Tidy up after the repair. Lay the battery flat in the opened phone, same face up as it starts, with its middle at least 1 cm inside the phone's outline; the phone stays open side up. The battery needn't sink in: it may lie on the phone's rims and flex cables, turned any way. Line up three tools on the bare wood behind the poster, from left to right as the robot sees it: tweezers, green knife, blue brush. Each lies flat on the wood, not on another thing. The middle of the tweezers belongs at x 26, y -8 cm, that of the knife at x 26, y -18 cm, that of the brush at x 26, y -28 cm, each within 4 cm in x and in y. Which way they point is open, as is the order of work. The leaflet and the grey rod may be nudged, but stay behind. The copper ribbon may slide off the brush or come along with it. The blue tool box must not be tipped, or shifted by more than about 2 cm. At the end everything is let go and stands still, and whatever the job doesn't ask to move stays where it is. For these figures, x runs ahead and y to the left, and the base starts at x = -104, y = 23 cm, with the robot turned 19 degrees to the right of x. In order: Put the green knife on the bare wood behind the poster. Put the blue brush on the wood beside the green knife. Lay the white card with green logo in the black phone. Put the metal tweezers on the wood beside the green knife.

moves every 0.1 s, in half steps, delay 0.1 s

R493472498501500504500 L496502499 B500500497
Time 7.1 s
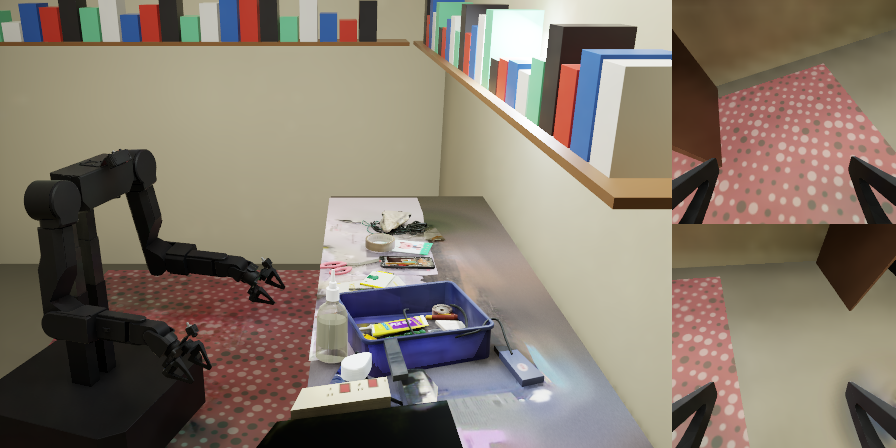C520 R407761660576555466469484406099e293737690 L450761788583553482471513405099e340737829

R481452494506498511500 L489504506
R489422493504496505500 L489504506
R485416480499498504500 L481502506
R489414485501498504500 L471506508
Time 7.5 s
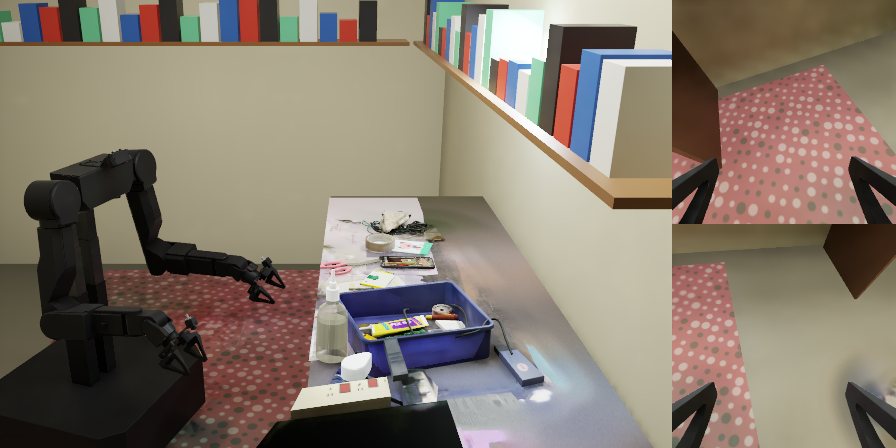C520 R403754661571564470473486405099e293736688 L450760788583552482471513405099e339737829

R488414489501498504500 L463510508
R494436489 L472508505
R493436492500500500500 L467506503
R485436499503498509500 L459504503
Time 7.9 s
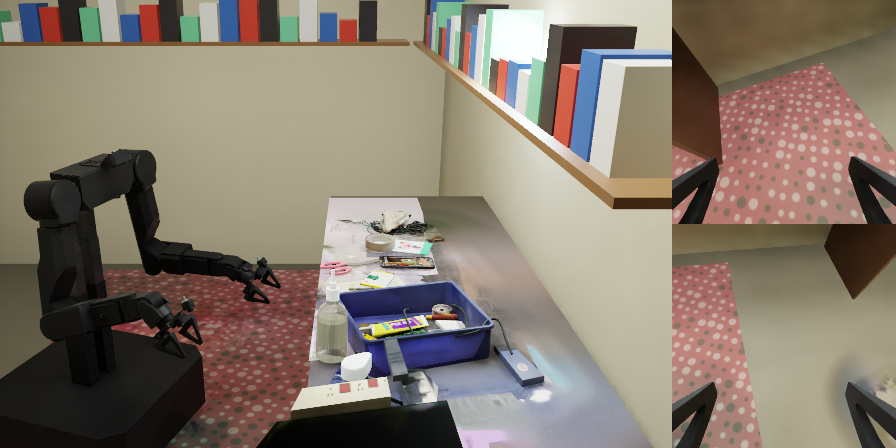C520 R401741661568568473474488404099e295735684 L446760789583553482471513405099e335737830

R491416497501498504500 L448508503
R495434491 L460510499
R493440498501498502500 L459504497
R485440505504498511500 L453502499
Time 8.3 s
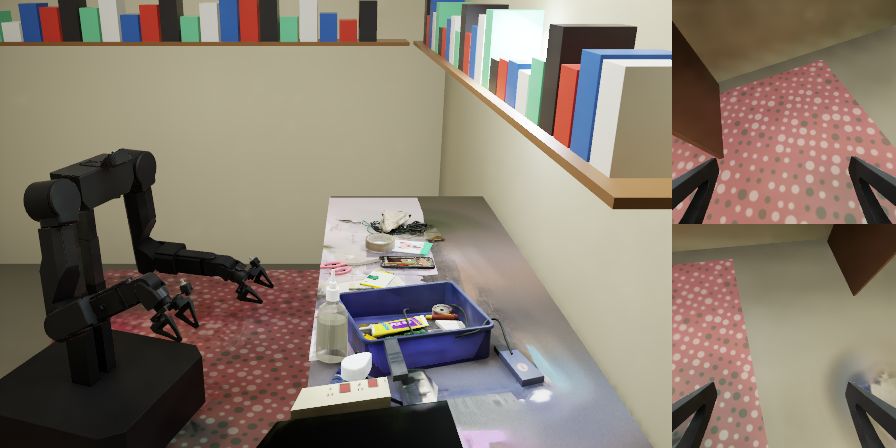C520 R399729662564573476476489403099e300733681 L439761790583553482471514405099e329737832

R492416501501498504500 L439506501
R497434499e521478457 L453510499
R492444501501500502500e487396327 L455504498
R485442511500496513500 L451500497
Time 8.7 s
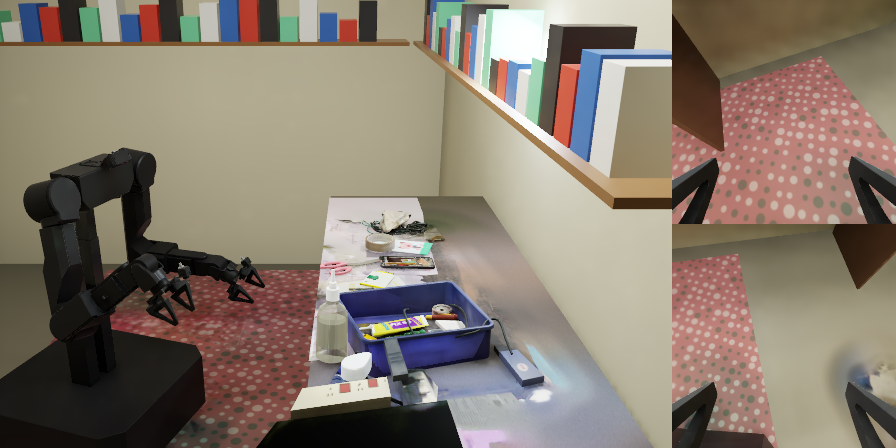C520 R397716664562576482476496403099e306726672 L431761791583553483472514405099e321737833

R480424496482492515500 L435504496
R491440505487492506500 L449508494
R491460530499490509500e533380436 L454504494
R484462533504494513500 L453500497
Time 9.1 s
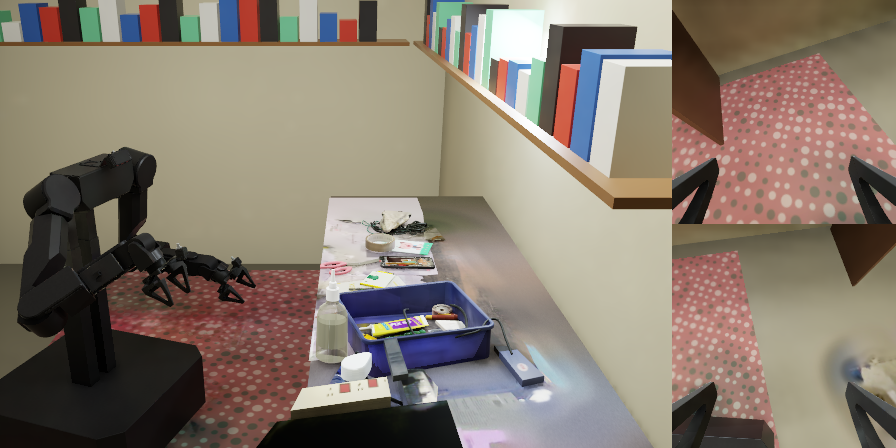C520 R395704666556581482478494403099e308693637 L423761791583553483472514405099e313736834

R487418506494496506500 L438506498
R492444509497496505500 L450508496
R491460516498496507500 L458504495
R482460523504498513500 L461498496
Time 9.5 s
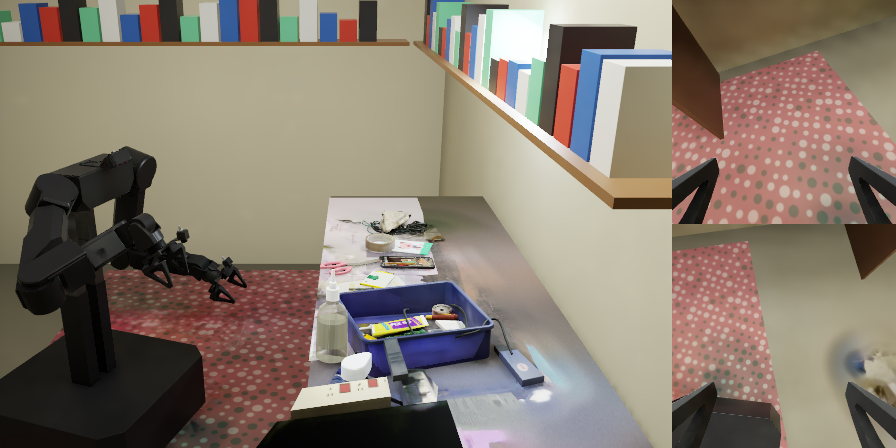C520 R393692670552584486481495402099e316668629 L415761791583553483472514405099e305734835

R489428518498496507500 L450504496
R495446510 L458506495
R490460514500498506500 L465504495
R486460526504498513500e515412508 L469500496
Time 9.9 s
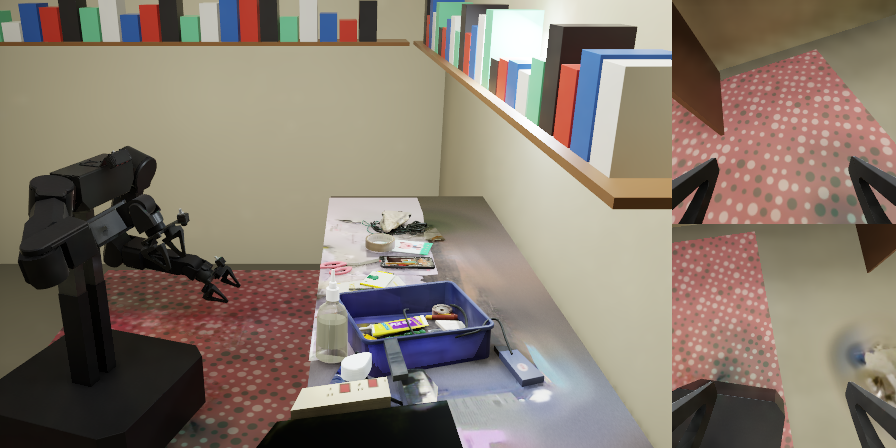C520 R391682675546588489483497401099e320649628 L409761792583553483471514405099e300732836

R496430525499498504500 L465504495
R501446521 L469506496
R498474524502496506500 L477504495
R494482521503498509500 L484502495
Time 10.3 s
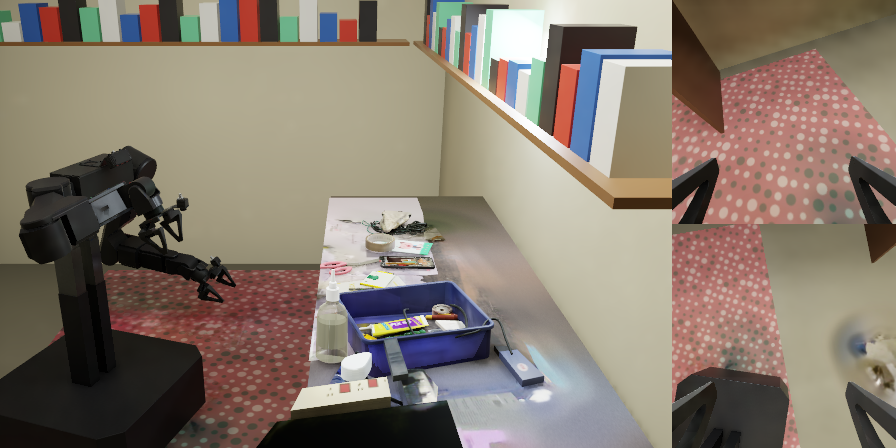C520 R389671680542590491484498401099e322635629 L405761792583553483471514405099e296731836

R501470516 L485502494
R503476514501498502500 L485504494
R499488511 L486504496
R500490506501500504500e499468509 L486504496
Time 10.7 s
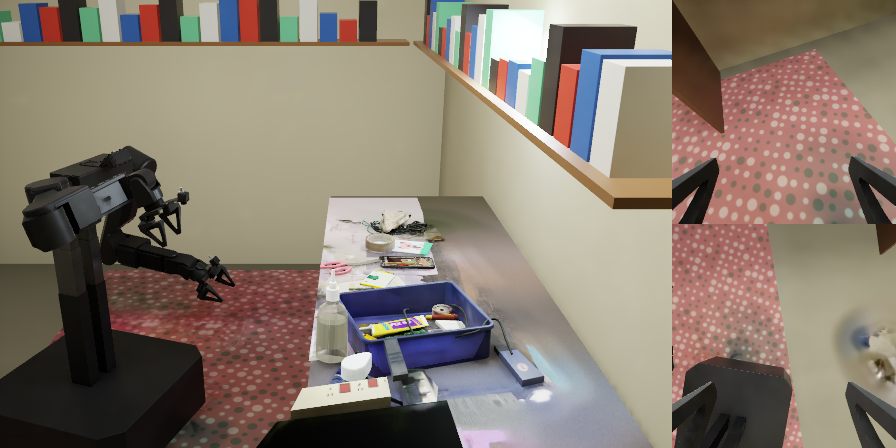C520 R388667683539592493485499401099e324628631 L404761792583553483471514405099e295731836

R501490510e499464511 L485504494
R506484504 L488504496
R502490506501502502500 L493502498
R502494506 L496500499
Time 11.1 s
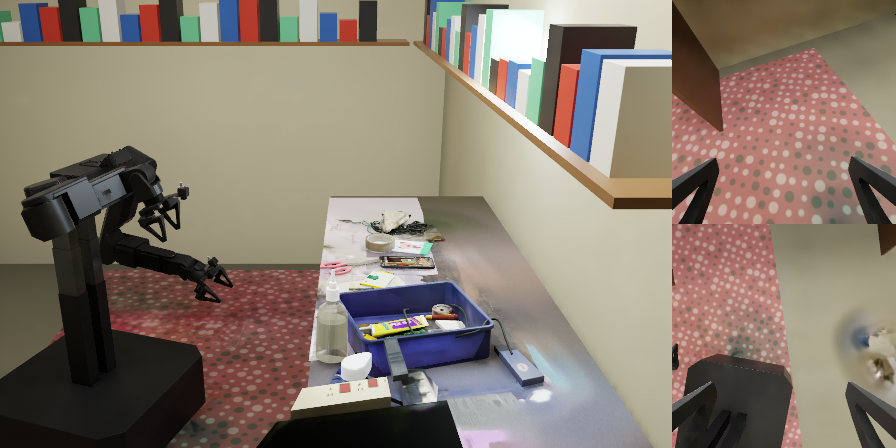C520 R387664685538592494487499401099e323623633 L402761791583553482471514405099e294731836

R505496503e498476507 L496502499
R504500501e496480506 L496502499
R504496494 L496502499
R507502496
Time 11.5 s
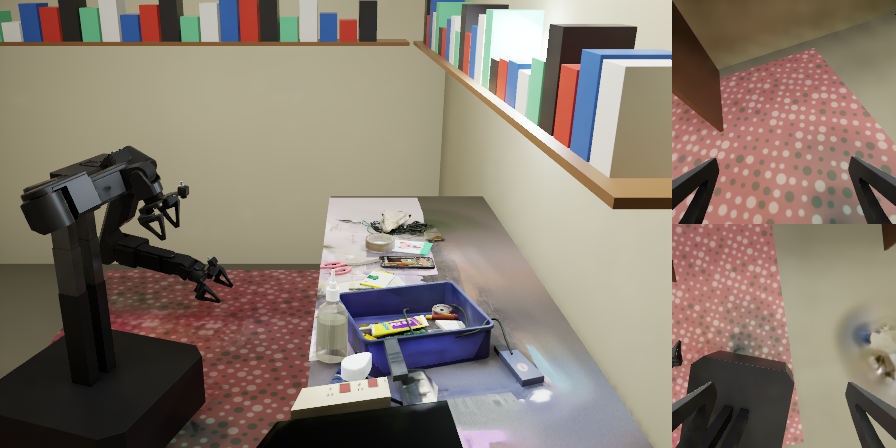C520 R386663686537593495487499401099e323620634 L402761791583553482471514405099e294730836

R507502496
R505502496
R504502499
hold
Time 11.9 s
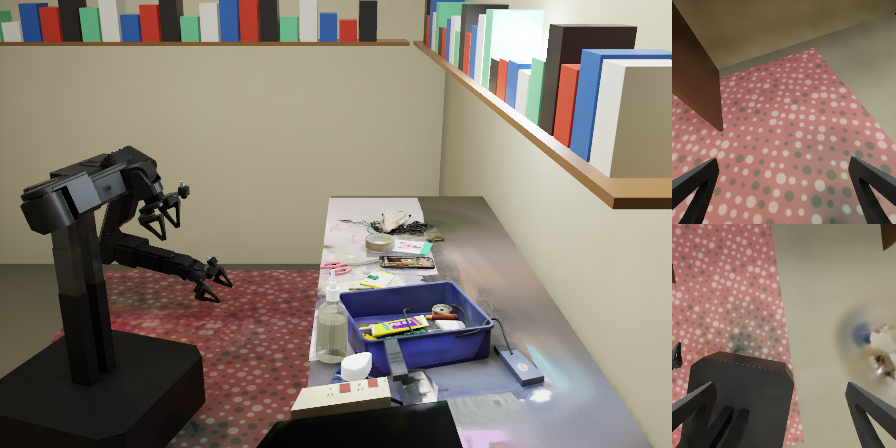C520 R387663686537593494486499401099e324620634 L402761791583553482471514405099e294730836

hold
B505501500
B510503500
B515504500
B518505500
B520506500
B520506500
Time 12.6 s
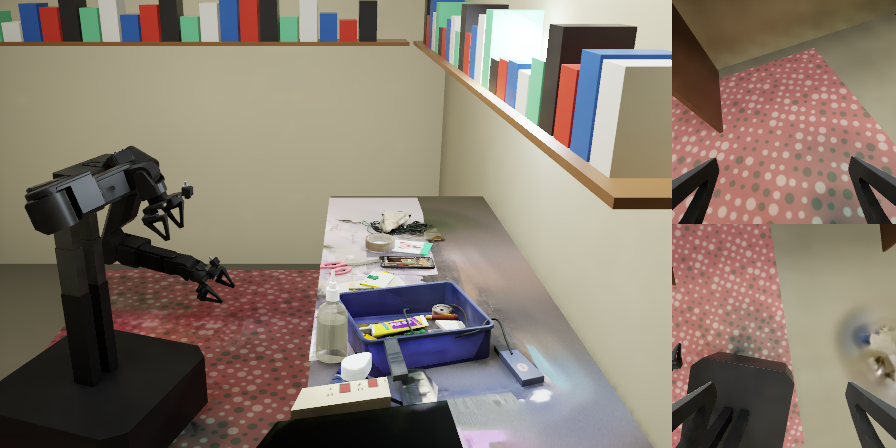C520 R390663685537593494486499401099e327620633 L405761791583553482471514405099e297730836

B519506500
B519506500
B519506501
B519506500
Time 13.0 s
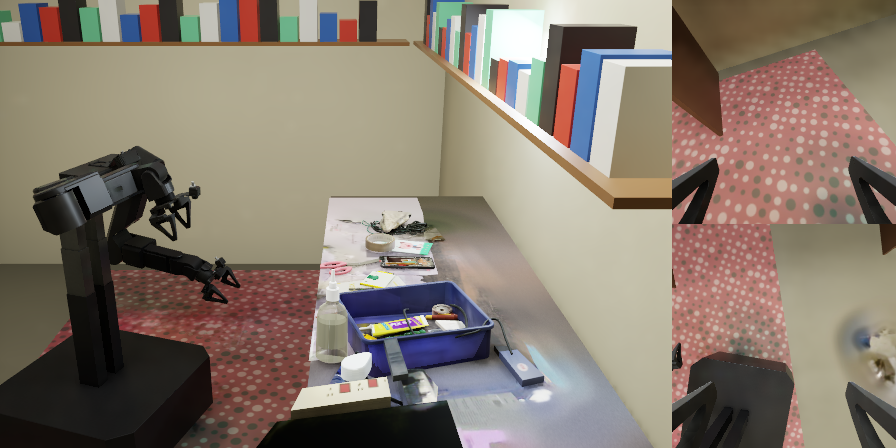C520 R395663685537593494486499401099e332620633 L410761790583553482471514405099e302730835

B519506500
B520506500
B520506500
B520506500
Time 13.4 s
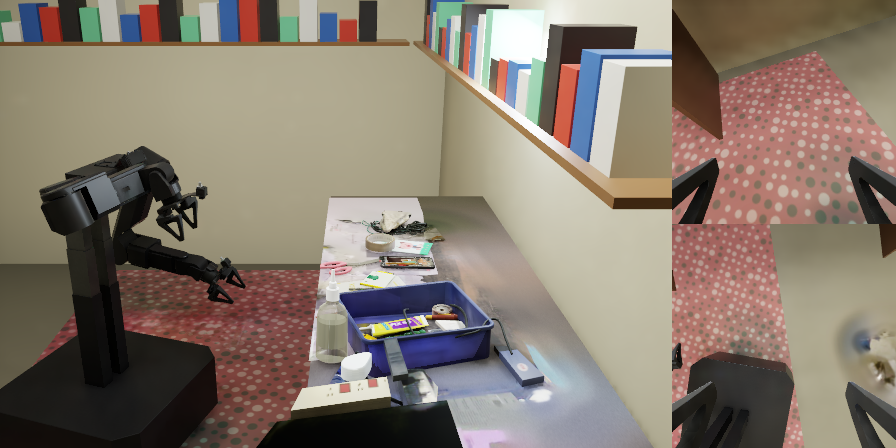C520 R400663684537593494486499401099e336620632 L415761790583553482471514405099e307730835

B519507500
B519507500
B519507500
B519506500
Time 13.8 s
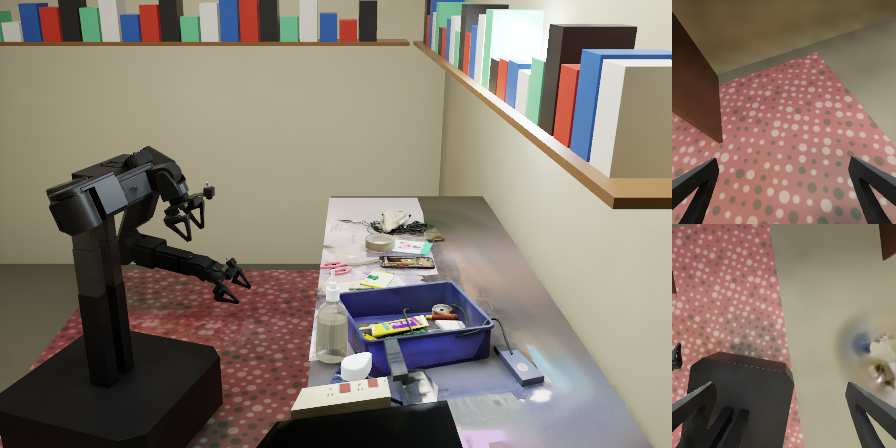C520 R405663684537593494486499401099e342620632 L420761789583553482471514405099e312730834

B519506500
B520506500
B520506500
B520506500
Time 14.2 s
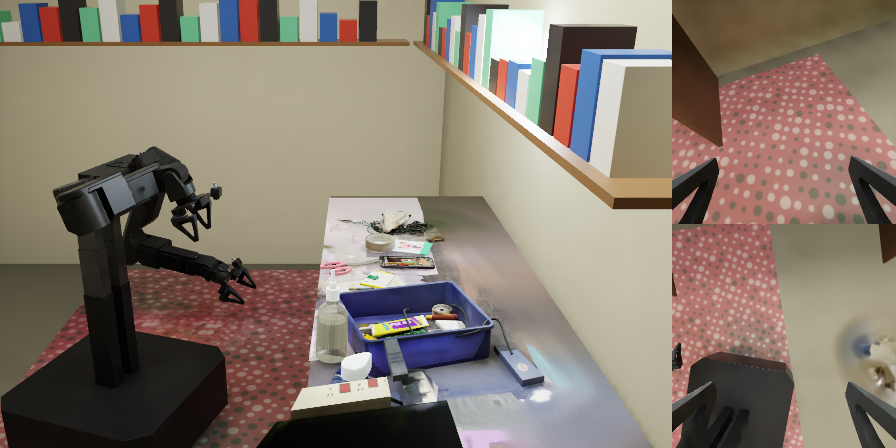C520 R410663684537593494486499401099e346620632 L425761789583553482471514405099e317730834

B520506501
B519506501
B519507500
B519507500
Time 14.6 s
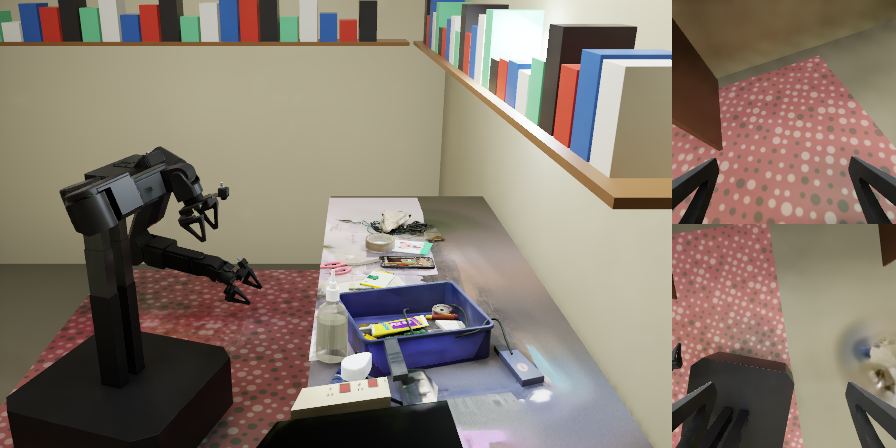C520 R415663683537593494486499401099e352620631 L430761788583553482471514405099e322730834

B519507500
B519506500
B519506500
B519506500
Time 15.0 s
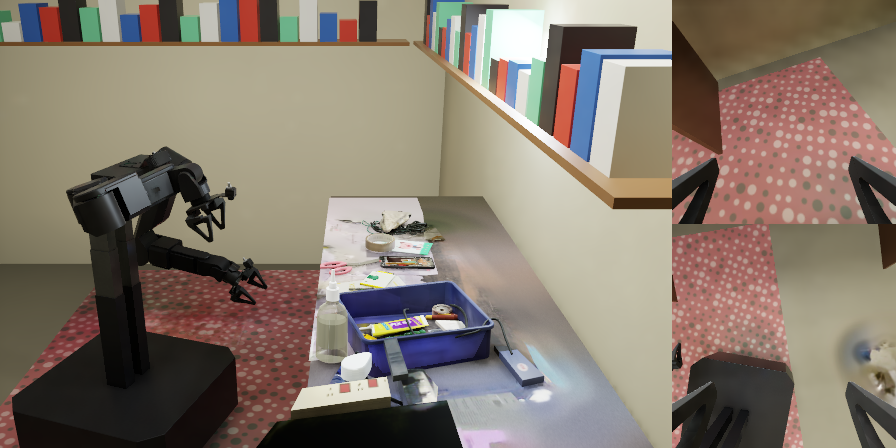C520 R420663683537593494486499401099e356620631 L435761788583553482471514405099e327730833

B520506500
B520506500
B520506500
B520506500
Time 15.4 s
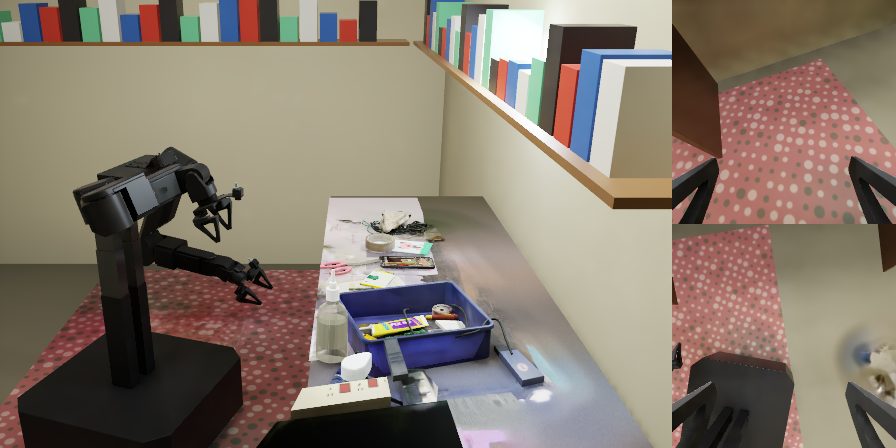C520 R425663682537593494486499401099e361620630 L439761788583553482471514405099e331730833

B519506500
B519506500
B519507500
B519507500
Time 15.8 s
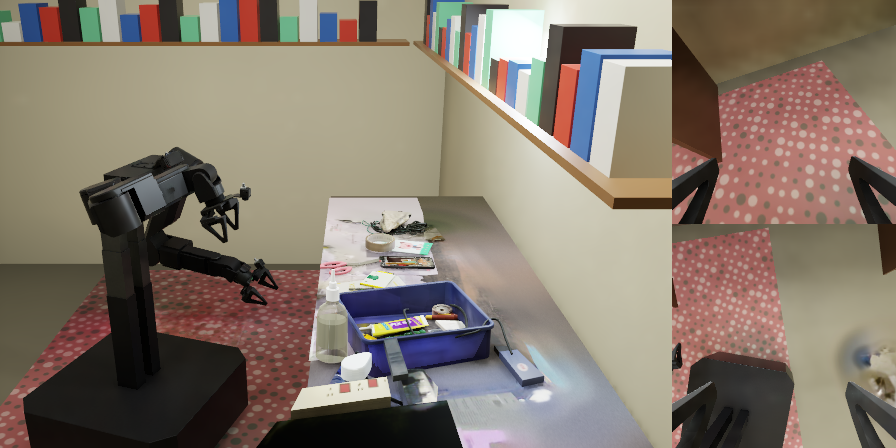C520 R430663682537593494486499401099e366620630 L444761787583553482471514405099e337730832

B519507500
B519506500
B520506500
B520506500
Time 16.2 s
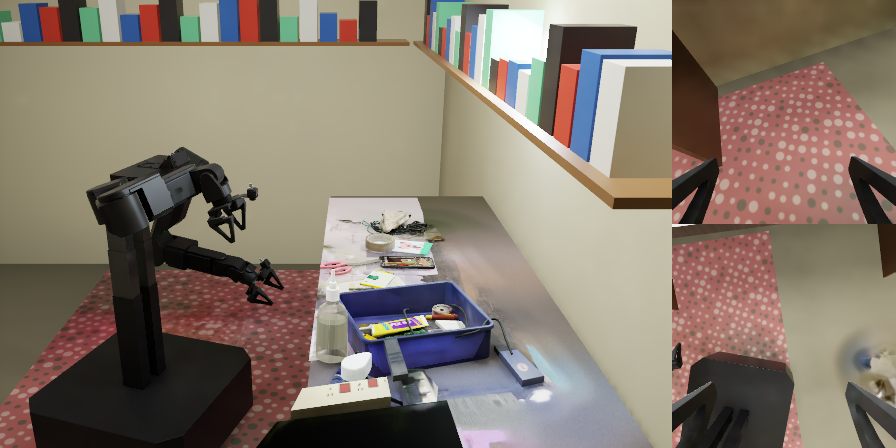C520 R435663682537593494486499401099e371620630 L449761787583553482471514405099e341730832

B520506500
B519506500
B519506500
B519506500
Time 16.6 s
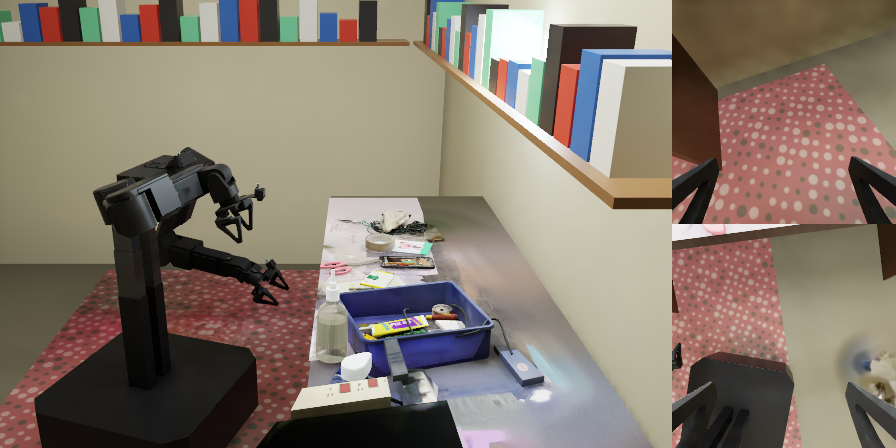C520 R440663681537593494486499401099e376620629 L454761786583553482471514405099e346730832

B519506500
B519507500
B520507500
B520507500
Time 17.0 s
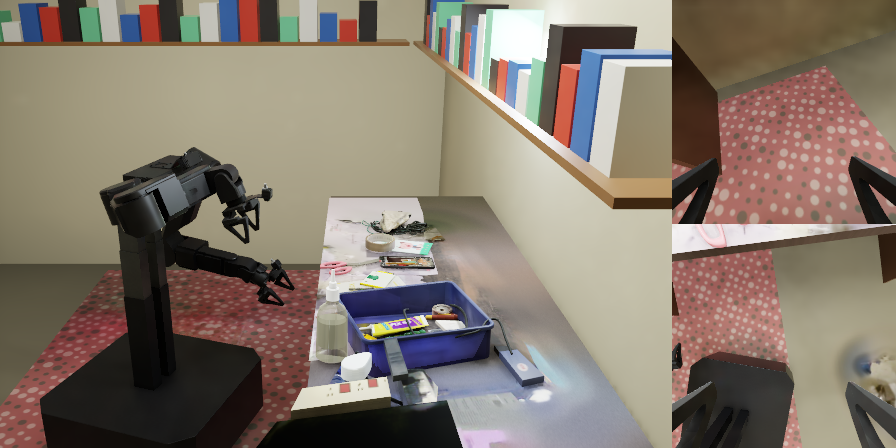C520 R445663681537593494486499401099e381620629 L459761786583553482471514405099e351730831

B520506500
B520506500
B519506500
B519506500
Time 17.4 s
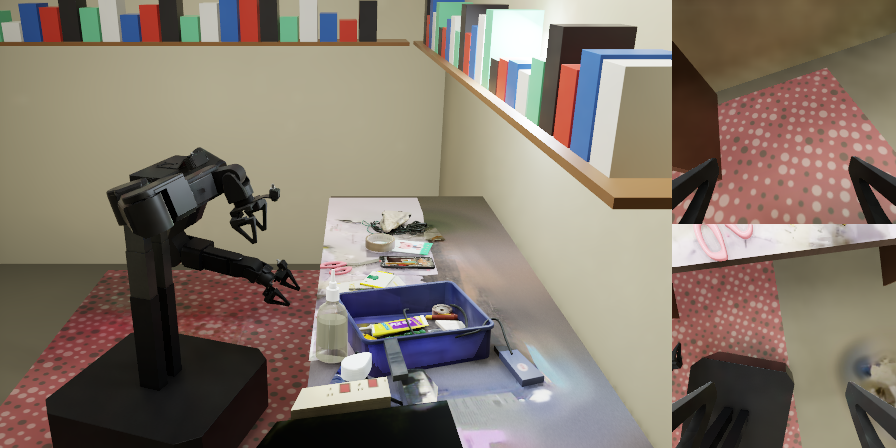C520 R450663680537593494486499401099e386620628 L464761786583553482471514405099e356730831

B519506500
B519506500
B519506500
B519506500
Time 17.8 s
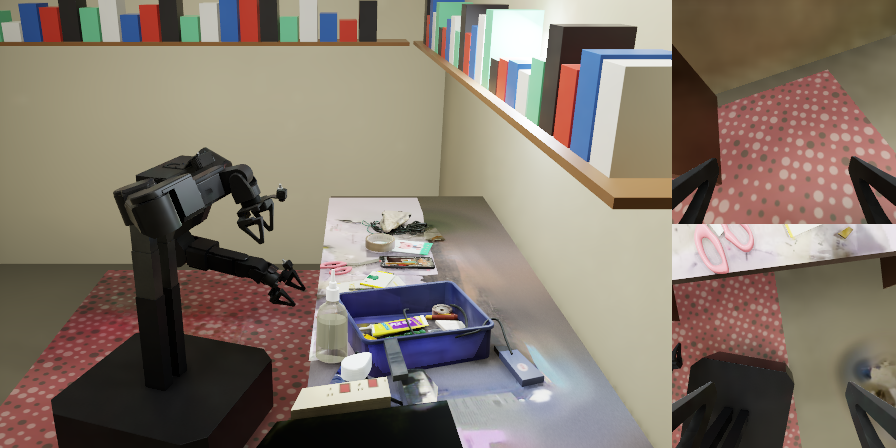C520 R455663680537593494486499401099e391620628 L469761785583553482471514405099e361730830

B519507501
B519507500
B520507500
B520506500
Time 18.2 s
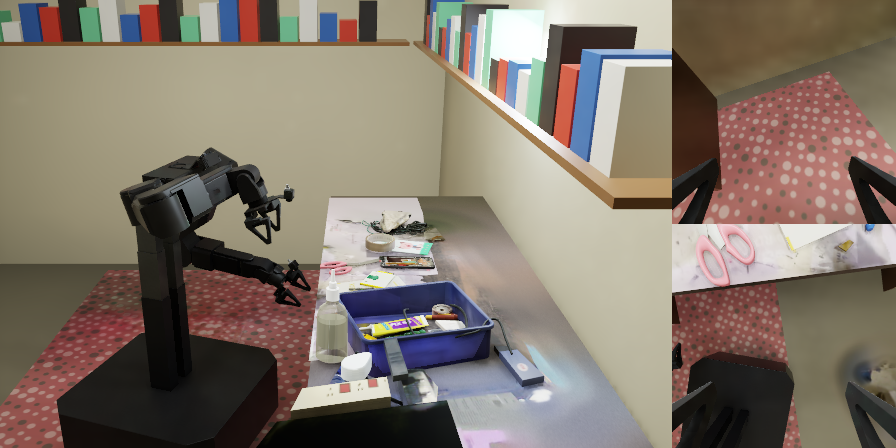C520 R460663680537593494486499401099e396620627 L474761785583553482471514405099e366730830

B520506500
B520506500
B519506500
B519506500
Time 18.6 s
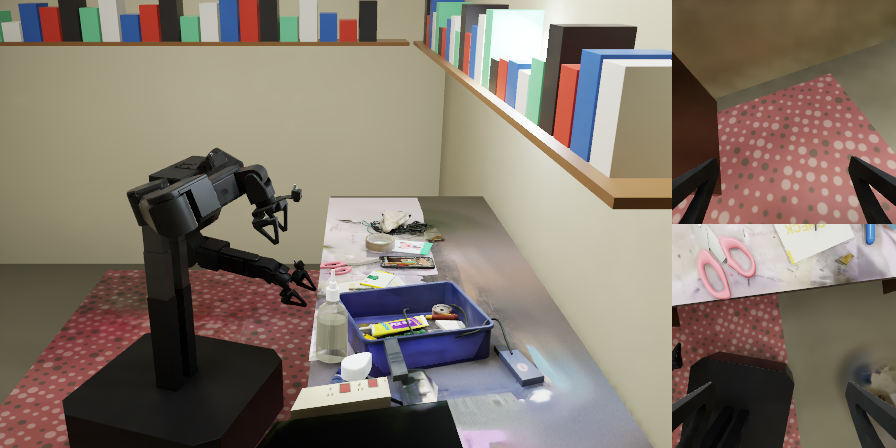C520 R465663679537593494486499401099e401620627 L479761784583553482471514405099e371730830

B519506500
B519506500
B519506500
B519507500
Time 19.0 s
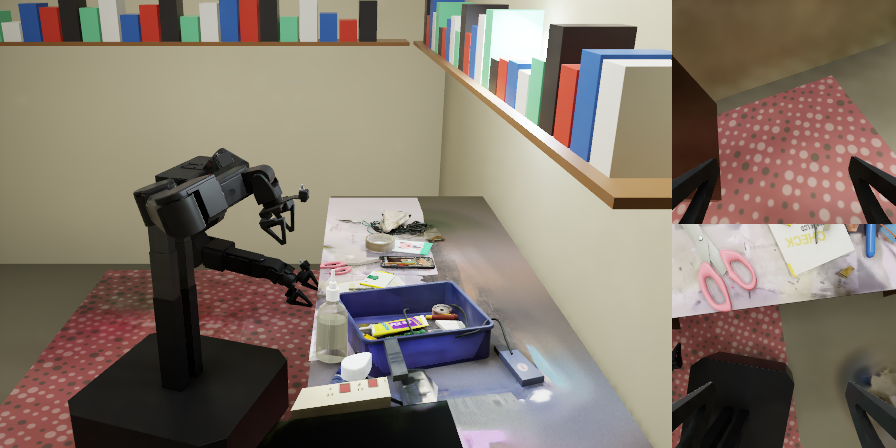C520 R470663679537593494486499401099e406620627 L484761784583553482471514405099e376730829

B520507500
B520507500
B520506500
B520506500
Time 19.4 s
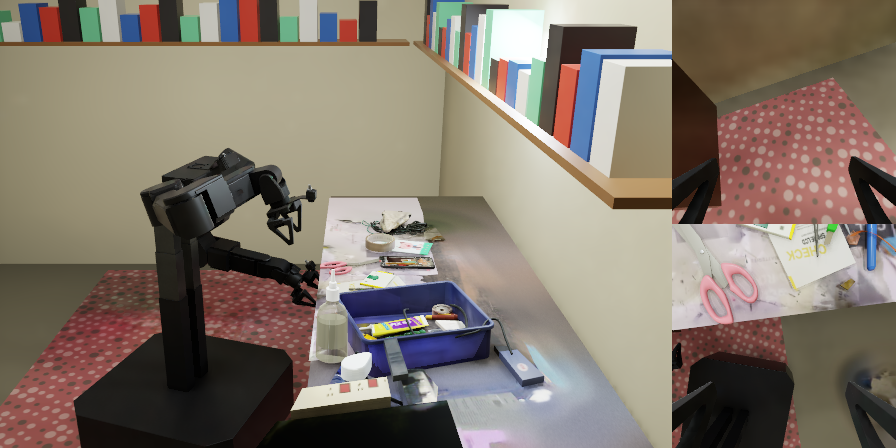C520 R475663678537593494486499401099e411620626 L489761784583553482471514405099e381730829

B519506500
B519506500
B519506500
B519506500
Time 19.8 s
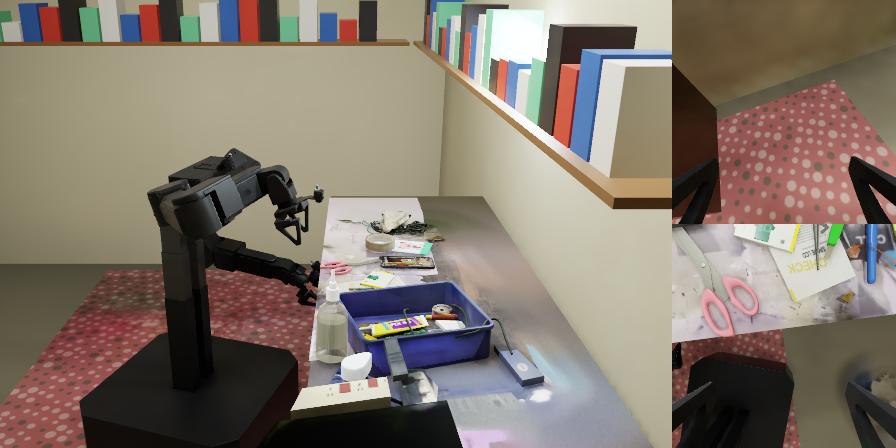C520 R480663678537593494486499401099e416620626 L494761783583553482471514405099e386730828

B519506500
B519507500
B519507500
B520507500
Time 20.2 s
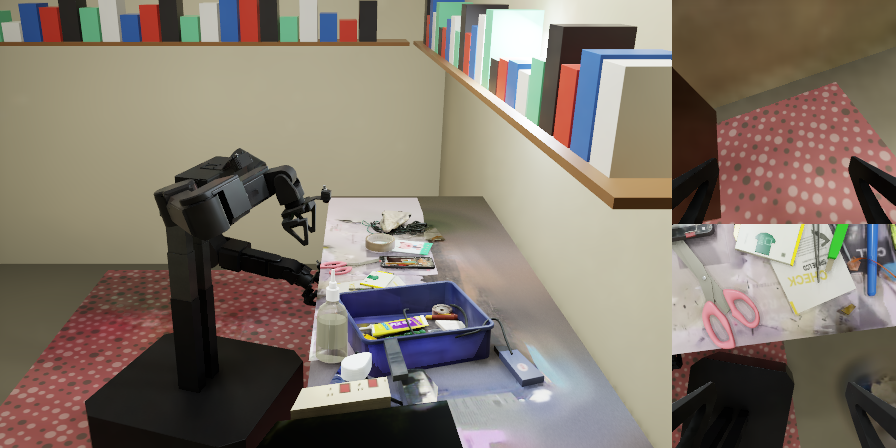C520 R484663678537593494486499401099e421620625 L499761783583553482471514405099e391730828

B520506501
B520506500
B520506500
B519506500
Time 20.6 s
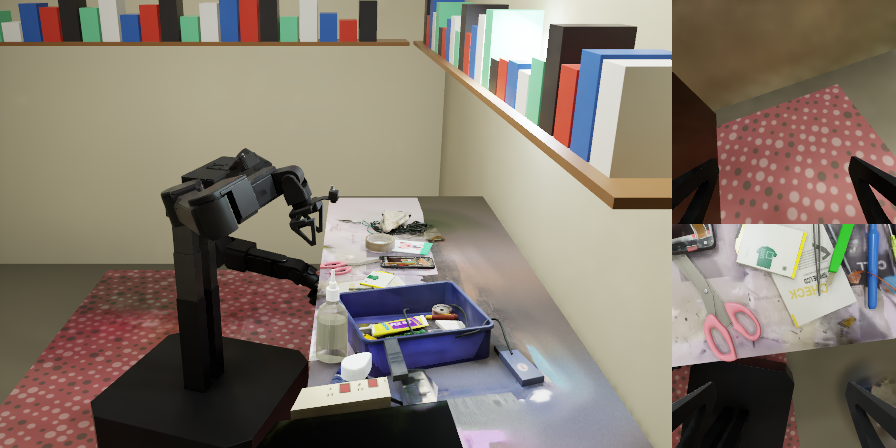C520 R490663677537593494486499401099e426620625 L504761783583553482471514405099e396730828

B519506500
B519506500
B519506500
B519506500
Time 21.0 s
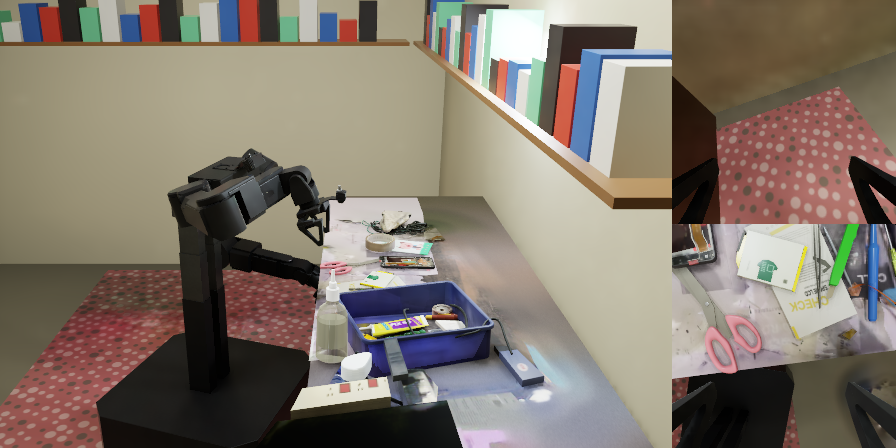C520 R494663677537593494486499401099e431620625 L509761782583553482471514405099e401730827

B519507500
B520507500
B520507500
B520506500
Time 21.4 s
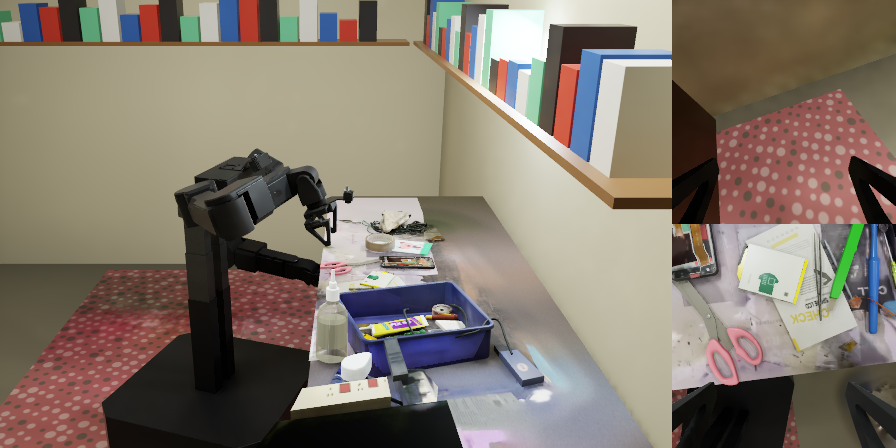C520 R499663676537593494486499401099e436620624 L514761782583553482471514405099e406730827

B520506500
B519506500
B519506500
B519506500
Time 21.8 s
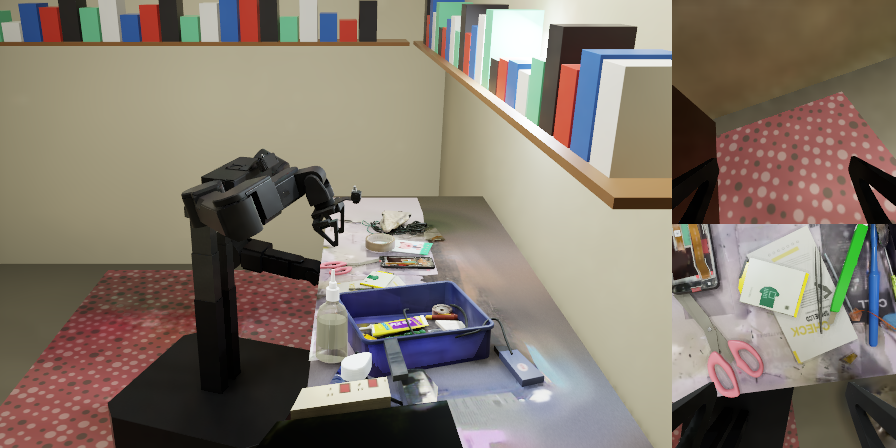C520 R504663676537593494486499401099e441620624 L519761781583553482471514405099e411730826

B519506500
B519506500
B519506500
B519507500
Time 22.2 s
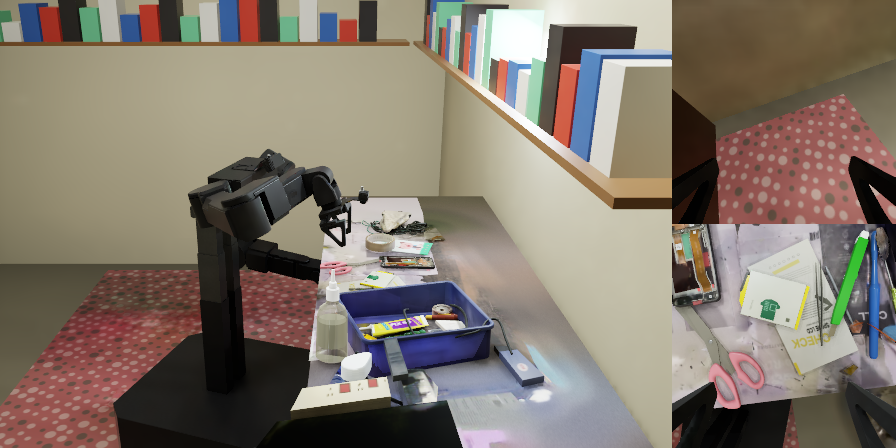C520 R509663676537593494486499401099e446620623 L524761781583553482471514405099e416730826

B520507500
B520507500
B520506501
B520506501
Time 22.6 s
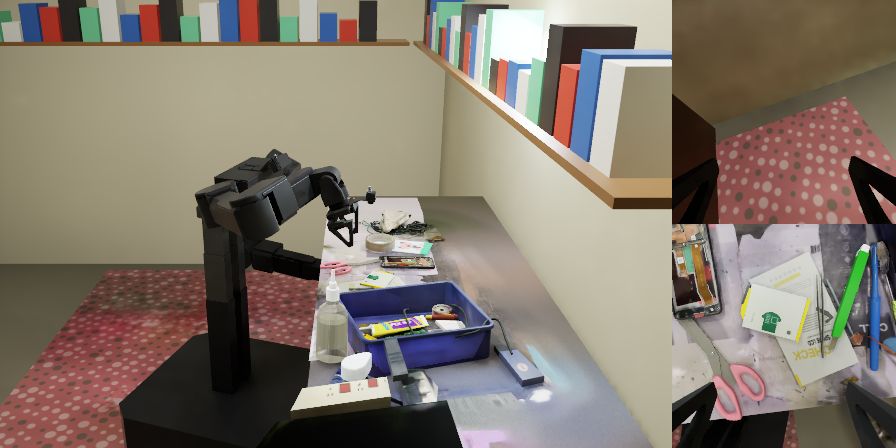C520 R514663675537593494486499401099e451620623 L529761781583553482471514405099e421730826

B519506500
B519506500
B519506500
B519506500
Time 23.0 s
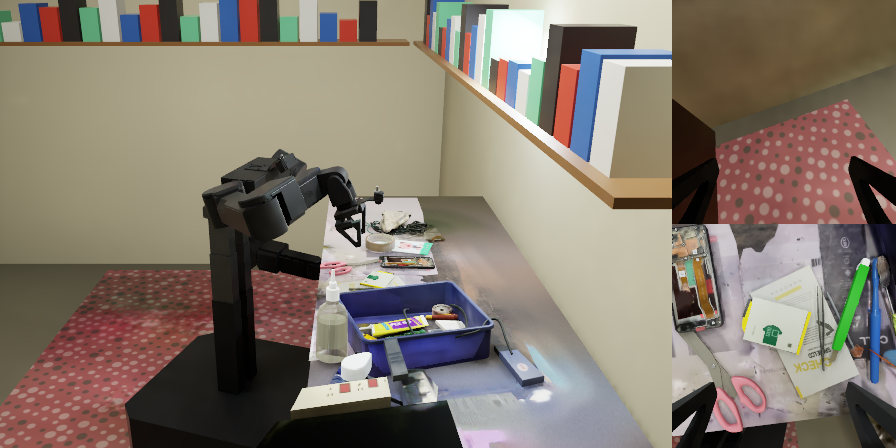C520 R519663675537593494486499401099e456620623 L534761780583553482471514405099e426730825

B519506500
B519506500
B520507500
B520507500
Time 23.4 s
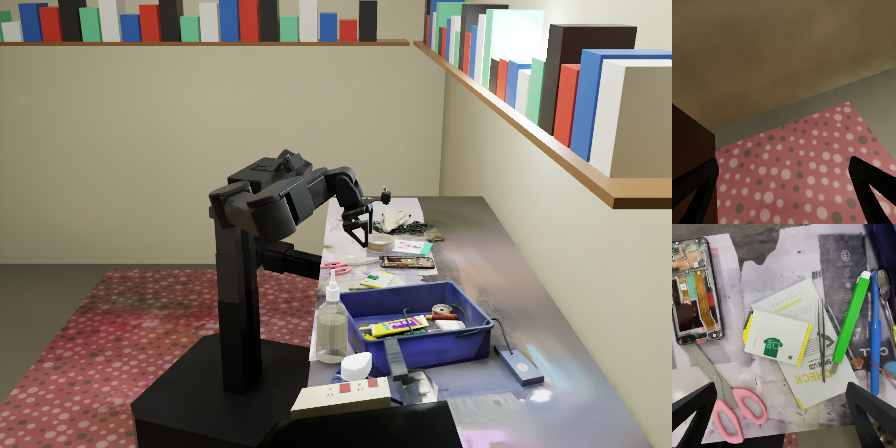C520 R524663674537593494486499401099e461620622 L539761780583553482471514405099e431730825

B520507500
B515505500
B510504500
B505503500
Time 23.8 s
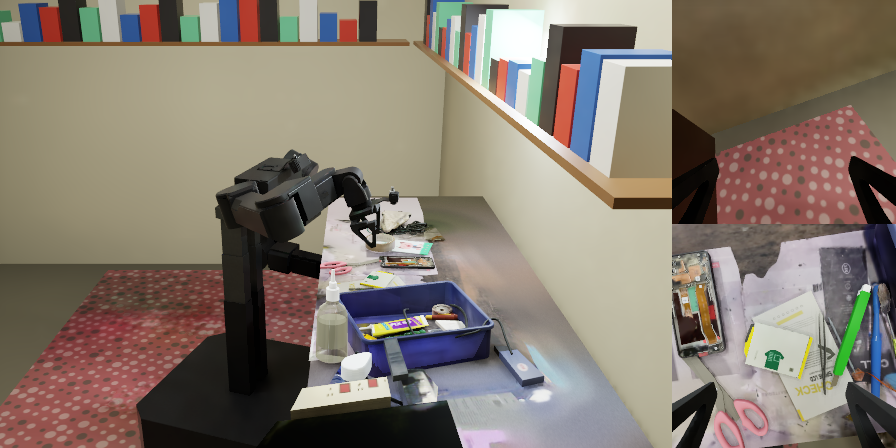C520 R529663674537593494486499401099e465620622 L544761780583553482471514405099e435730825

hold
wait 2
B506501500
B511500500
B515499500
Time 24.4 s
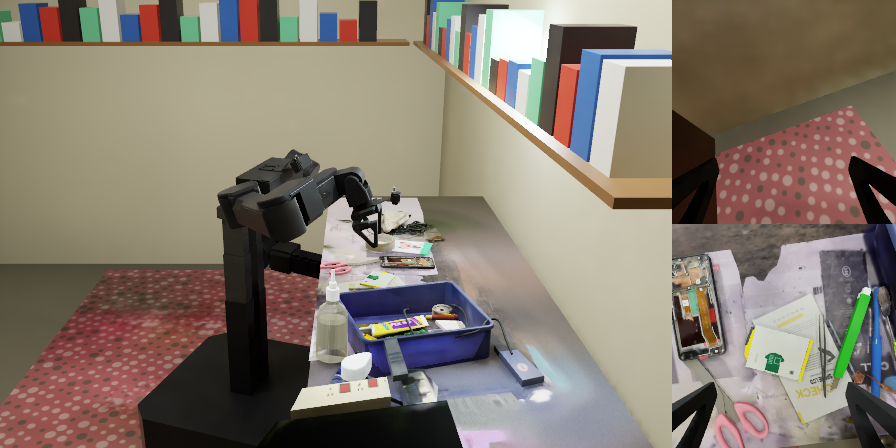C520 R530663674537593494486499401099e467620622 L545761779583553482471514405099e437730824

B519499500
B520498500
B520497500
B520497500
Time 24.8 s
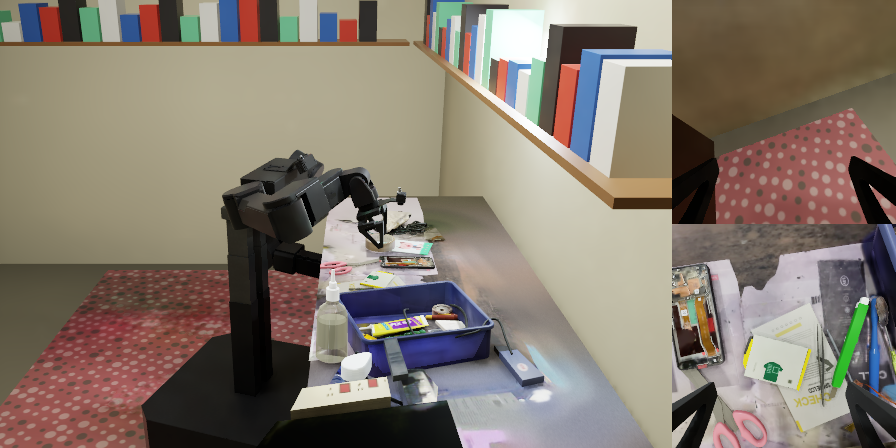C520 R534663673537593494486499401099e471620621 L549761778583553482471514405099e441730823

B520496500
B520496500
B515497500
B510497500
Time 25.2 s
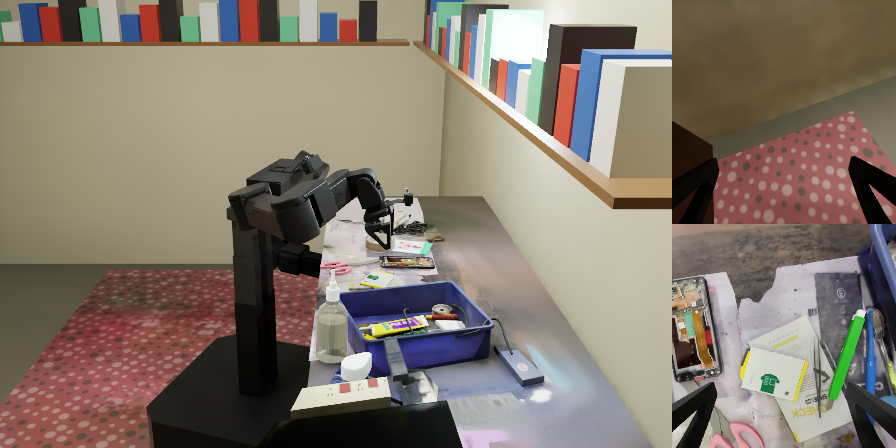C520 R539663671537593494486499401099e475620619 L553761776583553482471514405099e445730821

B505498500
hold
hold
hold
R495516472499508504460
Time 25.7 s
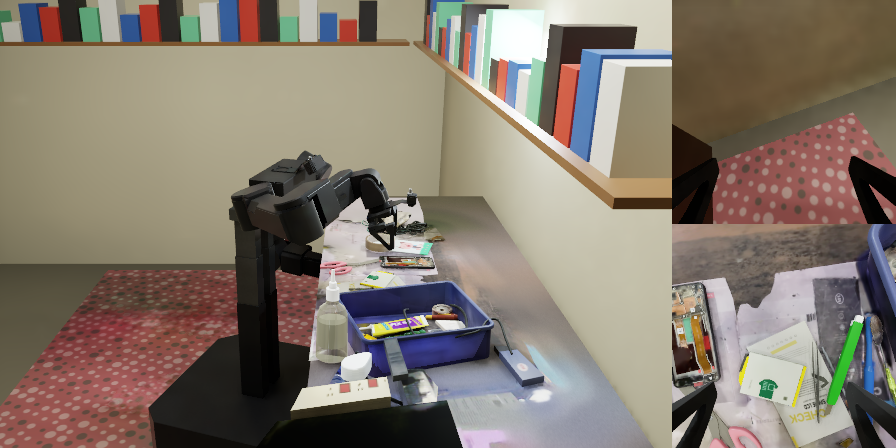C520 R540663670537593494486499401099e477620618 L555761775583553482471514405099e447730820

R492530446497518509460
R494522451499518509460
R492522452499518509466e474484498
R491530442497520509481e474480498
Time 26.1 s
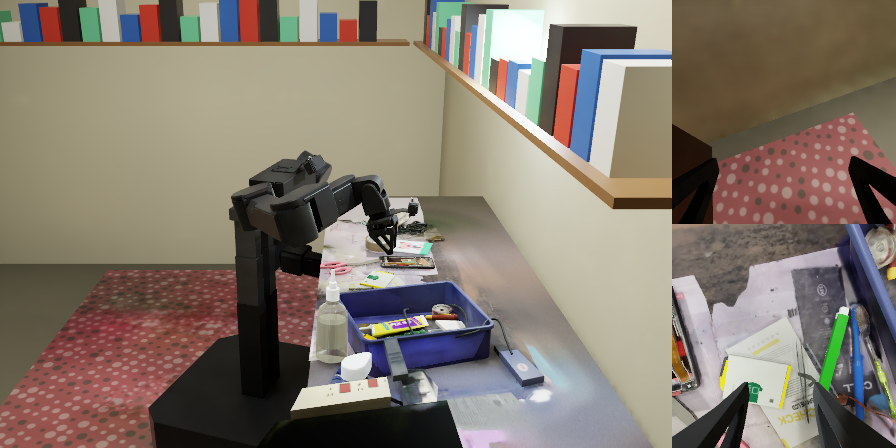C520 R539667663531594490478497402042e474620617 L555761775583553483471514405099e447730820

R489526436496522508495
R491528442498522507500
R492530452498520507500
R494530456498518507500e491488503
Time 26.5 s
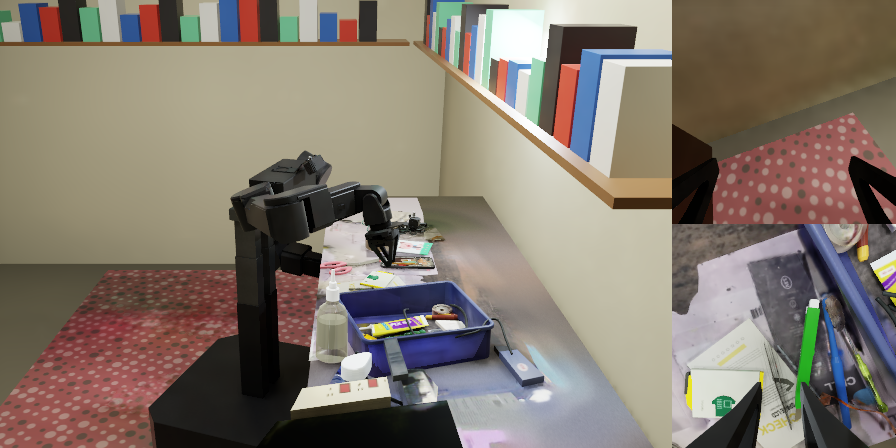C520 R538673653525596484466493406029e471618617 L555761776583553483471514405099e447730820

R494524462498514507500e491482505
R496508474497508505500
R501508483497506499500
R497516486
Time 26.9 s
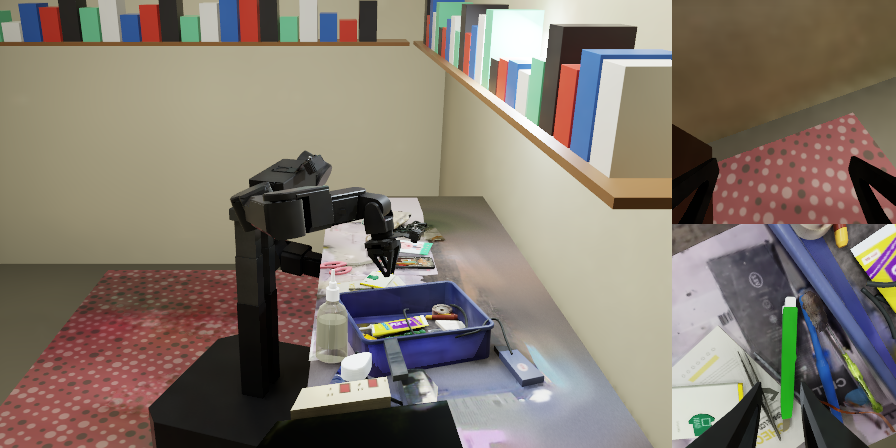C520 R537677648519596481459491409029e470616617 L555761776583553483471514405099e447730820

R496520489501504502500
R495522491e498498501
R497522491e501496502
R494516489499504503500
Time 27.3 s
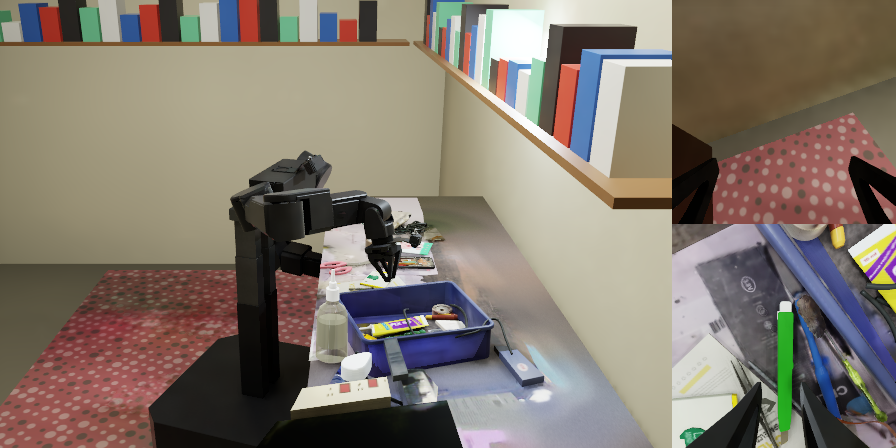C520 R537681646519596481457491410029e471617617 L555761776583553483471514405099e447730820

R499508492
R498510494
R496508495
R496504495
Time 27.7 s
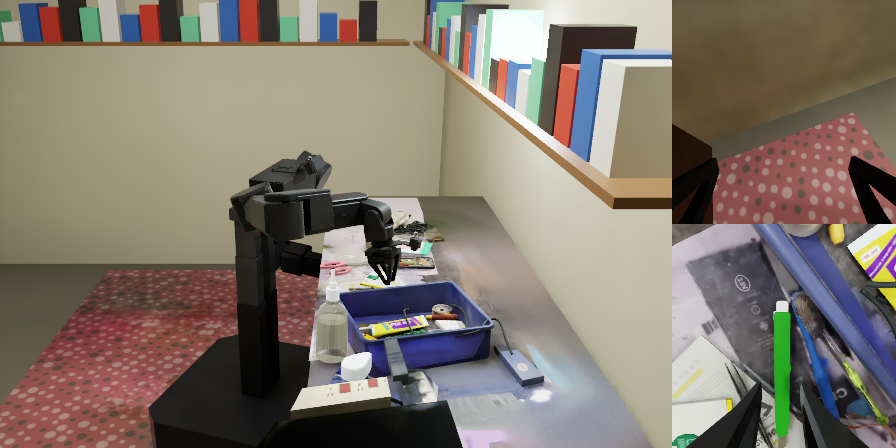C520 R537682645519596480457490410029e471617617 L555761776583553483471514405099e447730820

R496504495
R496504495
R496504495
R499504496
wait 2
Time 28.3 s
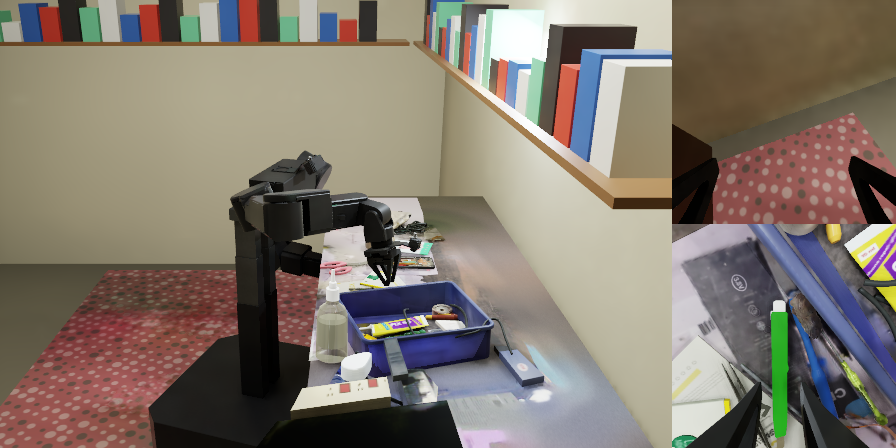C520 R537682645519596480456490411029e470618617 L555761776583553483471514405099e447730820

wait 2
R497528499
R497554497
R494558502
R497540505
R504518505
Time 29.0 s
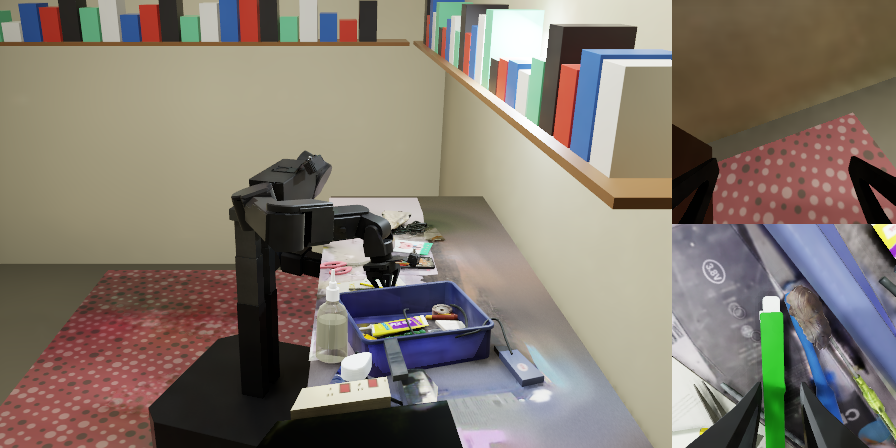C520 R536692643517596479455489411029e472623615 L555761776583553483471514405099e447730820

R502512506
R501504504
R500506506
R499504504
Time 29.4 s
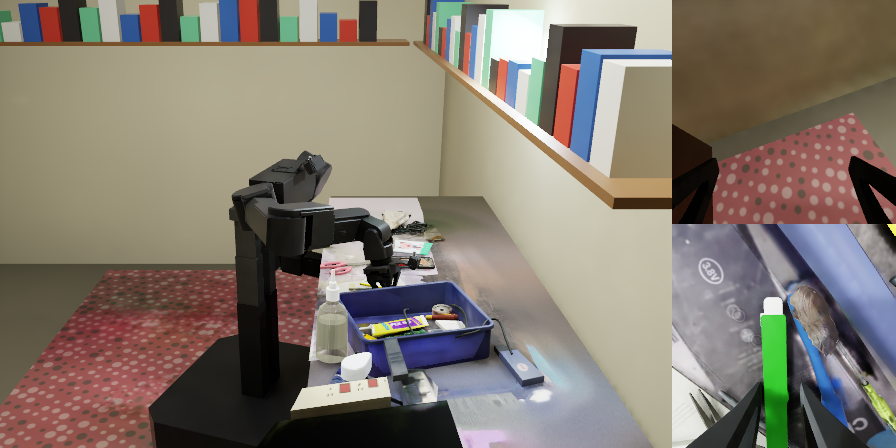C520 R536693643518596480455490411029e473624615 L555761775583553483471514405099e447730820

R499504504
R501502504501498502477
R501502504501498502477
R501502504500498500490
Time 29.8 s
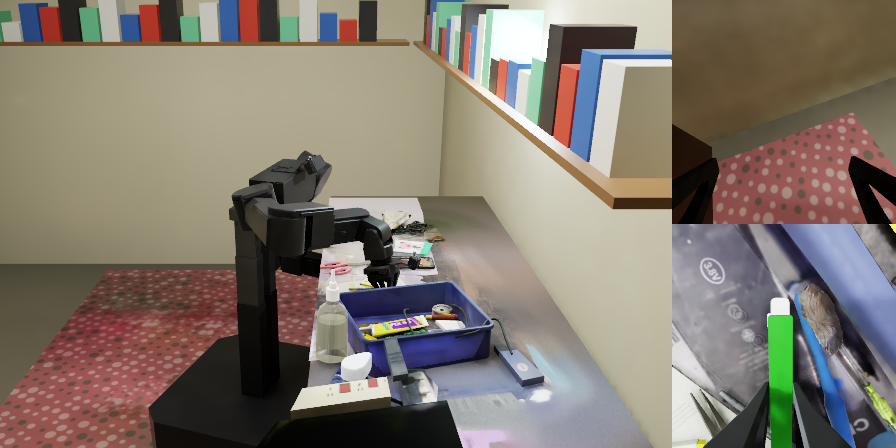C520 R536694644518596480455490411017e473625615 L555761775583553482471514405099e447730820

R501502504500498500492
R501502504500498500492
R501500502500500500492
R500482506500498500490
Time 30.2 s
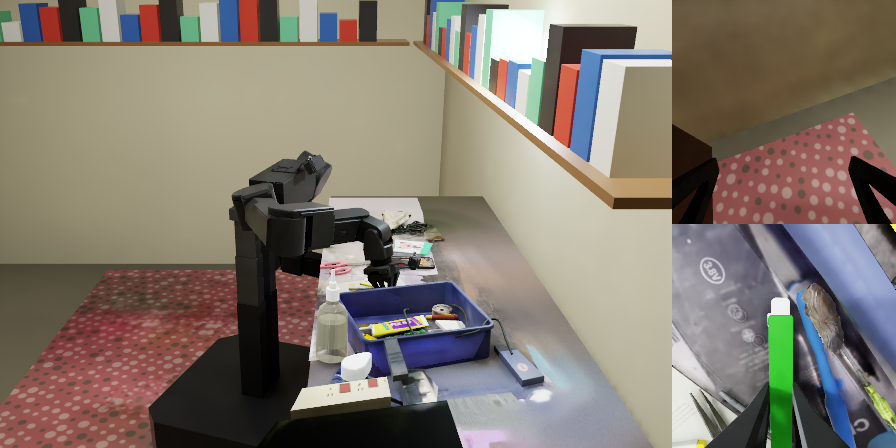C520 R536694644518596480455490411016e472624615 L555761775583553482471514405099e447730820

R499462511500496500490
R495434523500488500490
R496414533499482496490
R499442523496486495490
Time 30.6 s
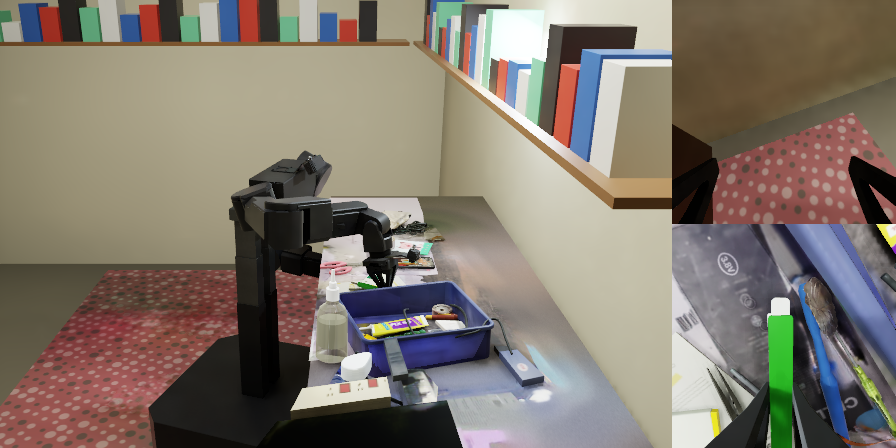C520 R535686646517597482459491409016e471620616 L555761775583553482471514405099e447730820

R502480512497494497490
R499500504
R500500506
R499500504
R499500504
hold
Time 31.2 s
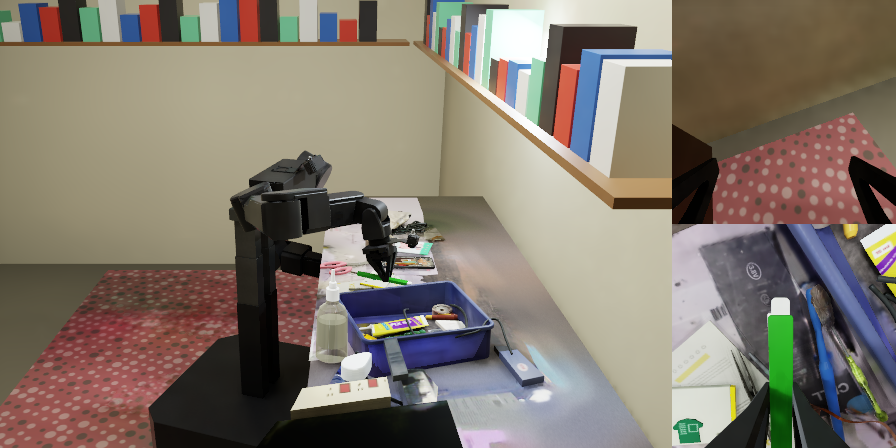C520 R535681648520596482462490408016e470616617 L555761775583553482471514405099e447730820

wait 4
R528500509502496499490
R559500518502492499490
R548498511
R551496506504498499490
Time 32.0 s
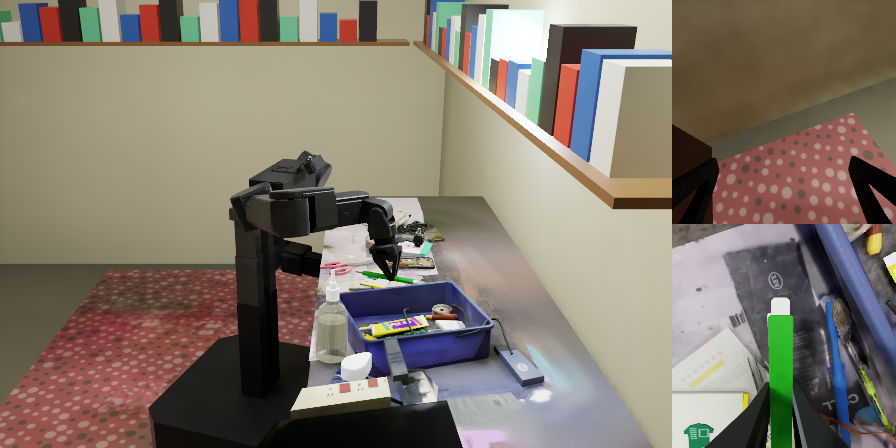C520 R541681651520596482468489406016e475616619 L555761775583553482471514405099e447730820

R563496511506494498490
R576498513504494499490
R549496509
R550496504504500499490
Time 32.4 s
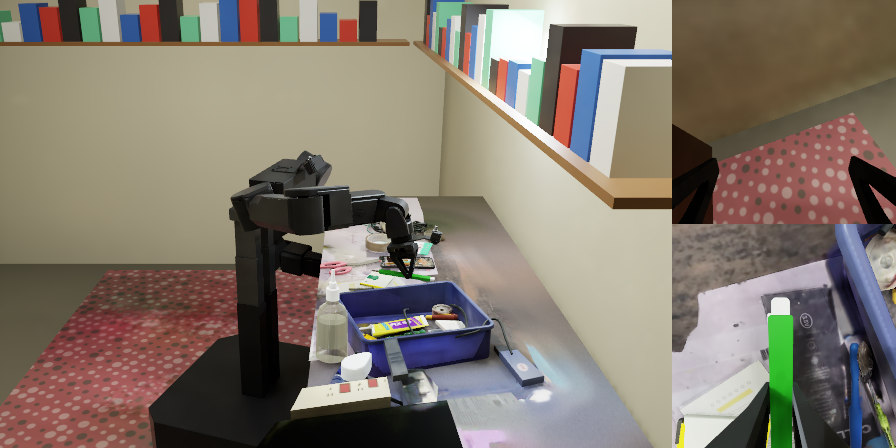C520 R552681655521597485474491404016e483615622 L555761776583553483471514405099e447730820

R563496511506496498490
R577498516504496499490
R549496509
R550496504503498497490
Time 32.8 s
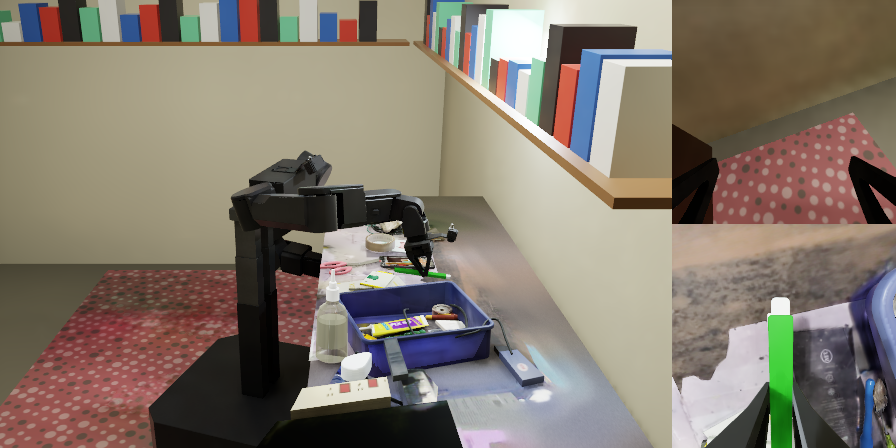C520 R563681658522597487479492403016e491616626 L555761776583553483471514405099e447730820

R562496509506494498490
R578496512506496498490
R552494506
R549496503503500497490
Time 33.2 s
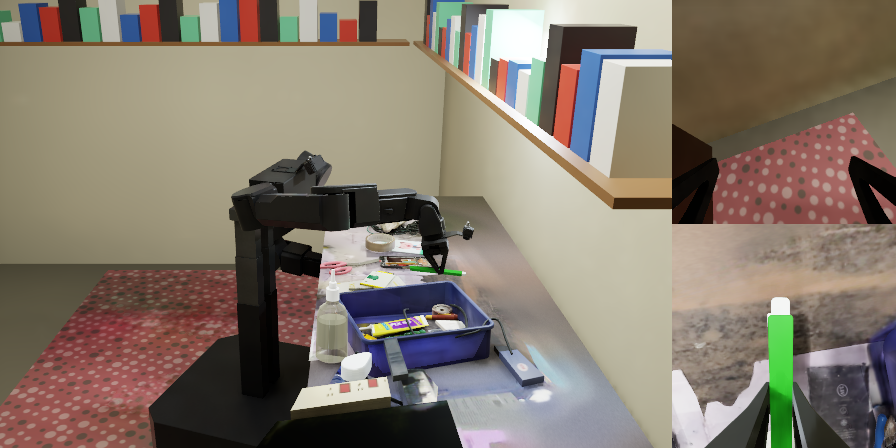C520 R573681662523597491485494401016e498617631 L555761776583553483471514405099e447730820

R562496509504494499490
R578498512504494499490
R554494505
R552494497503502497490
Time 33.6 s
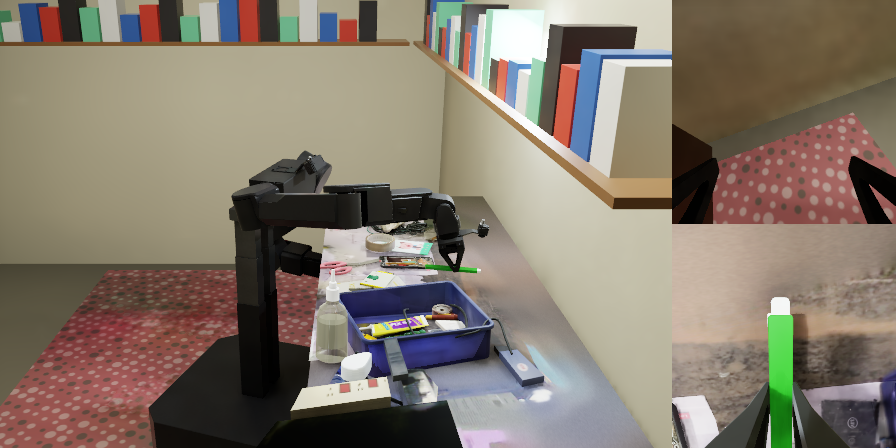C520 R584681665523597494492496400016e505618637 L555761776583553483471514405099e447730820

R563494504503496497490
R579496510503496497490
R551496506
R552498499503502497490
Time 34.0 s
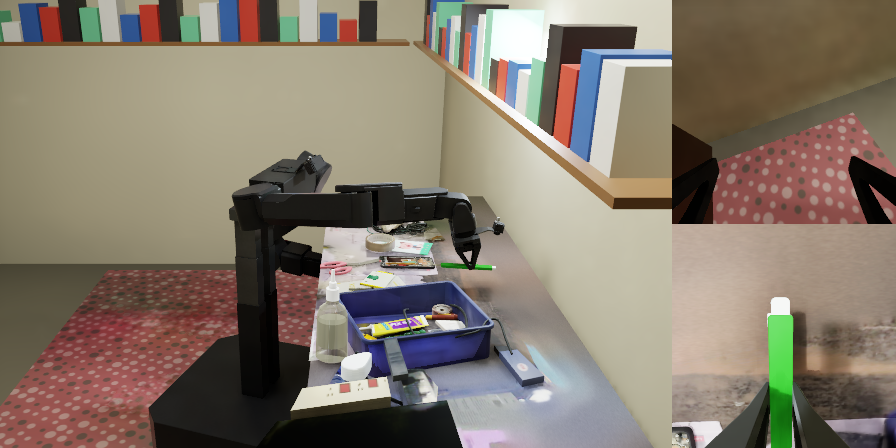C520 R595681669524597497497498400016e512619643 L555761776583553483471514405099e447730820

R564500502503496497490
R576504506503498497490
R548502505
R533514491501506497490
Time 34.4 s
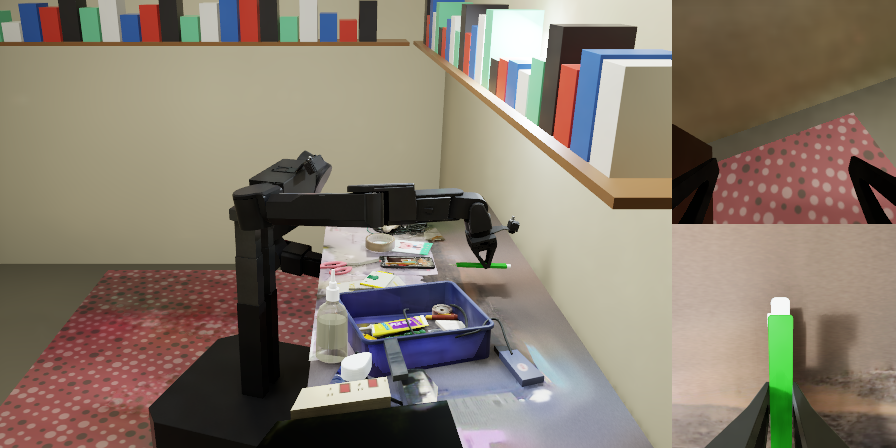C520 R606681673525597500503499400016e519622651 L555761776583553483471514405099e447730820

R528528489
R526538489
R521532501
R518520498
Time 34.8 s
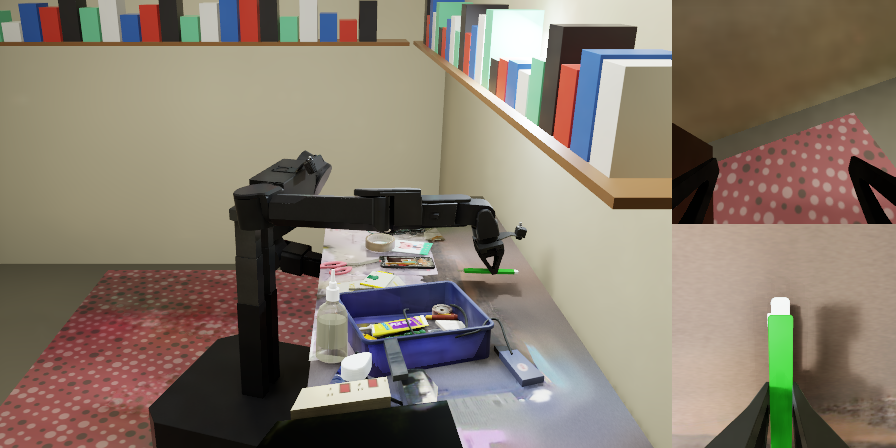C520 R611687673525597500502500400016e523626656 L555761776583553483471514405099e447730820

R513510489
R506512487
R504516488
R504518492
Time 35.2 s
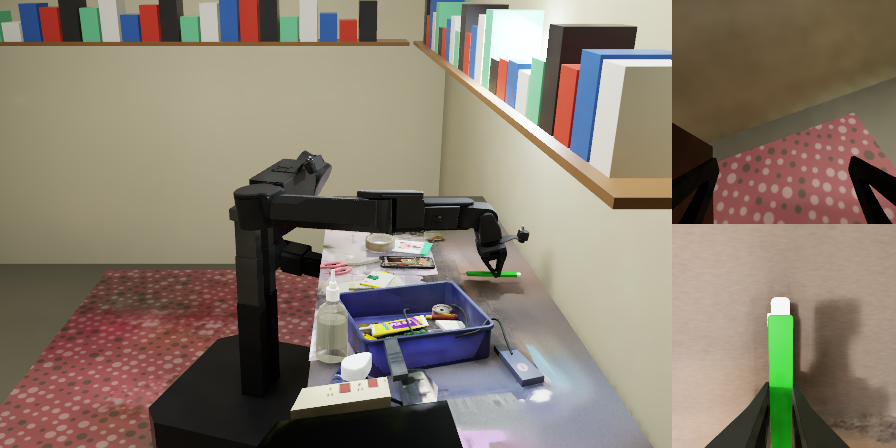C520 R613689673525597500502500400016e525628658 L555761776583553483471514405099e447730820

R502518493e504504505
R503516495
R501512491
R503506495
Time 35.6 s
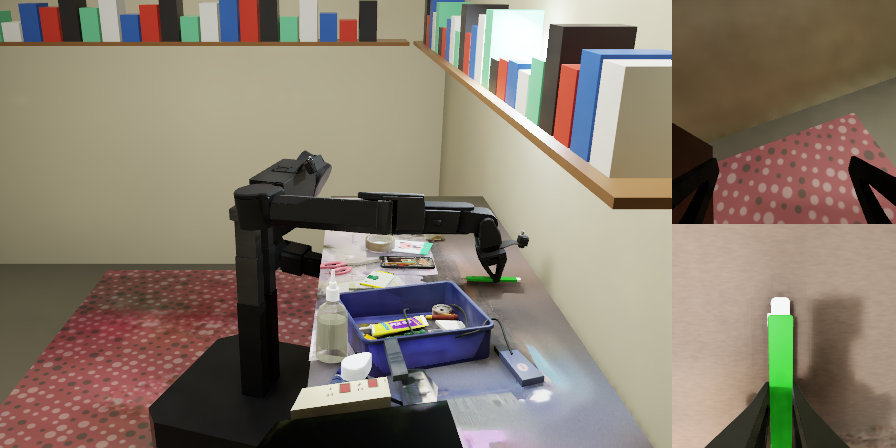C520 R613692673525597500502500400016e526629658 L555761776583553483471514405099e447730820

R502504493
R502504493
R502504493
R502504493
R501504496
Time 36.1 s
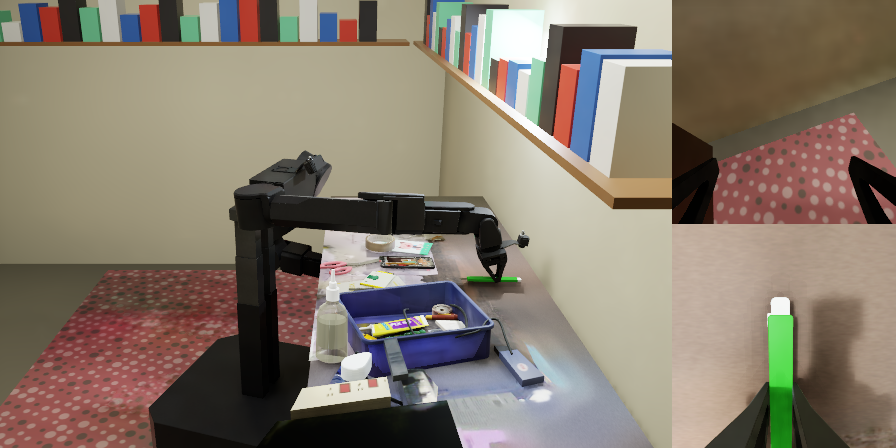C520 R613692673526597500501500400016e526629658 L555761776583553483471514405099e447730820

hold
hold
hold
hold
R499500498500500500515
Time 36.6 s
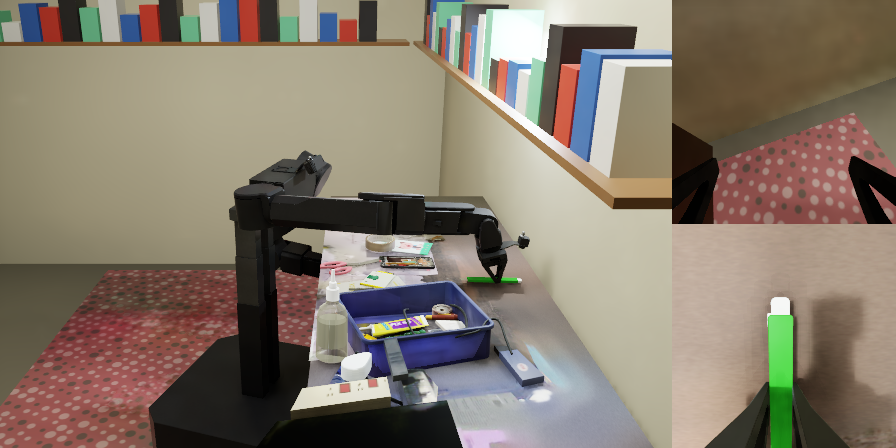C520 R614693673526597500501500400016e526629658 L555761776583553483471514405099e447730820

R500500500500500500515
R500500500500500500511
hold
hold
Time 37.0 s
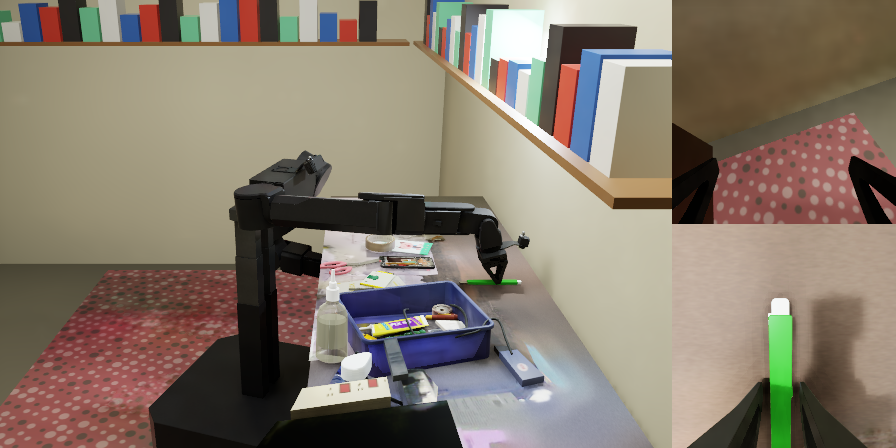C520 R614693673526597500501500400028e526629659 L555761776583553483471514405099e447730820

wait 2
R499462498500500500495
R497424497498500501495
R472404486495502497500
R448398475494504496500
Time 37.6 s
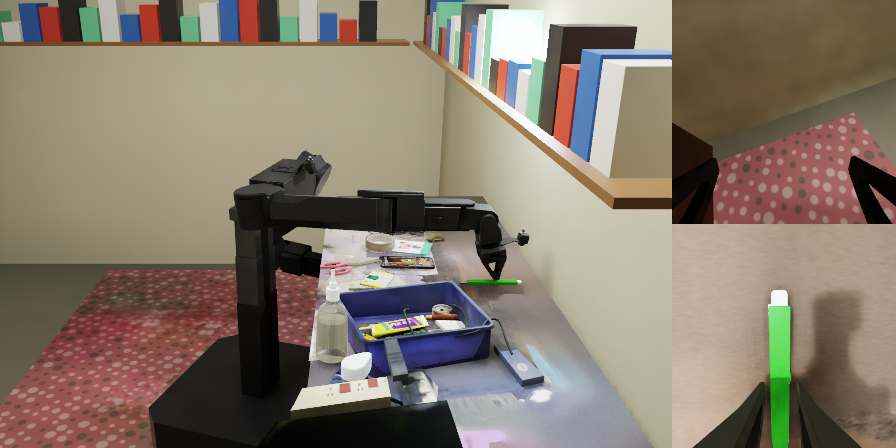C520 R612687672524597499500499400024e524626657 L555761776583553483471514405099e447730820

R424448473496498501500
R422488469496500501500
R421508478495498504500
R447504492497494503500
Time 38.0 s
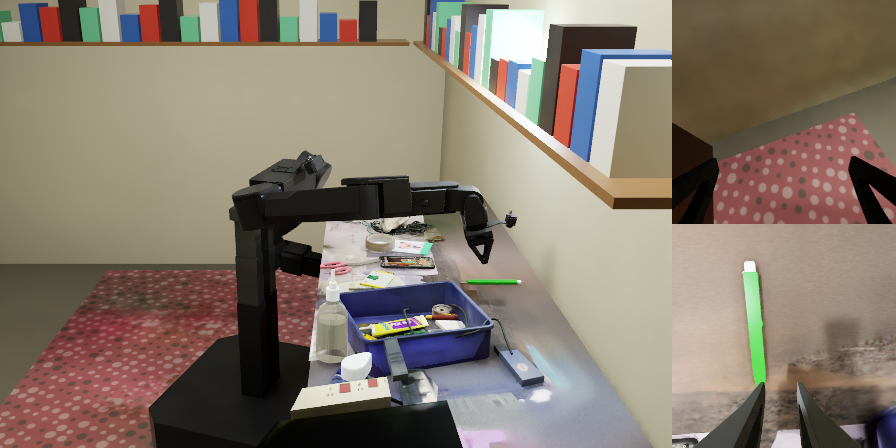C520 R600676665524597494496495400024e514616647 L555761776583553483472514405099e446730820

R450494489498496501500
R439490480496502499500
R422494469
R449496481
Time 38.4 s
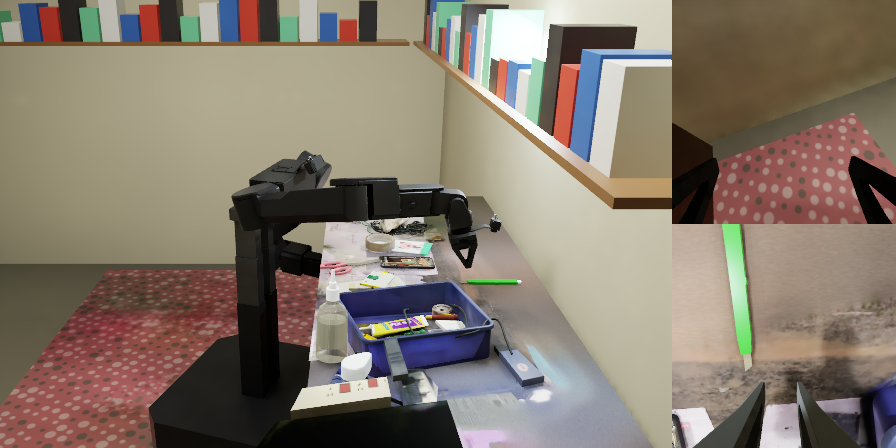C520 R589677662523597492495493400024e507615640 L555761776583553483472514405099e446730820

R450496483496498501500
R438494478494500500500e453478473
R425492472494500500500
R446494478
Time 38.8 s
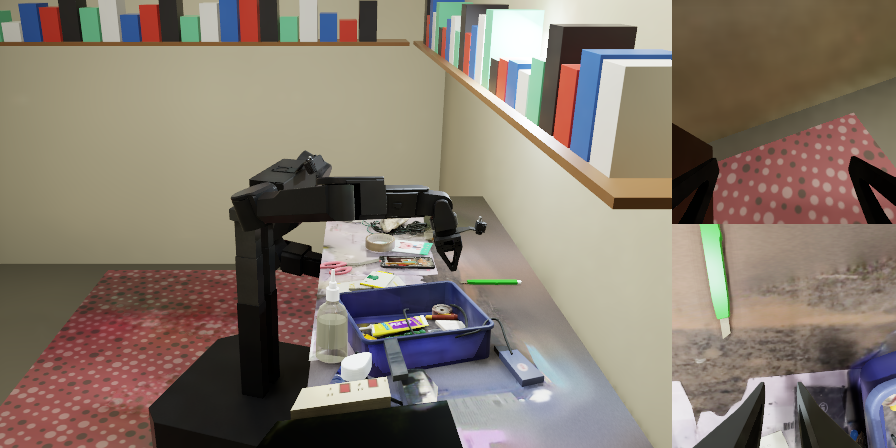C520 R578677658522597489495490401024e499612634 L555761776583553483471514405099e447730820

R448500483498500501500
R436498479496500501500
R423494471496500501500
R449494479
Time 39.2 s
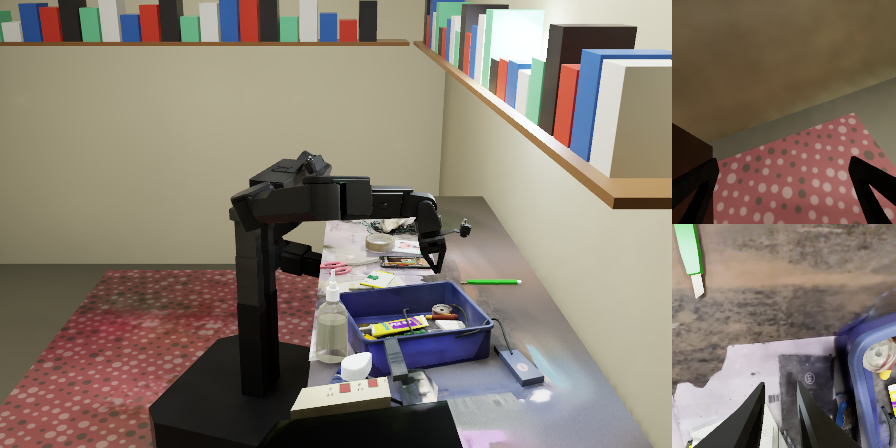C520 R567677653521597487494488401024e491610629 L555761776583553483471514405099e447730820

R448498483496500501500
R438498478
R425494472496502499500
R446496478
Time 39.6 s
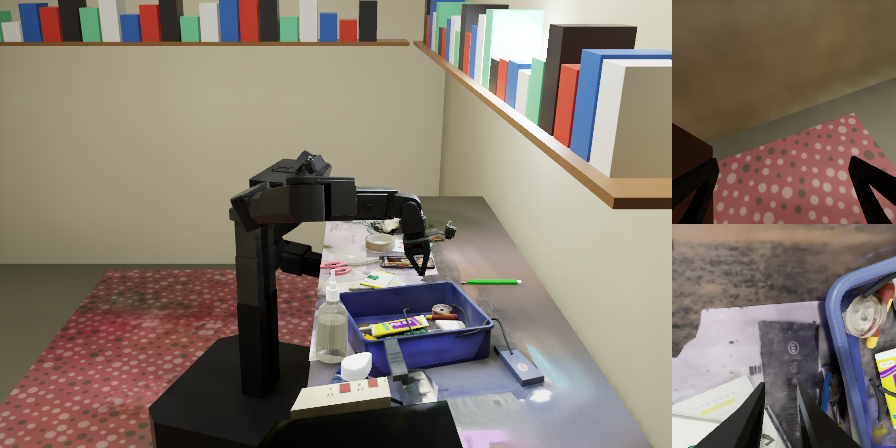C520 R556677649519597484492485401024e481609624 L555761776583553483471514405099e447730820

R447498486497498499500
R438498478496500499500
R423496471496502501500
R448498483e451516478
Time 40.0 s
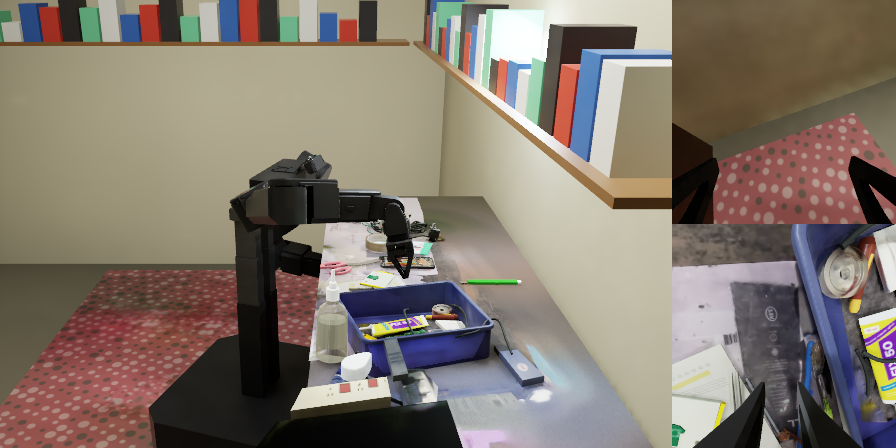C520 R545677644519596481491482402024e471610620 L555761776583553483471514405099e447730820

R451498487497500499500e451520478
R446500484497500499500
R439502482
R451498485497502499500
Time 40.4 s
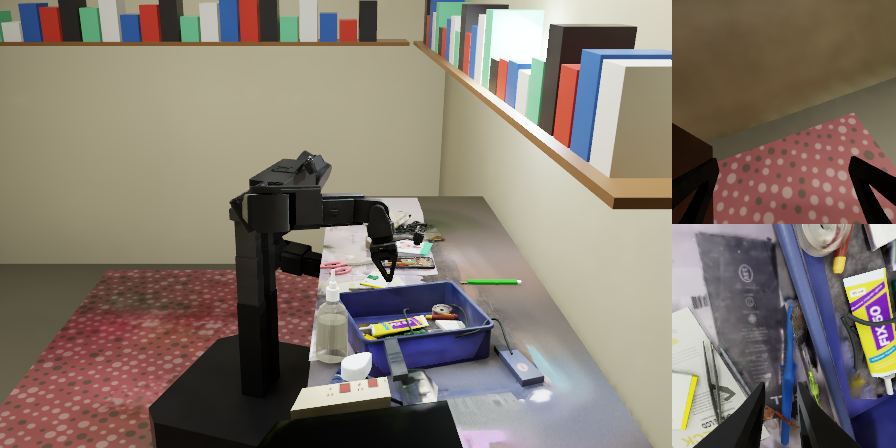C520 R535677640517596478490480403024e462612616 L555761776583553483471514405099e447730820

R470498493
R478508497
R481514494
R479516494
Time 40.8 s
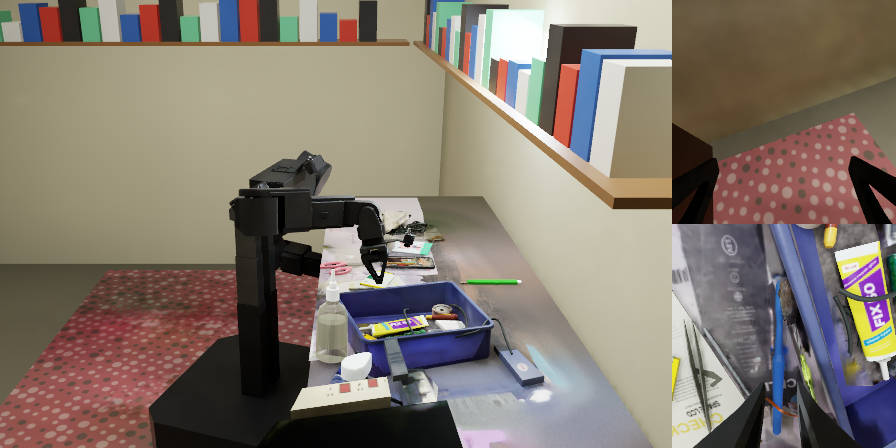C520 R530678638517596477489478403024e456614615 L555761776583553483471514405099e447730820

R482512497
R485512499e486522490
R486512496e486524490
R485516499502500499500
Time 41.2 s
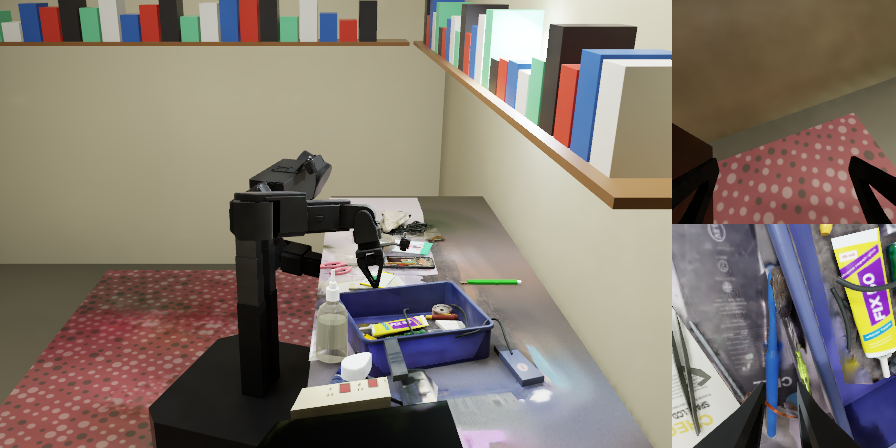C520 R527681636517596476489478403024e454616614 L555761776583553483471514405099e447730820

R487508498
R490504501
R492502503
R496502501
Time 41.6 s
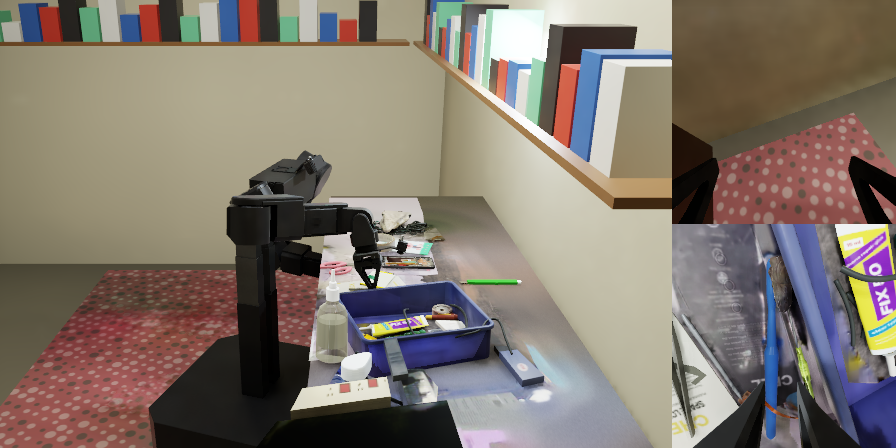C520 R526682636517596476489478403024e452618613 L555761776583553483471514405099e447730820

R496502501
R496502501
R496500501
R496502501
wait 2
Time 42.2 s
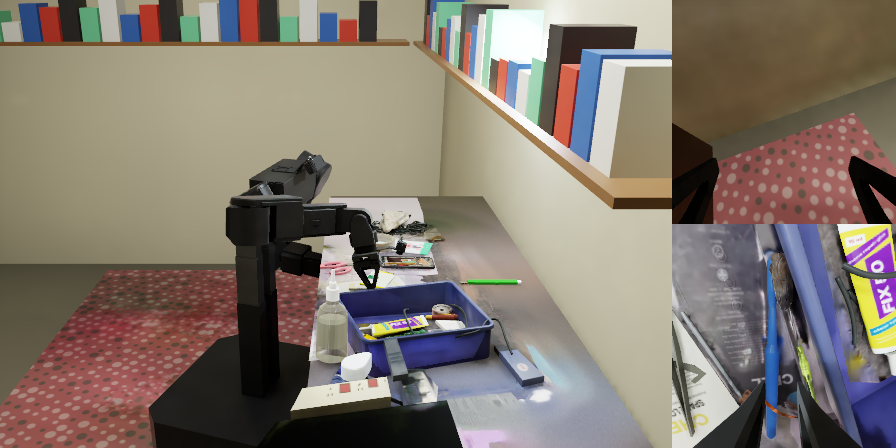C520 R525682636517596476489478403024e452618613 L555761776583553483471514405099e447730820

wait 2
R498524501498504501500
R496548501497508499500
R494554508
R494546508
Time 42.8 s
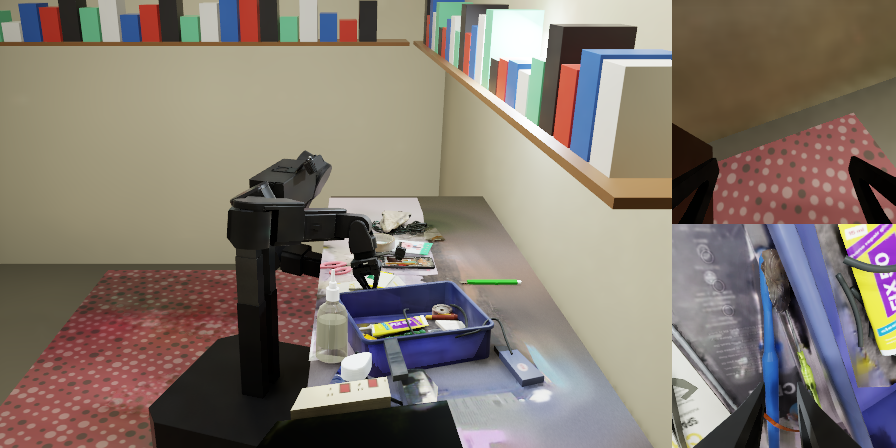C520 R525687635519595475484478404024e453620612 L555761776583553483471514405099e447730820

R499526504e510526492
R499518504e506524494
R504510507
R501504502
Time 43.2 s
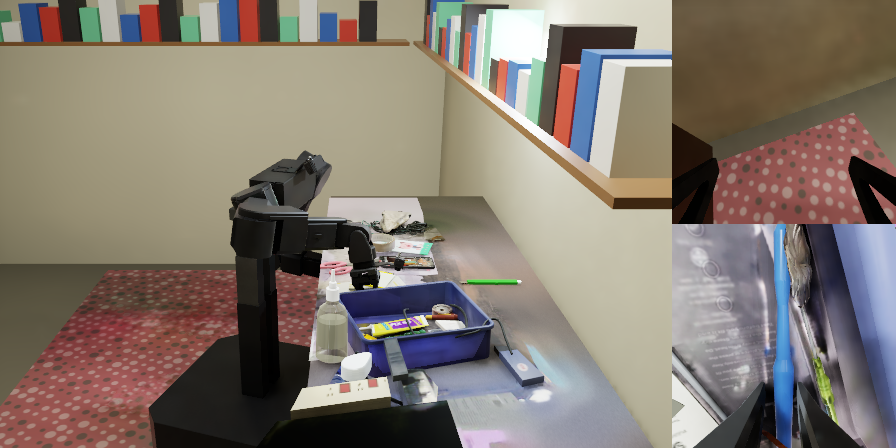C520 R525693636517595474485477404024e456624611 L555761776583553483471514405099e447730820

hold
hold
R501502502501498502482
R501502502501498502482
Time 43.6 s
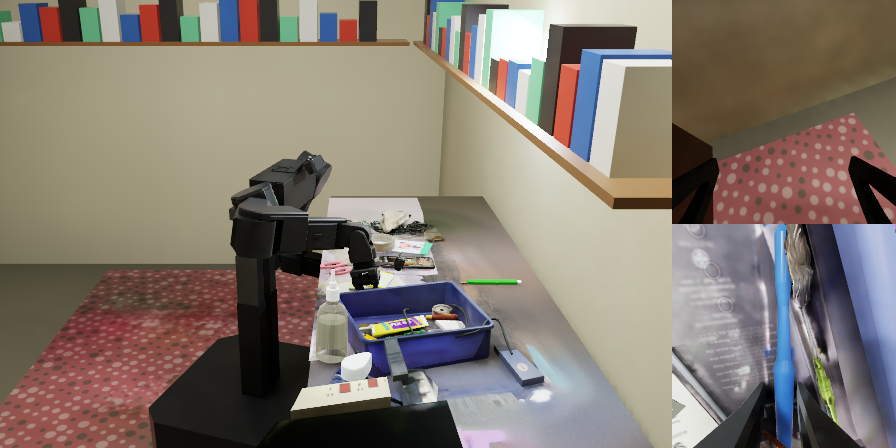C520 R525693636517595475486477404019e456624611 L555761776583553483471514405099e447730820

R502500499500500500493
R502500499500500500494
R500500500500500500494
R499488509500496500490
R496474520500492500490
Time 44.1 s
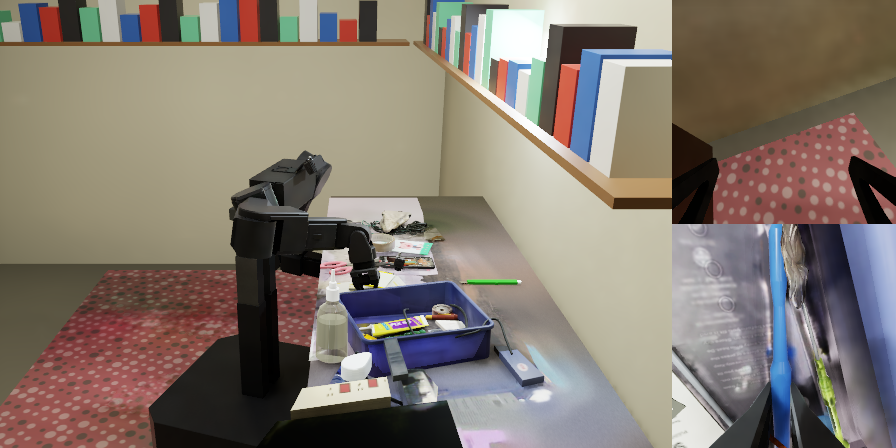C520 R524693636516595475486477404013e456624611 L555761776583553483471514405099e447730820

R496458531501486497490
R496444539501480496490
R495440535499482496490
R494440532499484498490
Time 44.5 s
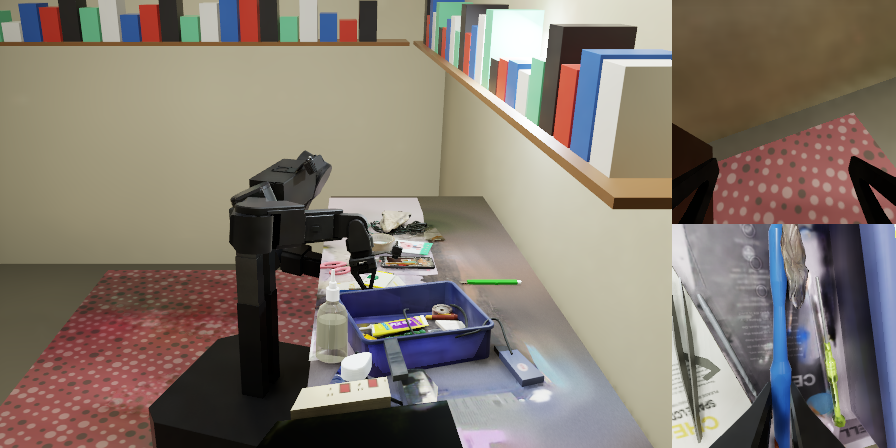C520 R523686642518596477496477403013e454622612 L555761776583553483471514405099e447730820

R498462520501490497490
R504482507499496496490
R499496503
R499496504
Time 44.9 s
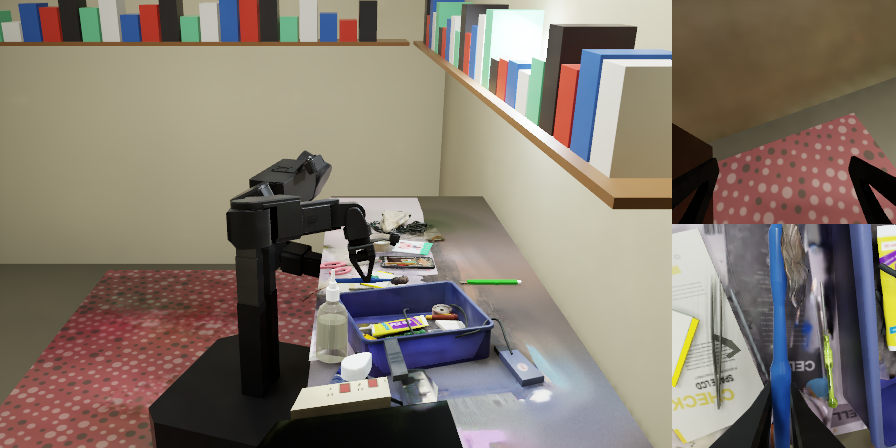C520 R523680645520596478500477403013e452620612 L555761776583553483471514405099e447730820

R501498502
R501496504
hold
hold
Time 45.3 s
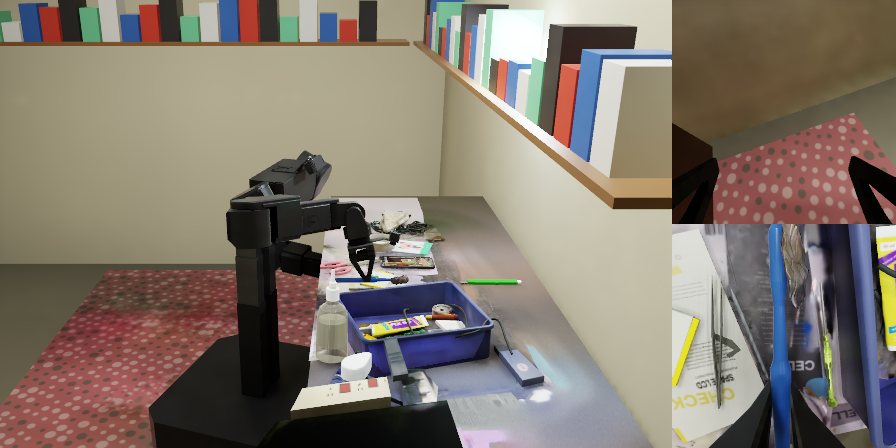C520 R523680645520595478500477403013e452620612 L555761776583553483471514405099e447730820

hold
hold
hold
hold
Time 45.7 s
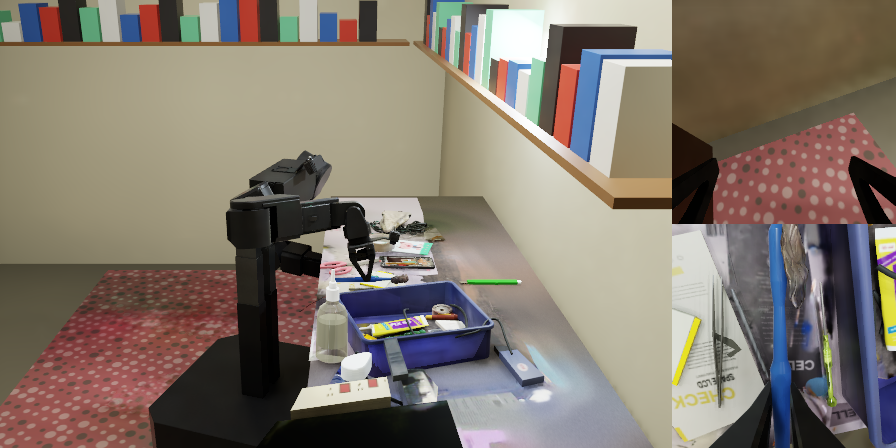C520 R523680645520595478501477403013e452619612 L555761776583553483471514405099e447730820

hold
hold
hold
hold
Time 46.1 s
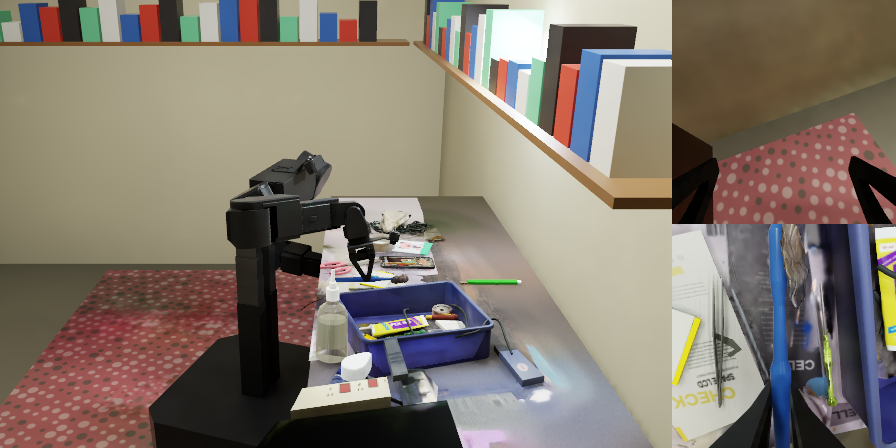C520 R522680645520595478501477403013e452619612 L555761776583553483471514405099e447730820

hold
hold
hold
hold
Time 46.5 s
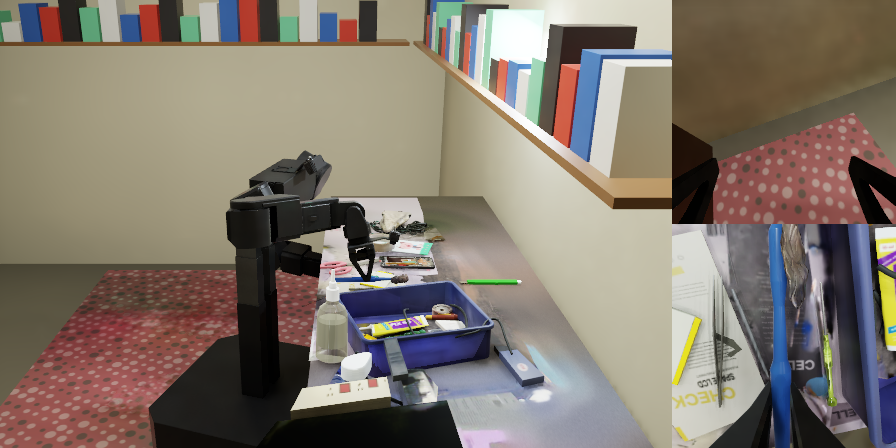C520 R523680645520595478501477403013e452619612 L555761776583553483471514405099e447730820

hold
hold
hold
hold
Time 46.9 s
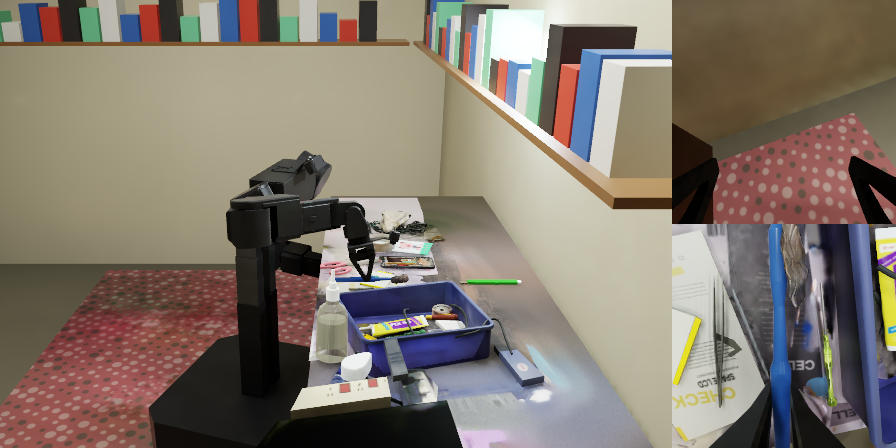C520 R523680645520595478501477403013e452619612 L555761776583553483471514405099e447730820

hold
hold
hold
hold
hold
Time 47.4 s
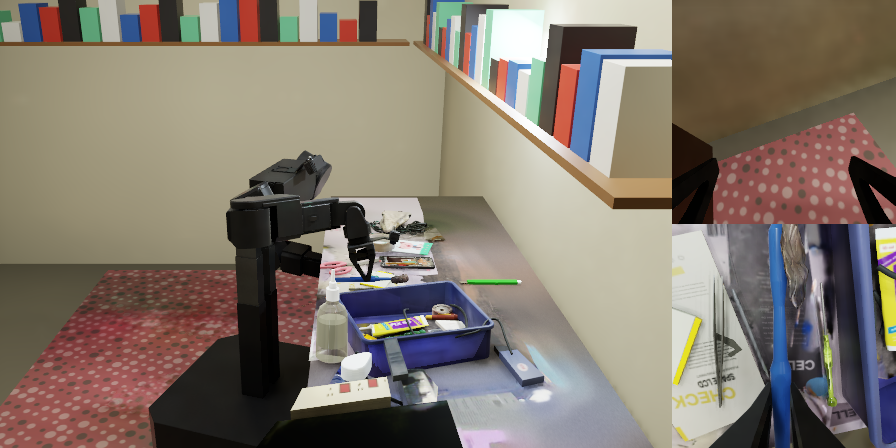C520 R523680645520595478501477403013e452619612 L555761776583553483471514405099e447730820

hold
hold
hold
hold
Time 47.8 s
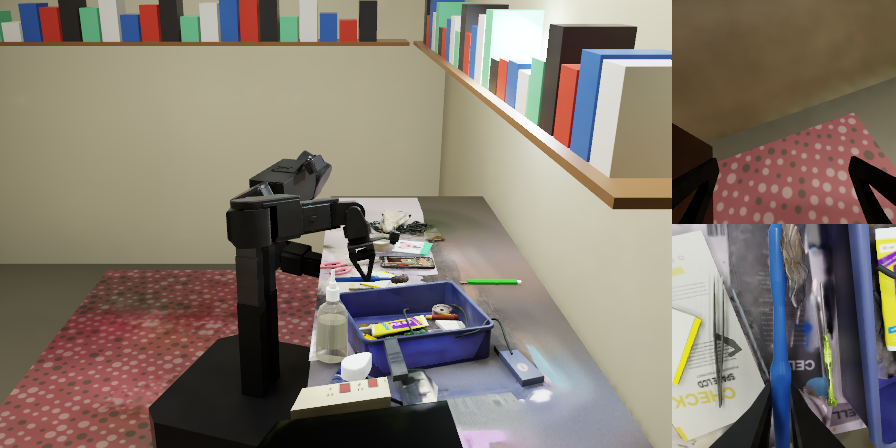C520 R523680645520595478501477403013e452619612 L555761776583553483471514405099e447730820

hold
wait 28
R527502510504500499490
R555500520
R575496522504500499490
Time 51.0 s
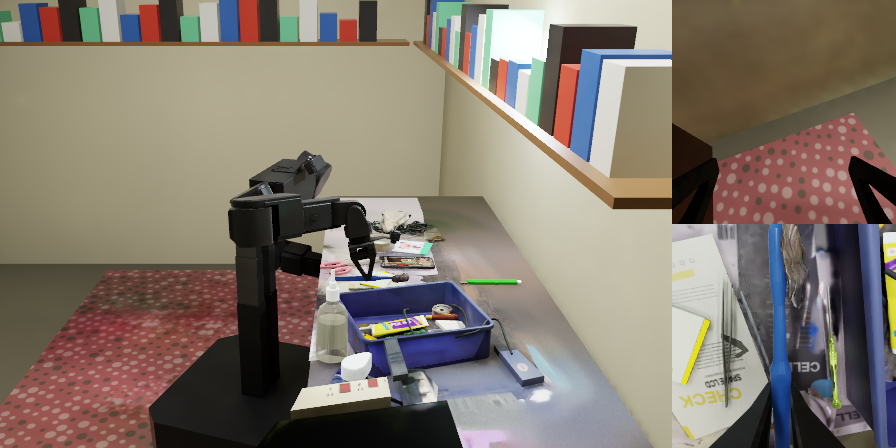C520 R525679647521596479502478402013e455618613 L555761776583553483471514405099e447730820

R577500514506502500490
R573500511506504500490e565480523
R575502509506504500490e563478525
R577500504502504499490
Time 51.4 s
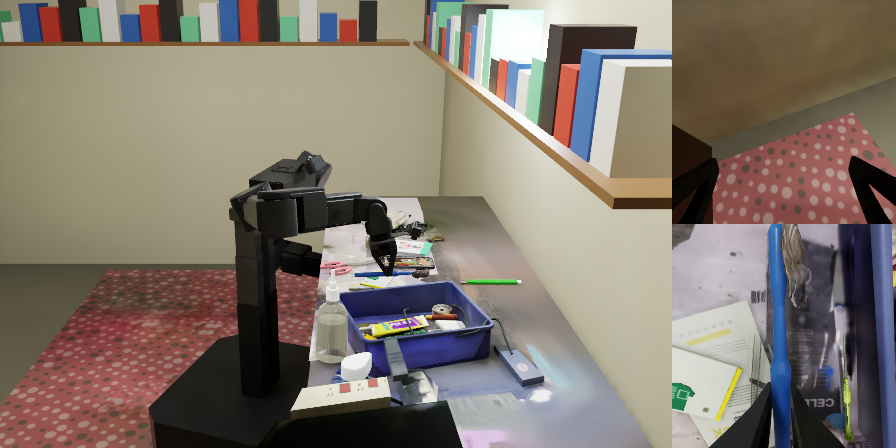C520 R539679653521597484503483401013e468615617 L555761775583553483471514405099e447730820

R576498500504506499490
R578502499506506500490
R579504497506506500490
R580502494506506498490
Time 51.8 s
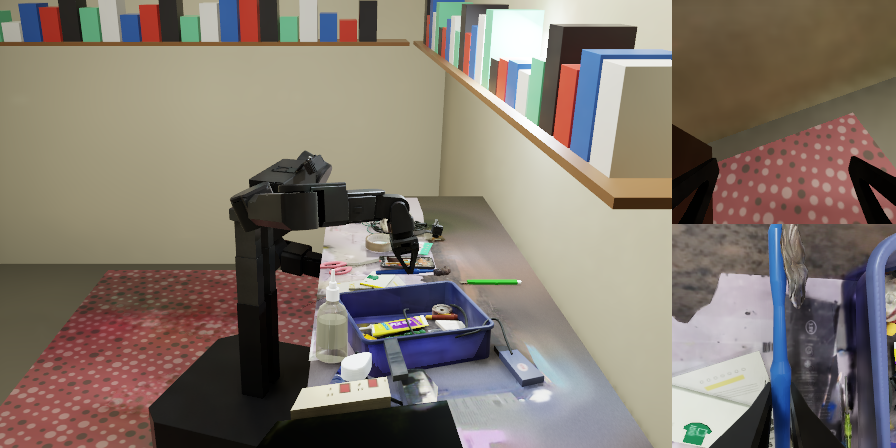C520 R553678655520597486503485401013e480613622 L555761775583553483471514405099e447730820

R578502493508504499490
R578502489508504499490e549502528
R580502482506508498490e548500530
R580502475502508499490
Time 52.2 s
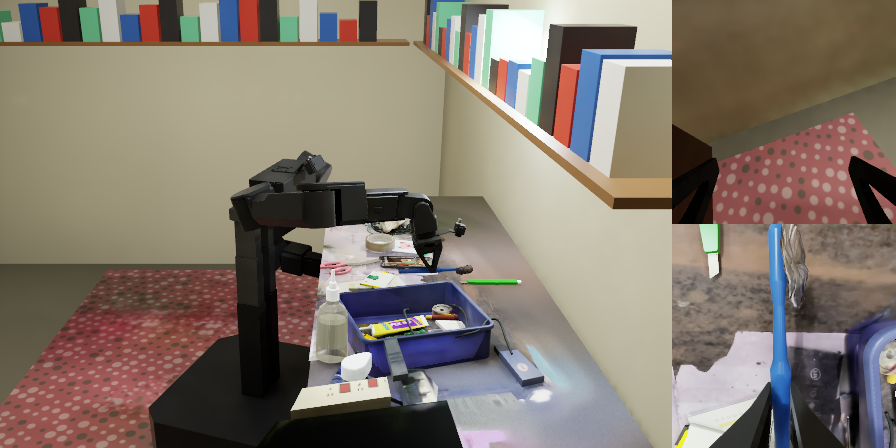C520 R568678656521597492504491401013e490613627 L555761775583553483471514405099e447730820

R578506474504506501490
R575510473507508502490
R575506471506508500490
R579500471508508497490
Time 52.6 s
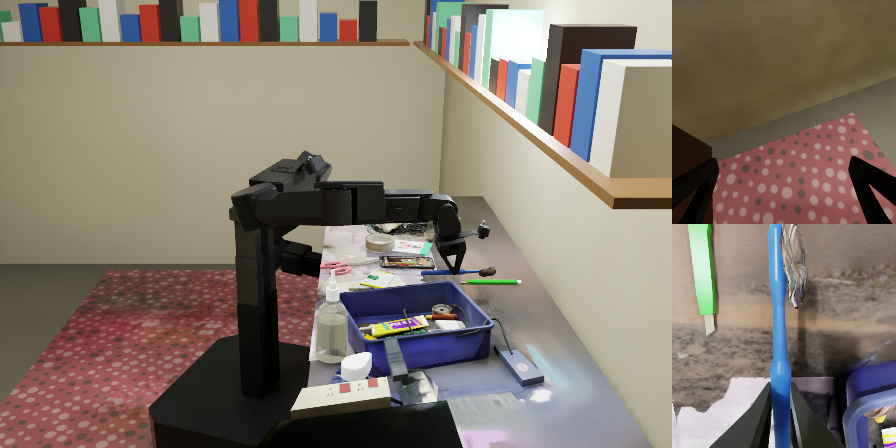C520 R582678654520598494504493400013e500615633 L555761775583553483471514405099e447730820

R577502472508508497490
R576512468506508500490
R576518468506508500490
R574520469506510498490
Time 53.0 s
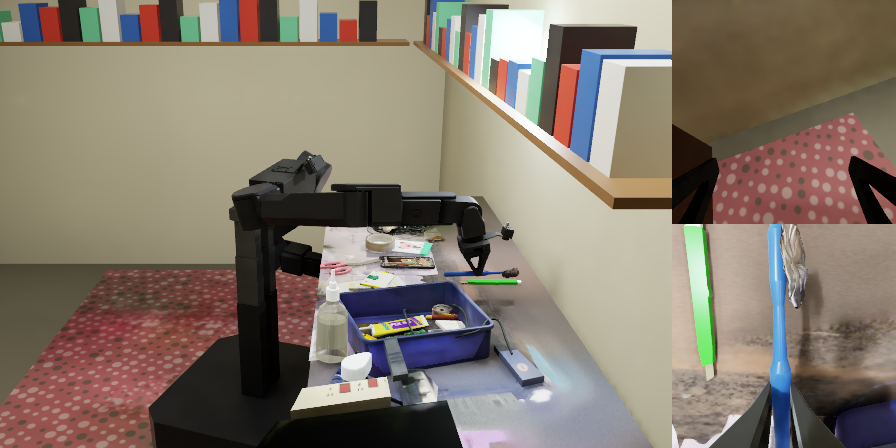C520 R597678651520598498505497400013e510619641 L555761775583553483471514405099e447730820

R550534473504510499490
R527542474502510499490
R514546478503506501490
R511540484
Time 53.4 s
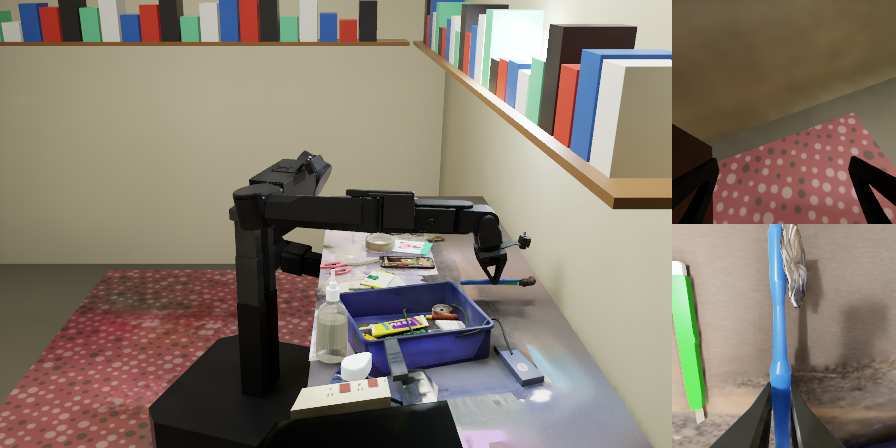C520 R606684649521598500502499400013e518625648 L555761776583553483471514405099e447730820

R511532488
R507522489
R503520491e507504508
R501522489e504502505
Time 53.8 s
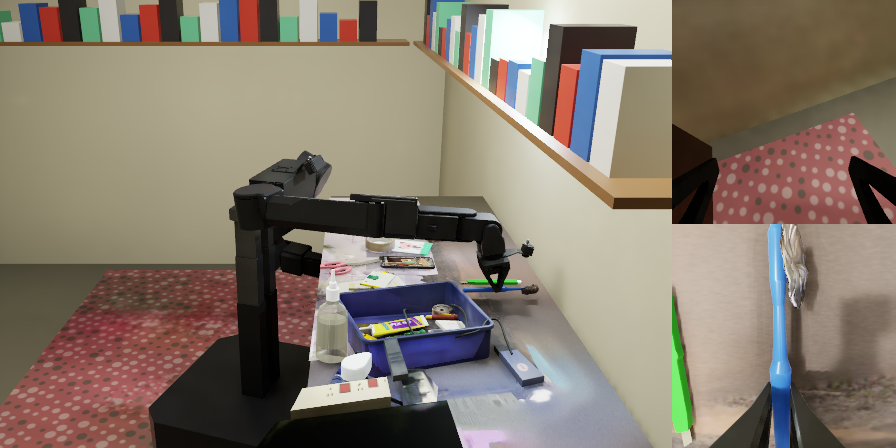C520 R608688649521598501502501400013e520628650 L555761776583553483471514405099e447730820

R496522487
R499520490
R497522491
R497524491
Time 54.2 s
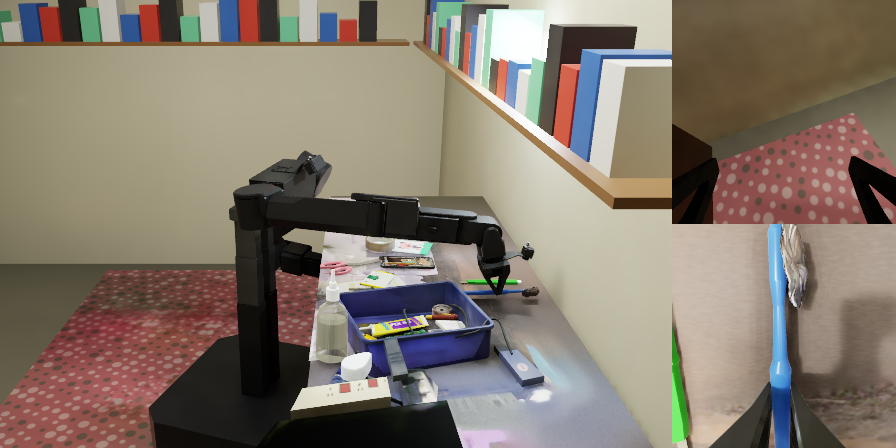C520 R609690649522598501502501400013e521628651 L555761776583553483471514405099e447730820

R495522491
R497516491
R497512491
R497512491
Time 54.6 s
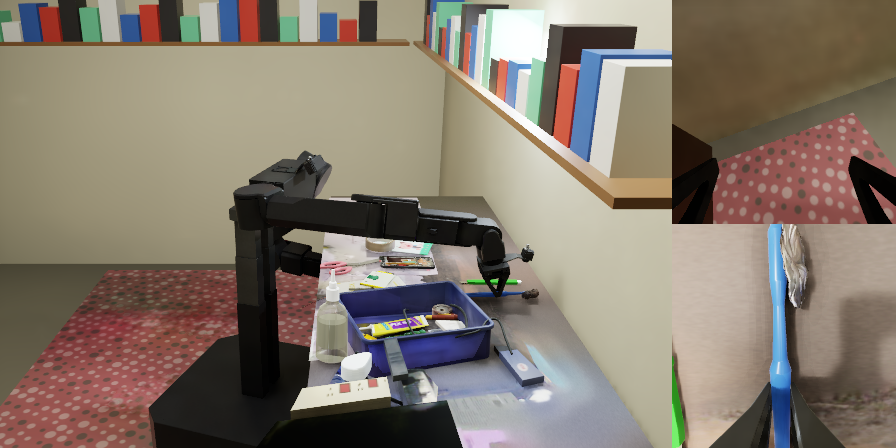C520 R609692649521598501502501400013e521629651 L555761776583553483471514405099e447730820

R497512491
R497512491
R497510492
R497506492
R500502494
R501502496
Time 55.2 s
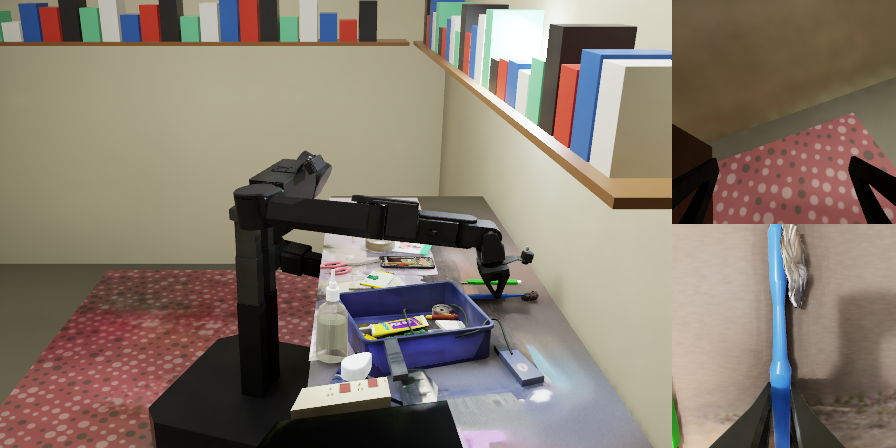C520 R608693648521598501501501400013e521629651 L555761776583553483471514405099e447730820

R499502496
hold
hold
R501502502500500500518
R500500500500500500518
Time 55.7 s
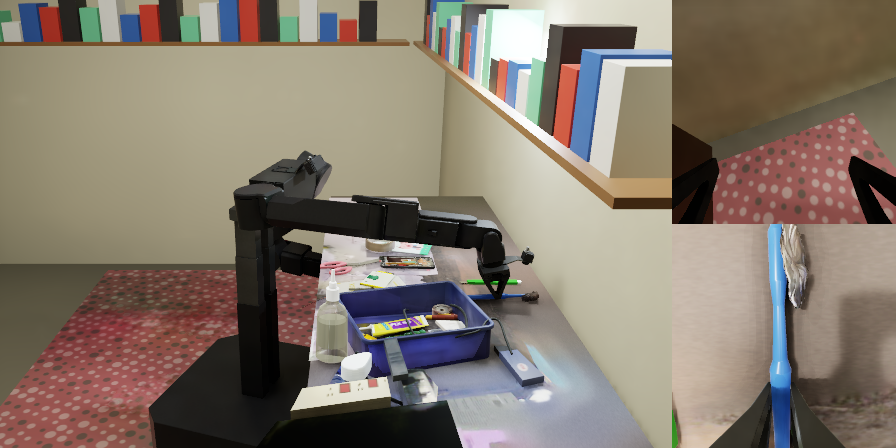C520 R608693648521598501501501400014e521629651 L555761776583553483471514405099e447730820

R500502500500500500514
hold
hold
hold
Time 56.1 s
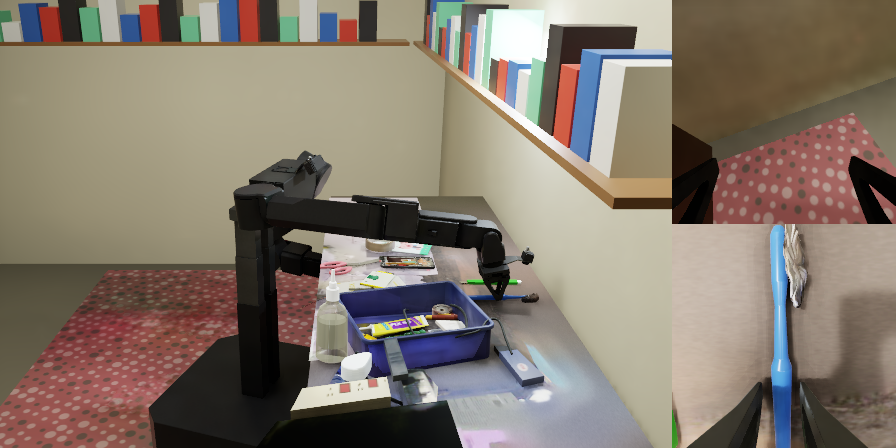C520 R608693648521598501501501400028e521629651 L555761776583553483471514405099e447730820

hold
R498466501500496500540
R498428501500494500540
R482406508499480498540
R465396516500468494525
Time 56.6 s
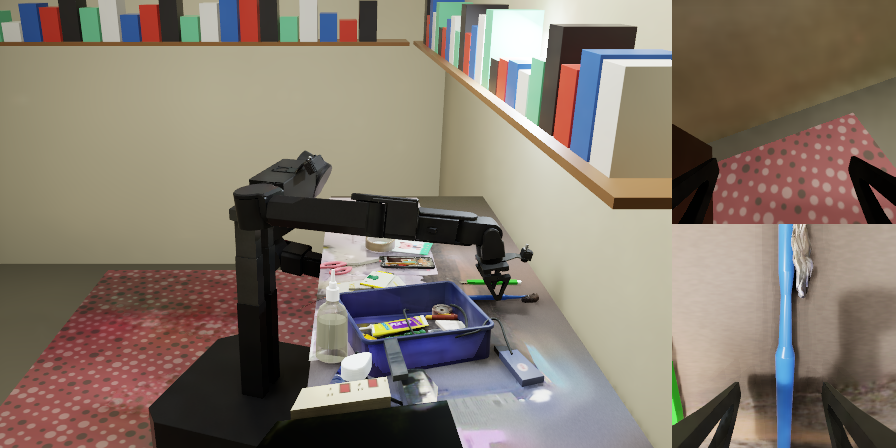C520 R607688649518598501505500400068e520627650 L555761776583553483471514405099e447730820

R441436518499468496513
R430476525500470500500
R435494532501472502500
R435496534500472500500
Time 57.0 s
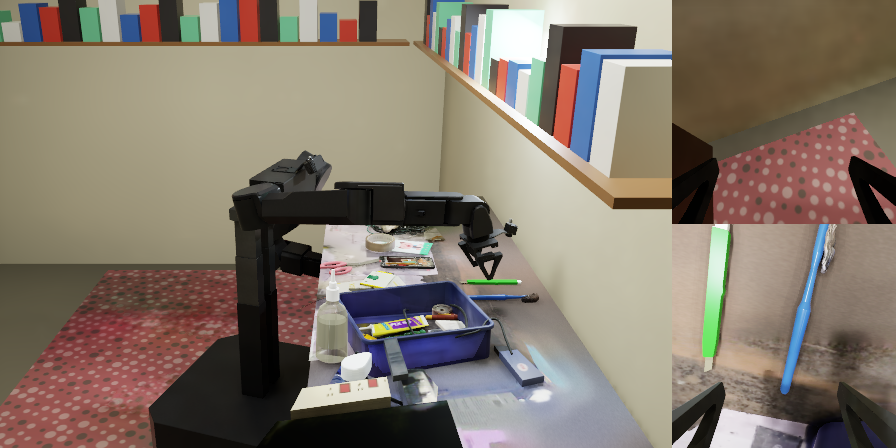C520 R596677652519598505525500403086e510617641 L555761776583553483471514405099e447730820

R433492533498470501500
R437484527499474498500
R437488527499474498500
R429494528498470501500e451480474
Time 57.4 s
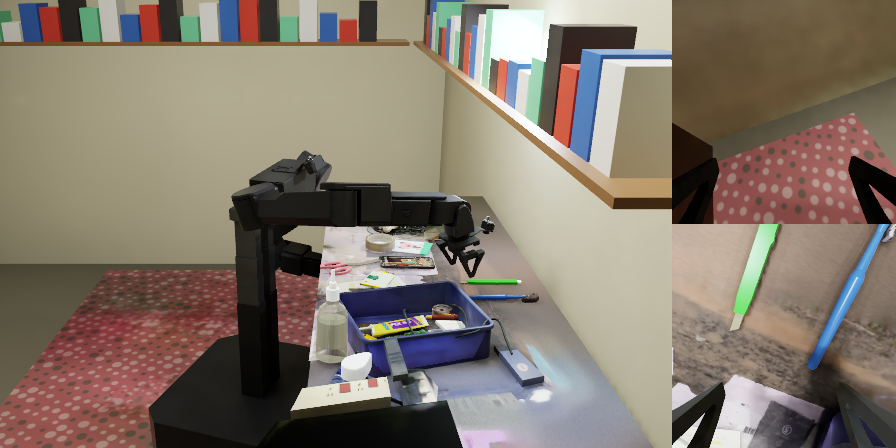C520 R584677657517598508542500409086e501615634 L555761776583553483471514405099e447730820

R437490525499474498500e455478479
R436490523497476499500
R428494526498472501500
R434496524500474500500
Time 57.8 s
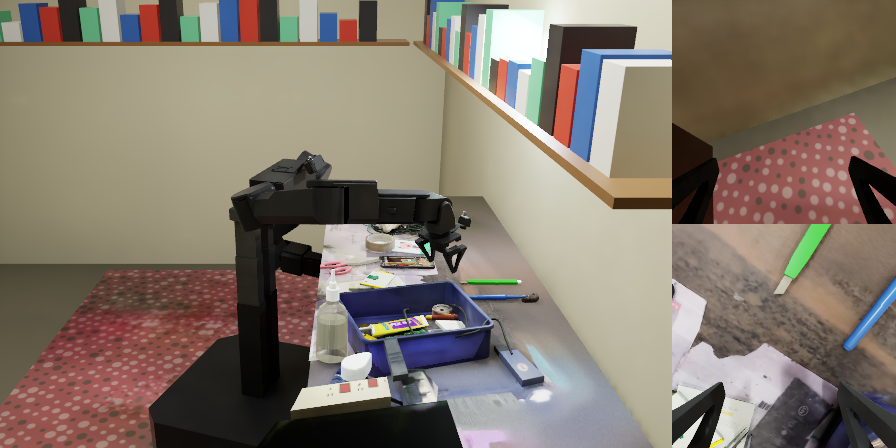C520 R572677662515598511558500419086e493613629 L555761776583553483471514405099e447730820

R436494523499476498500
R432492524497472499500
R434492524498474501500
R436492523499476498500
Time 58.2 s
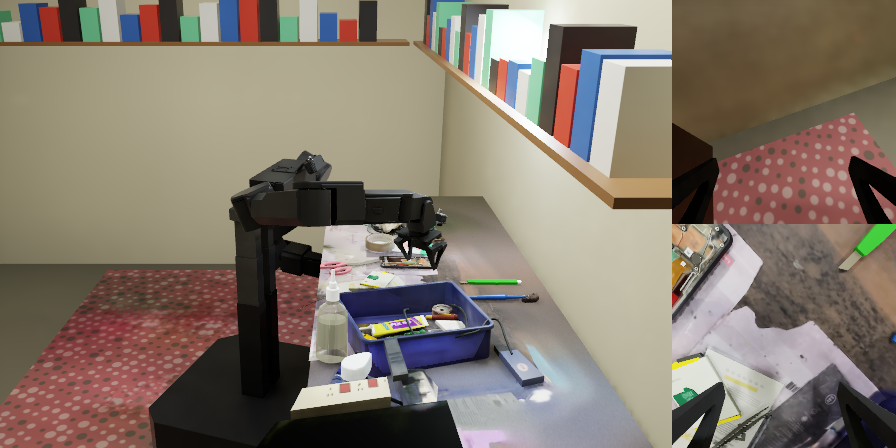C520 R559677667512598514572501431086e486612625 L555761776583553483471514405099e447730820

R432492524499472498500
R436492523499474498500
R440494522499476496500
R442494523499478498500
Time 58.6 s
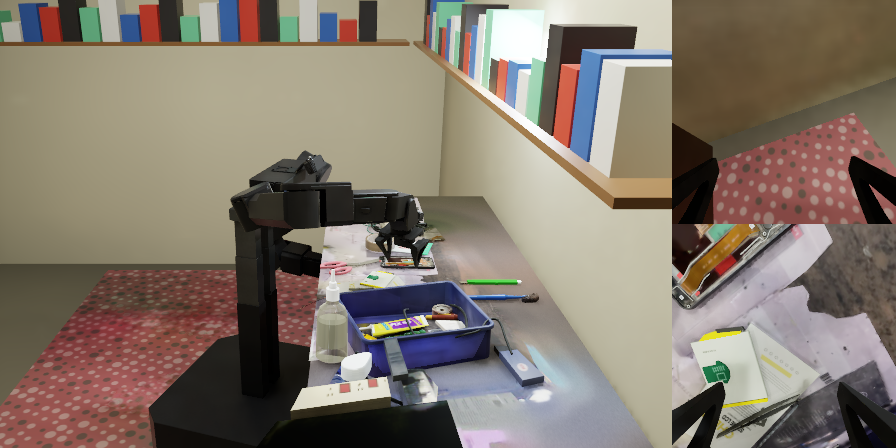C520 R546678671508598515583501444086e479612622 L555761776583553483471514405099e447730820

R449494519499480498500
R461494517499482496500
R477492508499490496500
R485498505499494496500
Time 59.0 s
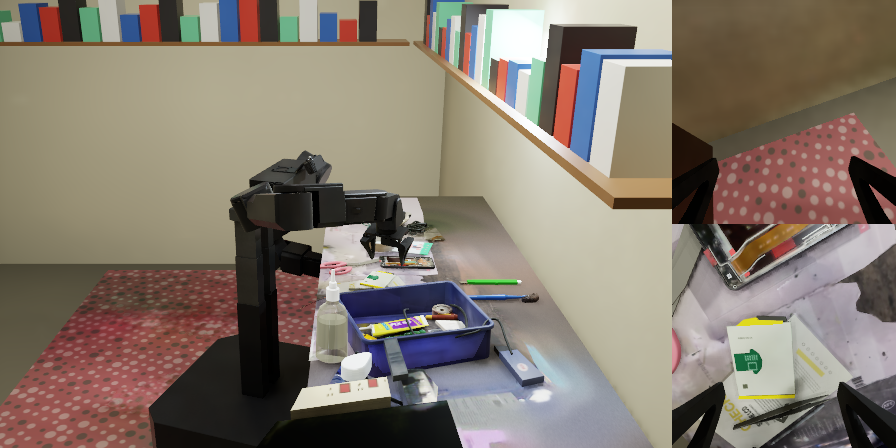C520 R537679675506599516589502455086e476613620 L555761776583553483471514405099e447730820

R489504506499496496500
R487508504499496498500
R489508504499496498500
R490508501501496497500
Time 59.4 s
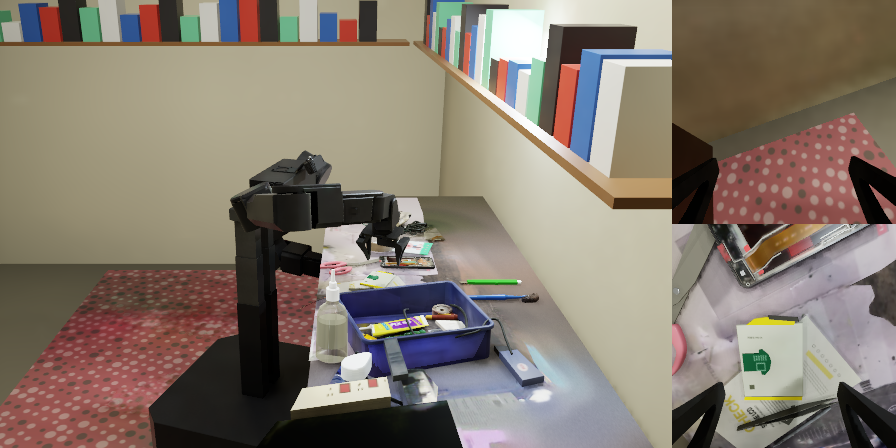C520 R535680676506599515591501458086e475613620 L555761776583553483471514405099e447730820

R488510502
R488510502499496498500
R491508503
R494504502
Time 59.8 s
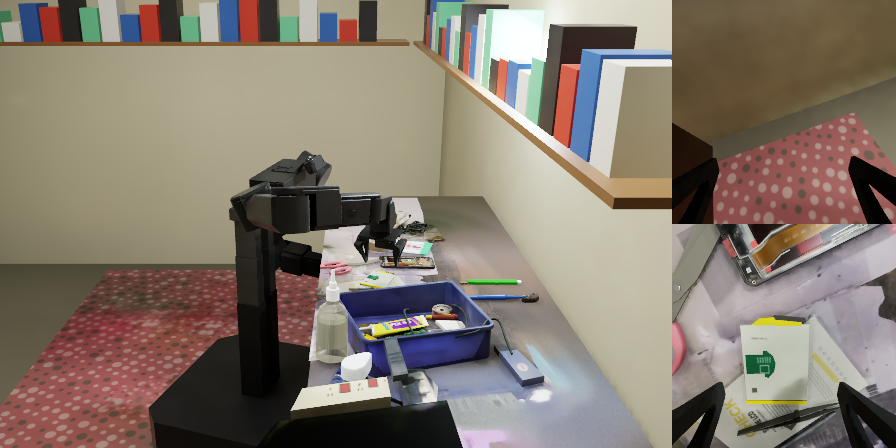C520 R533682676507599515592500460086e474614619 L555761776583553483471514405099e447730820

hold
hold
hold
hold
hold
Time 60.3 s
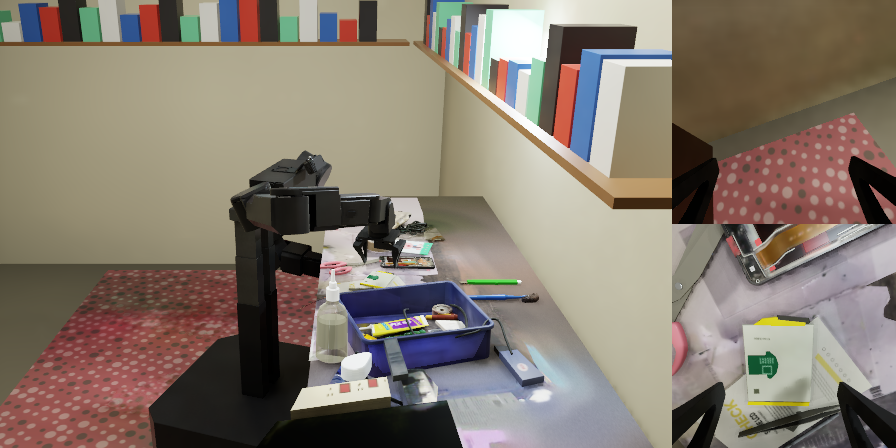C520 R533682677507599515592500461086e474614619 L555761776583553483471514405099e447730820

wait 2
R496526501
R495552504501502502500
R489556506
R492546503
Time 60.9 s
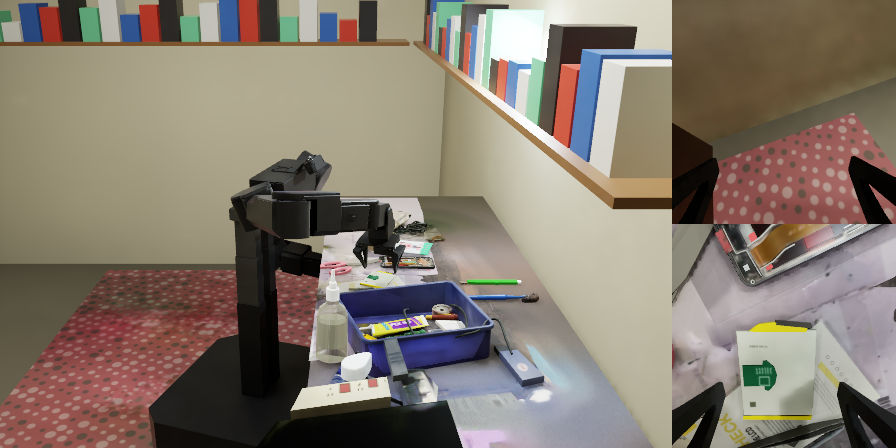C520 R533688677508598516592499460086e475617618 L555761776583553483471514405099e447730820

R496528501
R496520501e504522494
R498510501e503518495
R501504504
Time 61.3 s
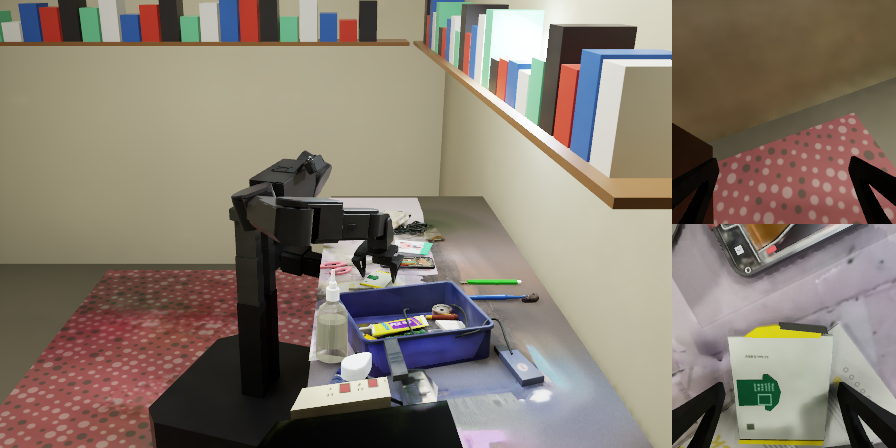C520 R532693677506599515592500460086e477620618 L555761776583553483471514405099e447730820

hold
hold
R501502502500500500472
R499502503500500500472
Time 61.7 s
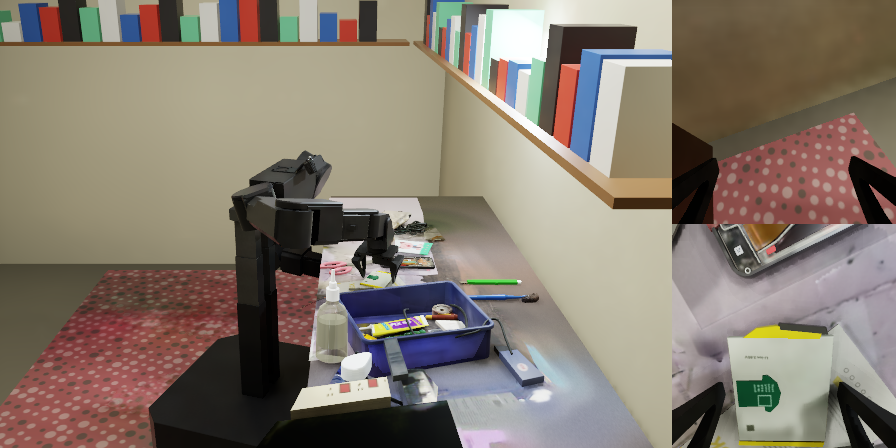C520 R532693677507599515592500460081e477621617 L555761776583553483471514405099e447730820

R499504503500500500485
R499504503500498500490
R497502503500498500490
R498502501500500500490
R498482501
R498462501
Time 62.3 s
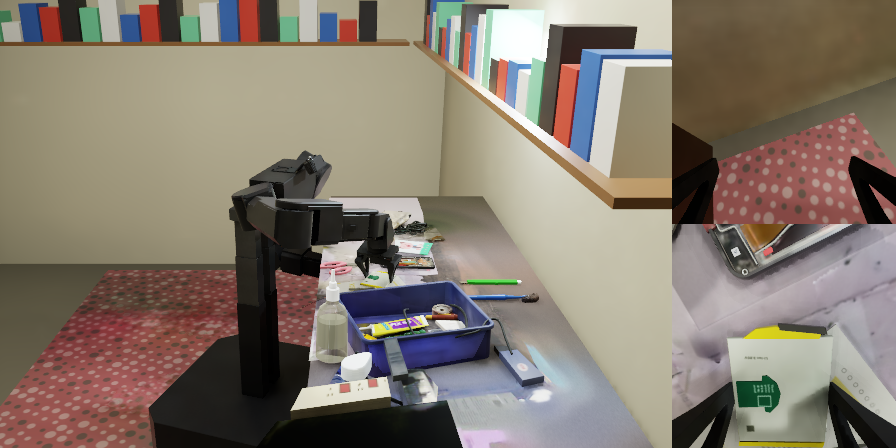C520 R532693677507599515592500460070e476621617 L555761776583553483471514405099e447730820

R503434501
R510412499
R516436497499502492490
R513472496500502494490
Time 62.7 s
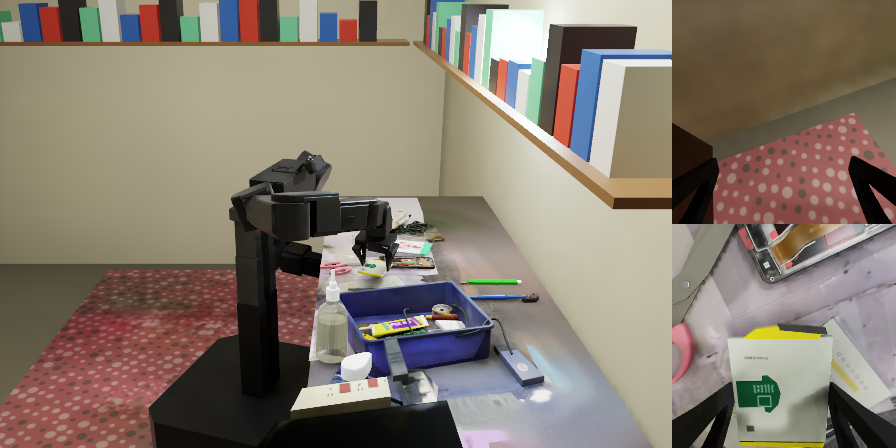C520 R530684678505599515592502461070e474617618 L555761776583553483471514405099e447730820

R507490496
R507490496
R507492496
R507490496
R507492496
R506496498
R504496499
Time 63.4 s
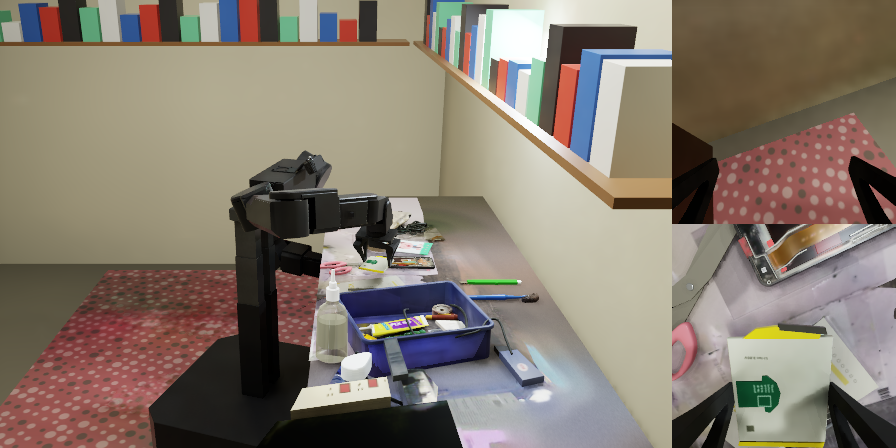C520 R531682678506599515592501461070e474616618 L555761776583553483471514405099e447730820

hold
hold
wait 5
R508500512500516500490
R517500526500532500490
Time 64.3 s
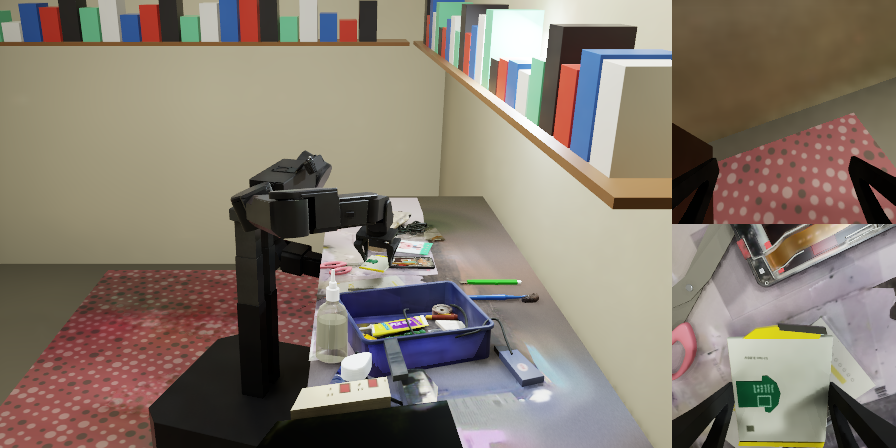C520 R532681677507599516590501457070e474615618 L555761776583553483471514405099e447730820

R514502535498530501490
R509504547499524503490
R509504546499524503490
R512504542498526501490
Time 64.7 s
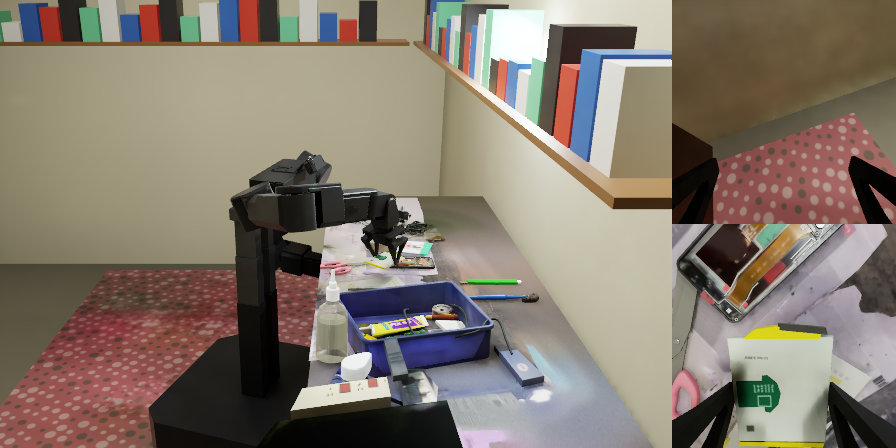C520 R537681681511598514574501433070e478613621 L555761776583553483471514405099e447730820

R513504544498528501490
R511502545498526501490
R511502545498526501490
R513502544498528501490
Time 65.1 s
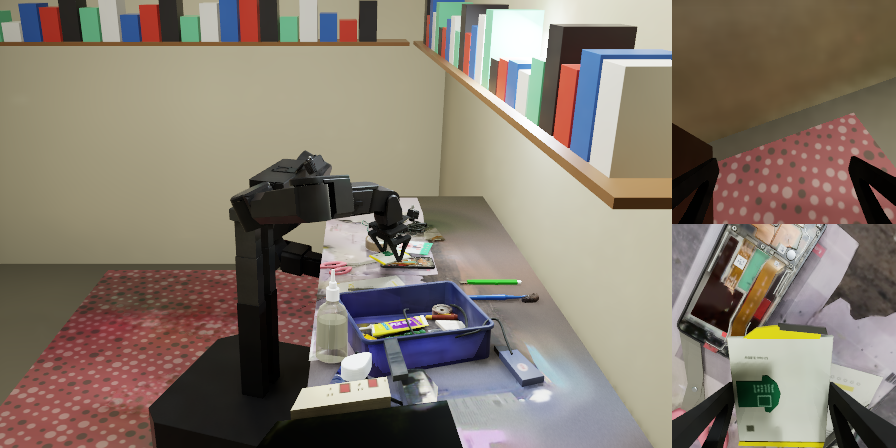C520 R542680688514598510553501415070e486610627 L555761776583553483471514405099e447730820

R513502544498526501490
R513504544498526501490
R514506544498526501490
R515508546499526503490e563536530
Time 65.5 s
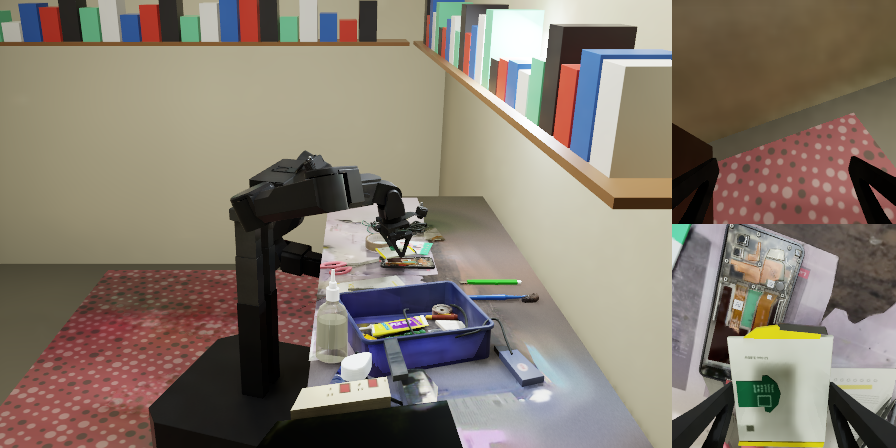C520 R546679694517598505529500404070e495608634 L555761776583553483471514405099e447730820

R516514543499530503490e570556527
R518524547503530501490
R516526543502518499490
R514530535503508501490
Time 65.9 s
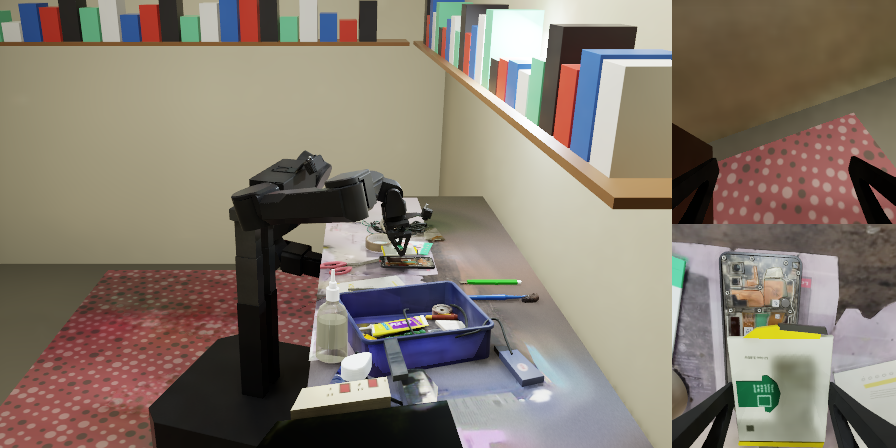C520 R549681701518598500506499400070e507615639 L555761776583553483471514405099e447730820

R508534525501506504490e537552515
R507534521501504504490e534550514
R502522520
R499516511
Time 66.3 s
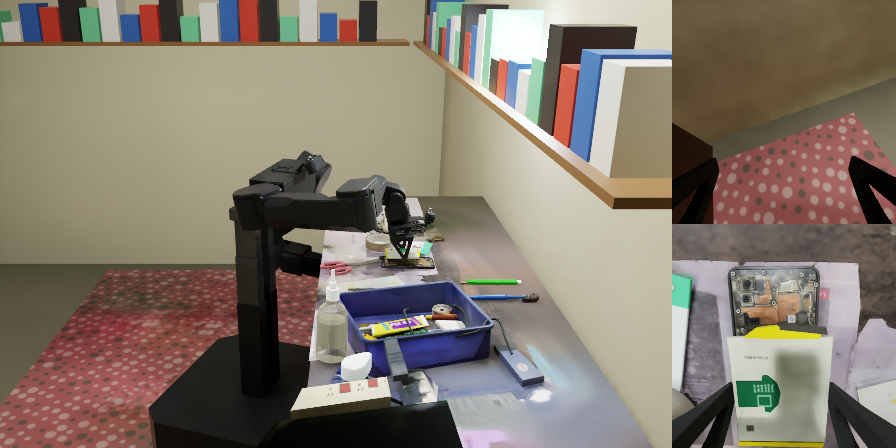C520 R551686704517599500501500400070e512621642 L555761776583553483471514405099e447730820

R501518508
R499522509
R499524511
R497526511
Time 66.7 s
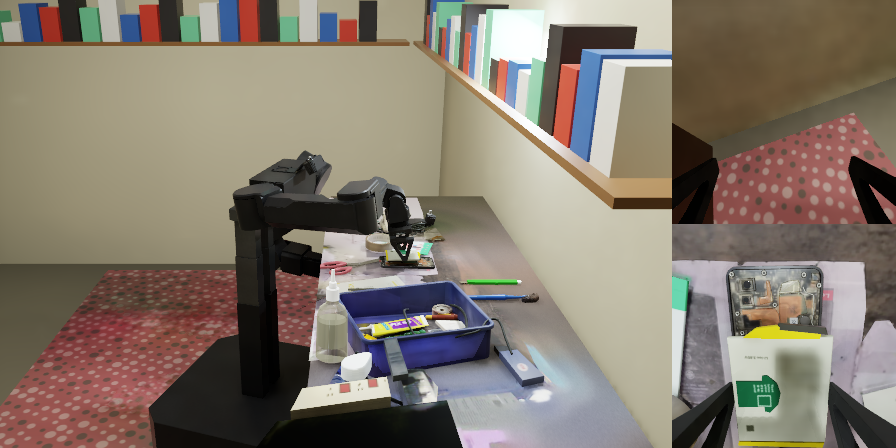C520 R551687705517598501500501400070e513623642 L555761776583553483471514405099e447730820

R499524509
R498518507
R500512506
R500510506
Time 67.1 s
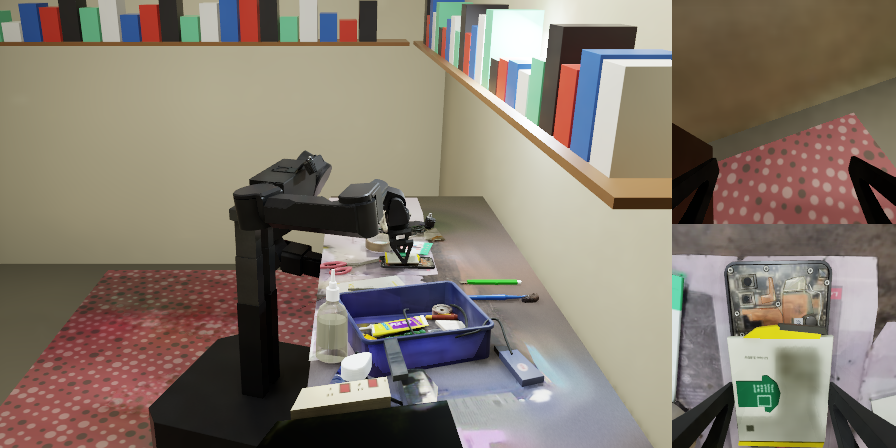C520 R551689705517599501500501400070e514625643 L555761776583553483471514405099e447730820

R500510506
R500508506
R500510506
R498508507
R499506503
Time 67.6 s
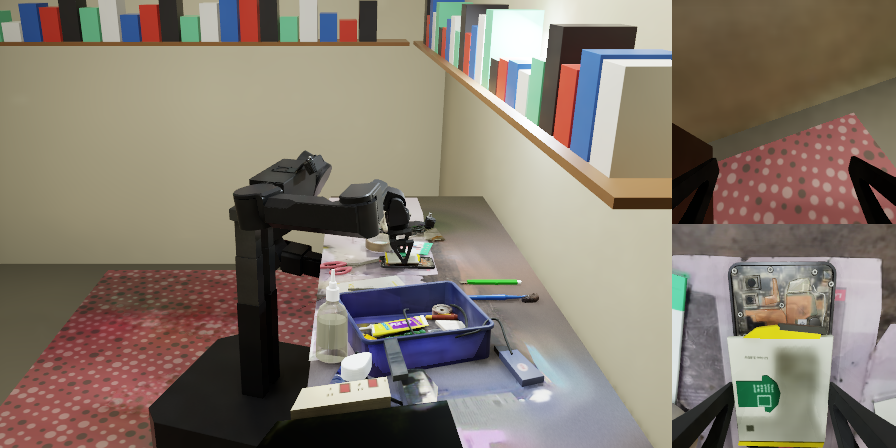C520 R551690706517599501501501400070e514625643 L555761776583553483471514405099e447730820

hold
hold
R500502500498500501519
R500502500498500501519
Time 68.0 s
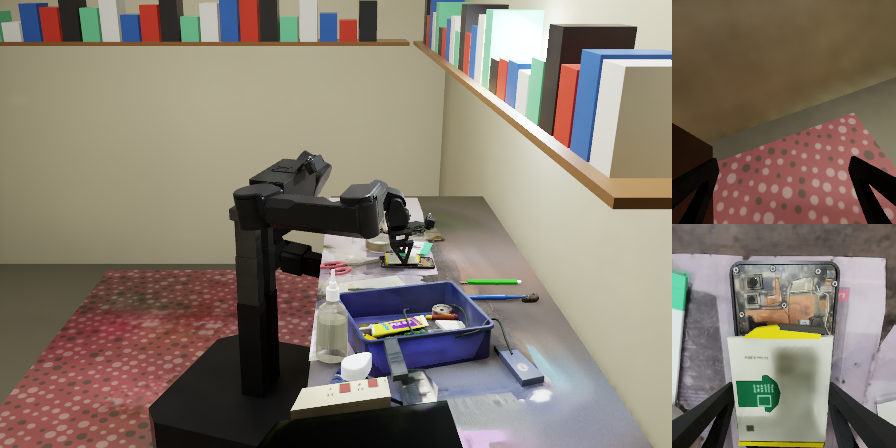C520 R551690706517599501501501400072e515625643 L555761776583553483471514405099e447730820

R500500500499500498513
hold
hold
hold
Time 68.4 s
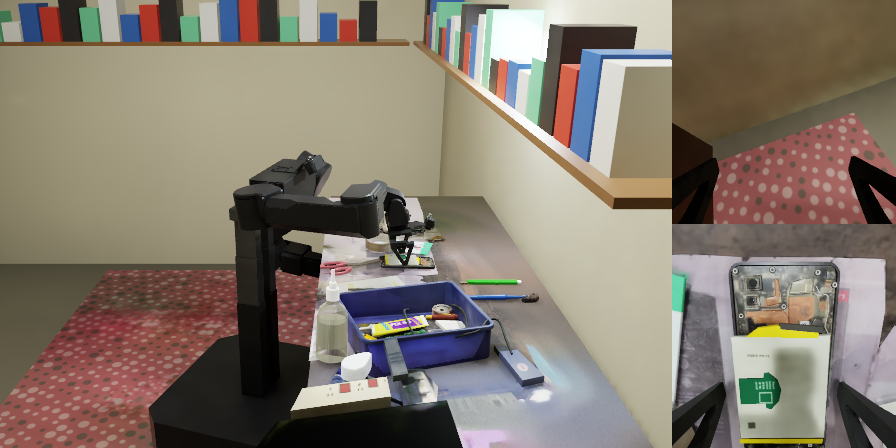C520 R552690706517598500501500400086e515625644 L555761776583553483471514405099e447730820

hold
R498462494500502500460
R494422489500502500460
R489420468500502494460
R480444446500504494477
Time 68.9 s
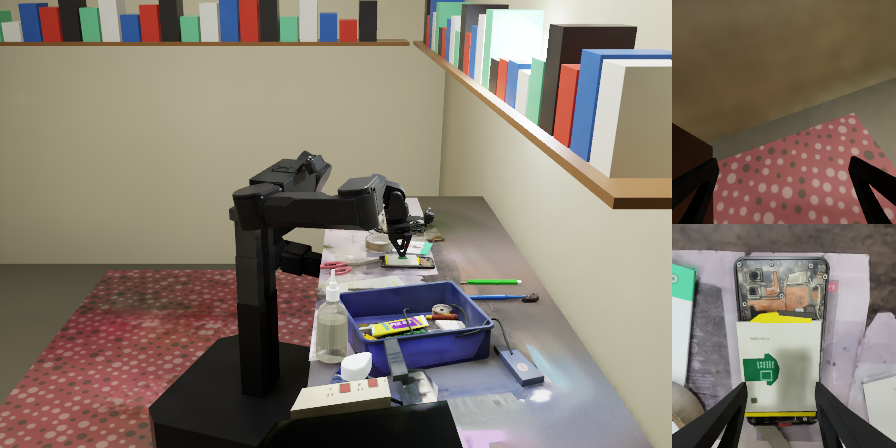C520 R551682705517599499501499400044e512620643 L555761776583553483471514405099e447730820

R463472432501506502492
R472486461e461498464
R474492458499502498500e458504463
R468500447
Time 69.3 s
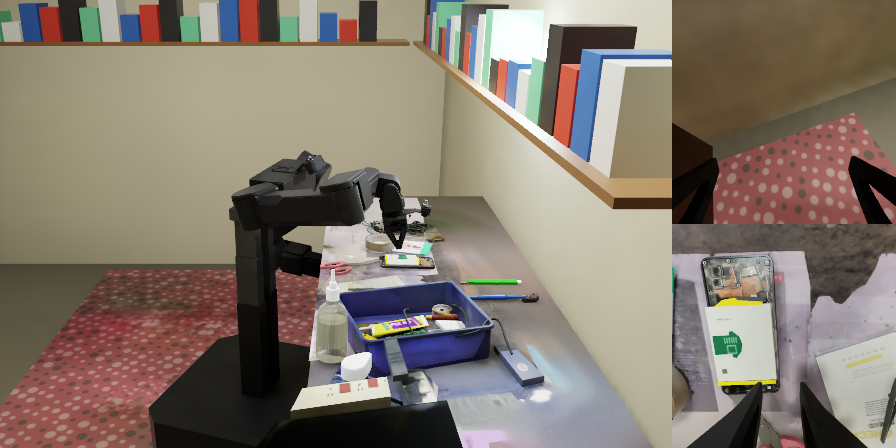C520 R546676695518598499497499400028e501615634 L555761776583553483471514405099e447730820

R458502430502504499500
R470500449
R470500453497504499500
R467500446
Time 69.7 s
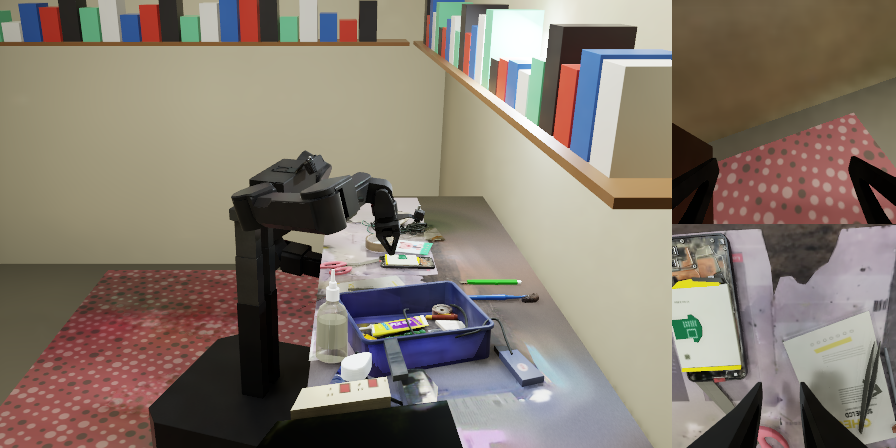C520 R541676684518598500495501400028e490617626 L555761776583553483471514405099e447730820

R460500429499504498500
R472500446499506498500
R470502453
R468502449499500498500
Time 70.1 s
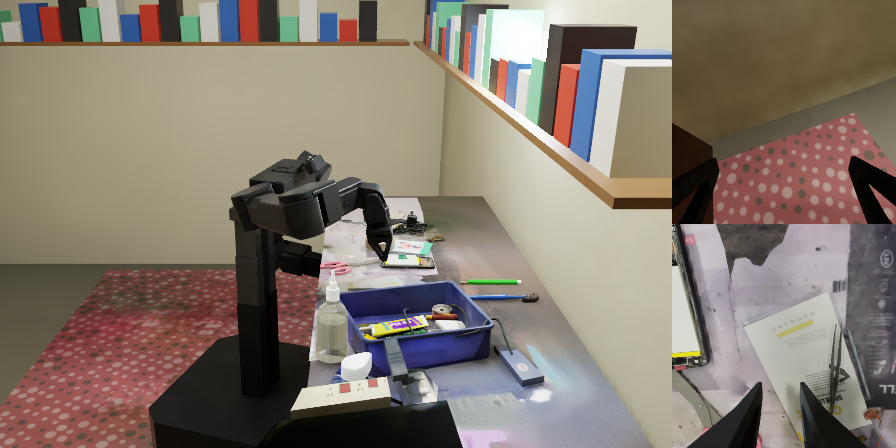C520 R535676673519598499494500400028e478617619 L555761776583553483471514405099e447730820

R465502440499506498500
R471504451500506500500e436492483
R481502475e461486496
R483508480
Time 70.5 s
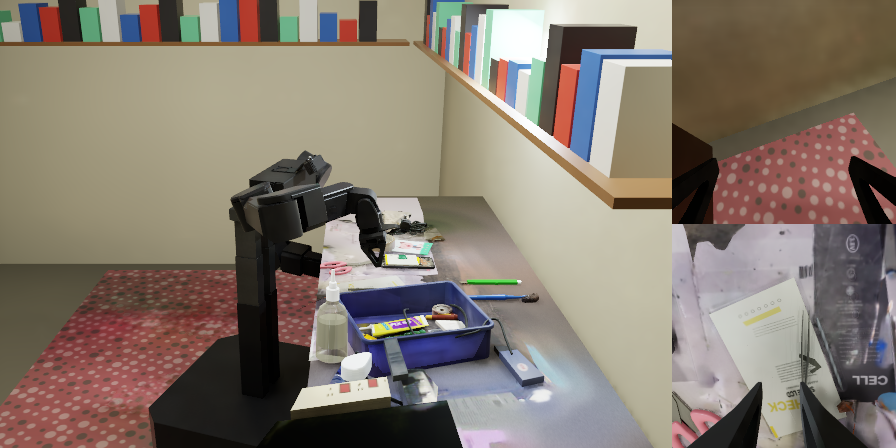C520 R530677664520598498492500400028e467617616 L555761776583553483471514405099e447730820

R486518484
R486520484
R489518487500502500500
R488518489
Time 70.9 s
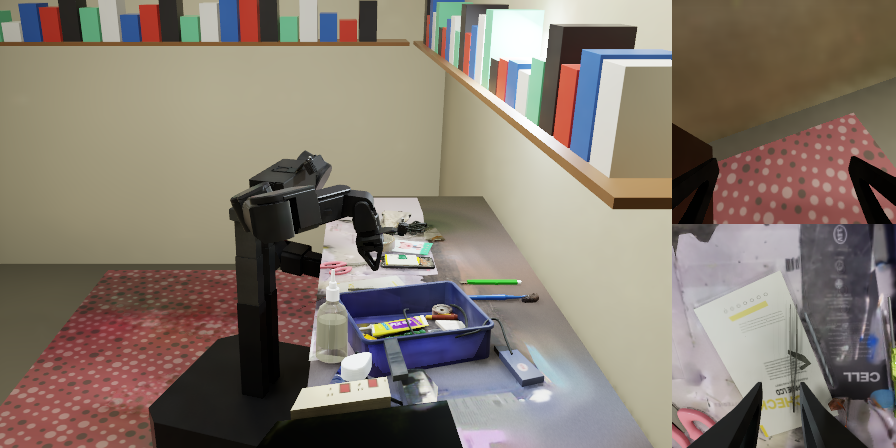C520 R529678661521598498492500400028e463617615 L555761776583553483471514405099e447730820

R487518492
R488518489e487500498
R488518489e487498498
R487512492
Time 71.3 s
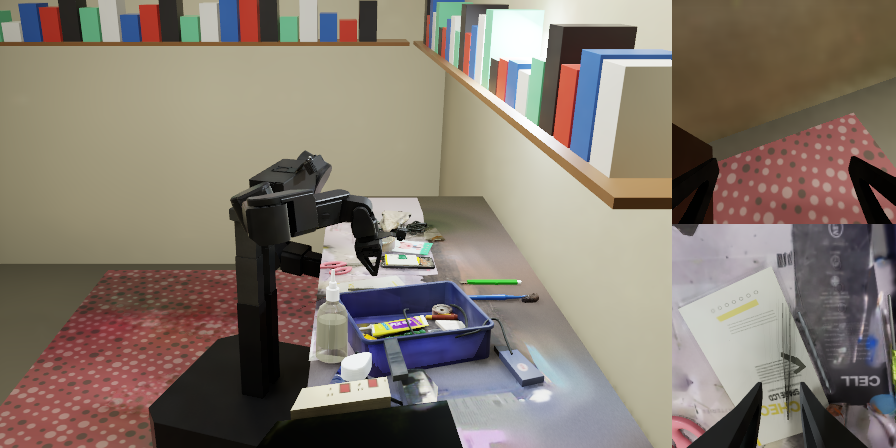C520 R528681659521598497492499400028e461618614 L555761776583553483471514405099e447730820

R493502498
R494502502
R494500502
R494500502
R494502502
R496502499
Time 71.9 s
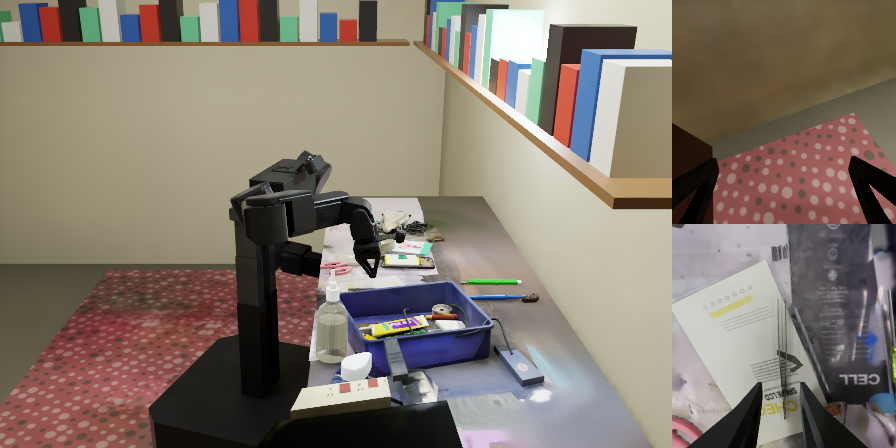C520 R527682658521598497491499400028e461618614 L555761776583553483471514405099e447730820

hold
hold
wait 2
R499526498
R499550496500498500500
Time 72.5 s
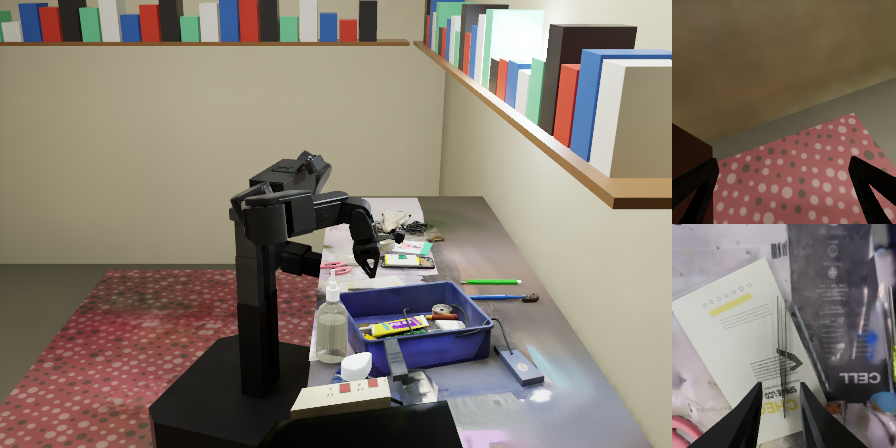C520 R527682658521598498491499400028e460618614 L555761776583553483471514405099e447730820

R493556498
R493548498
R499530498
R499522498
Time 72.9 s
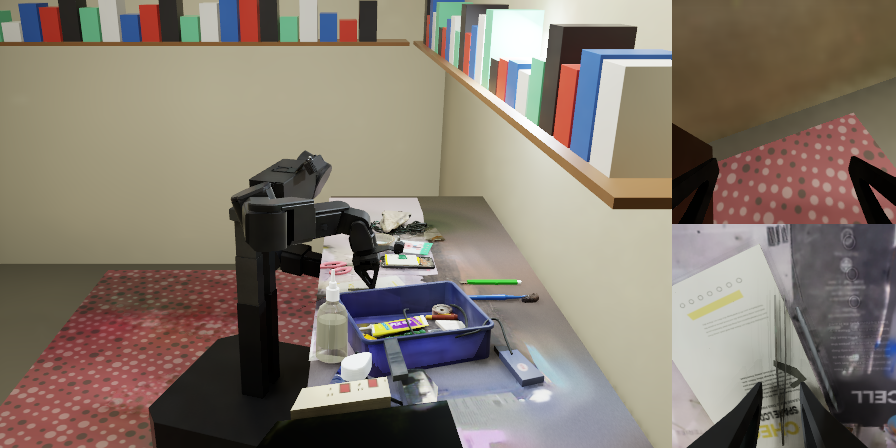C520 R527690658521598498492500400028e462621613 L555761776583553483471514405099e447730820

R500514500
R500510500
R500508500
R500508500
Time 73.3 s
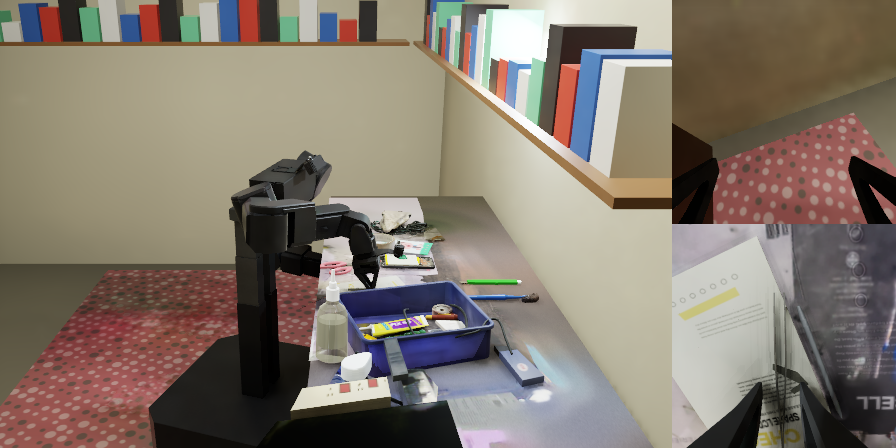C520 R526692658521598498492500400028e462622613 L555761776583553483471514405099e447730820

R502506499500498500472
R500506500500498500472
R499504498500502500487
R499504498
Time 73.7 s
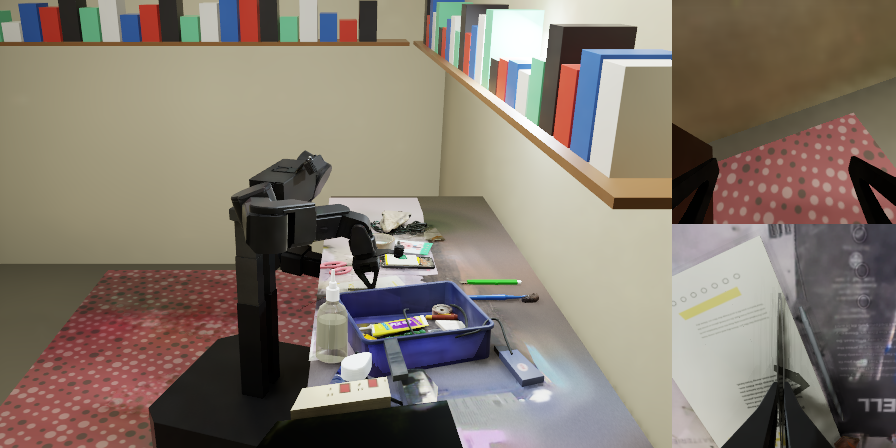C520 R527692658521598499493500400005e462622613 L555761776583553483471514405099e447730820

hold
hold
R499484498
R499464498
R504434499
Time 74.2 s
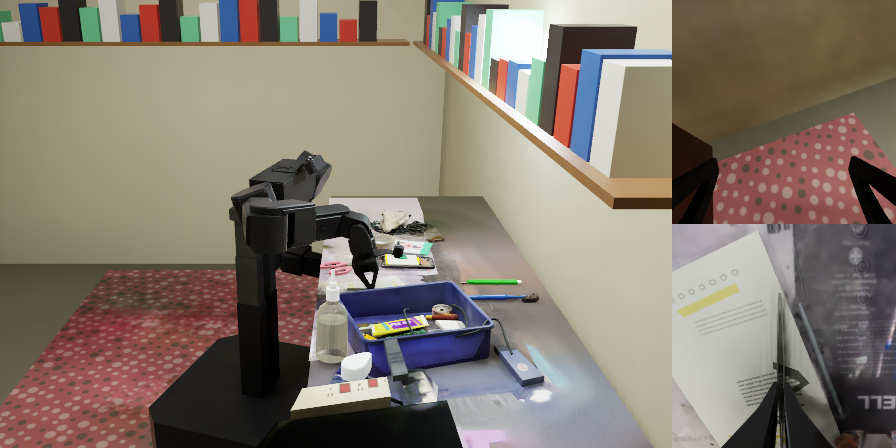C520 R525692658519598499492500400005e462622613 L555761776583553483471514405099e447730820

R510414499
R513438500499500492496
R513472500500500494496
R506490500
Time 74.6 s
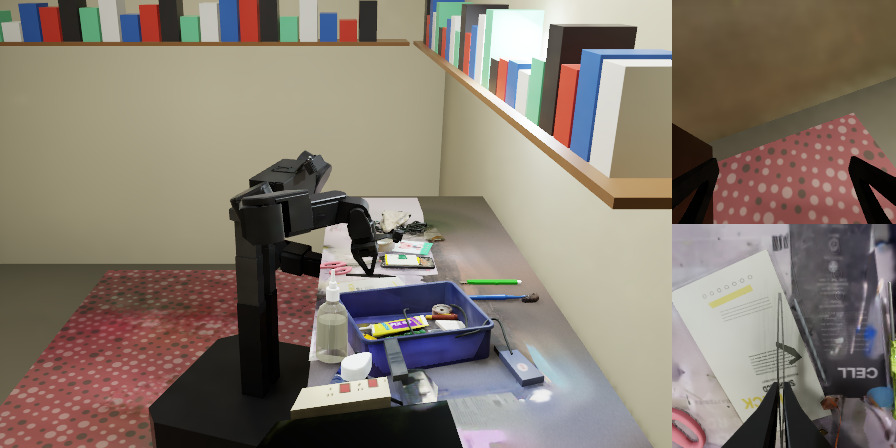C520 R525681658520598498493499400005e459618614 L555761776583553483471514405099e447730820

R506492500
R506492500
R506492500
R504494501
R503496501
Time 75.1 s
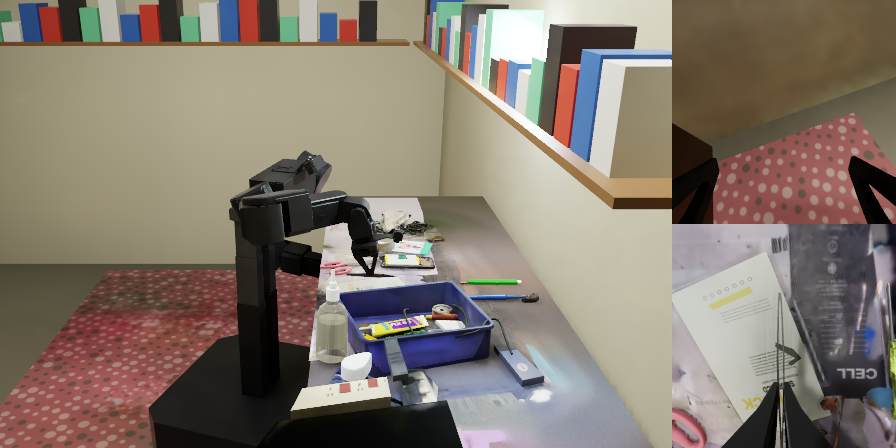C520 R525681658520598498493500400005e459617614 L555761776583553483471514405099e447730820

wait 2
R528498514
R555498526
R547498522
R543506521499496503496
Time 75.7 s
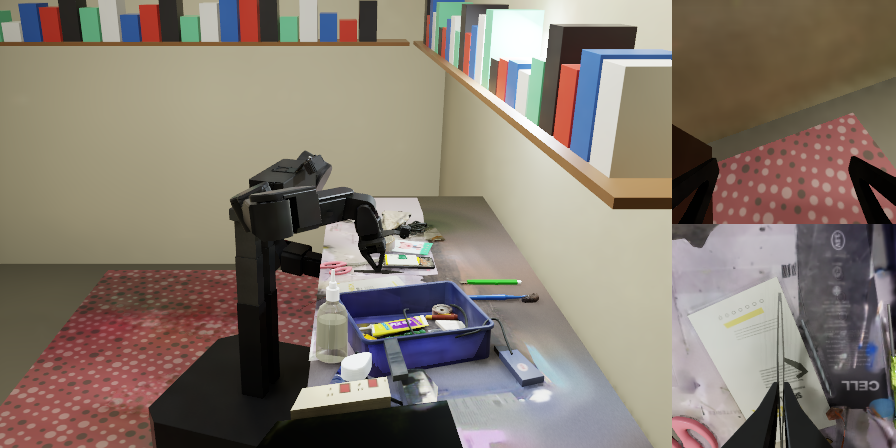C520 R531680661521598498493500400005e465616616 L555761775583553483471514405099e447730820

R554504522
R570504534
R544502523
R542504520
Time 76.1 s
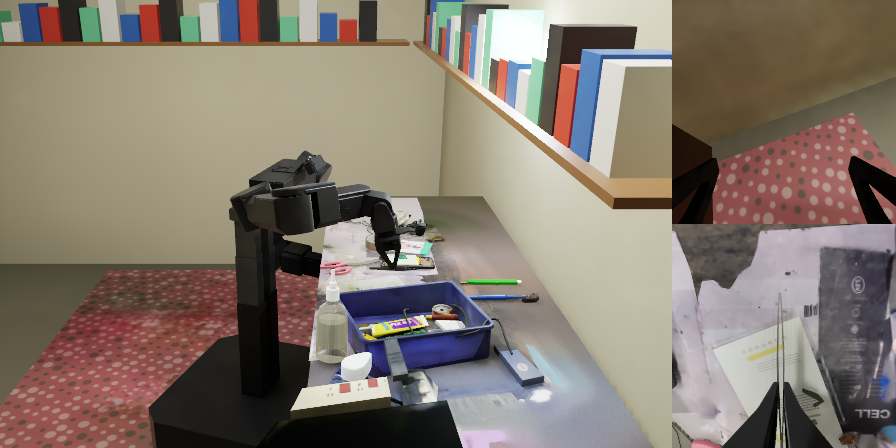C520 R542679666521598498495499400005e476614620 L555761775583553483471514405099e447730820

R554504524500498500496
R570506534
R543504521
R542504520e542512518
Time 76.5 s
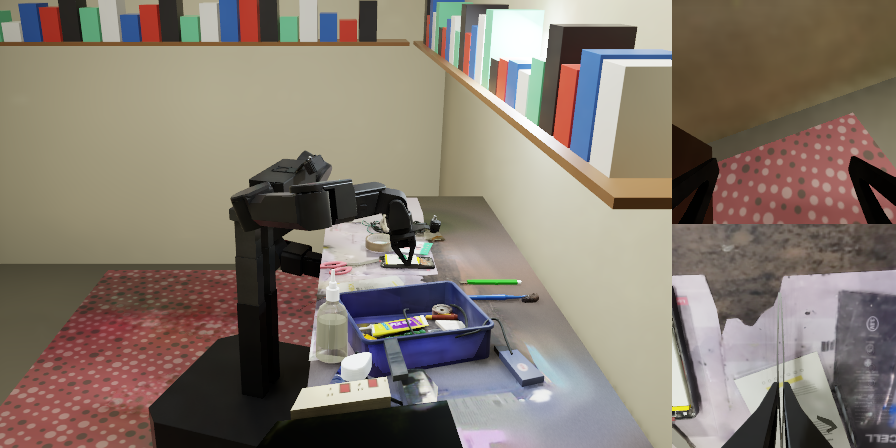C520 R552679670521598498496499400005e486614625 L555761776583553483471514405099e447730820

R555504526e551514525
R573506535500498500496
R546502523
R547502516
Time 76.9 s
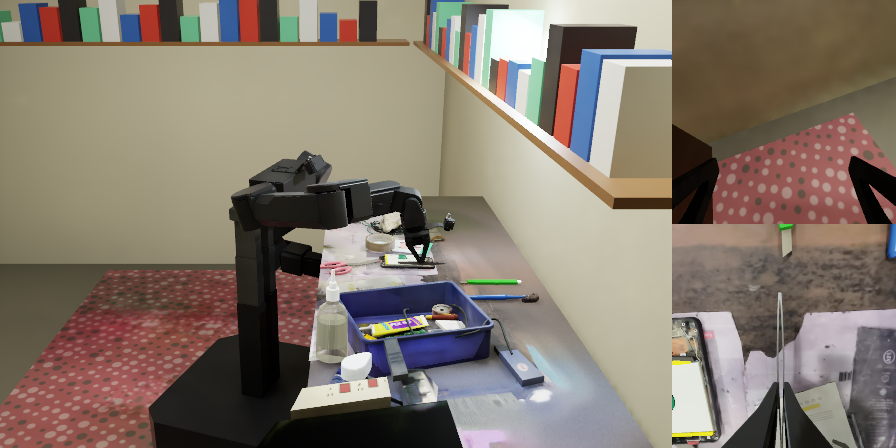C520 R562679676520598499496500400005e496615630 L555761775583553483471514405099e447730820

R558504523500498500496
R572504533
R545504521
R546502516
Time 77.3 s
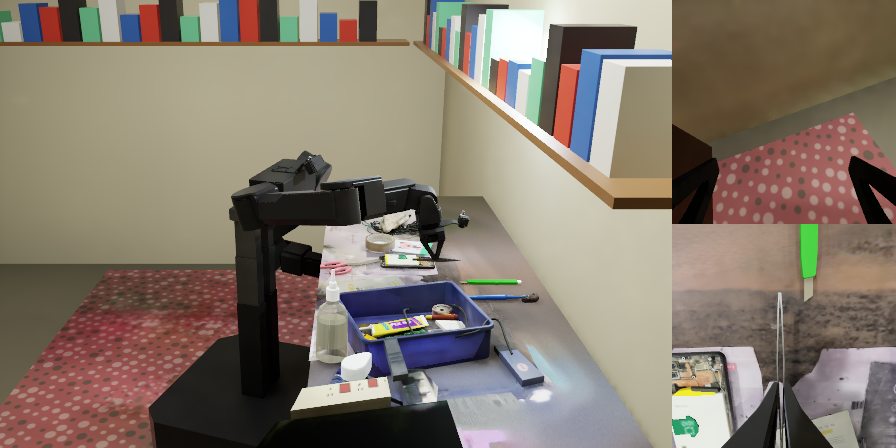C520 R572679680520598500497501400005e504615637 L555761775583553483471514405099e447730820

R558504523497498499496
R572504533
R544506523
R545506514
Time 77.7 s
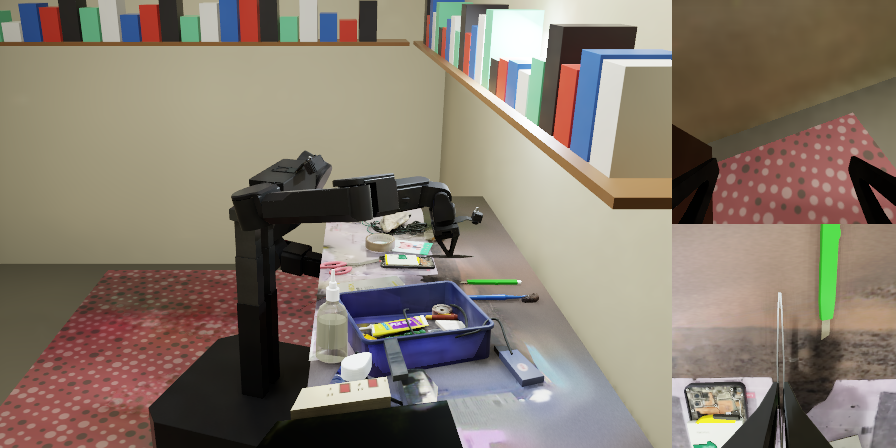C520 R583679686521598500498500400005e511615644 L555761775583553483471514405099e447730820

R558506521498498501496
R573506530
R545508521
R544512513
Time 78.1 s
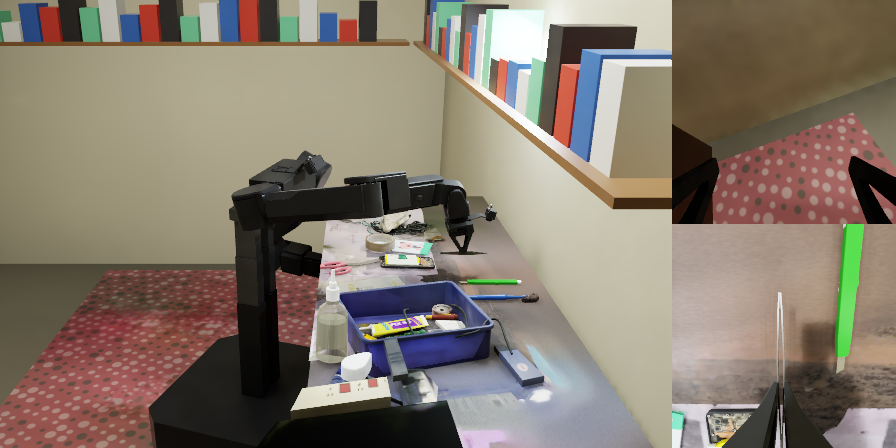C520 R593678691521598500500500400005e518617653 L555761775583553483471514405099e447730820

R556514515
R570516527498500501496
R544514523
R529528505
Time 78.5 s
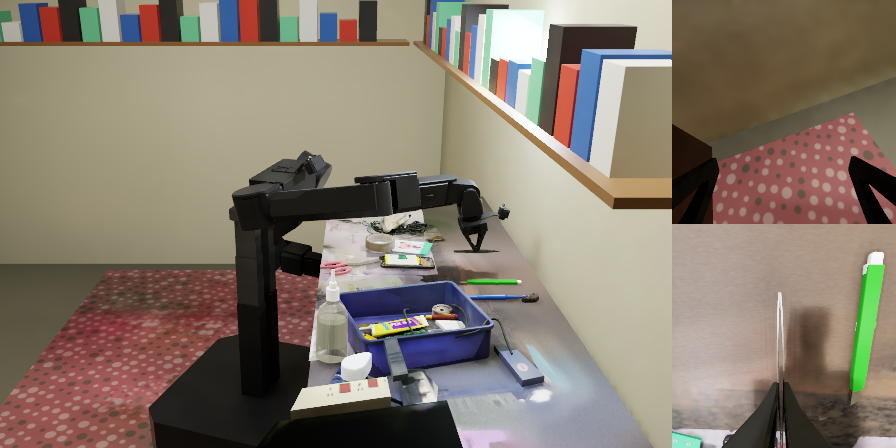C520 R603679696520598501502501400005e524619662 L555761775583553483471514405099e447730820

R522540497e515516525
R521548499e517520526
R512542511
R511536509
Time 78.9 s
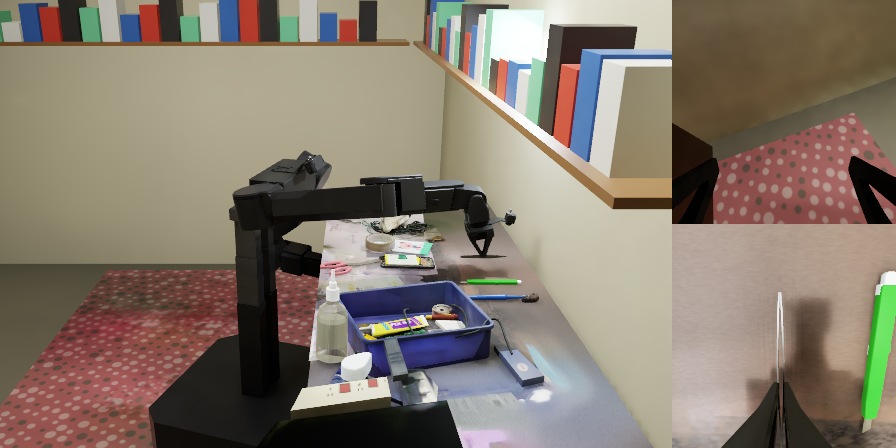C520 R608684697521598501500501400005e527622667 L555761776583553483471514405099e447730820

R506526500
R503522497
R500522500
R500528500
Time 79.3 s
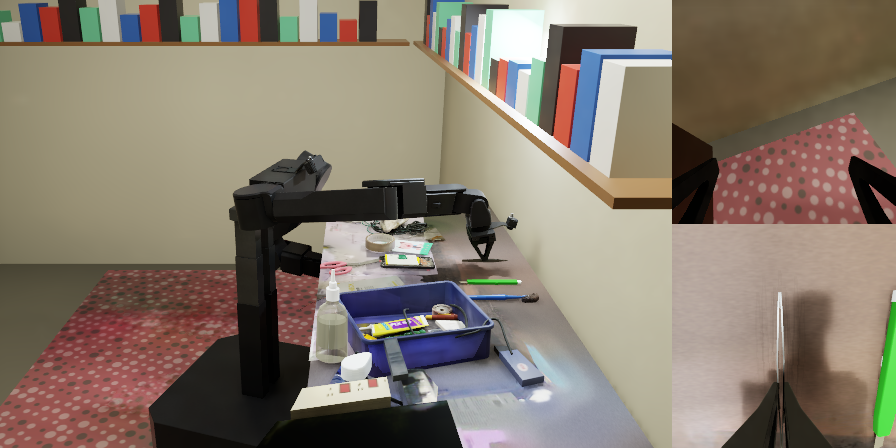C520 R609687698521598502500502400005e529624669 L555761776583553483471514405099e447730820

R498530501
R499528503
R499524503
R499518503
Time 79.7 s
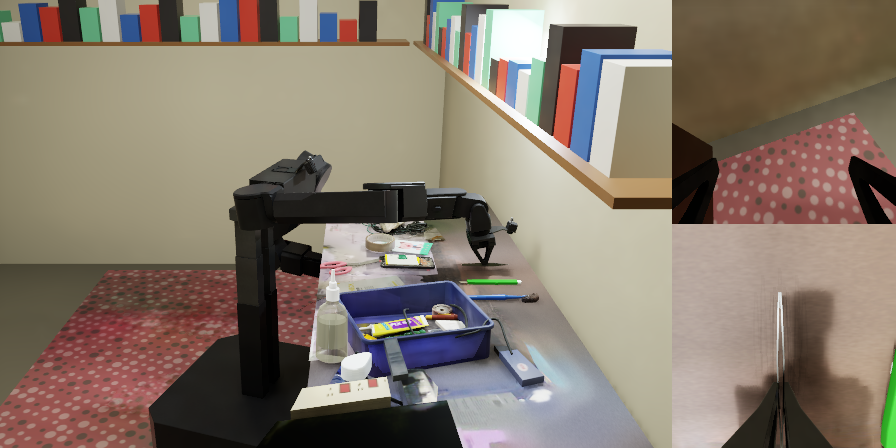C520 R610691698521598502500502400005e529626669 L555761776583553483471514405099e447730820

R498514501
R498512501
R498512501
R498510501
R498512501
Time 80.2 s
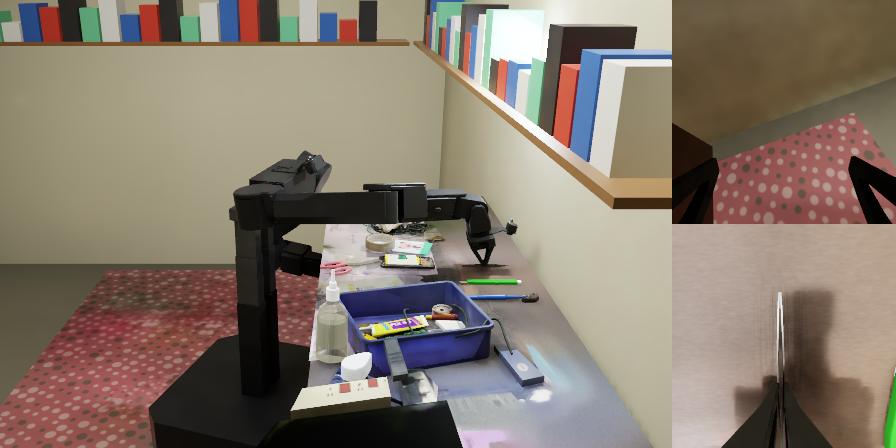C520 R610691697521598501500501400005e529626669 L555761776583553483471514405099e447730820

R497510505
R499506504
hold
hold
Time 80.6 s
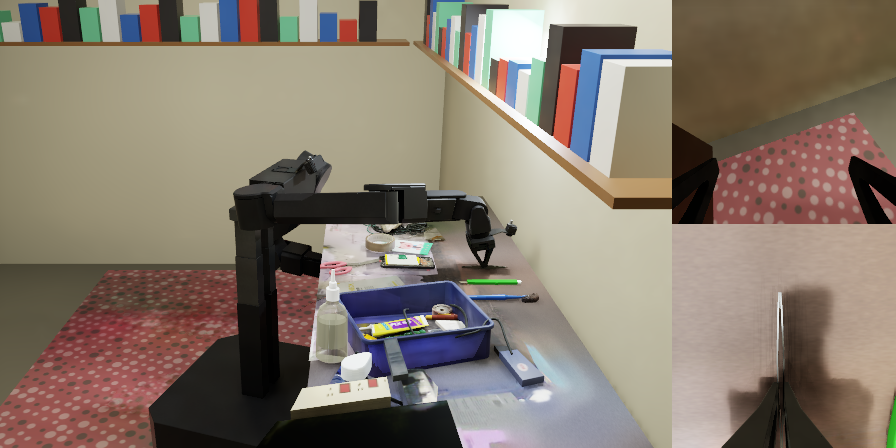C520 R609692698520598500501500400005e530627669 L555761776583553483471514405099e447730820

hold
R500502500500500500526
R499500498500500500526
R499500498500500500519
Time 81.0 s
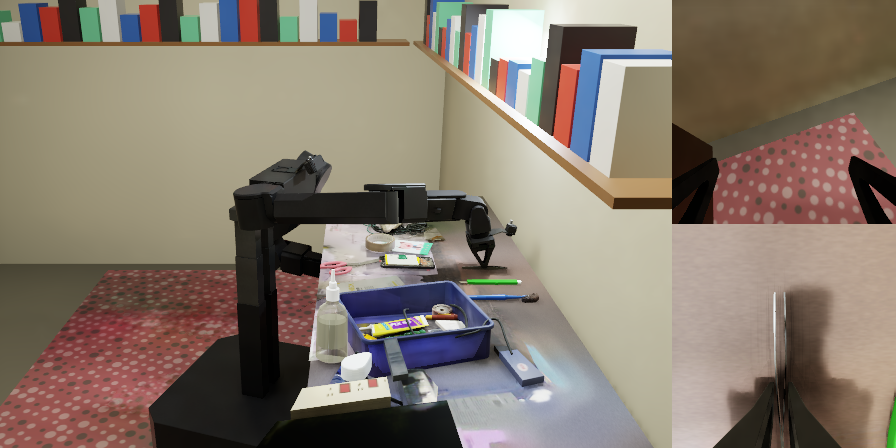C520 R609692698520598500501500400018e530627669 L555761776583553483471514405099e447730820

hold
hold
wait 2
R499478498
R497456499
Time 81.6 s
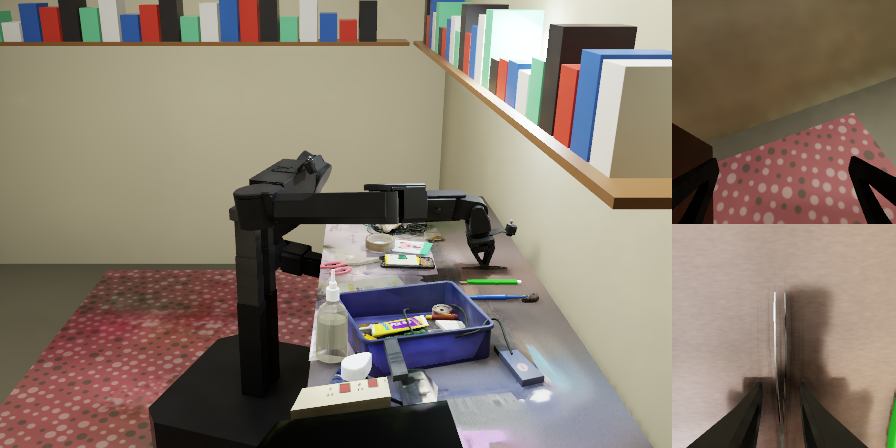C520 R609693698520598500501500400029e529626669 L555761776583553483471514405099e447730820

R491426499
R487396500
R481404500
R477422499
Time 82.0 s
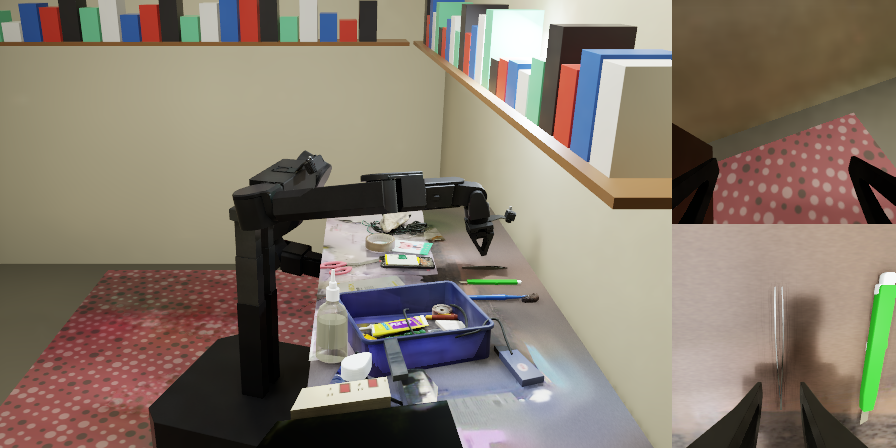C520 R607680697520598498500498400029e527619669 L555761776583553483471514405099e447730820

R482460502
R493484504
R497496505
R497496503
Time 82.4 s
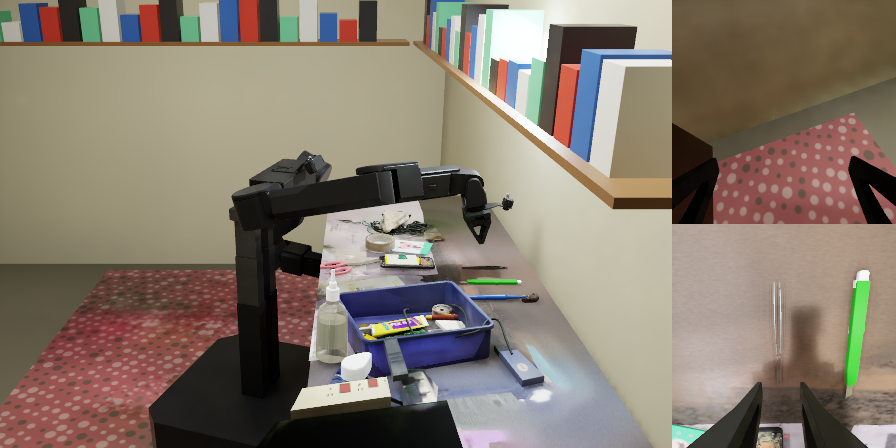C520 R605673697521598498500498400029e525614667 L555761776583553483471514405099e447730820

R497496503
R497496503
R498496501
hold
hold
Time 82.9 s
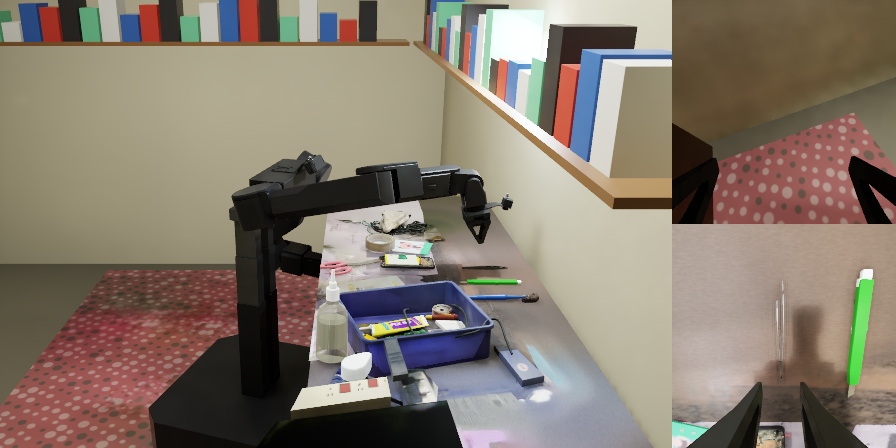C520 R605673697520598499501499400029e525614667 L555761776583553483471514405099e447730820

hold
hold
hold
hold
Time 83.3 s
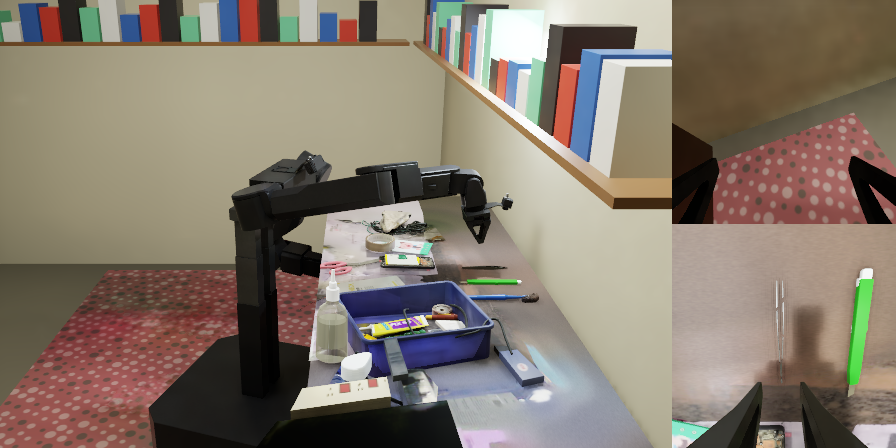C520 R605673697520598500501499400029e524614667 L555761776583553483471514405099e447730820

hold
hold
hold
hold
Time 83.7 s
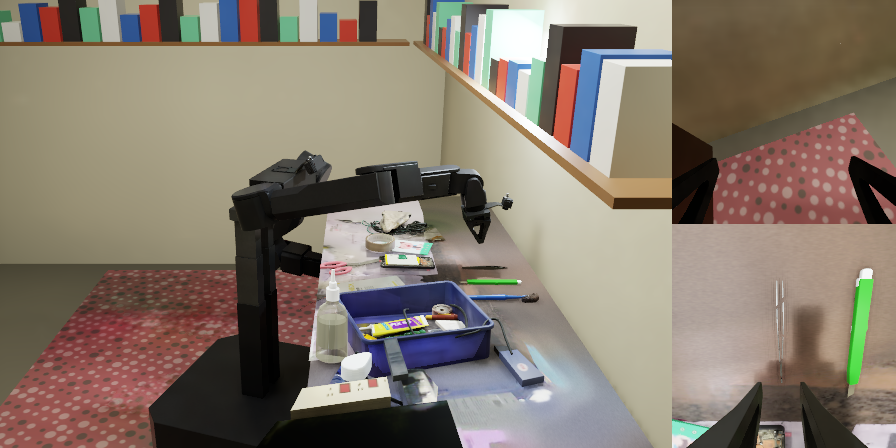C520 R605672697520598500501499400029e524614667 L555761776583553483471514405099e447730820

hold
hold
hold
hold
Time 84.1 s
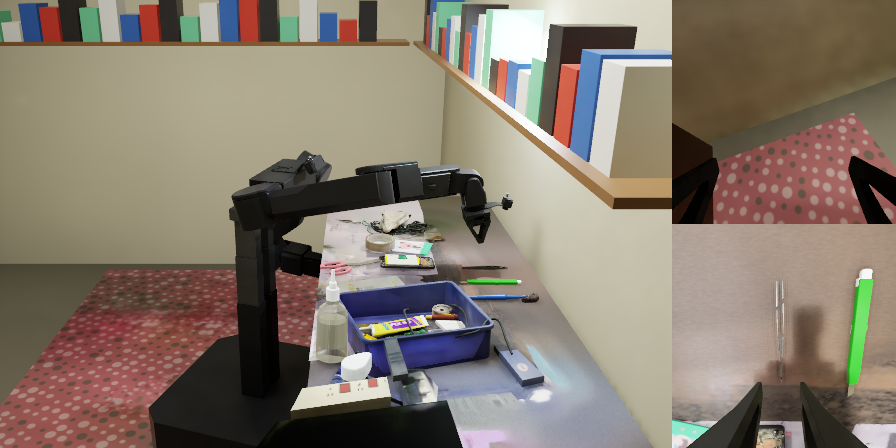C520 R605672697520598500501499400029e524614667 L555761776583553483471514405099e447730820

done
